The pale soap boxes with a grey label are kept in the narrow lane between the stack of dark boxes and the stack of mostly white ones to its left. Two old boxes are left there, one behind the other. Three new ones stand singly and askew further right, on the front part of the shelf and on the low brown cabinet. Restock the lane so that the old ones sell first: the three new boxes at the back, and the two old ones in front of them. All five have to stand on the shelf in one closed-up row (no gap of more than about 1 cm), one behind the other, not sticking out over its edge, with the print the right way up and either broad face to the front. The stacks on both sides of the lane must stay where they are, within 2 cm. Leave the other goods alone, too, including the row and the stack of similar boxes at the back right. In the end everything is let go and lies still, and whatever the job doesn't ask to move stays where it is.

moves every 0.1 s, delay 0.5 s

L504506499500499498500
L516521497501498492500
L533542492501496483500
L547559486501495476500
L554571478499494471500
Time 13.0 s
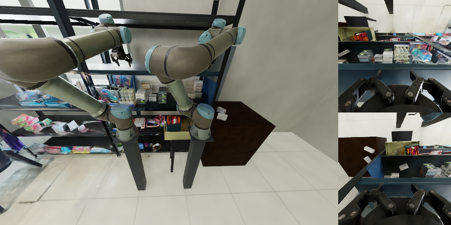C533 R573537488500588547400501498087 L406536484497588548400499496088

L555575470497494470500
L552573464495494470500
L545564462494496473500
L534551466495497478500
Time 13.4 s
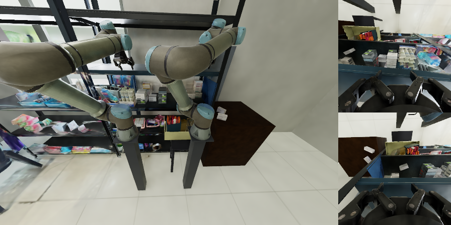C533 R573537488500588547400501498087 L415549481511586549402517492088

L521532477496499486500
L509514490498499494500
L502504498
hold
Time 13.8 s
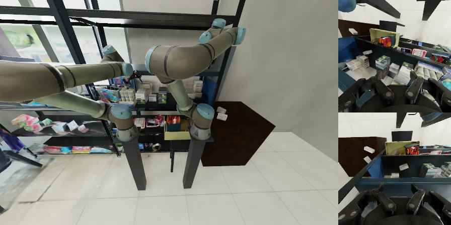C533 R573537488500588547400501498087 L435575469539579547416551483088

hold
hold
hold
L501500502
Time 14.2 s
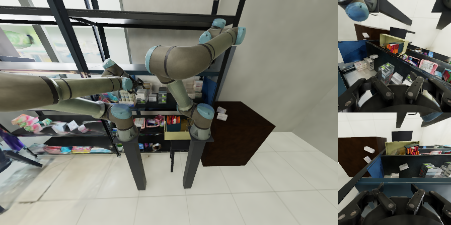C533 R573537488500588547400501498087 L440583464548576545423560481088

L502501510499497500500
L503503521498492499500
L505505533497487498500
L507508541496484497500
L509512549496482496500
L511516554496479495500
L514521557496476494500
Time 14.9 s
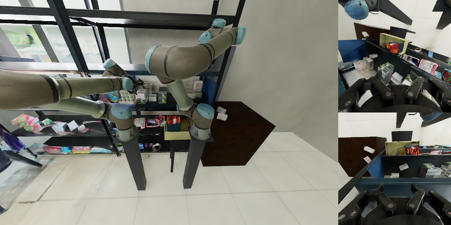C533 R573537488500588547400501498087 L440584467546576546424560477088

L516525557496475493500
L517530557498474491500
L517533554499475490500
L517537548500475490500
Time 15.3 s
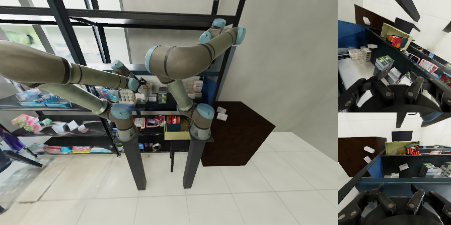C533 R573537488500588547400501498087 L443588484539576552434562458088

L516537542500476490500
L515538535501477490500
L513536530501480489500
L510533523502483490500
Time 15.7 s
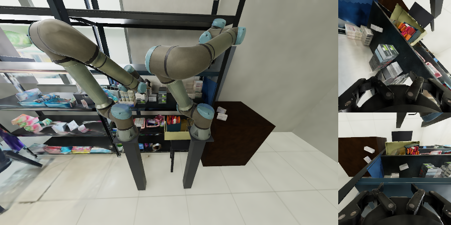C533 R573537488500588547400501498087 L449598504529574560458566438088

L507528517502486492500
L505522511502489494500
L503513506501493496500
L501506503500497498500
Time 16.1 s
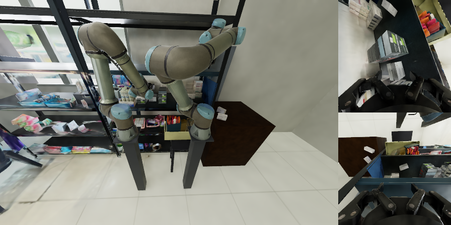C533 R573537488500588547400501498087 L454610517520571567484570431088

hold
hold
hold
hold
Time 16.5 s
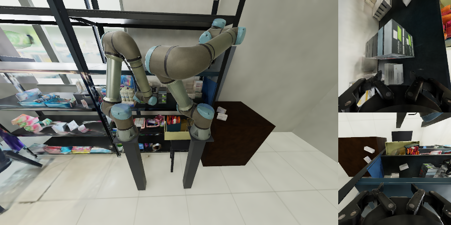C533 R573537488500588547400501498087 L457620522515568572504572431088

L500501501
L501501502499501499500
L501501502
L501501503499502499500
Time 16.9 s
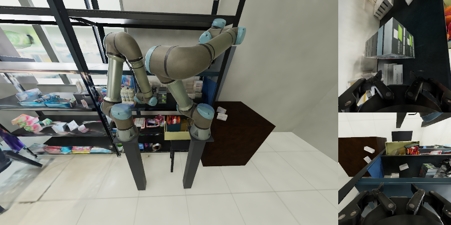C533 R573537488500588547400501498087 L457620523515568572505572431088

L501501502499501499500
L501501503499501498500
L501501502
L500501503499501498500
L501501502
L500501502499501499500
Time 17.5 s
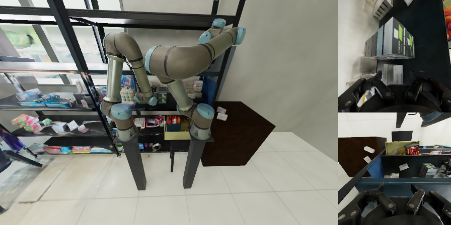C533 R573537488500588547400501498087 L457621524517569571504571430088

L501501502499501499500
L501501502
L501501502499501499500
L501501502499501499500
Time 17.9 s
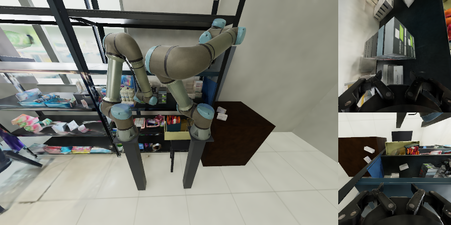C533 R573537488500588547400501498087 L457621524519569570505570429088

L501501503498502498500
L501501503
L500501502
L501501502499501499500
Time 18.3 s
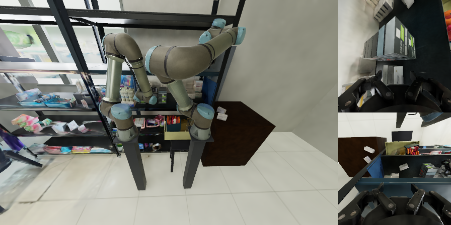C533 R573537488500588547400501498087 L458622525521570569505569428088

L501501502
L501501502499501498500
L500501502
L500501503499501498500
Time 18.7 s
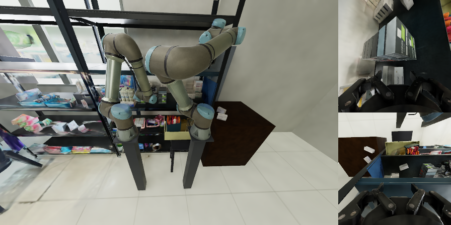C533 R573537488500588547400501498087 L458622526523570567505568427088

L501501503
L501501502498502498500
L501501502
L501501502
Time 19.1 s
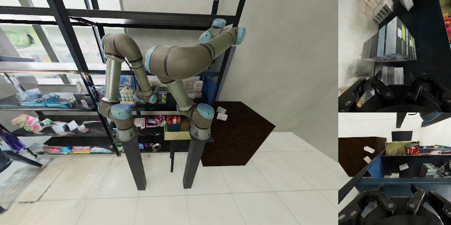C533 R573537488500588547400501498087 L458622527525571566505567426088

L501501502499501499500
L501501503
L501501503499501498500
L501501502
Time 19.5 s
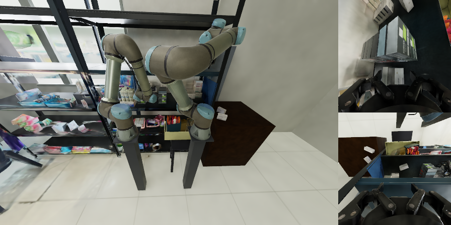C533 R573537488500588547400501498087 L458623528527571565505566425088

L500500502499501498500
L500500502
L500501502499501499500
L501502502499501499500
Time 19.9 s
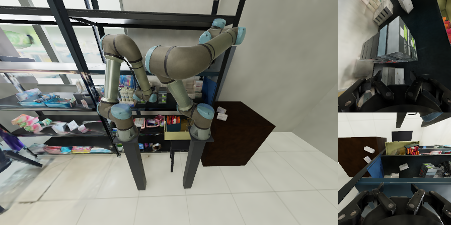C533 R573537488500588547400501498087 L459623529529572563505565424088

L501501503499501498500
L501501503499501498500
L501501502499501499500
L501501502499502499500
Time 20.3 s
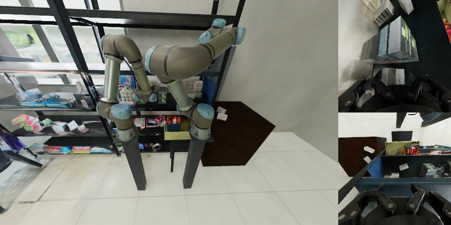C533 R573537488500588547400501498087 L459623529531572562506564423088

L501501502
L500501502499501499500
L501501502498500499500
L501501502
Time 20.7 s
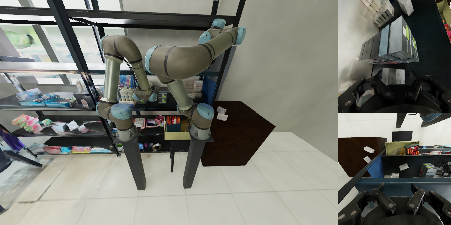C533 R573537488500588547400501498087 L459624530534572561506563422088

L501501503498501498500
L500501503
L500501503
L501501502499500499500
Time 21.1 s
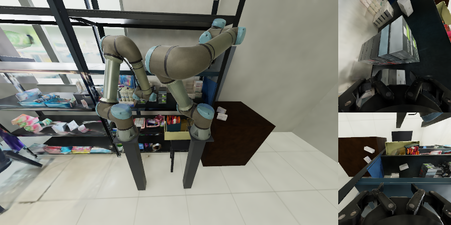C533 R573537488500588547400501498087 L460624531535572559505562422088

L501501502498501499500
L501501502
L501501502498501499500
L501500503
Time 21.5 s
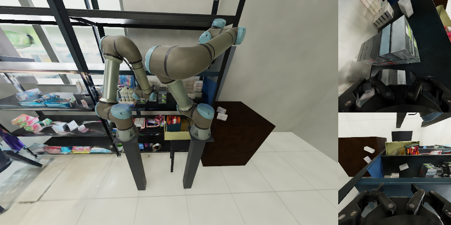C533 R573537488500588547400501498087 L460625532537573557506560420088

L500501503498500498500
hold
L500501501
L501501501499501499500
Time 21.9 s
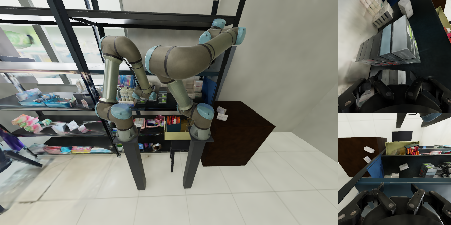C533 R573537488500588547400501498087 L460625532538574556506558419088

L501501502
L501501503498501499500
L501501503498501499500
L501501503
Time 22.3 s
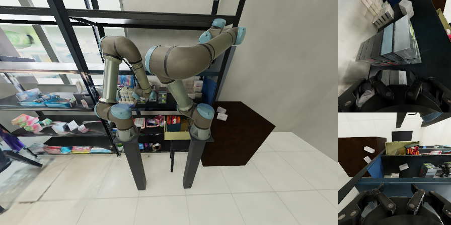C533 R573537488500588547400501498087 L460625533540574554507557418088

L500501502498501498500
L500501502
L500501503
L501501503499501499500
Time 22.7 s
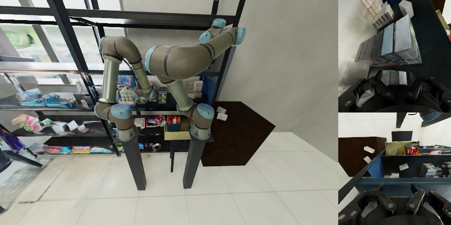C533 R573537488500588547400501498087 L461626534541575552506555417088

L501501502498501499500
L500501501
L500501501
L500500503499500499500
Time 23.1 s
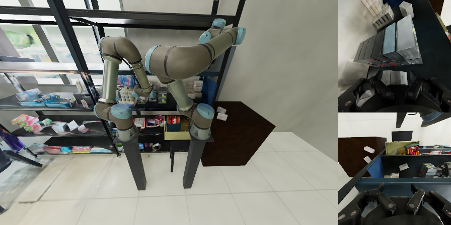C533 R573537488500588547400501498087 L461626535543575551506553416088

L501501503498501498500
L501501503498501498500
L501501502
L501501502498500499500
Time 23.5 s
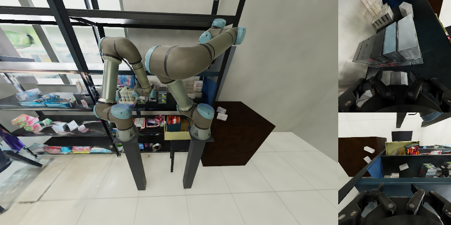C533 R573537488500588547400501498087 L461626535544575549506552415088

L500502502
L500502503498501498500
L500501502
L501501503498501499500
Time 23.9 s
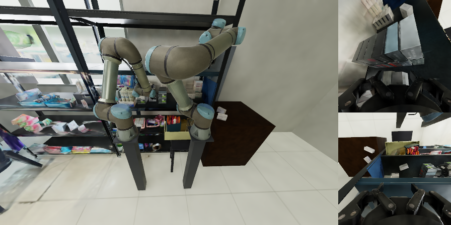C533 R573537488500588547400501498087 L461626536546575547506550414088

L501501502498500499500
L501500502
L500501501498500499500
L500501502497500499500
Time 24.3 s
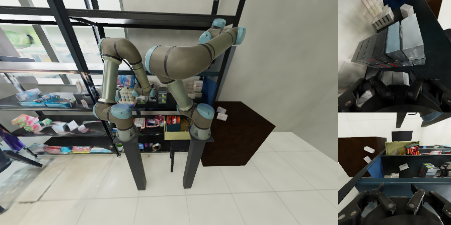C533 R573537488500588547400501498087 L462627537547575546506549413088

L500502502496500499500
L500502501496500499500
L501503501496500499500
L501502502497500499500
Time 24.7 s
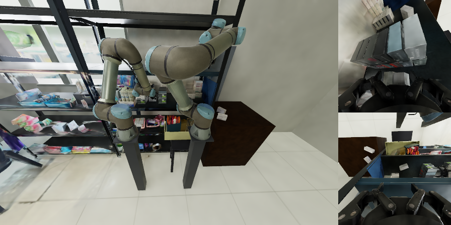C533 R573537488500588547400501498087 L462627538548576544507547412088

L501502502497500499500
L500502502497500499500
L500502502496499499500
L500502502496499499500
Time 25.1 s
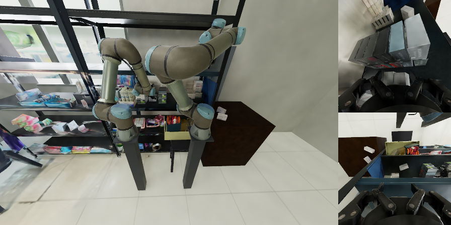C533 R573537488500588547400501498087 L462628538549577540507542410088

L501502501496499499500
L501502501497500499500
L500503501497500499500
L498503501497499500500
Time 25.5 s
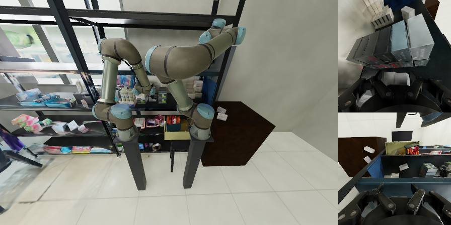C533 R573537488500588547400501498087 L462628539550578538507540408088

L498502500497499501500
L498502500497499501500
L499500500
L499501501498499500500
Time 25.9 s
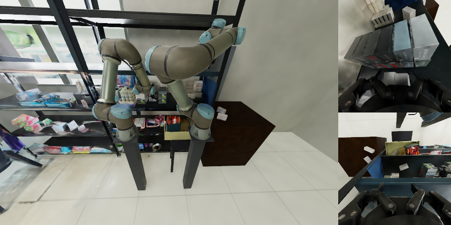C533 R573537488500588547400501498087 L463629540550579535508535407088

L498502500497499501500
L498502500497498501500
L498502500497499501500
L498501501
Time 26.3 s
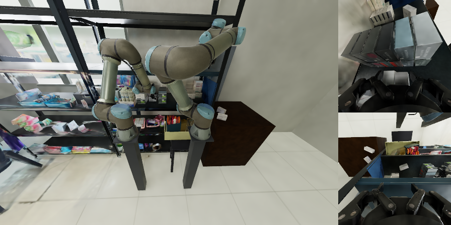C533 R573537488500588547400501498087 L462630540549581532509532406088

L498501500497499501500
L498501500
L498501500497499501500
L499501501498499501500
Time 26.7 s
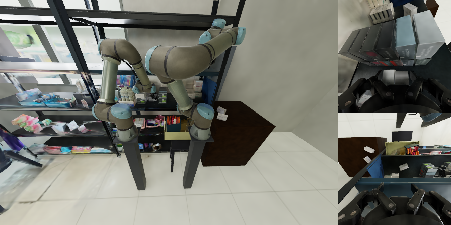C533 R573537488500588547400501498087 L461631540548582530510529405088

L498501500497499501500
L498501501497499501500
L499501500
L498501501498499500500
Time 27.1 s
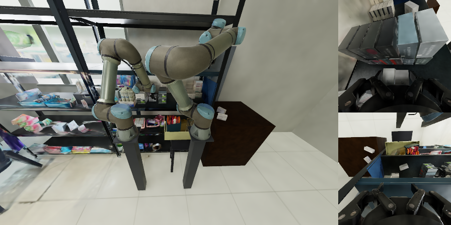C533 R573537488500588547400501498087 L460632540546584528511526404088

hold
hold
hold
hold
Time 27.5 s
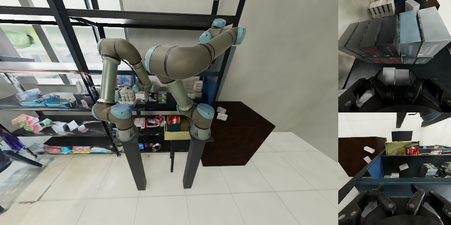C533 R573537488500588547400501498087 L460633540545585526511523403088

L500500497
L500500495
L500500492500500501495
L501500493500500501495
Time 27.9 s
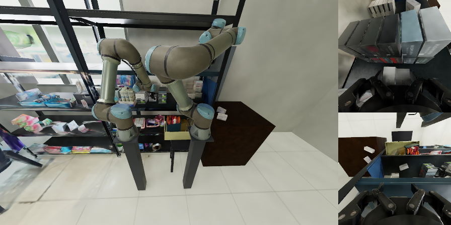C533 R573537488500588547400501498087 L459633540545586525512522403088

L501500490500500501495
L501500488
L501499486499501500500
L501499486
L501499486
L501500486499500501500
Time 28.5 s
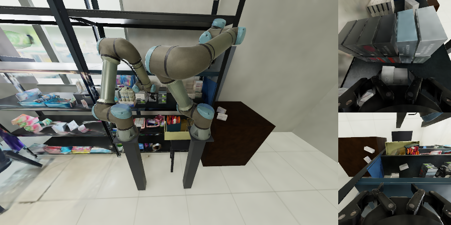C533 R573537488500588547400501498087 L459633537544586525512522403083

L501500485
L501500484
L501499483499501500500
L501499484
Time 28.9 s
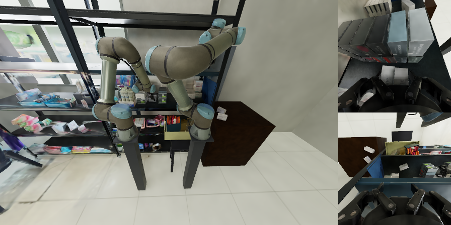C533 R573537488500588547400501498087 L459633532544586524511521403083

L502499483
L502500483499501499500
L502499484
L501499484
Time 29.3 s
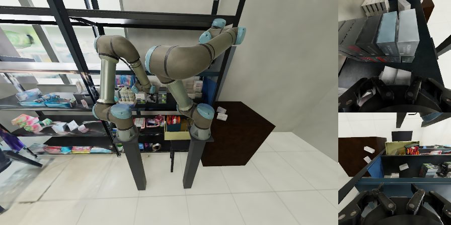C533 R573537488500588547400501498087 L459633528544587523511520403083

L500499483
L501500484499500500500
L501500489
L501500490
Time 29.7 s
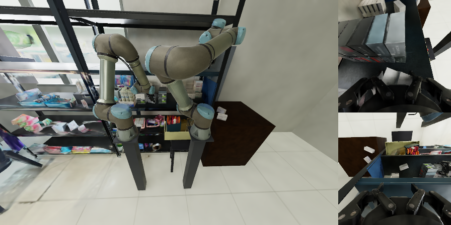C533 R573537488500588547400501498087 L460633521545587521510518402083

L501500489499501500500
L501500489
L501499490497501499500
L501499490496502498500
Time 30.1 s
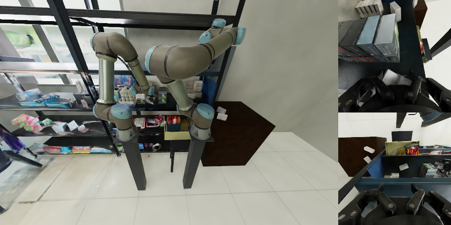C533 R573537488500588547400501498087 L460633516545587520510518402083

L501499489495502497500
L500499492496502498500
L500500493497501498500
L500500494497501499500
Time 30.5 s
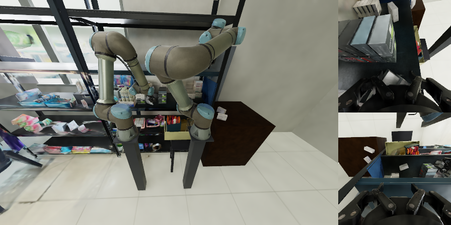C533 R573537488500588547400501498087 L460633513545587519510517402083

L500500493497501498500
L499500493497501499500
L499499494497501499500
L500500495
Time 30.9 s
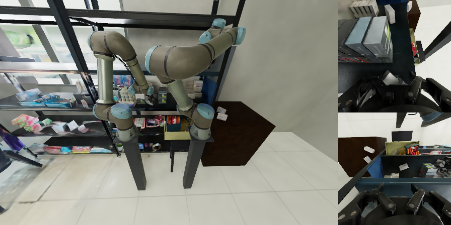C533 R573537488500588547400501498087 L460633509548587513508511401083

L500500496498501499500
L500500496498501499495
L500500496498501499495
L500500496498500499495
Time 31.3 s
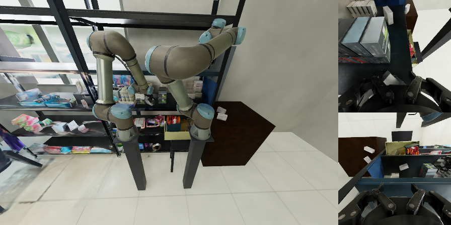C533 R573537488500588547400501498087 L460633508550586510507507401083

L499500497
L499500496498500499500
L499501496
L499501496498501500500
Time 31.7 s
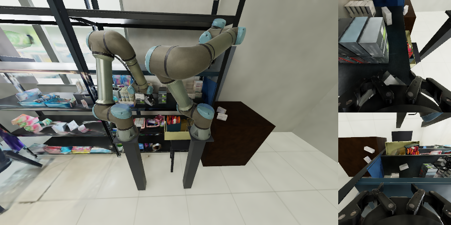C533 R573537488500588547400501498087 L461633506551586507506505400081

L500501496
L500500496498501499500
L500500496
L499500496498501499500
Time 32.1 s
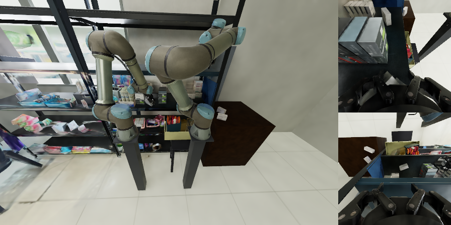C533 R573537488500588547400501498087 L460633505552585505506503400078

L499500496
L499500497499500500460
L500500498499500500460
L500501499499500500460
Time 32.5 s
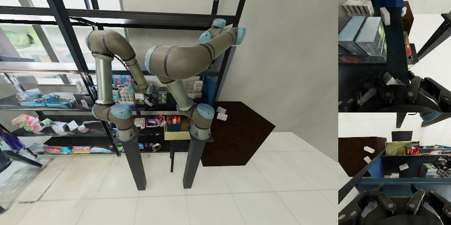C533 R573537488500588547400501498087 L461633504553585503505501400078

L500501499499500500460
L499501500500500500460
L499501500500500500463
L499501499500500500471
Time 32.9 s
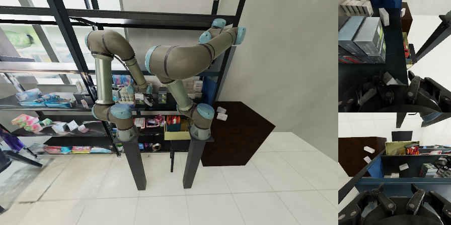C533 R573537488500588547400501498087 L460632503553585503505500400064

L500500499500500500486
hold
hold
hold
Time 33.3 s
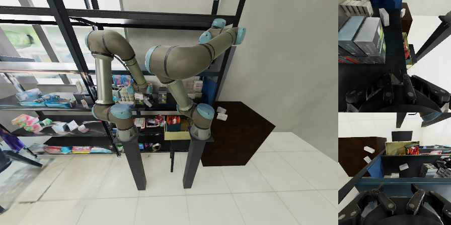C533 R573537488500588547400501498087 L461632503553585502504500400022

hold
hold
hold
hold
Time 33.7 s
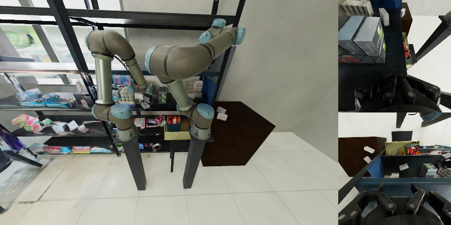C533 R573537488500588547400501498087 L460633503553585502504500400001

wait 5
L500494493502500496500
L500489487503499492500
L499485483505499489500
L499485484505499489500
L493477475508499488500
L487469466510499487500
L480465471511497489515
L478467482511496492515
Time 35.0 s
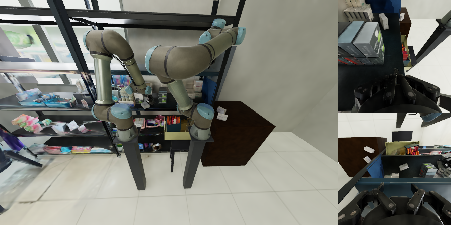C533 R573537488500588547400501498087 L461630500558581504505502400001

L476468491511494494530
L476468490511495494518
L473464491511494496526
L470461491513494498515
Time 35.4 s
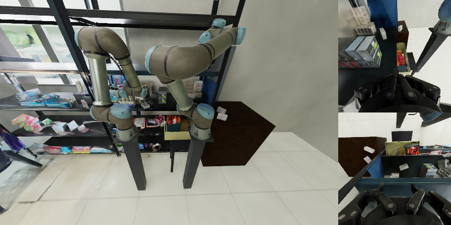C533 R573537488500588547400501498087 L458621490570570513507511401001

L468458490514493499523
L468459490514493498513
L468458490514493498523
L467458490514493498513
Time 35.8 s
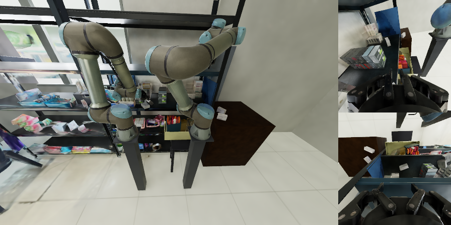C533 R573537488500588547400501498087 L449609486574562527515524404029

L467458490514493499523
L468459490513493499513
L468459490513493499523
L468458489514493498513
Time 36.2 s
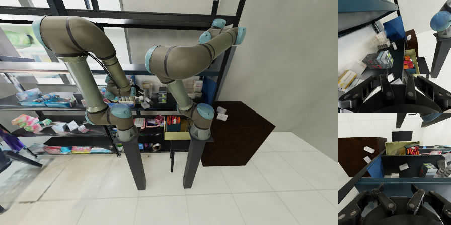C533 R573537488500588547400501498087 L438594482572554543524539411053

L479473494509496499511
L491488498504498500500
hold
hold
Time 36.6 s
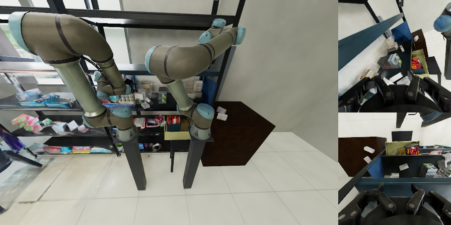C533 R573537488500588547400501498087 L426579479569544558532553422076

hold
hold
R498507499498498499500
R494525496494491496500
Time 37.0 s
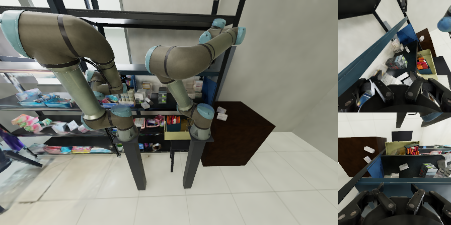C533 R573537488500588547400501498087 L419570477566537565537560429088

R487550491487480491500
R480573485480470486500
R474589476475461482500
R472597467472454479500
R473597458470448478500
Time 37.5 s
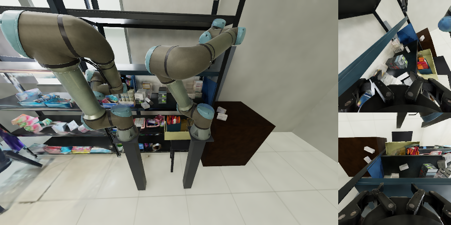C533 R573538488500589546400502496087 L419570477566537565537560429088

R477590452470445477500
R483579450471446477500
R490564452473449478500
R495548459477456480500
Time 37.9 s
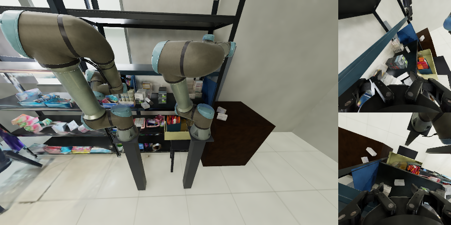C533 R566565482503597522411513457087 L419570477566537565537560429088

R499534468482466485500
R500520480489479490500
R501508491494491496500
R500502498498497499500
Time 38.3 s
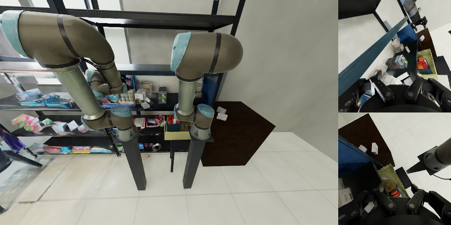C533 R558596464527596495463506407087 L419570477566537565537560429088

hold
hold
hold
hold
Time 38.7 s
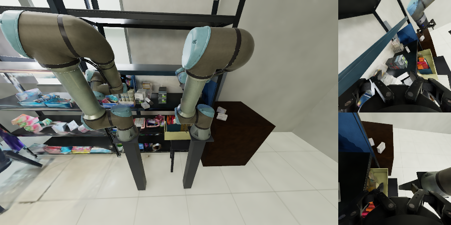C533 R557608454547587490502488401087 L419570477566537565537560429088

R498501503500499500500
R492501512501494502500
R483502526502487504500
R472502540502480506500
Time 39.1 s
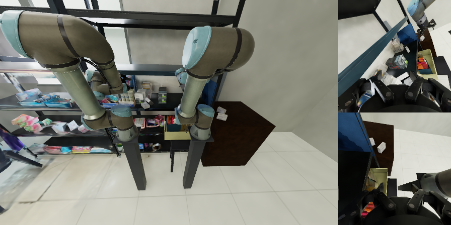C533 R557608454547588490503487401087 L419570477566537565537560429088

R460504551502475506500
R448504558503469507500
R437506562505464507500
R426506563506460507500
R416508561506457506500
R407508556507455505500
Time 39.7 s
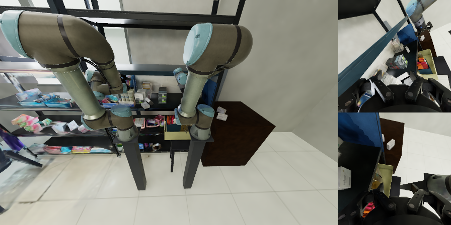C533 R550609464544590500521490403087 L419570477566537565537560429088

R401509548509454504500
R398509538510456503500
R399509528511457502500
R403508518511459501500
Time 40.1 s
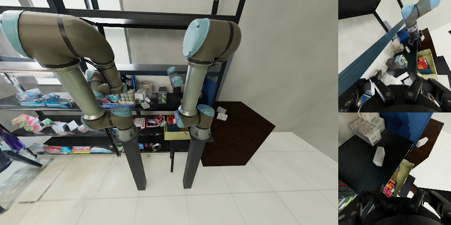C533 R523612489528593525568500426087 L419570477566537565537560429088

R411508509512463500500
R422507502511468500500
R435507498510474500500
R452505496508480500500
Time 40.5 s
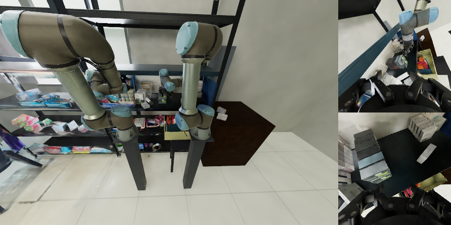C533 R491615503506590544595509469087 L419570477566537565537560429088

R470503497505488500500
R487501498502495500500
R496500500
hold
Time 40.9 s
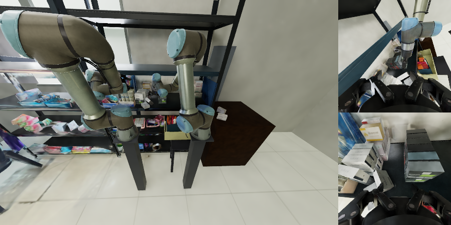C533 R459618506483582554598510515087 L419570477566537565537560429088

hold
hold
R498502505504497499500
R495505509507494499500
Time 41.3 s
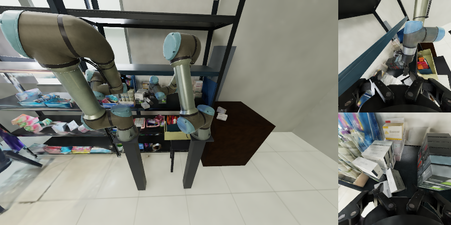C533 R449619505475579556595509530087 L419570477566537565537560429088

R493507512509491498500
R494508512509491499500
R494507512509491499500
R494507512509491499500
R496505507505494499500
R498507506502498499500
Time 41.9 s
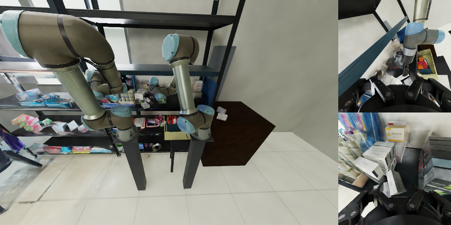C533 R447620508472576559593506536087 L419570477566537565537560429088

R498508504499500499500
R498508504
R498507503498500499500
R498507503
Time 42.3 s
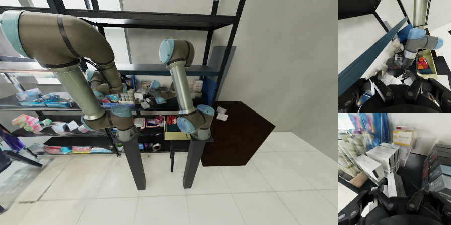C533 R445622512467570564589500545087 L419570477566537565537560429088

R498508503498500499500
R498507503
R498507503
R499506503499500499500
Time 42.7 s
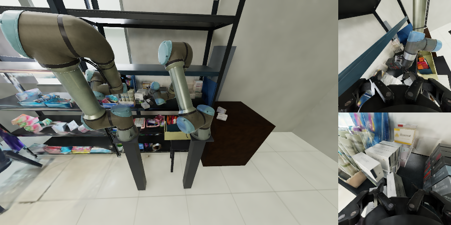C533 R445625513468570563589499546087 L419570477566537565537560429088

R499505503
R499504502
R500502501
hold
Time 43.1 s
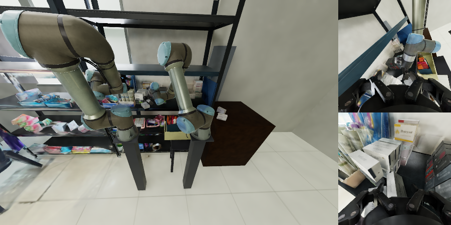C533 R444627514468572562589499546087 L419570477566537565537560429088

R501500502
R501500503
R502500504
R502501504499500500493
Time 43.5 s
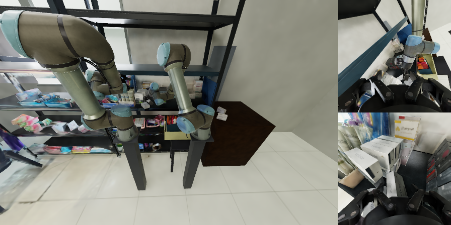C533 R443629515469573561589499546087 L419570477566537565537560429088

R502501504499500500493
R501501503499500500493
R501500503
R501500503
R501501503
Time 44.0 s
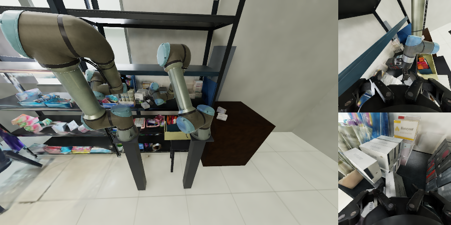C533 R444629516469573561589499546087 L419570477566537565537560429088

R501501503
R502501503
R502500502
R501501502500500500492
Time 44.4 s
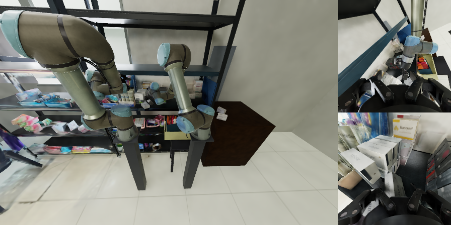C533 R444629517469573561589500546080 L419570477566537565537560429088

R501501502500500500492
R501501503500500500492
R502500503
R501500502
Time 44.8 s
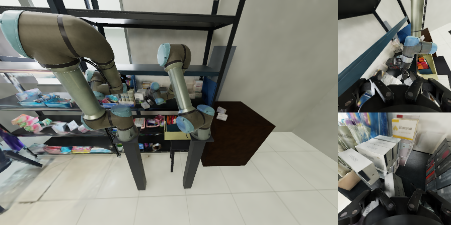C533 R445630518469573561589500546080 L419570477566537565537560429088

hold
hold
hold
hold
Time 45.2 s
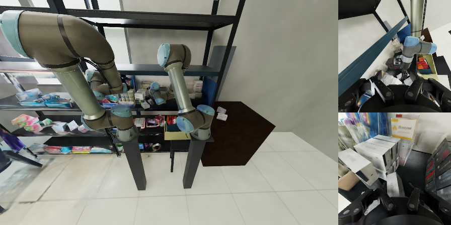C533 R445630518469573561589500546072 L419570477566537565537560429088

hold
R499503506500500500489
R499505511500500501489
R499505510500500501481
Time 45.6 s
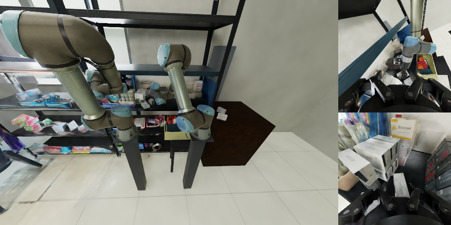C533 R445630519469573561589500546072 L419570477566537565537560429088

R500503504500500500491
R499501500500500500460
R499500500500500500460
R499500499500500500460
R500500499500500500463
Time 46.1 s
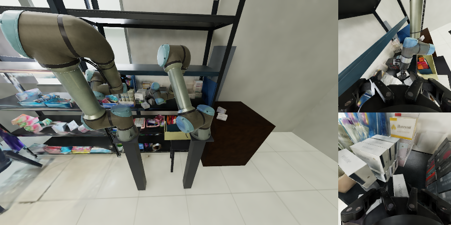C533 R445631522468573561589500546061 L419570477566537565537560429088

R500500499500500500466
R500500499500500500466
R500500500500500500466
hold
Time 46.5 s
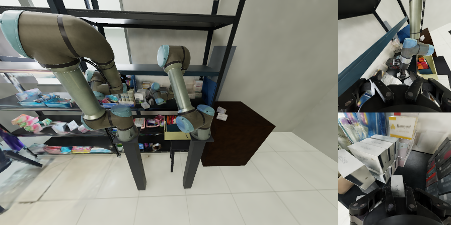C533 R445631522468573561589500546034 L419570477566537565537560429088

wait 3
R500493498
R500485497
R507477487500493500490
R514474478500487501490
R520473471500483501490
R519472472500483502490
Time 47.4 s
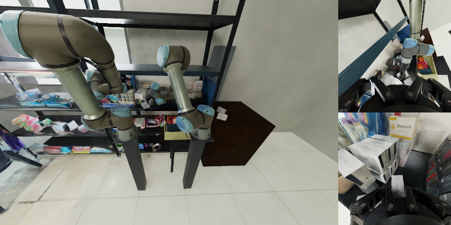C533 R445631521468573561589500546034 L419570477566537565537560429088

R519473472501483502490
R519473472501482502490
R520473471501483501490
R520473471500483501490
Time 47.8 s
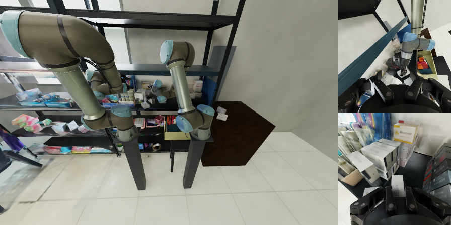C533 R449623514460573556582501557034 L419570477566537565537560429088

R513482482500489501490
R505492493500495501490
hold
hold
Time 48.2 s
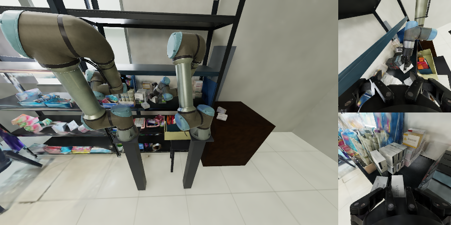C533 R455615505449572547569502572034 L419570477566537565537560429088

R524510507501504495490
R579533514503510484490
R629551512502516473490
R595536505501511480490
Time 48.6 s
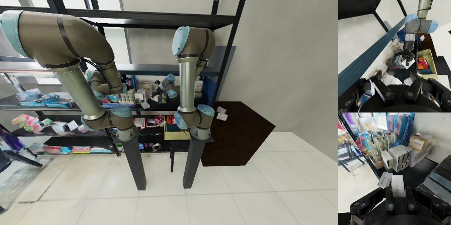C533 R459610499443572540560503580034 L419570477566537565537560429088

R563522498500507487490
R523507498500502495490
R519506498500502496490
R500498501
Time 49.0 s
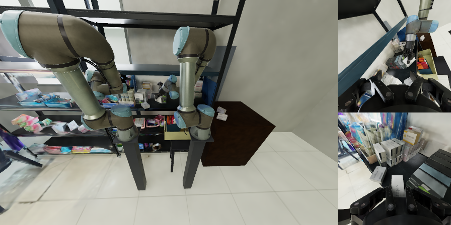C533 R476617502455577545566494575034 L419570477566537565537560429088

hold
hold
hold
R502502503500495504490
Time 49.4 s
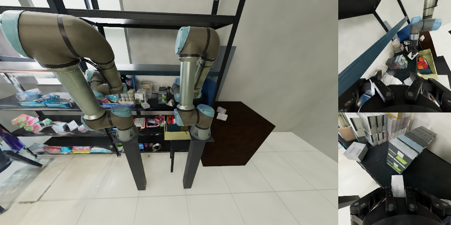C533 R499626502473583548570483569034 L419570477566537565537560429088

R505504507499491508490
R507507509499487510490
R507507508499487510490
R507508508499487510490
R507507508499487510490
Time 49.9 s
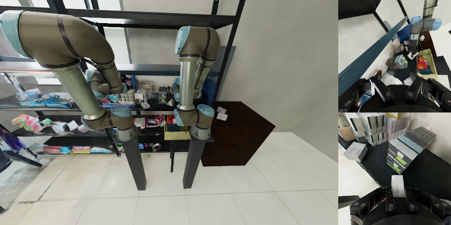C533 R499625502472583548570483569034 L419570477566537565537560429088

R506507509499487510490
R507506509499487510490
R505506506499492506490
R502505503500497502490
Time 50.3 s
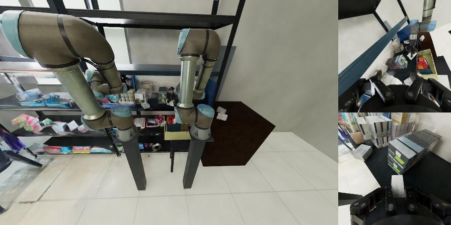C533 R501628505454579541559493581034 L419570477566537565537560429088

R499503499500500500518
R500501499500500500518
R500500499500500500518
R500500500500500500513
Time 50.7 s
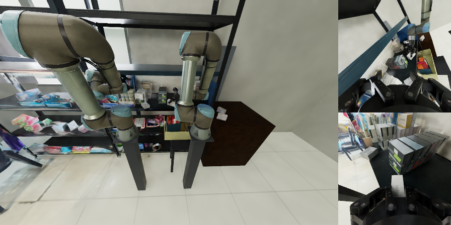C533 R503630508440573532547500588034 L419570477566537565537560429088

R500488500505500506507
R499476500509499512506
R500466501513500516513
R499466501513500516507
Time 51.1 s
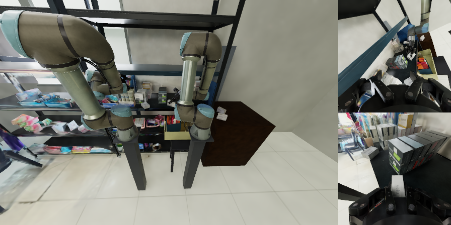C533 R503631508439573531546500589051 L419570477566537565537560429088

R509469492510496515514
R519473484506491513508
R525476481504489511515
R517483487503493507508
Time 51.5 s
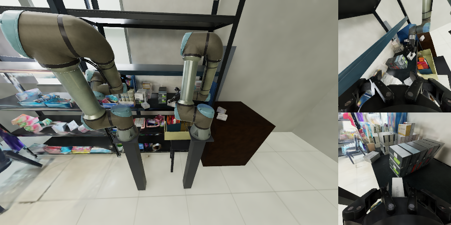C533 R503624508431562537546497589058 L419570477566537565537560429088

R517484488503493507507
R511488491502495505500
R517483488503493507507
R511488491502495505507
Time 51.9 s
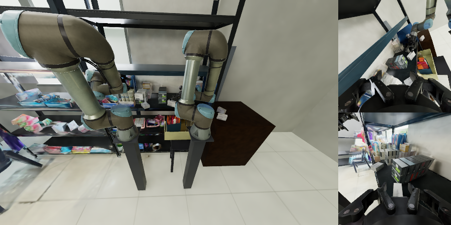C533 R508614504419546536539497592072 L419570477566537565537560429088

R518482487504493507507
R510489491502495504500
R508492496502497503500
hold
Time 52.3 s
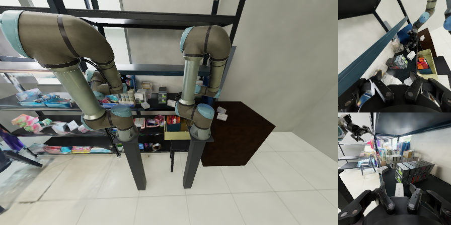C533 R512610500413539531533497594080 L419570477566537565537560429088

hold
hold
R510503501499501499500
R534513502496502496500
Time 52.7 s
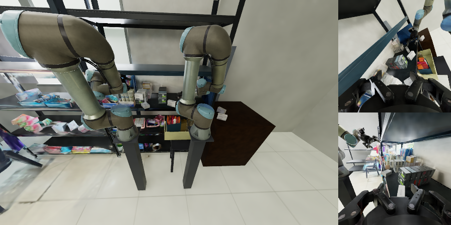C533 R517605496409531526526496596087 L419570477566537565537560429088

R568525501490505493500
R599535494486506492500
R618540480482508492500
R626540462481507493500
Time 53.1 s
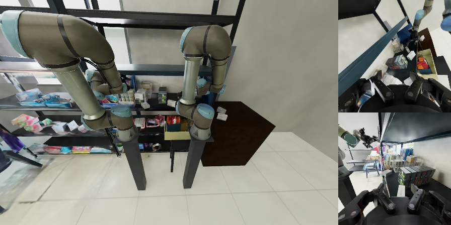C533 R518605496409531526526497596087 L419570477566537565537560429088

R620537446480507495500
R604530439482506498500
R579523442486505499500
R549514459491503500500
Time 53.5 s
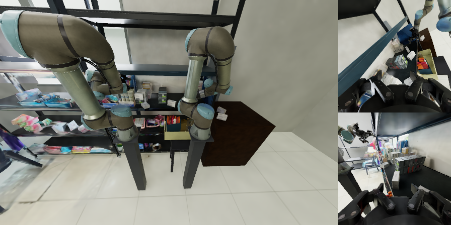C533 R543614495413542526532506595087 L419570477566537565537560429088

R521506480496501500500
R505502496
R500500500
hold
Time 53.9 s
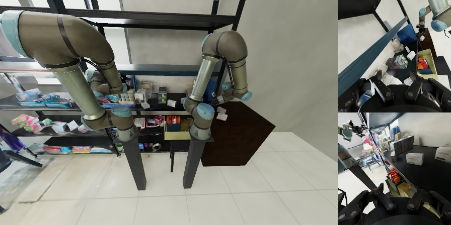C533 R588628474418553522541528587087 L419570477566537565537560429088

hold
hold
R516506506502501497500
R558520520508503491500
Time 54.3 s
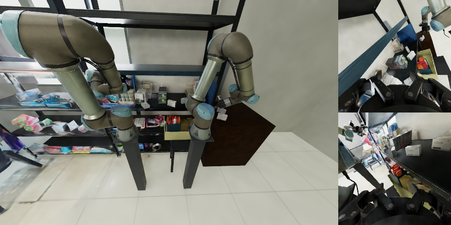C533 R593629469418554520542531585087 L419570477566537565537560429088

R610538535514504482500
R640550540517505477500
R594535525511503484500
R579531519510502487500
R557522513507501490500
R547518511505501492500
R511505502
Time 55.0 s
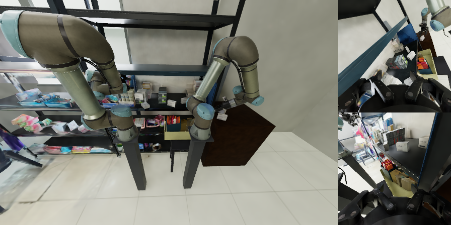C533 R619638477428562530548515586087 L419570477566537565537560429088

hold
hold
hold
L501504502500501502500
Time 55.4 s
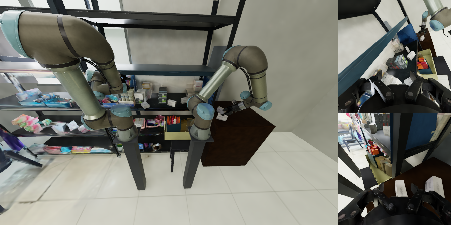C533 R649649484440570540551495586087 L419570477566537565537560429088

L504514507501503508500
L508529514502506516500
L512543520503510525500
L514554521504514531500
L516558521505518536500
L516559518505521538500
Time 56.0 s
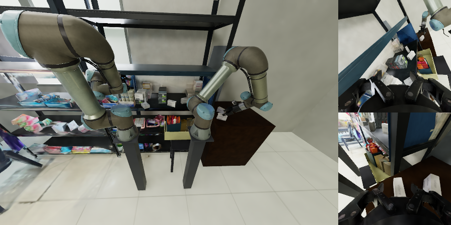C533 R650650485441570540552495586087 L420572477565539565534561429088

L516556515505523539500
L514550512506524537500
L511541509505523532500
L508530506504519525500
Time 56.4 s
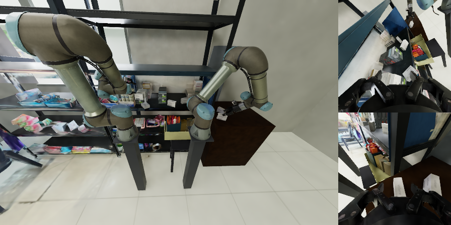C533 R650650485441570540552495586087 L424587484559556559504570429088

L504518503502512516500
L502507502501505507500
L500502500
hold
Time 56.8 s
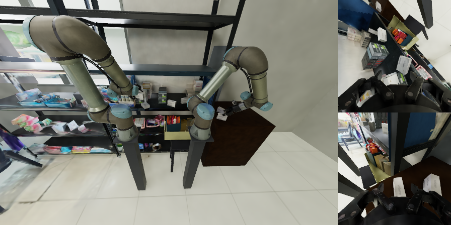C533 R650650485441570540552495586087 L429606490542576549452565441088

hold
hold
L503504501502498508500
L505509502503496516500
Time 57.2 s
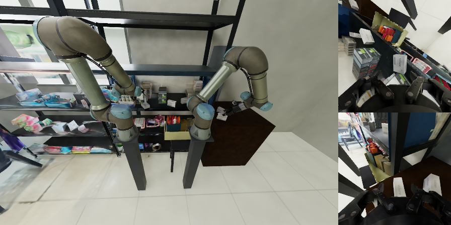C533 R650650485441570540552495586087 L431613491534582546433555451088

L507513503504495521500
L506513503503495521500
L506513503503495521500
L506512502504494521500
L506512503504494521500
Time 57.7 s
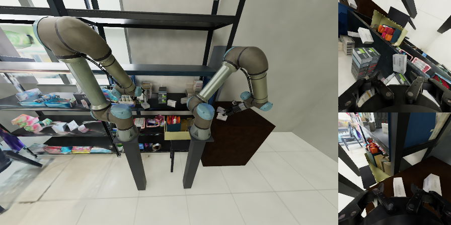C533 R650650485441570540552495586087 L431614491529584547431552450088

L506512502504494521500
L506512503503495521500
L507512503504495521500
L507512504504495521500
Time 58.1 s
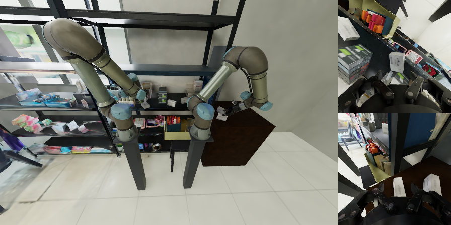C533 R650650485441570540552495586087 L434618492502586552422534447088

L507511503504494521500
L502510505502496513500
L499509506501499506500
L494509507
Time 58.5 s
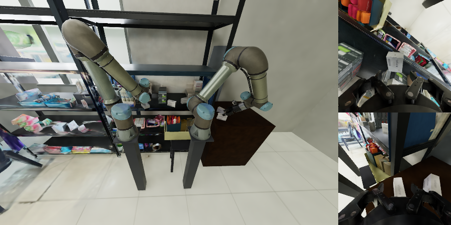C533 R650650485441570540552495586087 L436623493473579555420513442088

L493509507
L492510507
L493510507
L495511504
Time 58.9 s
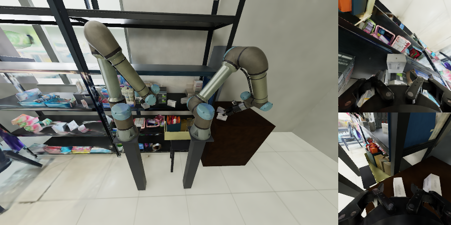C533 R650650485441570540552495586087 L437627495457571556421501438088

L497512501
L499514500
L499514500
L499509500
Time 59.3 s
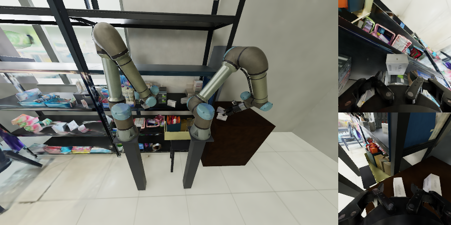C533 R650650485441570540552495586087 L435630498457570556421500439088

L498505499500499500493
L498504499500499500493
L499503500500500500460
L499502500500500500460
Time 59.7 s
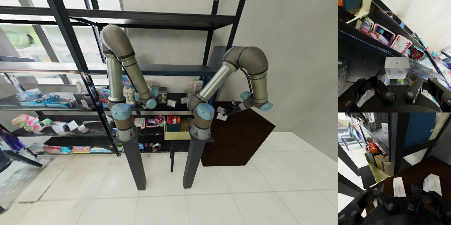C533 R650650485441570540552495586087 L435635498457570556421500439088

L499500500500500500460
L498501499500500500460
L499501499499500501460
L499501499499500501460
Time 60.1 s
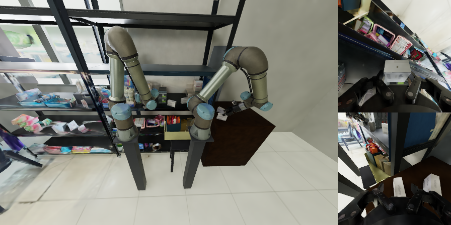C533 R650650485441570540552495586087 L435637498456570556421501438081

L499501499499500501460
hold
hold
hold
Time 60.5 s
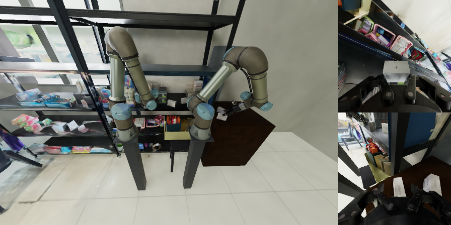C533 R650650485441570540552495586087 L435636498457570557421501439062

hold
L501493497
L503486495
L511481493498497498490
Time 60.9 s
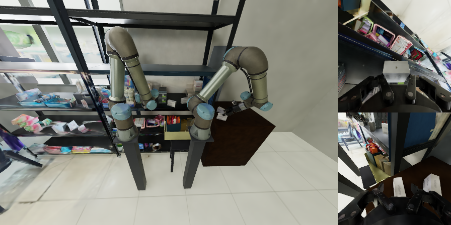C533 R650650485441570540552495586087 L435636498456570556421500438062

L517482493496494497490
L514489495497494497490
L507495498499497499490
hold
hold
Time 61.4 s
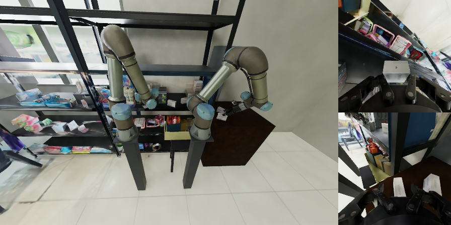C533 R650650485441570540552495586087 L436633497456571555422499438061

L504499501501496492490
L515496502505486475490
L530487506508474453490
L541474510509467441490
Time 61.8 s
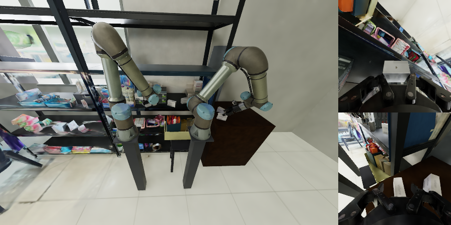C533 R650650485441570540552495586087 L439630495455573550425499434061

L541462513508470442490
L530465511505480459490
L514480506503491481490
L503494502501498495490
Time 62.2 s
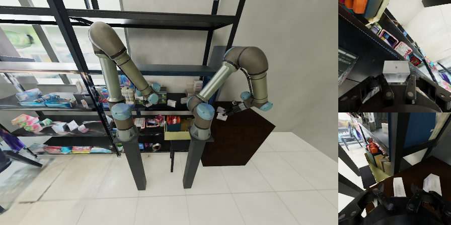C533 R650650485441570540552495586087 L445629496469582548439521424061

hold
hold
hold
L501502500499498498490
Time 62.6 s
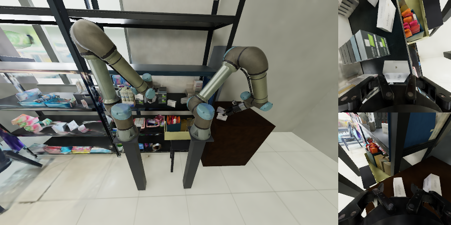C533 R650650485441570540552495586087 L456618499502587550482549415061

L505507500497493490490
L511513502494486479490
L516516503491480470490
L517516504489477465490
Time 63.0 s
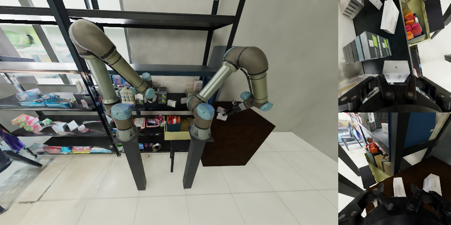C533 R650650485441570540552495586087 L456618500503586550484550415061

L517511505488476463490
L515507505488477463490
L512502503489480467490
L508500502491485474490
L503499500494491484490
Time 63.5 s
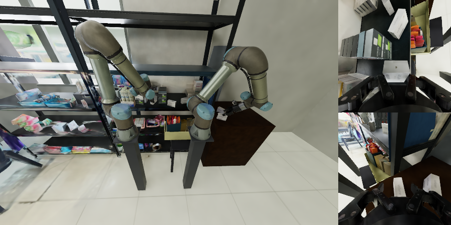C533 R650650485441570540552495586087 L460622500518587545513543411061

L501500500497496493490
hold
hold
hold
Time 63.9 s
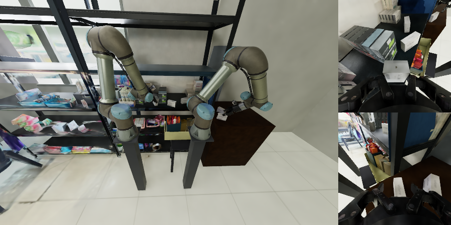C533 R650650485441570540552495586087 L466624501544579542551516415061

hold
L505502501500500497490
L509504501499501495490
L512506501499501494490
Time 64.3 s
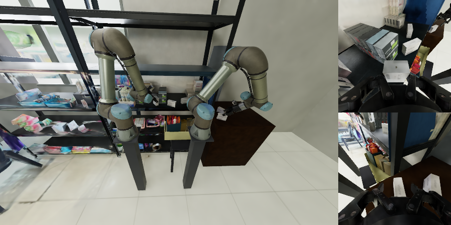C533 R650650485441570540552495586087 L466624501550576541557507418061

L512506502499501494490
L512507502500500494490
L513506502500500494490
L507507501500500496490
L504508500
L500507500
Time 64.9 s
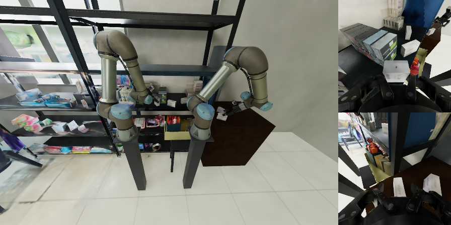C533 R650650485441570540552495586087 L469626502554574540556503418061

L500506500
L500503500500500500527
L500501500500500500527
L500501500499500501527
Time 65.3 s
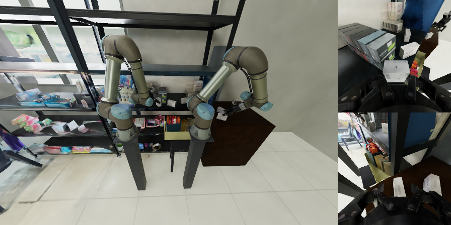C533 R650650485441570540552495586087 L473628502559570540556500417061

L500500500500500500522
L491488494500500500510
L481476487
L473468482
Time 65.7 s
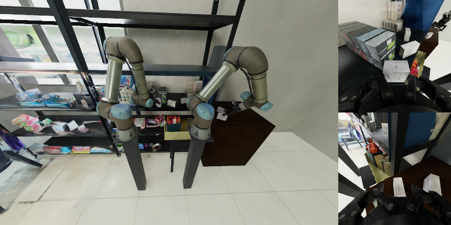C533 R650650485441570540552495586087 L473630502559570540556499417064

L473468482
L473474489501502505500
L473479496501504510500
L483489501501504509500
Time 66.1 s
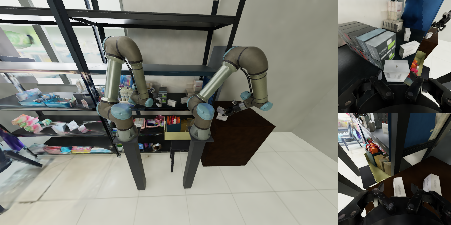C533 R650650485441570540552495586087 L470626500559571539556499417088

L493494501500502504500
hold
hold
hold
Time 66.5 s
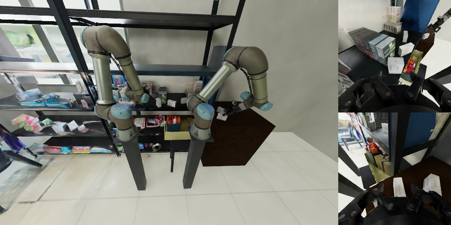C533 R650650485441570540552495586087 L461618496557572539555501417088

hold
L499502500501501502500
L497509501502503507500
L493518501503507515500
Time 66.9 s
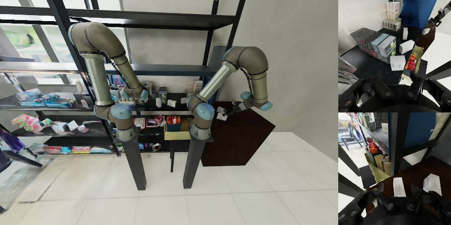C533 R650650485441570540552495586087 L458616496554575538553505415088

L489527500504511522500
L485531500506516529500
L481534500507520534500
L476533499507524539500
L472528499506527541500
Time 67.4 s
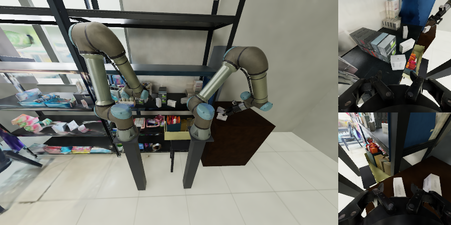C533 R650650485441570540552495586087 L458617496551577538550509414088

L470520500505530543500
L471512502504532544500
L473504504503532543500
L477497506502530541500
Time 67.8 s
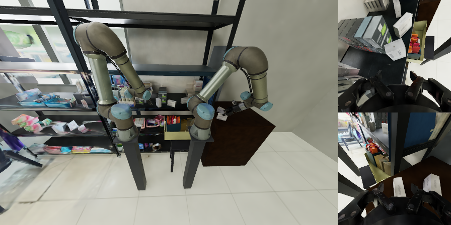C533 R650650485441570540552495586087 L451630496523590536519533407088

L482492507501527536500
L487489507500523531500
L492489506500518524500
L495492504500511515500
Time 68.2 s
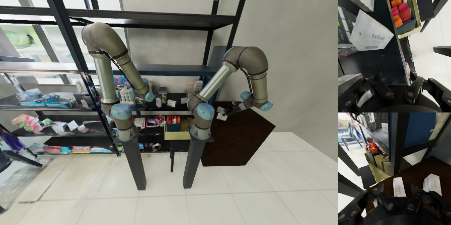C533 R650650485441570540552495586087 L442635497491591539470535411088

L498497502500505506500
L499500500
hold
hold
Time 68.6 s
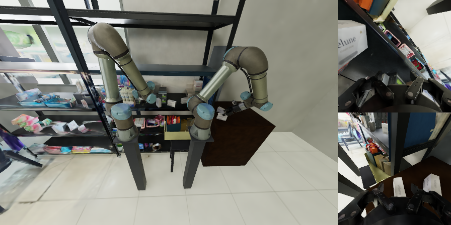C533 R650650485441570540552495586087 L435631500465580549429511430088

hold
hold
L498503504501503502500
L496506509502507504500
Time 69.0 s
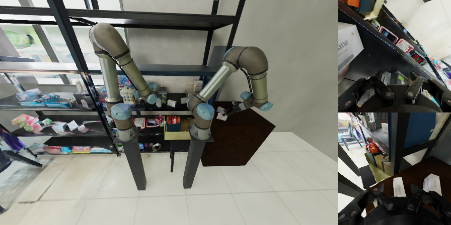C533 R650650485441570540552495586087 L435630500463578551426508434088

L495508513502510506500
L494508513502510506500
L495508513502510506500
L494508513502510506500
L495508513502510506500
L494508513502510505500
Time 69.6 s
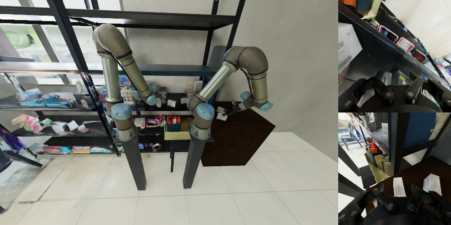C533 R650650485441570540552495586087 L434632503463576554422506438088

L496506508502507503500
L497503505501503502500
L499501502
L500501504
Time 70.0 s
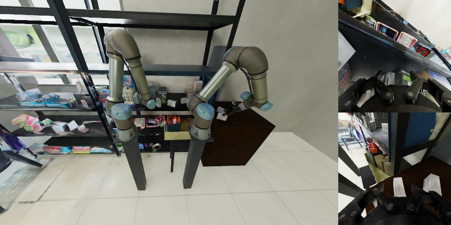C533 R650650485441570540552495586087 L433634508465572560414502448088

L500501504
L501501504
L502501503
L504501503
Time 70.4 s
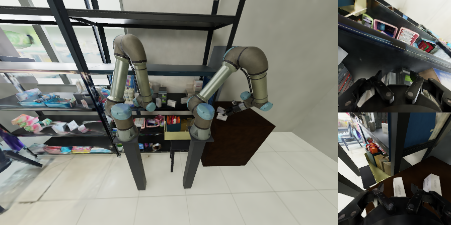C533 R650650485441570540552495586087 L432636511467569564411500455088

L504500503
L504500503
L504500503
L505500504
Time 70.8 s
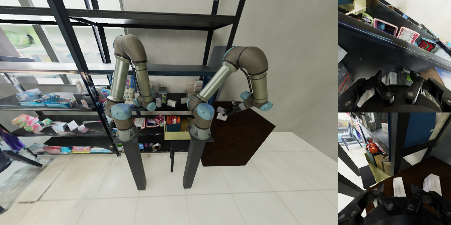C533 R650650485441570540552495586087 L432636512467569564411500455088

L505500503
L504500503
L504500503
L503500503
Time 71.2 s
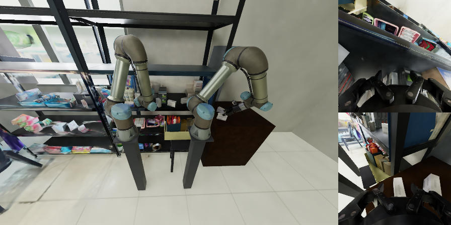C533 R650650485441570540552495586087 L433636513467569564411500455088

hold
L501498496
L501495493
L501493490
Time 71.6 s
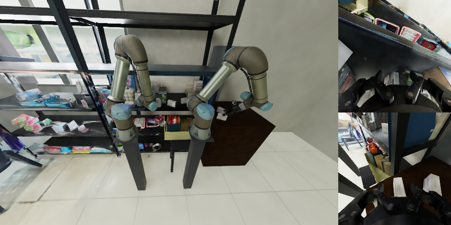C533 R650650485441570540552495586087 L435636514467569564411500455088

L500493490
L500494489
L500494489
L500496494
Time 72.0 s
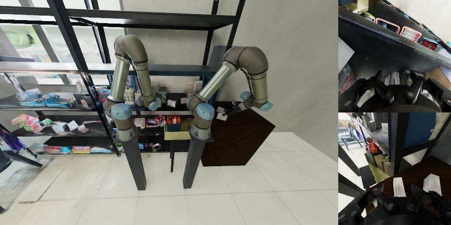C533 R650650485441570540552495586087 L435636514467569564411500455088

L500498498
hold
hold
L501497499
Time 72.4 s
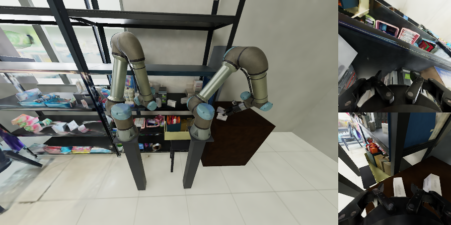C533 R650650485441570540552495586087 L435633509467569564411500455088

L502494498
L504489496
L505487495
L513478492502496499500
L519471490503491498500
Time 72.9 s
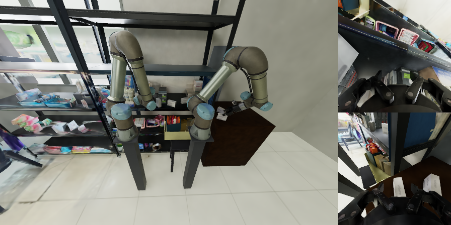C533 R650650485441570540552495586087 L435633509467569564411499455088

L525465488505488497500
L524465488505488497500
L525465488506489497500
L524465489506489497500
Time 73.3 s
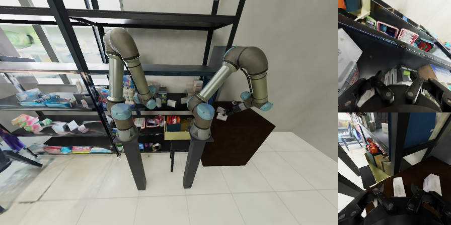C533 R650650485441570540552495586087 L437628507466569564411499454088

L516477493504493498500
L507490497502497499500
hold
hold
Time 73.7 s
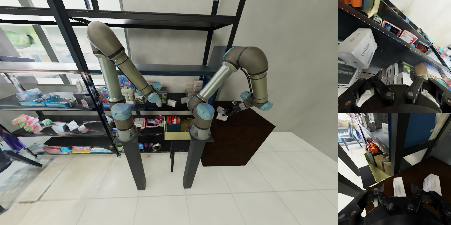C533 R650650485441570540552495586087 L445617503460567563418505443088

L526504498497503500500
L575513491492510501500
L595517486490513501500
L562512489494509501500
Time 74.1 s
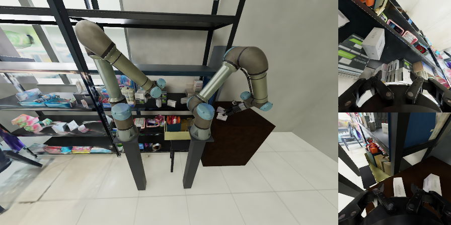C533 R650650485441570540552495586087 L450610501456565562423509437088

L518504496498503500500
hold
hold
hold
hold
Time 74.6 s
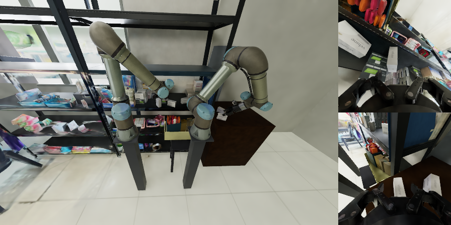C533 R650650485441570540552495586087 L473614497462570561417503445088

L498504501
L498509501500499501500
L498513502500499502492
L498513502500499502492
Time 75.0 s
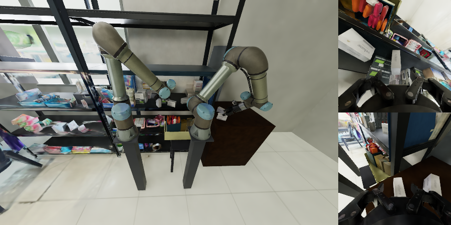C533 R650650485441570540552495586087 L475615497463570561416503446088

L499512503500500501487
L498513503499500501494
L498513503499500501491
L498513502499499501495
L498513502500499501495
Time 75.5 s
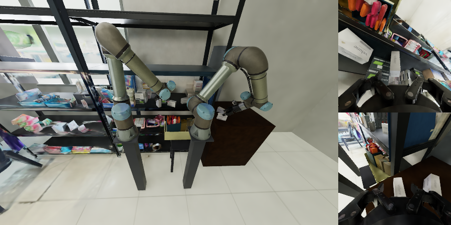C533 R650650485441570540552495586087 L474618497462570561416502445084

L498515503
L498515504
L497515503
L497514503
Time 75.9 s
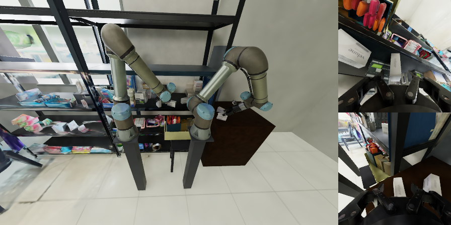C533 R650650485441570540552495586087 L474623499461570560416500445071

L498514503
L498514503
L498514503
L498511502500500500484
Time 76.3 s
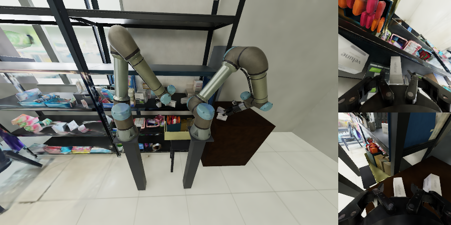C533 R650650485441570540552495586087 L473628500460570560417500444070

L499508501500500500484
L499504500500500500460
L500502500500500501460
L500501500500500500460
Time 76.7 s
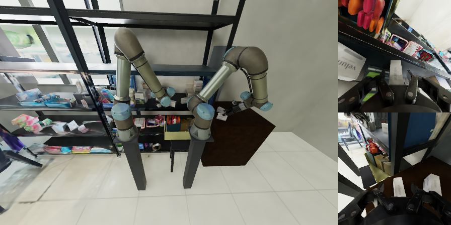C533 R650650485441570540552495586087 L472632500460570560417500444070

L500501500500500500461
L501500500500501500468
L500500500500500501468
L500500500500500500468
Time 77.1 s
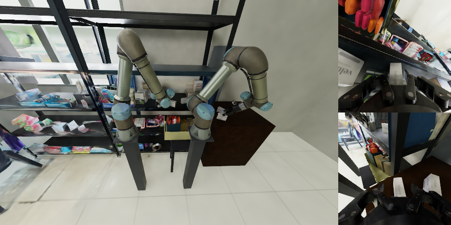C533 R650650485441570540552495586087 L472635501460570560417500444047

hold
hold
hold
hold
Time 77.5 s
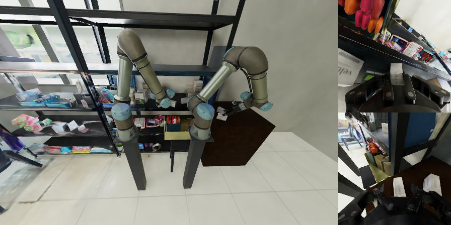C533 R650650485441570540552495586087 L472635501460569560417500445033

L500493500
L500485500
L487476497499502492490
L474474494499504485490
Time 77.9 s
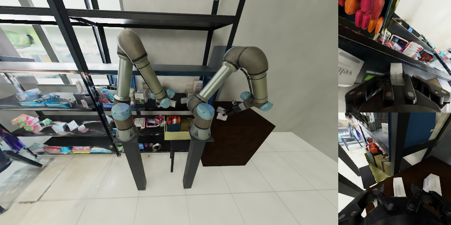C533 R650650485441570540552495586087 L472635501460570560417500444033

L463473492498506479490
L465473492498506479490
L465472492498506479490
L465472492498506479490
L464472492498506479490
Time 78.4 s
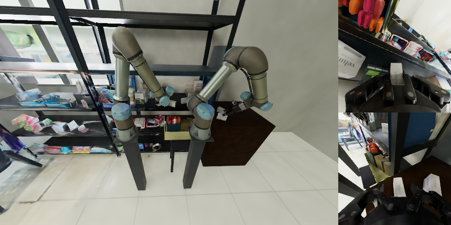C533 R650650485441570540552495586087 L470629500465572560416504446033

L464472492498506479490
L464472492498505479490
L464471492498505479490
L464471492498505479490
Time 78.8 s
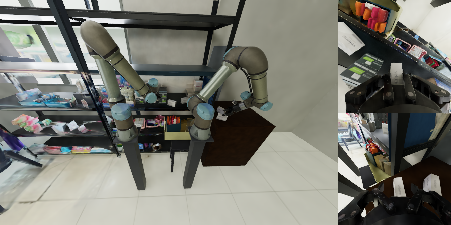C533 R650650485441570540552495586087 L455618497493580559417528452033

L465470492498506479490
L477481496499504487490
L490492499500502495490
hold
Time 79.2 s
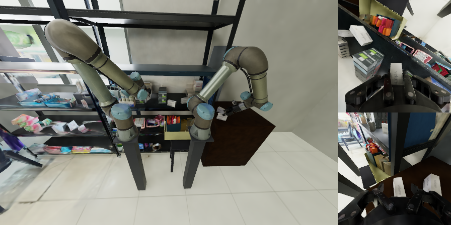C533 R650650485441570540552495586087 L441609493519581556424548457033

hold
L500498499499498498490
L497494497498494492490
L494489495495489484490
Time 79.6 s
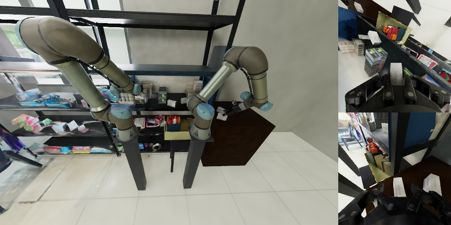C533 R650650485441570540552495586087 L433601491536577553431560459033

L490482493494484476490
L488476490492481470490
L486468487491479465490
L484465484490479463490
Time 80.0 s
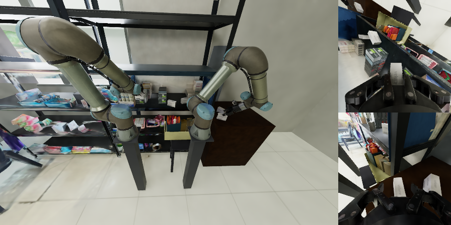C533 R650650485441570540552495586087 L432601491537576553434562457033

L483461482491480463490
L483459481492483465490
L484461480493486468490
L486465482493489472490
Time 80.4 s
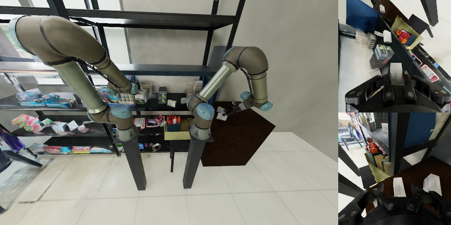C533 R650650485441570540552495586087 L428592488550566556470574440033

L488472485495492479490
L493482490497495487490
L496492496499498495490
L499498499
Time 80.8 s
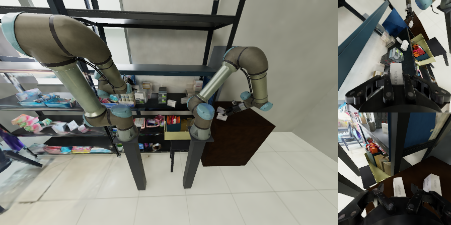C533 R650650485441570540552495586087 L423580482562549562513571431033

hold
hold
hold
hold
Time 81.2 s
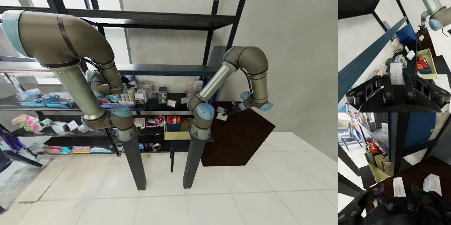C533 R650650485441570540552495586087 L419571477566537565536560429033

R498505502500499500494
R497510504499497500494
R496514506498496500488
R496514506497495500493
R496515506497496500488
R496515506498495500493
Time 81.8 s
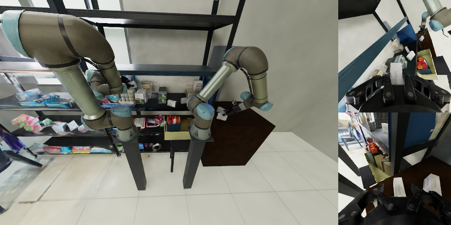C533 R650650485441570540552495586087 L419571476566537565536560429033

R496515506498496501488
R496514506498495501494
R497511504498497500482
R499508502499499500487
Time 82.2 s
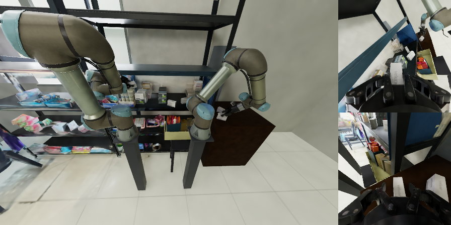C533 R648654487439571535547497588075 L419571476566537565536560429033

R500504500500500500460
R500502500500500500460
R500500500500500500460
R501500500500500500465
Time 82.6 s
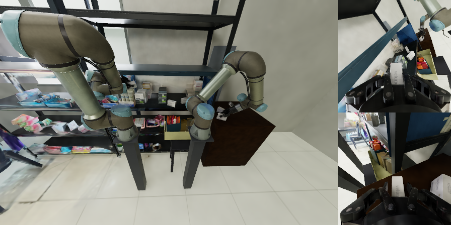C533 R647660489437571530542500591063 L419571476566537565536560429033

R500500500500500500466
R500500500500500500466
hold
hold
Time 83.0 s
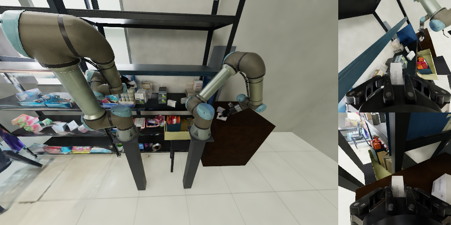C533 R647661489437572529542500591034 L419571476566537565536560429033

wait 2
R500493500
R500486500
R487475491497500492490
R474471483494499484490
R464467477492498478490
R465468478492498479490
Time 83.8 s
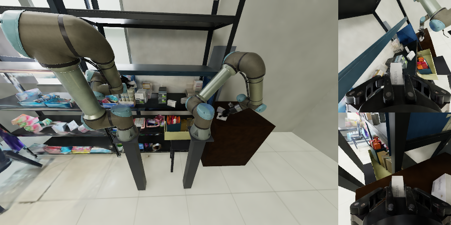C533 R647661489437572529542500591033 L419571476566537565536560429033

R464468477492499479490
R464468477491499479490
R464468477491499478490
R465467478491498478490
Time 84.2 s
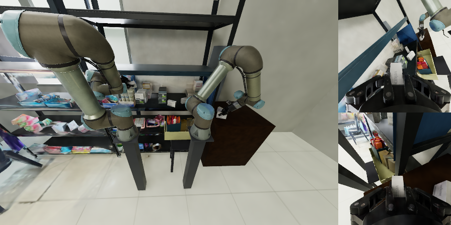C533 R641653485445580525541500591033 L419571476566537565536560429033

R464468477492499478490
R465467477492498479490
R478479486495499487490
R491491495498499494490
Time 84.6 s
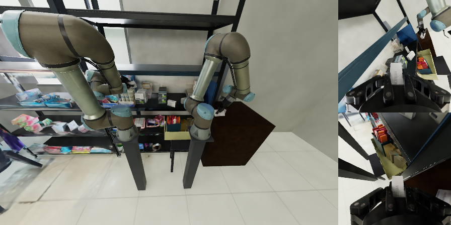C533 R627641476469594515539499592033 L419571476566537565536560429033

hold
hold
R488501506501498502490
R455506521504494508490
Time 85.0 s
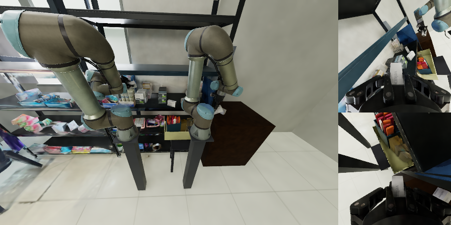C533 R613629467497600503537498593033 L419571476566537565536560429033

R407512536508487516490
R362514539510482523490
R400508523507487517490
R386504511505486520490
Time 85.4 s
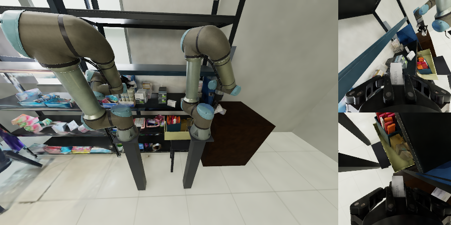C533 R613629468497600503537498593033 L419571476566537565536560429033

R367500496504484524490
R382500494503486521490
R393495479500488520490
R397491469498488520490
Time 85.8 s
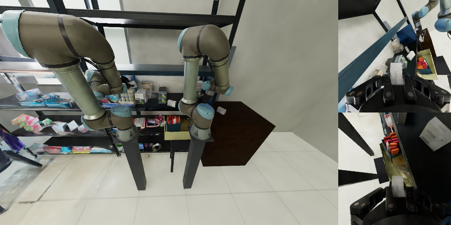C533 R574633480472596510520495598033 L419571476566537565536560429033

R382488456497486523490
R428490467497492515490
R470495484499496506490
R493499496
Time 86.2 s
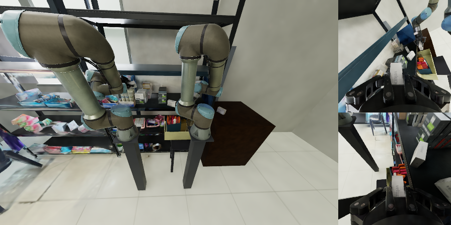C533 R537633478449586507506495600033 L419571476566537565536560429033

hold
hold
hold
R496497506
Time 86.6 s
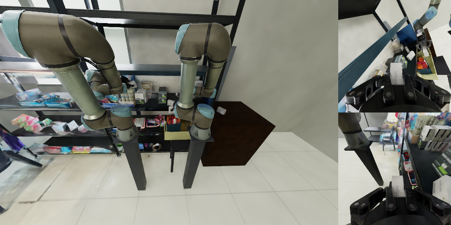C533 R504630466431573497494498600033 L419571476566537565536560429033

R483492520500499502490
R463485538499498504490
R439482549499496507490
R417483550498495509490
R401487540496493510490
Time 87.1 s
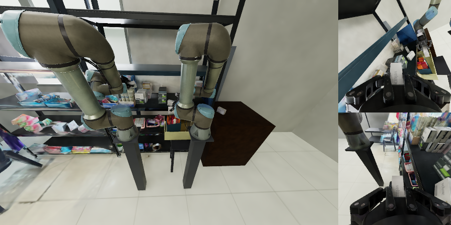C533 R504630466432573497493498600033 L419571476566537565536560429033

R397491525495492510490
R408495510495493508490
R437499502496495506490
R471500500498498502490
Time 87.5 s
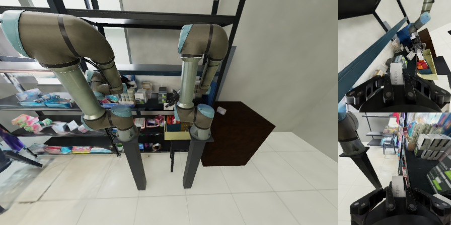C533 R485624482427568493489498599033 L419571476566537565536560429033

R494500500
hold
hold
hold
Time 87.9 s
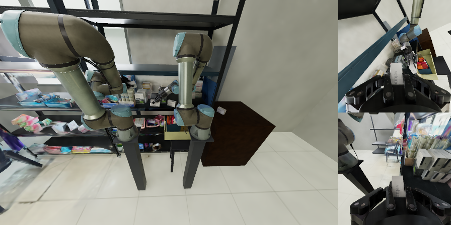C533 R455622488421559484481502598033 L419571476566537565536560429033

hold
R498504505500502498490
R495508509501504495490
R493511512501506493490
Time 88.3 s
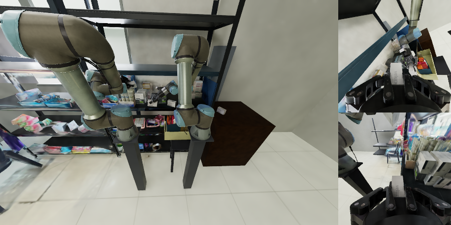C533 R450622488421558482480502598033 L419571476566537565536560429033

R493511511502506493490
R494511511502506494490
R493511511502506493490
R493511512501506493490
R493511512501506493490
R496510508501504496490
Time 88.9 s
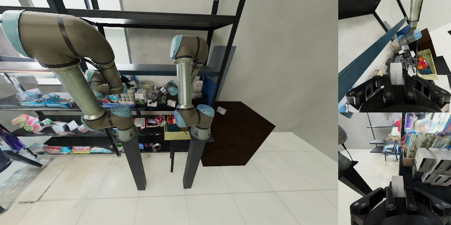C533 R448624492424564488486502599033 L419571476566537565536560429033

R498508503
R500504500500500500514
R500503499500500500513
R500502499500500500513
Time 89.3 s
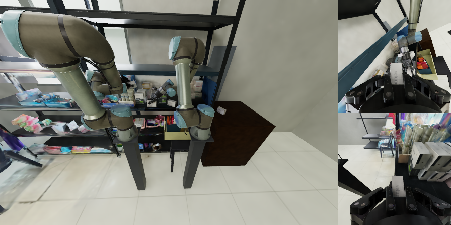C533 R446628495429570494493501600033 L419571476566537565536560429033

R500501500500500500510
R500480498499500508505
R499459496499500516505
R514451490502500517512
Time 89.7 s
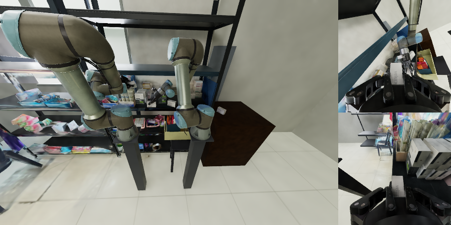C533 R446630497430572497495500600036 L419571476566537565536560429033

R529460485506500512508
R541467482508500509515
R540467482508500509508
R540467482508499509514
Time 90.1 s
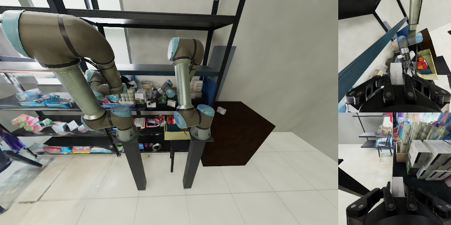C533 R446626496427568496495500600048 L419571476566537565536560429033

R540467481508499509507
R540466482509500509515
R540466482508500509508
R540467482508500508514
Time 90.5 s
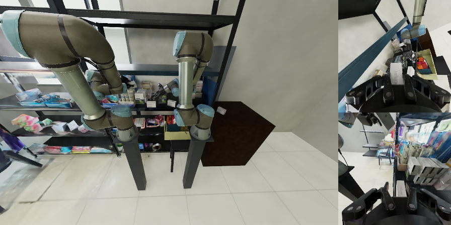C533 R456611491417555500496493600062 L419571476566537565536560429033

R540467482508499509507
R525479488506500505507
R511490496503500503500
hold
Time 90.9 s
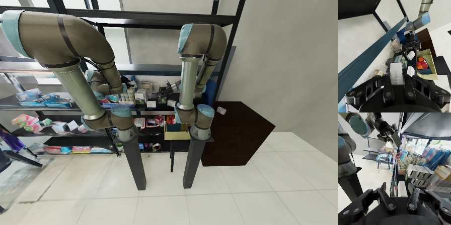C533 R472598483410544505497482598080 L419571476566537565536560429033

hold
hold
R505502504500501499500
R519510513497504496500
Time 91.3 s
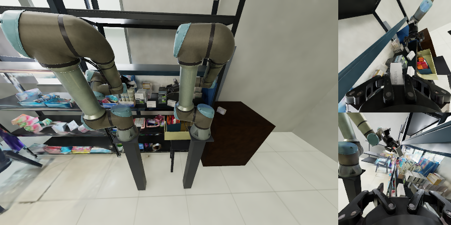C533 R482590478407537508498474597087 L419571476566537565536560429033

R541521525494508493500
R564532534489512491500
R585541536486515489500
R603547531482518488500
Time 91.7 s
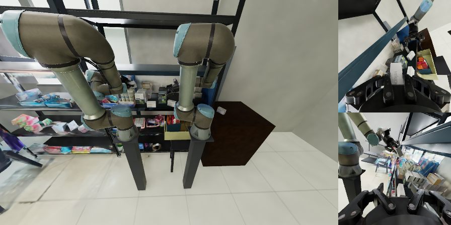C533 R482590478407536508498475597087 L419571476566537565536560429033

R617550521480520488500
R626550507478521490500
R629550490477521491500
R625547474476520493500
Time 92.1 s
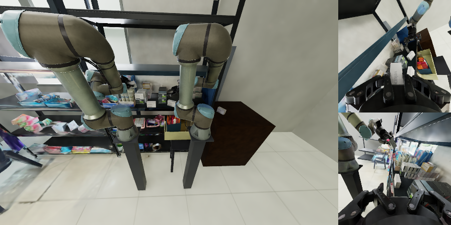C533 R499598487412545514506483598087 L419571476566537565536560429033

R615543460477519495500
R602537451478517498500
R585531446481515500500
R566524449484513501500
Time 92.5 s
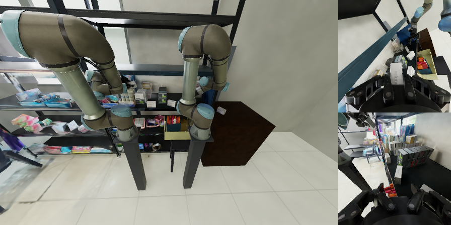C533 R547618493426564521534509594087 L419571476566537565536560429033

R546518457488510501500
R527511473493506501500
R512505488497502501500
R503501497
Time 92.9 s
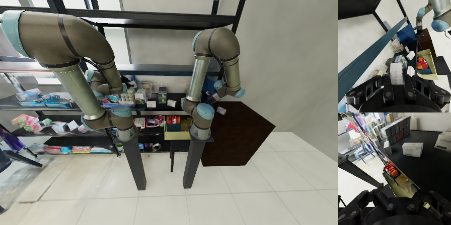C533 R586632476433572517554532578087 L419571476566537565536560429033

hold
hold
hold
R509502508501501499500
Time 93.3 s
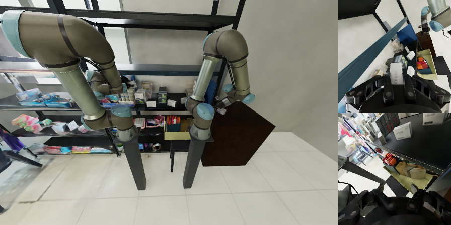C533 R599637465434573516561540569087 L419571476566537565536560429033

R537507530506506496500
R573513561512512493500
R603518586518516492500
R618520599521517491500
R617521599523516492500
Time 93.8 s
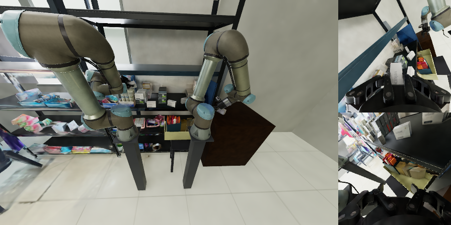C533 R600637465434573516560540569087 L419571476566537565536560429033

R604519589523514493500
R580516570520511496500
R549510545513507497500
R520505520506503499500
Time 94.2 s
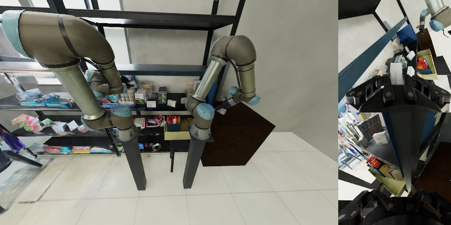C533 R627642488444574537573524564087 L419571476566537565536560429033

R504501505
hold
hold
hold
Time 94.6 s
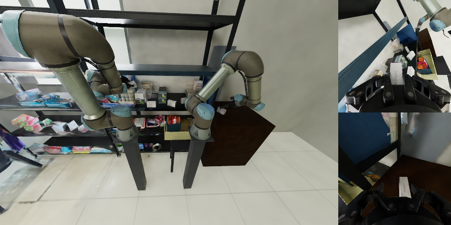C533 R663648518458565564584501554087 L419571476566537565536560429033

R499504502499500500495
R498509504497500499495
R497513506496499498490
R496513506496499498495
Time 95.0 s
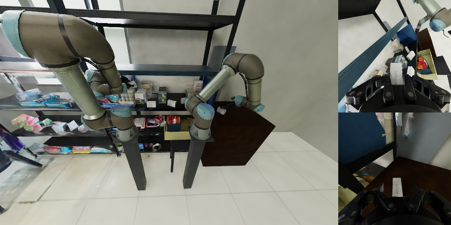C533 R666649521460563567585499553087 L419571476566537565536560429033

R496512506497500498491
R496512506497500498495
R496513506496500498491
R496513505496500499494
R497513506496500499490
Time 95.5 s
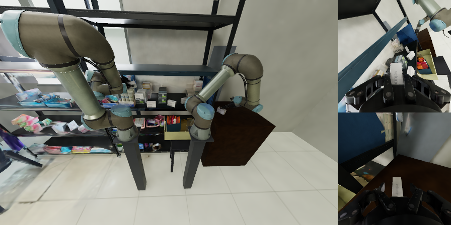C533 R665653522460566564585499553077 L419571476566537565536560429033

R496513506497500498494
R497510504498500499483
R498508501499500499488
R499504500499500500460
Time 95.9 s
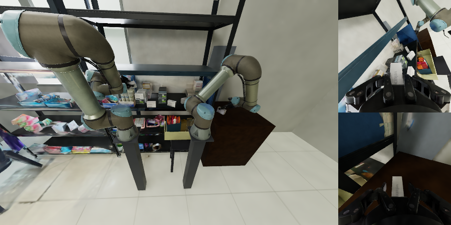C533 R664656524462569561585500553070 L419571476566537565536560429033

R500502500500500500460
R500500500500500500460
R500500500500500500465
R500501500500500500466
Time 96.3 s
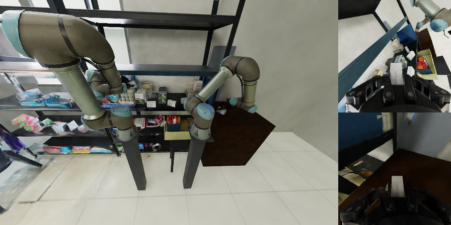C533 R663661526463572559585500553052 L419571476566537565536560429033

R500500500500500500466
R500500500500500500466
hold
hold
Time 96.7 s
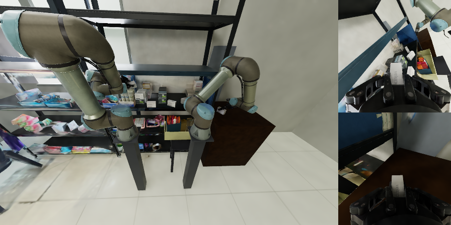C533 R663661526463572559585500553034 L419571476566537565536560429033

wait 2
R500493500
R500485500
R491474486497500496490
R481468472494501491490
R474465462492502488490
R474465462492503488490
R474465462492502489490
R474465461492502488490
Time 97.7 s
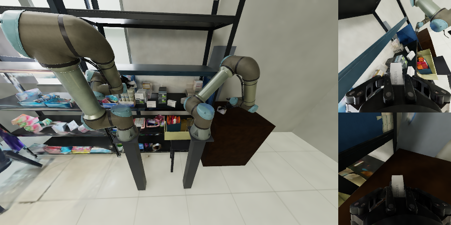C533 R662658525463572558585500553034 L419571476566537565536560429033

R475465462492502488490
R475465461491503488490
R475465462491502489490
R473466462492502489490
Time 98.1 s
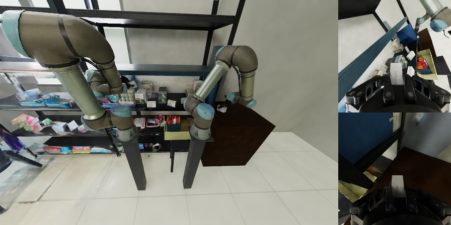C533 R653646512475582552586494551034 L419571476566537565536560429033

R473466462492502488490
R473466462492502488490
R473465462491502488490
R473466462492502489490
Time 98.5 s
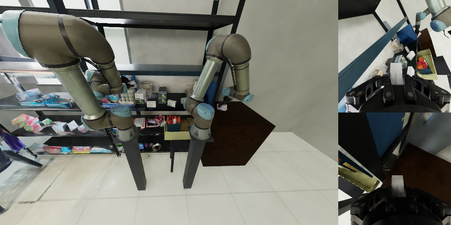C533 R643632496490591541586486550034 L419571476566537565536560429033

R483478476495502493490
R493491490498501497490
hold
hold
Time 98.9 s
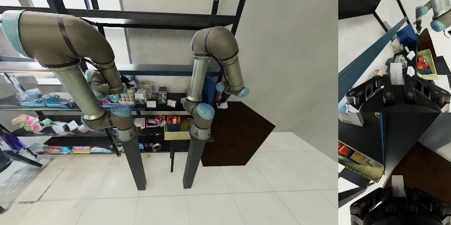C533 R634622484503594533585480549034 L419571476566537565536560429033

R489502503500497501490
R459508511499490504490
R417518516498480508490
R380525514497471511490
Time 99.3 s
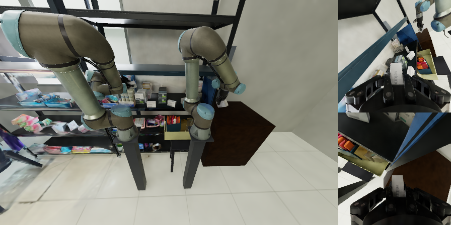C533 R629615476511596527584476549034 L419571476566537565536560429033

R358530501496465513490
R351530484494463514490
R357528465493463513490
R376524453493467512490
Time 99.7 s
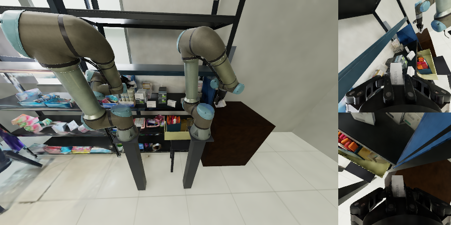C533 R616618479504596526579481558034 L419571476566537565536560429033

R406519452495474509490
R442512465496484506490
R475505483498492502490
R494501496
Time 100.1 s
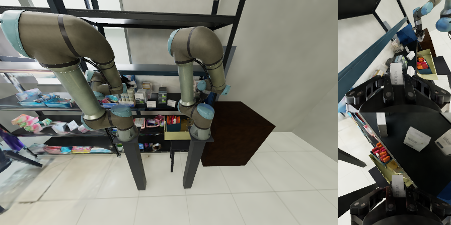C533 R563629476477596515547497588034 L419571476566537565536560429033

hold
hold
hold
R495499505502499501490
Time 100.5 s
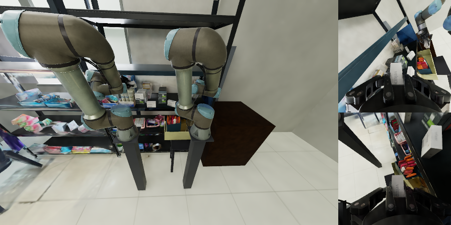C533 R538634463467594504524505597034 L419571476566537565536560429033

R482495516505495504490
R461491531509489509490
R438487542512482513490
R416485544514478517490
R397483538514475520490
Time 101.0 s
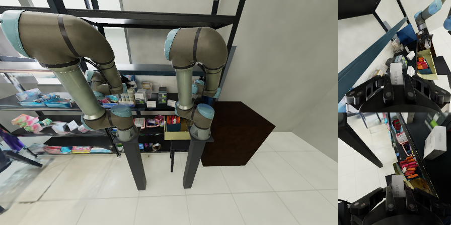C533 R538634463467594503523505597034 L419571476566537565536560429033

R383484526513473523490
R378486510511472523490
R383488493509474523490
R398491481507477520490
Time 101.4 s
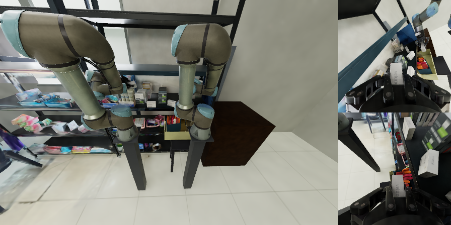C533 R522630474455589508508495600034 L419571476566537565536560429033

R421494476504482516490
R450497481502488510490
R478499490501495505490
R495500498
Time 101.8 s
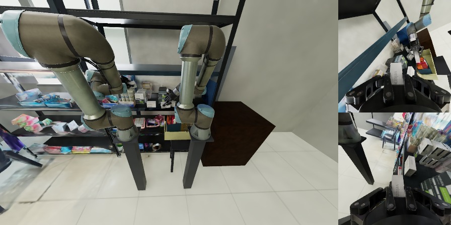C533 R480625482430572501478477595034 L419571476566537565536560429033

hold
hold
hold
R497502504502506498490
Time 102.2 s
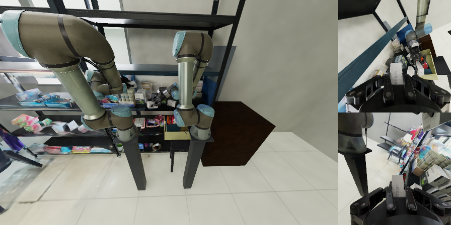C533 R454623476419558489464467587033 L419571476566537565536560429033

R493505508504511497490
R490508510506516496490
R490508510506516496490
R491508509506516496490
R491507510506515496490
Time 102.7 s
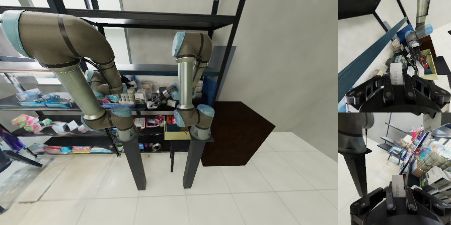C533 R453622476419558490464466587033 L419571476566537565536560429033

R491508510506515496490
R490507510506516496490
R494505513504510498490
R497502514502504499490
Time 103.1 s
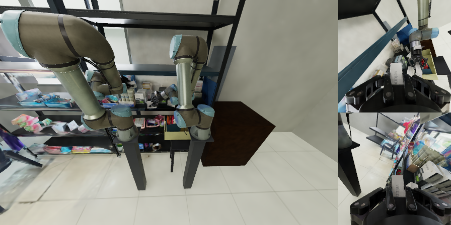C533 R450625479422562509479461590033 L419571476566537565536560429033

R499500517
R499500516
R500500517
R500500516
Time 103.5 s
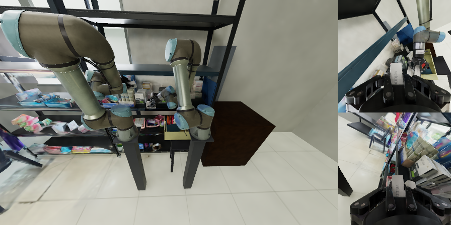C533 R447627483428564528494455589033 L419571476566537565536560429033

R499500517
R499501517
R499501517
R499500516
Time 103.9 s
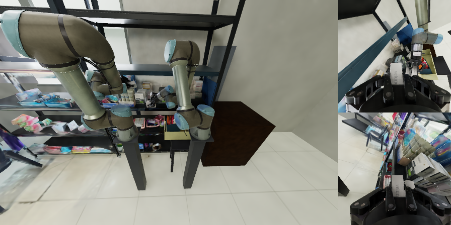C533 R446628489429564530495454589033 L419571476566537565536560429033

R499500517
R499500517
R500501511
R500500504
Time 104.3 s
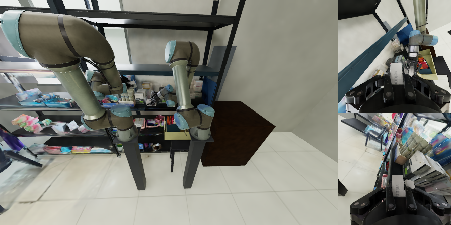C533 R446628495429564530495454589033 L419571476566537565536560429033

R500501497492500500490
R500501494484500499490
R501499492479501499490
R501498492479501499490
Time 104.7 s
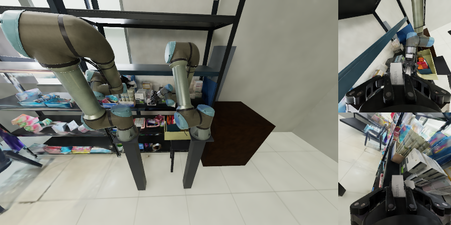C533 R445628501429564530495454588033 L419571476566537565536560429033

R501499492479501499490
R500498493478500499490
R500502496483500500490
R500504500487500500490
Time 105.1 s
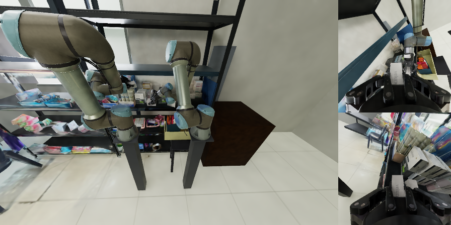C533 R446629499430568521495465594033 L419571476566537565536560429033

R500505501494500500514
R500502501497500500513
R500500500500500500513
R500500500500500500510
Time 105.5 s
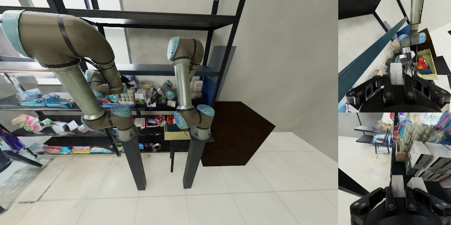C533 R446629496431572500495495600033 L419571476566537565536560429033

R500479498499500508505
R499457496499500516505
R503459495500507514511
R507477494501514506507
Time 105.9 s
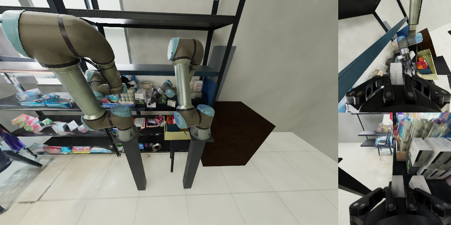C533 R446630496431572496495501600041 L419571476566537565536560429033

R510491493501520500512
R510490493501520500507
R509490493501520500512
R510490494501520501507
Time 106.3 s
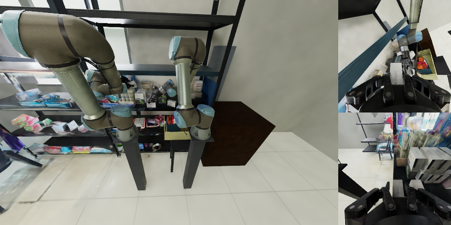C533 R446619495421562497497501600051 L419571476566537565536560429033

R510490493501520501512
R510490493501519501506
R509490493501519500511
R510490493501519500506
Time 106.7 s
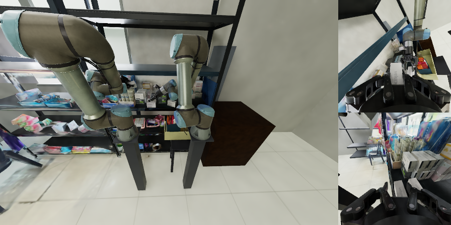C533 R449617493423561515519500598063 L419571476566537565536560429033

R510490493501520500512
R511489493501520501507
R506493496501513501506
R503496498500505500500
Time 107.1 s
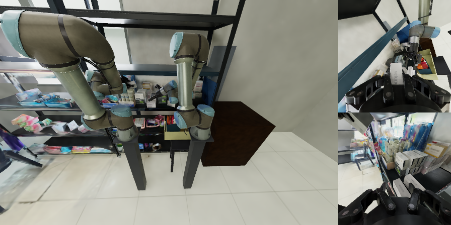C533 R453613490429560537545499589075 L419571476566537565536560429033

hold
hold
hold
R511501509500505500500
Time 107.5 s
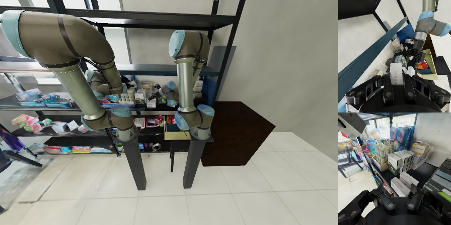C533 R457610488440560553565498576087 L419571476566537565536560429033

R541506531497518500500
R585513555494535500500
R628517567492550500500
R593511543495535500500
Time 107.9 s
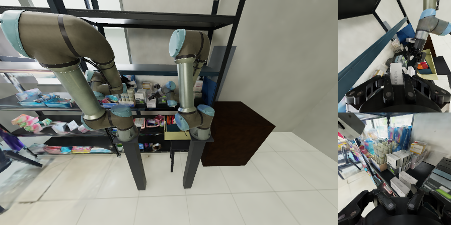C533 R457610488440560553565498576087 L419571476566537565536560429033

R606510534496539500500
R623509525497544501500
R610508520497540501500
R596504505499534501500
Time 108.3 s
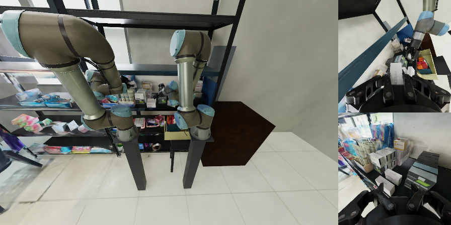C533 R482613504462564567588502547087 L419571476566537565536560429033

R585503497500531501500
R587503495500531501500
R538501496500514500500
R509501498500504500500
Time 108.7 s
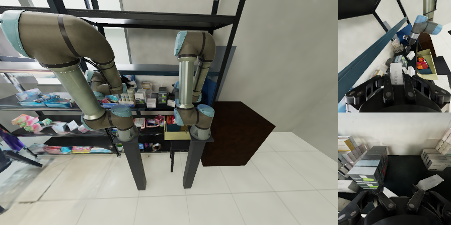C533 R519617514495567574600504503087 L419571476566537565536560429033

hold
hold
hold
hold
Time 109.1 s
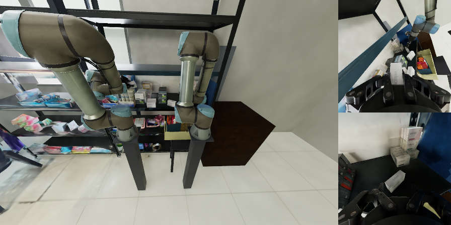C533 R548618514522567571594505467087 L419571476566537565536560429033

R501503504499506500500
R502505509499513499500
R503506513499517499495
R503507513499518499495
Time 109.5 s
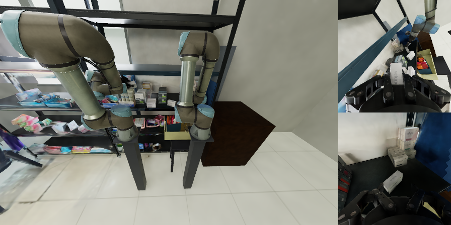C533 R549618514523567571594505465087 L419571476566537565536560429033

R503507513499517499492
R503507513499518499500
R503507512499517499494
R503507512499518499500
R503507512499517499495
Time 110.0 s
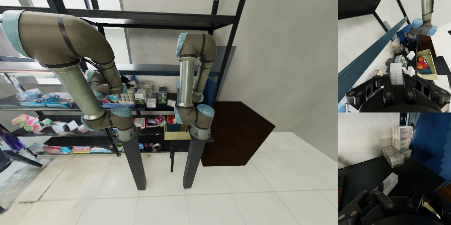C533 R550619517534567566587503451085 L419571476566537565536560429033

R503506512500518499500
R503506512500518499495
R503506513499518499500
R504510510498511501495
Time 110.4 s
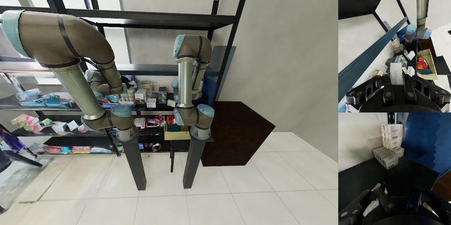C533 R551622522550568554572501431076 L419571476566537565536560429033

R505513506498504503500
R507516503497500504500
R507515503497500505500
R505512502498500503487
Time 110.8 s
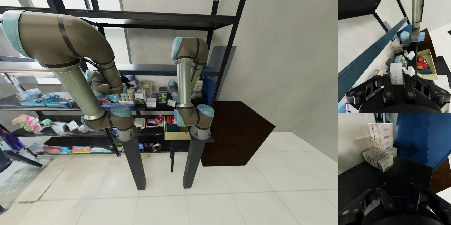C533 R553625526562567540555500416072 L419571476566537565536560429033

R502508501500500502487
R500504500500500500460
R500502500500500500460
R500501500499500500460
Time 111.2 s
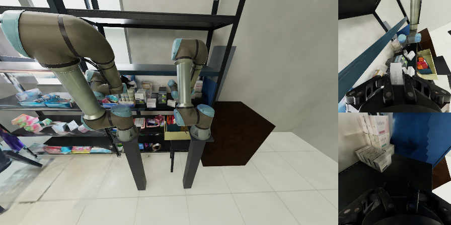C533 R555630528561571536551499414069 L419571476566537565536560429033

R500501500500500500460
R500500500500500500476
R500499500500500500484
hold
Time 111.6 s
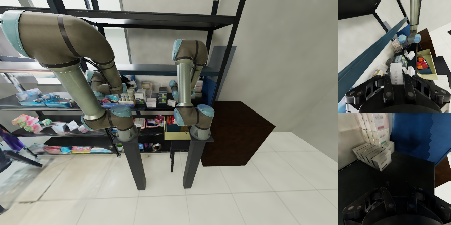C533 R555631528559572535552500414040 L419571476566537565536560429033

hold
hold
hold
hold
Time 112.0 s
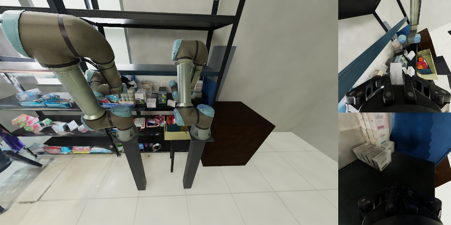C533 R555632528560572535552499414000 L419571476566537565536560429033

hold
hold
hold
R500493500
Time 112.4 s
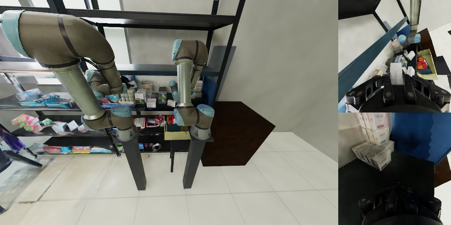C533 R555632528560572535552499414000 L419571476566537565536560429033

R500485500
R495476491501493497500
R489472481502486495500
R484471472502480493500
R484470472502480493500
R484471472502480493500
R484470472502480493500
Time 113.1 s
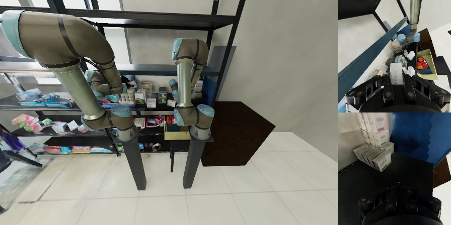C533 R555627528559572536553499415000 L419571476566537565536560429033

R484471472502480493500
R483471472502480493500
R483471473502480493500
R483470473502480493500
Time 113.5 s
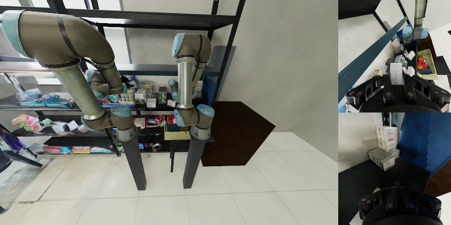C533 R550617519555566551570496429000 L419571476566537565536560429033

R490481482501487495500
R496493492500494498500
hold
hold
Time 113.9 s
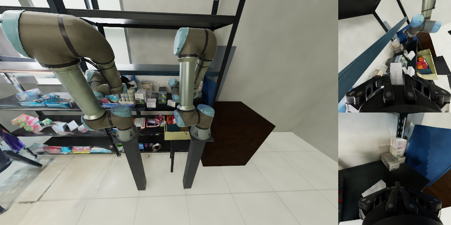C533 R543605508545559567587490451000 L419571476566537565536560429033

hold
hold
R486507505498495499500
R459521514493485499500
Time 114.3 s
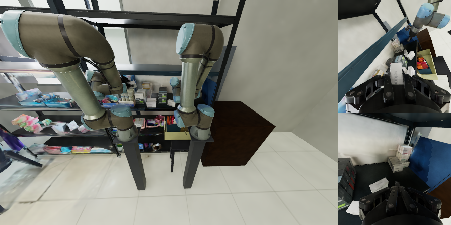C533 R540600504539557573591487461000 L419571476566537565536560429033

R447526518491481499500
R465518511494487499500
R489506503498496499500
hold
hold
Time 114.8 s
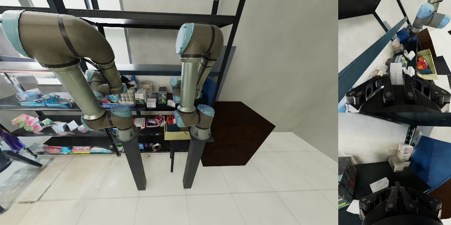C533 R538601505536558573593486465000 L419571476566537565536560429033

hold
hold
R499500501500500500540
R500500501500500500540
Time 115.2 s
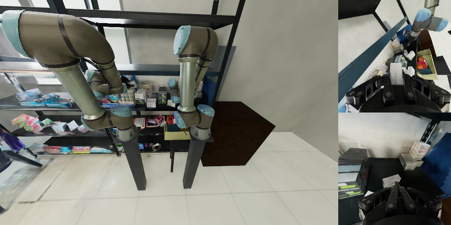C533 R527607508527562573596483479000 L419571476566537565536560429033

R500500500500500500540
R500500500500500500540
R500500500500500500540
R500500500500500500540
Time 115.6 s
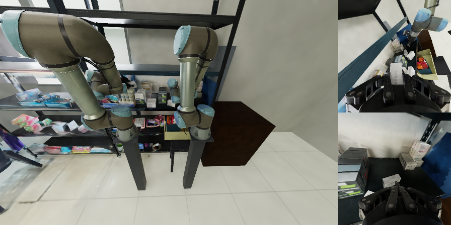C533 R527607508527563573596483479000 L419571476566537565536560429033

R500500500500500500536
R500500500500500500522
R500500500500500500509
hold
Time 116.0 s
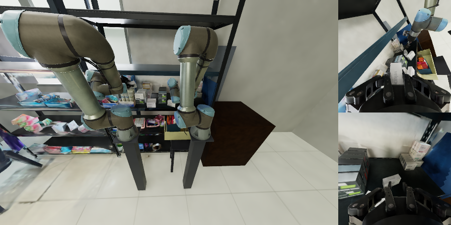C533 R527607508527563573596483479052 L419571476566537565536560429033

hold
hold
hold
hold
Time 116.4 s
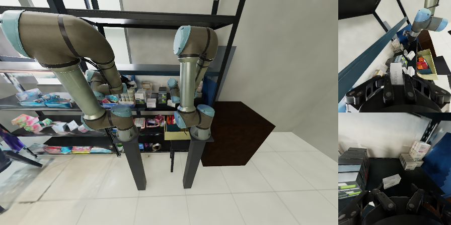C533 R527607508527563573596483479087 L419571476566537565536560429033

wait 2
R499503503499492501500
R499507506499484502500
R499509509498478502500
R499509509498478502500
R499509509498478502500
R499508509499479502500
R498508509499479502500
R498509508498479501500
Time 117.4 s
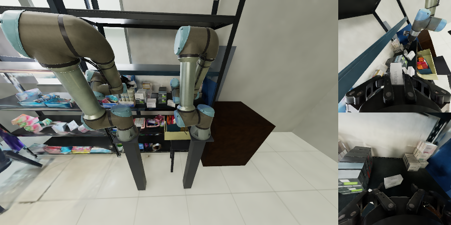C533 R526608510517564575598484492087 L419571476566537565536560429033

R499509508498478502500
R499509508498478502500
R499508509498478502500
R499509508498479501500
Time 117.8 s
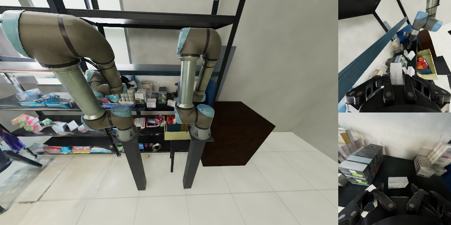C533 R526612513494565575597487519087 L419571476566537565536560429033

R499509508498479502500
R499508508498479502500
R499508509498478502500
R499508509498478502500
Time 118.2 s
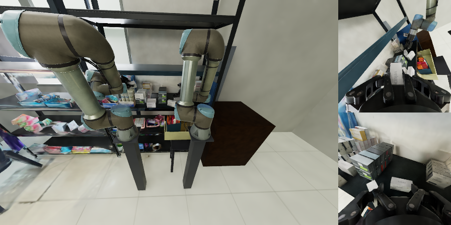C533 R525615516472567569588490546087 L419571476566537565536560429033

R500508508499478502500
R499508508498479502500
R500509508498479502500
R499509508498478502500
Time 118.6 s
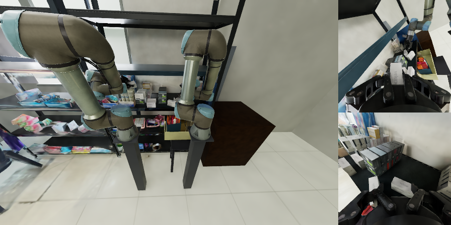C533 R524618519453568557573493568087 L419571476566537565536560429033

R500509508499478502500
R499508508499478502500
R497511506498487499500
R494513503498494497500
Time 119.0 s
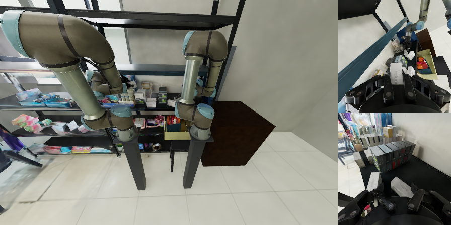C533 R524622523437568537549497587087 L419571476566537565536560429033

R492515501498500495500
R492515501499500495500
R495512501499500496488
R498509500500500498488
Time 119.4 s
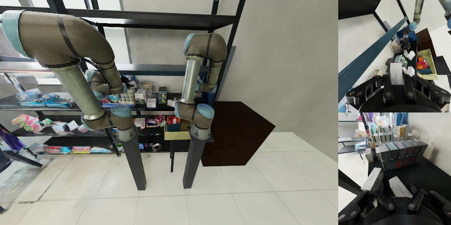C533 R524625525428567518524500597087 L419571476566537565536560429033

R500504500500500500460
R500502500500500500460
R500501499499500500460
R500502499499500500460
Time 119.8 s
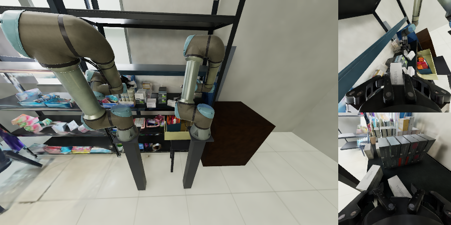C533 R521629526432571517524500597087 L419571476566537565536560429033

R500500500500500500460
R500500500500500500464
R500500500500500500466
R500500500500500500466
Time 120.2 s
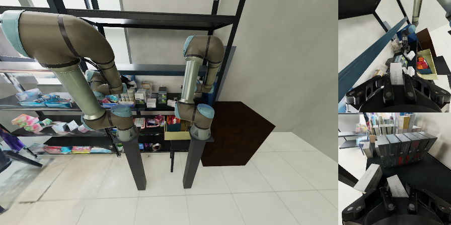C533 R521631526432572517524500597043 L419571476566537565536560429033

R500500500500500500466
hold
hold
hold
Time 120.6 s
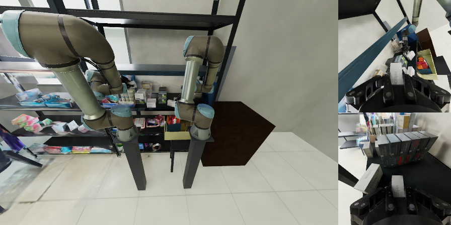C533 R521631526432572517524500597033 L419571476566537565536560429033

hold
R500493500
R500485500
R493474490506503501490
R485469481512507501490
R479466472516510502490
R480466474516510502490
R479466473516510502490
R479466473516510502490
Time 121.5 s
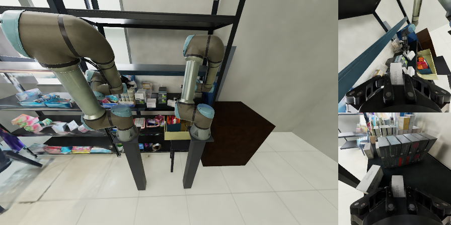C533 R521627525432571518525499597033 L419571476566537565536560429033

R479466472516510502490
R479466472516509502490
R487478482510506501490
R494490493504502500490
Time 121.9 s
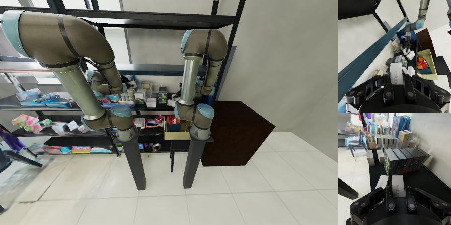C533 R514616516434565538536483592033 L419571476566537565536560429033

hold
hold
R487502494498497501490
R456509478492491504490
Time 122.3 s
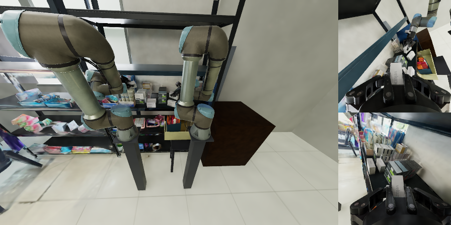C533 R506604506439553559548465581033 L419571476566537565536560429033

R420517455483484506490
R402522435477479506490
R409521429478479504490
R438516444484485502490
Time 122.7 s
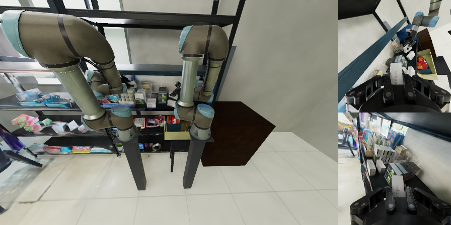C533 R506604506439554558547465581033 L419571476566537565536560429033

R471507472492493500490
R493502493
hold
hold
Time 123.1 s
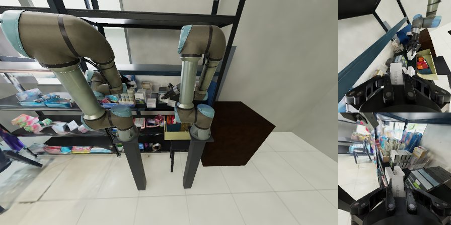C533 R475611485425560528528490595033 L419571476566537565536560429033

hold
R490507502506495496490
R466524505518483488490
R442540506529473482490
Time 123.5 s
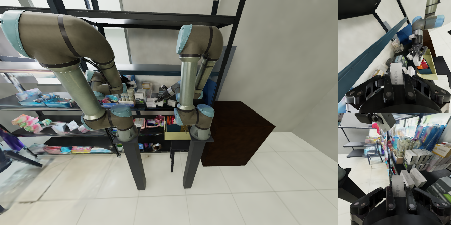C533 R467613478424561520522496597033 L419571476566537565536560429033

R442539503527474484490
R468522500515486491490
R491506499504496497490
hold
hold
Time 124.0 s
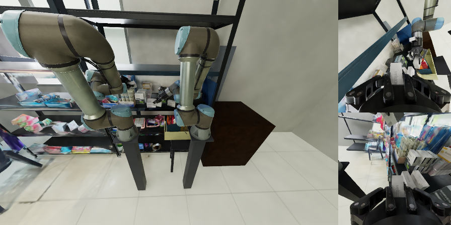C533 R457620480428567519503476597033 L419571476566537565536560429033

hold
hold
hold
hold
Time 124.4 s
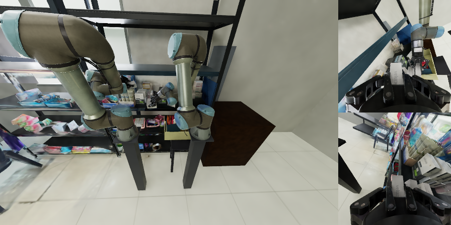C533 R449625480431570519489464593033 L419571476566537565536560429033

R497502505504502502490
R493505509508504504490
R491510512511505505490
R494509508508504503490
R497506510504502501490
R499502513
R500501516
R500501516
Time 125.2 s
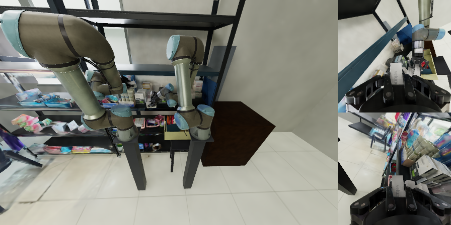C533 R447626482430566526493458590033 L419571476566537565536560429033

R500502516
R500502517
R501502517
R500501517
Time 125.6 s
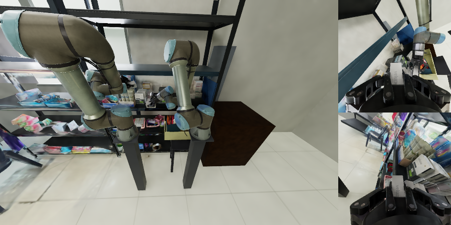C533 R446627486429563531496453588033 L419571476566537565536560429033

R500502516
R500502516
R500502516
R500502517
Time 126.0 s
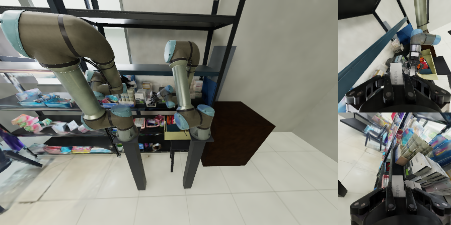C533 R446627492429563531496453588033 L419571476566537565536560429033

R500502511
R501502505
R501502497492500500490
R501503493484500500490
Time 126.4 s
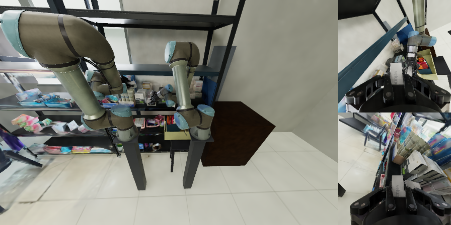C533 R445627498429563531496453588033 L419571476566537565536560429033

R501500492479500499490
R501500492479500499490
R501499492479500499490
R500500492478500500490
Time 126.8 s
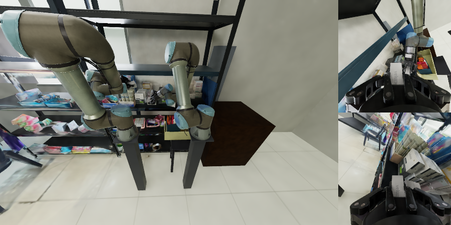C533 R445628501429564529496455589033 L419571476566537565536560429033

R500502496482500499490
R500506500486500499490
R500505501494500500514
R500503501497500500513
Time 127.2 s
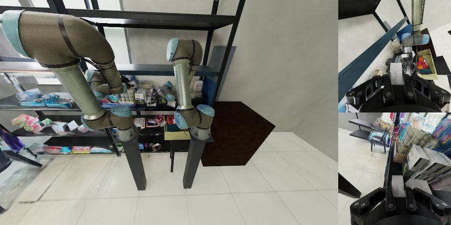C533 R446628498430570513496478597033 L419571476566537565536560429033

R500501500500500500513
R501501500500500500510
R500480498500500508505
R500459495499500516505
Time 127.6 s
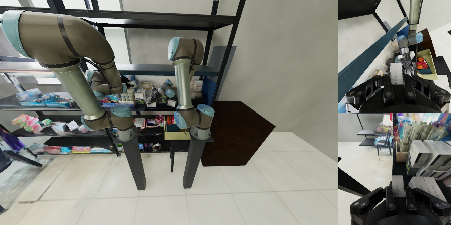C533 R446629496430572498496499600033 L419571476566537565536560429033

R516449489500504518517
R532457482500508515513
R544463478500511512524
R544464478500511512514
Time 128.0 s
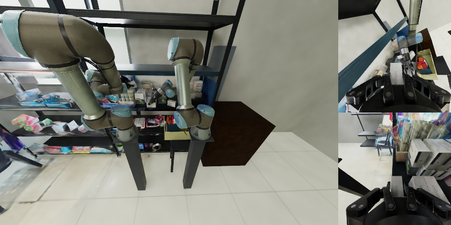C533 R445629496429571497496500600046 L419571476566537565536560429033

R544463478500510512524
R544464478500510512515
R527476487500506508512
R512490495500503503500
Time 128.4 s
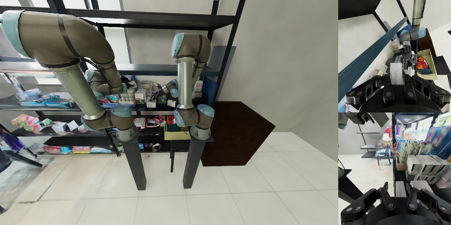C533 R453613492417555501502500600063 L419571476566537565536560429033

hold
hold
hold
R521513518500506495500
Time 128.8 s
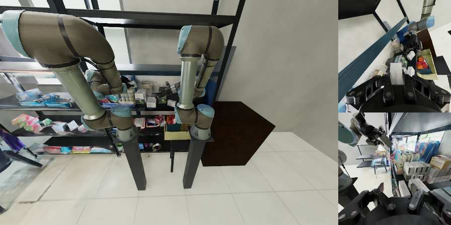C533 R470599483410541514516502599087 L419571476566537565536560429033

R572541553498519485500
R623565575495530477500
R594549552495522483500
R568533528496515489500
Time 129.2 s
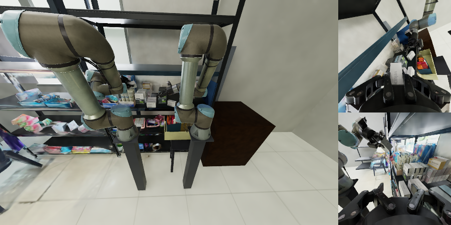C533 R470599483410541513515502599087 L419571476566537565536560429033

R525512509498505496500
R521509507499504497500
hold
hold
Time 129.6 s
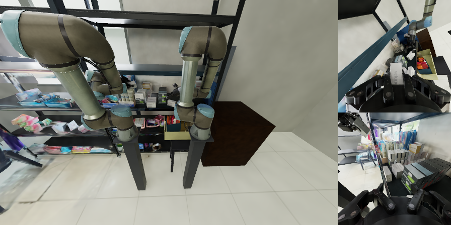C533 R502616503427560534542500591087 L419571476566537565536560429033

hold
hold
L505506503499501500490
L517523510494506500490
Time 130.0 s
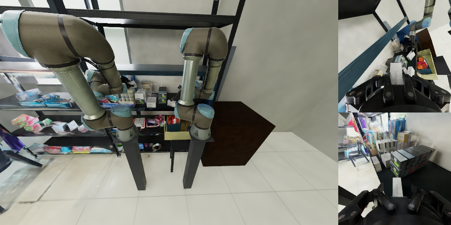C533 R508619505431563536546499589087 L419571476566537565536560429033

L536548518488512500490
L553571519483517502490
L566585513480520505490
L571590502480522507490
L567586491481521508490
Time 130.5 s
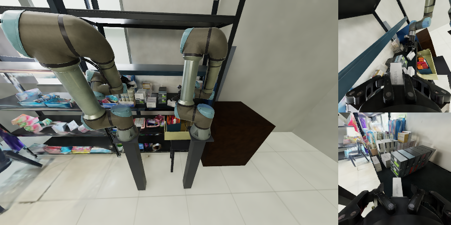C533 R508619505431563536546499589087 L420572477567538564536559428033

L554572485485518508490
L535547486491512506490
L516521493496506503490
L504505498
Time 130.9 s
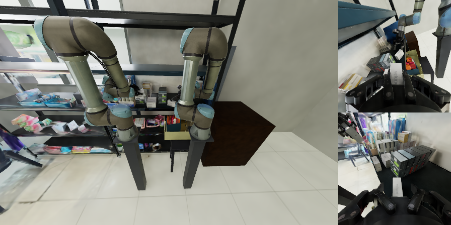C533 R508619505431563536546499589087 L440598482576551539517543411033

hold
hold
hold
R498503501499500499495 L501504505505497501490
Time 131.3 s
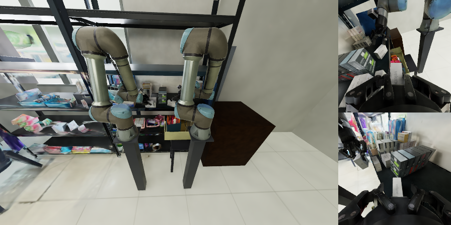C533 R508619505431563536546499589087 L457621478577563514495528404033

R497506502499500498495 L502508510509494503490
R496509502498500498495 L503513511511493504490
R496509502499500498495 L503512511511493504490
R496509502498500498495 L503513510511493504490
R496509502 L503512510511492504490
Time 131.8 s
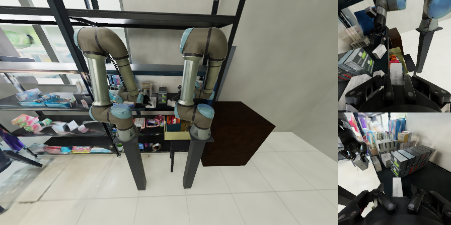C533 R508619505431563536546499589087 L458622479576563514494528404033

R496510503498500497495 L502508512506495503490
R495512503498500497495 L501504514
R495513504498499496490 L500500516
R495513503498499497494 L499500516
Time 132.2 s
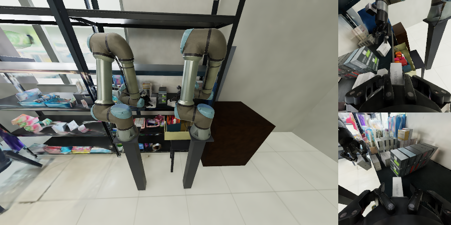C533 R507622506433565535546499589080 L459625482572563529501541409033

R494513504498499496490 L499500516
R494513503497500497495 L499500516
R496511502498500498460 L499499516
R499508501499500499460 L499500516
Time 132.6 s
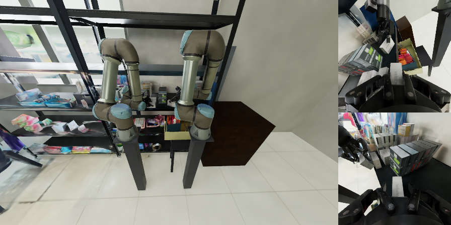C533 R505626507435569533546500589073 L459628488568563537504547412033

R500504500500500500460 L499499516
R500503500500500500460 L499500516
R499501500500500500465 L499500516
R500501500500500500466 L499500516
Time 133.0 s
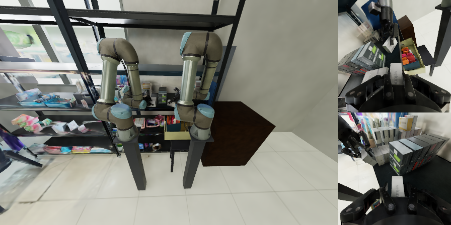C533 R503630508438572531545500589063 L459628494568563537504547412033

R500501499499500500466 L499501510
R500501500499500500466 L499501504
L500501497492500499490
L500501493484500499490
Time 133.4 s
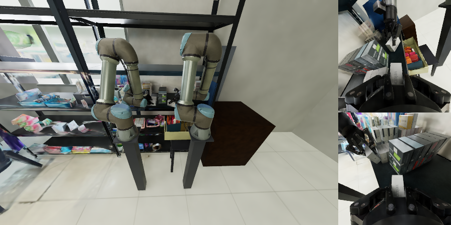C533 R503631508438572532545500589034 L459628500568563537504547412033

L500500492479500499490
L500501491479500499490
L501501491478500499490
L501500491478500498490
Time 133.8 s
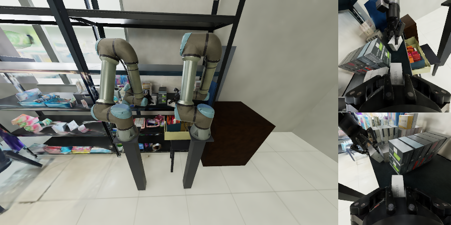C533 R503631508438572531545500589034 L459628502568564536504545411033

L501502495482500499490
L500506499487500499490
L500505501493500500515
L499503500497500500515
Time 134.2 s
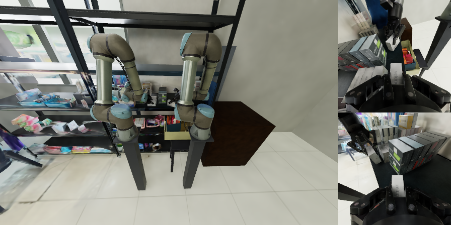C533 R503631508438572531545500589034 L459629499569570520504523403033

L500500500500500500515
L500500500500500500512
R498494495500500498490 L500490498500500496500
R496486491500500497490 L500480497500500492500
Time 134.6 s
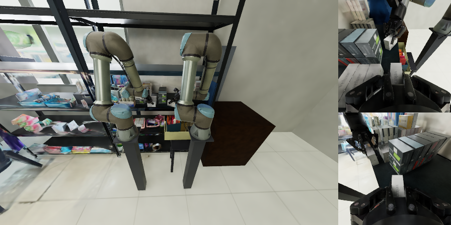C533 R503631508438572531545500589034 L459630497570572504505501400033

R493479488501500496490 L500471497501500489505
R493479489501500496490 L500471497501500489505
R495487493 L500481498501500493505
R498494497 L500492499500500497500
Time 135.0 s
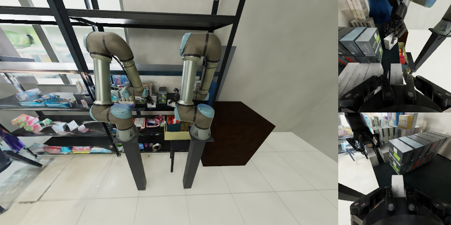C533 R503631508438572531545500589034 L459630497570571503505500400048

hold
hold
hold
hold
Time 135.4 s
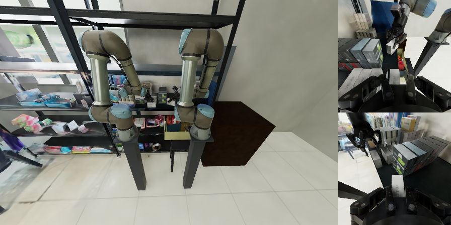C533 R501624504442575532545497589034 L459619496579561504505501400053

L502489490508499499508
L504477479515498498508
L506470469519497497518
L506470469518497496510
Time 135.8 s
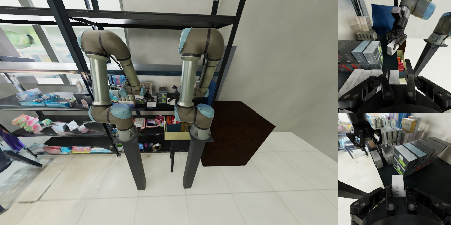C533 R501624504442575532545497589034 L459620496579561504505500400053

L490469477515495498512
L474468485513493499500
L462466492511491500506
L462467491511491500500
L462466491510491500506
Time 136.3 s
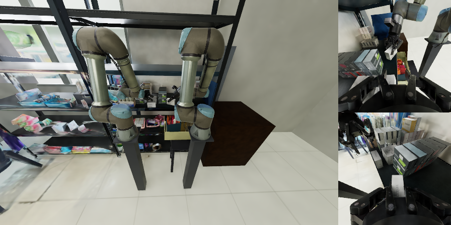C533 R501624504442575532545497589034 L460612489580557517507518402066

L462467491510492500500
L462467492510492500506
L462466491511492500500
L462466491511491500506
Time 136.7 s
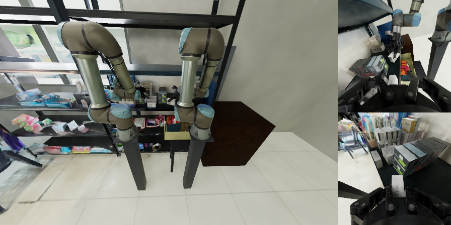C533 R501624504442575532545497589034 L450598483578551535518536408077

L462466491511491500500
L462467491511492500505
L462466492511492500500
L476478495507495500500
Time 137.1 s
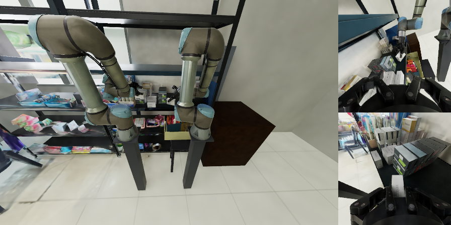C533 R501624504442575532545497589034 L436585480574546550527548416082

L490491498502497500500
hold
hold
hold
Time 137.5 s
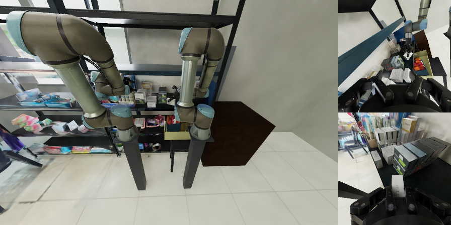C533 R501624504442575532545497589033 L422573477568537563535559427088

hold
R488500493499497501490
R457501474498489504490
R422501448496480508490
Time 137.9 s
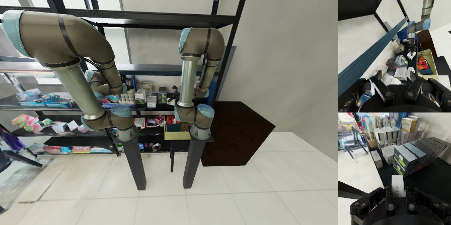C533 R501624504442575532545497589033 L419570477566536566537561430088

R404501427494474510490
R413500422493475509490
R441500441495482506490
R473500471498491503490
R494501493
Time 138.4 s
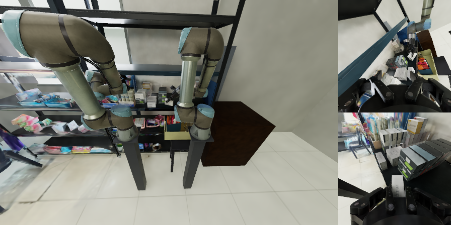C533 R488624496435573523534501594033 L419571476566536566537560429088

hold
hold
hold
hold
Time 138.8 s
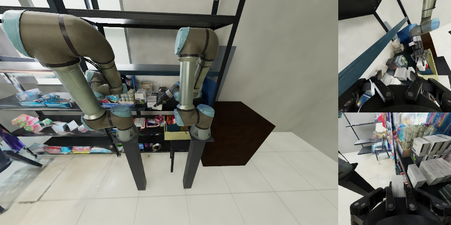C533 R463624474426567501510509599033 L419571476566536566537560429088

R495501504505499500490
R490503507510498499490
R487504507512498498490
R487504506512498498490
R487503507512498498490
R488503507511497498490
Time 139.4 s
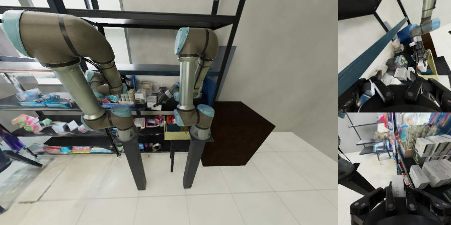C533 R463624474426567501509508599033 L419571476566536566537560429088

R488503507511497498490
R487504507512497498490
R488504507512498499490
R488504507512498499490
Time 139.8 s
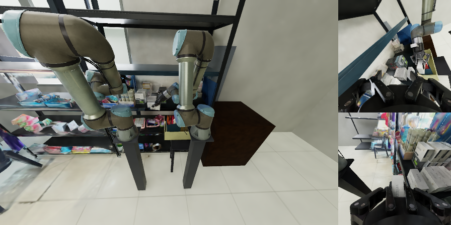C533 R458625477427568511506491599033 L419571476566536566537560429088

R487503508512497498490
R487503507512497498490
R487503507512497498490
R488504507512498499490
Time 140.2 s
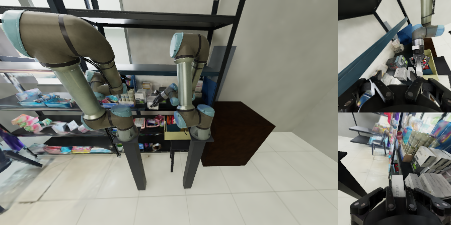C533 R454626479428567517503479598033 L419571476566536566537560429088

R488504507512498498490
R493503510507499499490
R497501513
R499500516
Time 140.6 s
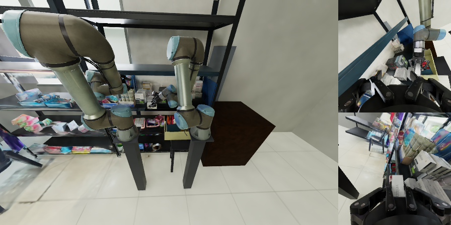C533 R450627482429566525499464593033 L419571476566536566537560429088

R499500516
R499501516
R500501517
R500501516
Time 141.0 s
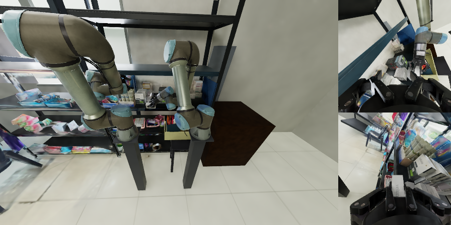C533 R446628485429563531497453588033 L419571476566536566537560429088

R500501516
R499501516
R500501517
R500500517
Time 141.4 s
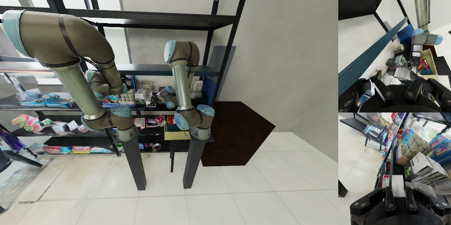C533 R446628491429563531497453588033 L419571476566536566537560429088

R500500517
R499500511
R500501504
R500502496492500499490
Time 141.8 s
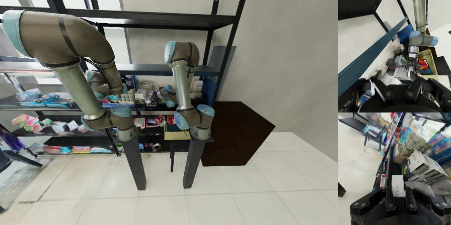C533 R446628497429563531497453588033 L419571476566536566537560429088

R501502493484500499490
R500500492478500499490
R501499492479500500490
R500499492479500499490
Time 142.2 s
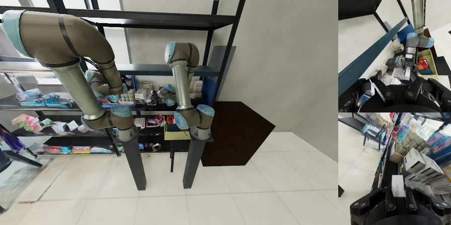C533 R446628502429563531497453588033 L419571476566536566537560429088

R501499492479500499490
R500502496483500499490
R500505499487500500490
R500505501493500500514
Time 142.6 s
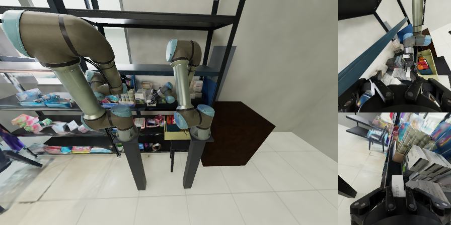C533 R446629499430570515496475597033 L419571476566536566537560429088

R500503501497500500513
R500501500500500500513
R500501500500500500510
R501497499506500500500
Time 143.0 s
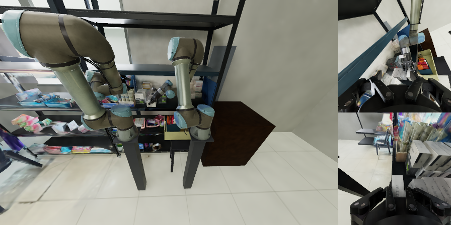C533 R446629497430572500496496600033 L419571476566536566537560429088

R502494499512500500500
R503490499516500501500
R503490499516500501500
R503489499516500501500
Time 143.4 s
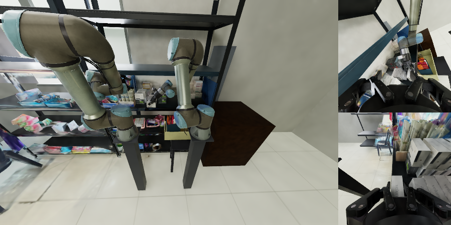C533 R446630497430572497496500600046 L419571476566536566537560429088

R503489498517500500500
R503492501517500500515
R503496503517500501515
R503499505516500501528
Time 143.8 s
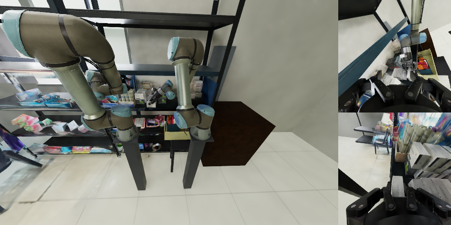C533 R447628497430571507496486599046 L419571476566536566537560429088

R503500504516500501516
R502502506510500500520
R501505507504500500508
R500507509500500500512
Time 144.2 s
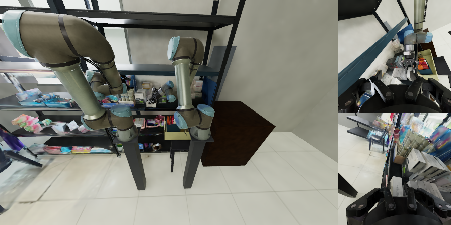C533 R448624497429567522496465594052 L419571476566536566537560429088

R500507509500500500507
R499504511500500500506
R499502513
R499501514
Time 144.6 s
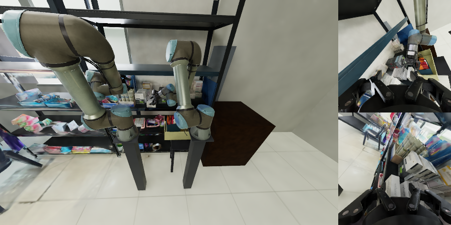C533 R449625499429562533496450587080 L419571476566536566537560429088

R500501514
R500501514
R500501514
R499501514
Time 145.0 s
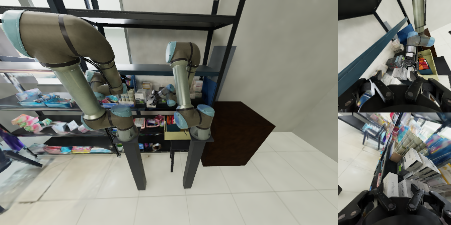C533 R448626503429562533496450587087 L419571476566536566537560429088

R499501514
R500501509
R500501504
R501489491501500500500
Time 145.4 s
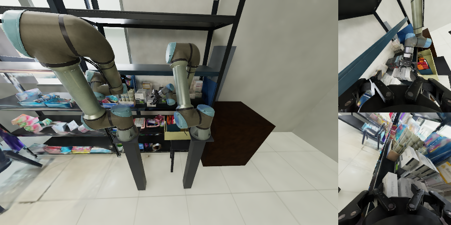C533 R448627507429562533496450587087 L419571476566536566537560429088

R501477481502500500500
R501467474503500500500
R501467474503500500500
R506468472504500500500
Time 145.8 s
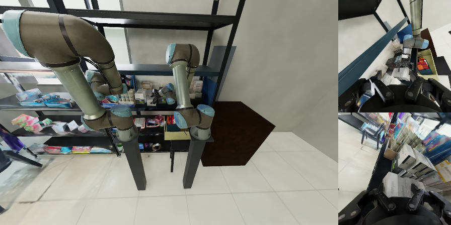C533 R448627512429562533496450587087 L419571476566536566537560429088

R512467470504500500500
R515467469504500500500
R516467469504500500500
R515468469504500500500
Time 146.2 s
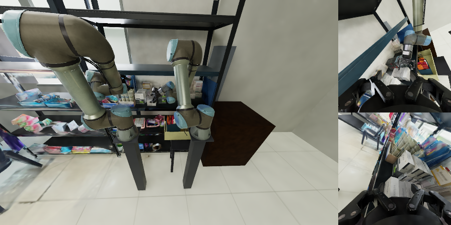C533 R448618504429561534496448585087 L419571476566536566537560429088

R515467469504501500500
R510479481
R504491492
hold
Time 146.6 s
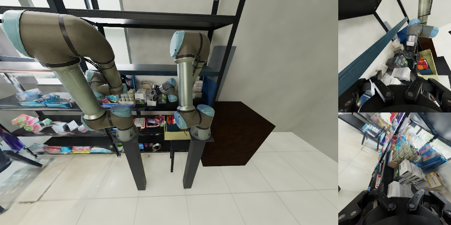C533 R453606493429560537496444583087 L419571476566536566537560429088

hold
hold
hold
hold
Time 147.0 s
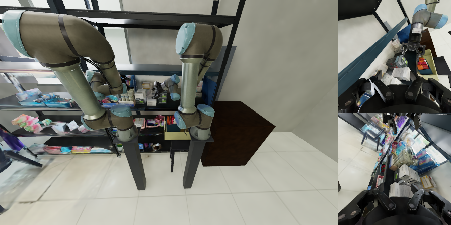C533 R457598485429558540497441581087 L419571476566536566537560429088

hold
hold
hold
hold
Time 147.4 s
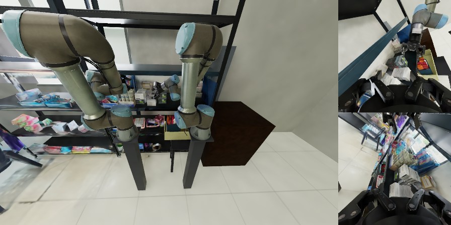C533 R457598485429558540497441581087 L419571476566536566537560429088

hold
hold
hold
hold
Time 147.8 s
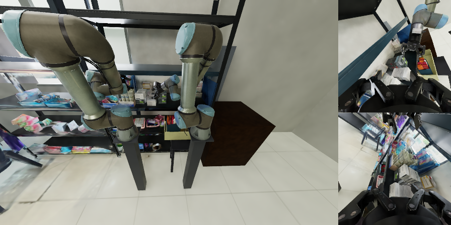C533 R457598485429558540497441581087 L419571476566536566537560429088

hold
hold
hold
hold
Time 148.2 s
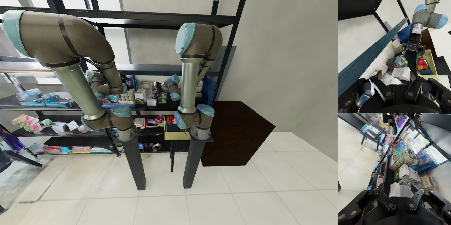C533 R457598485429558540497441581087 L419571476566536566537560429088

done
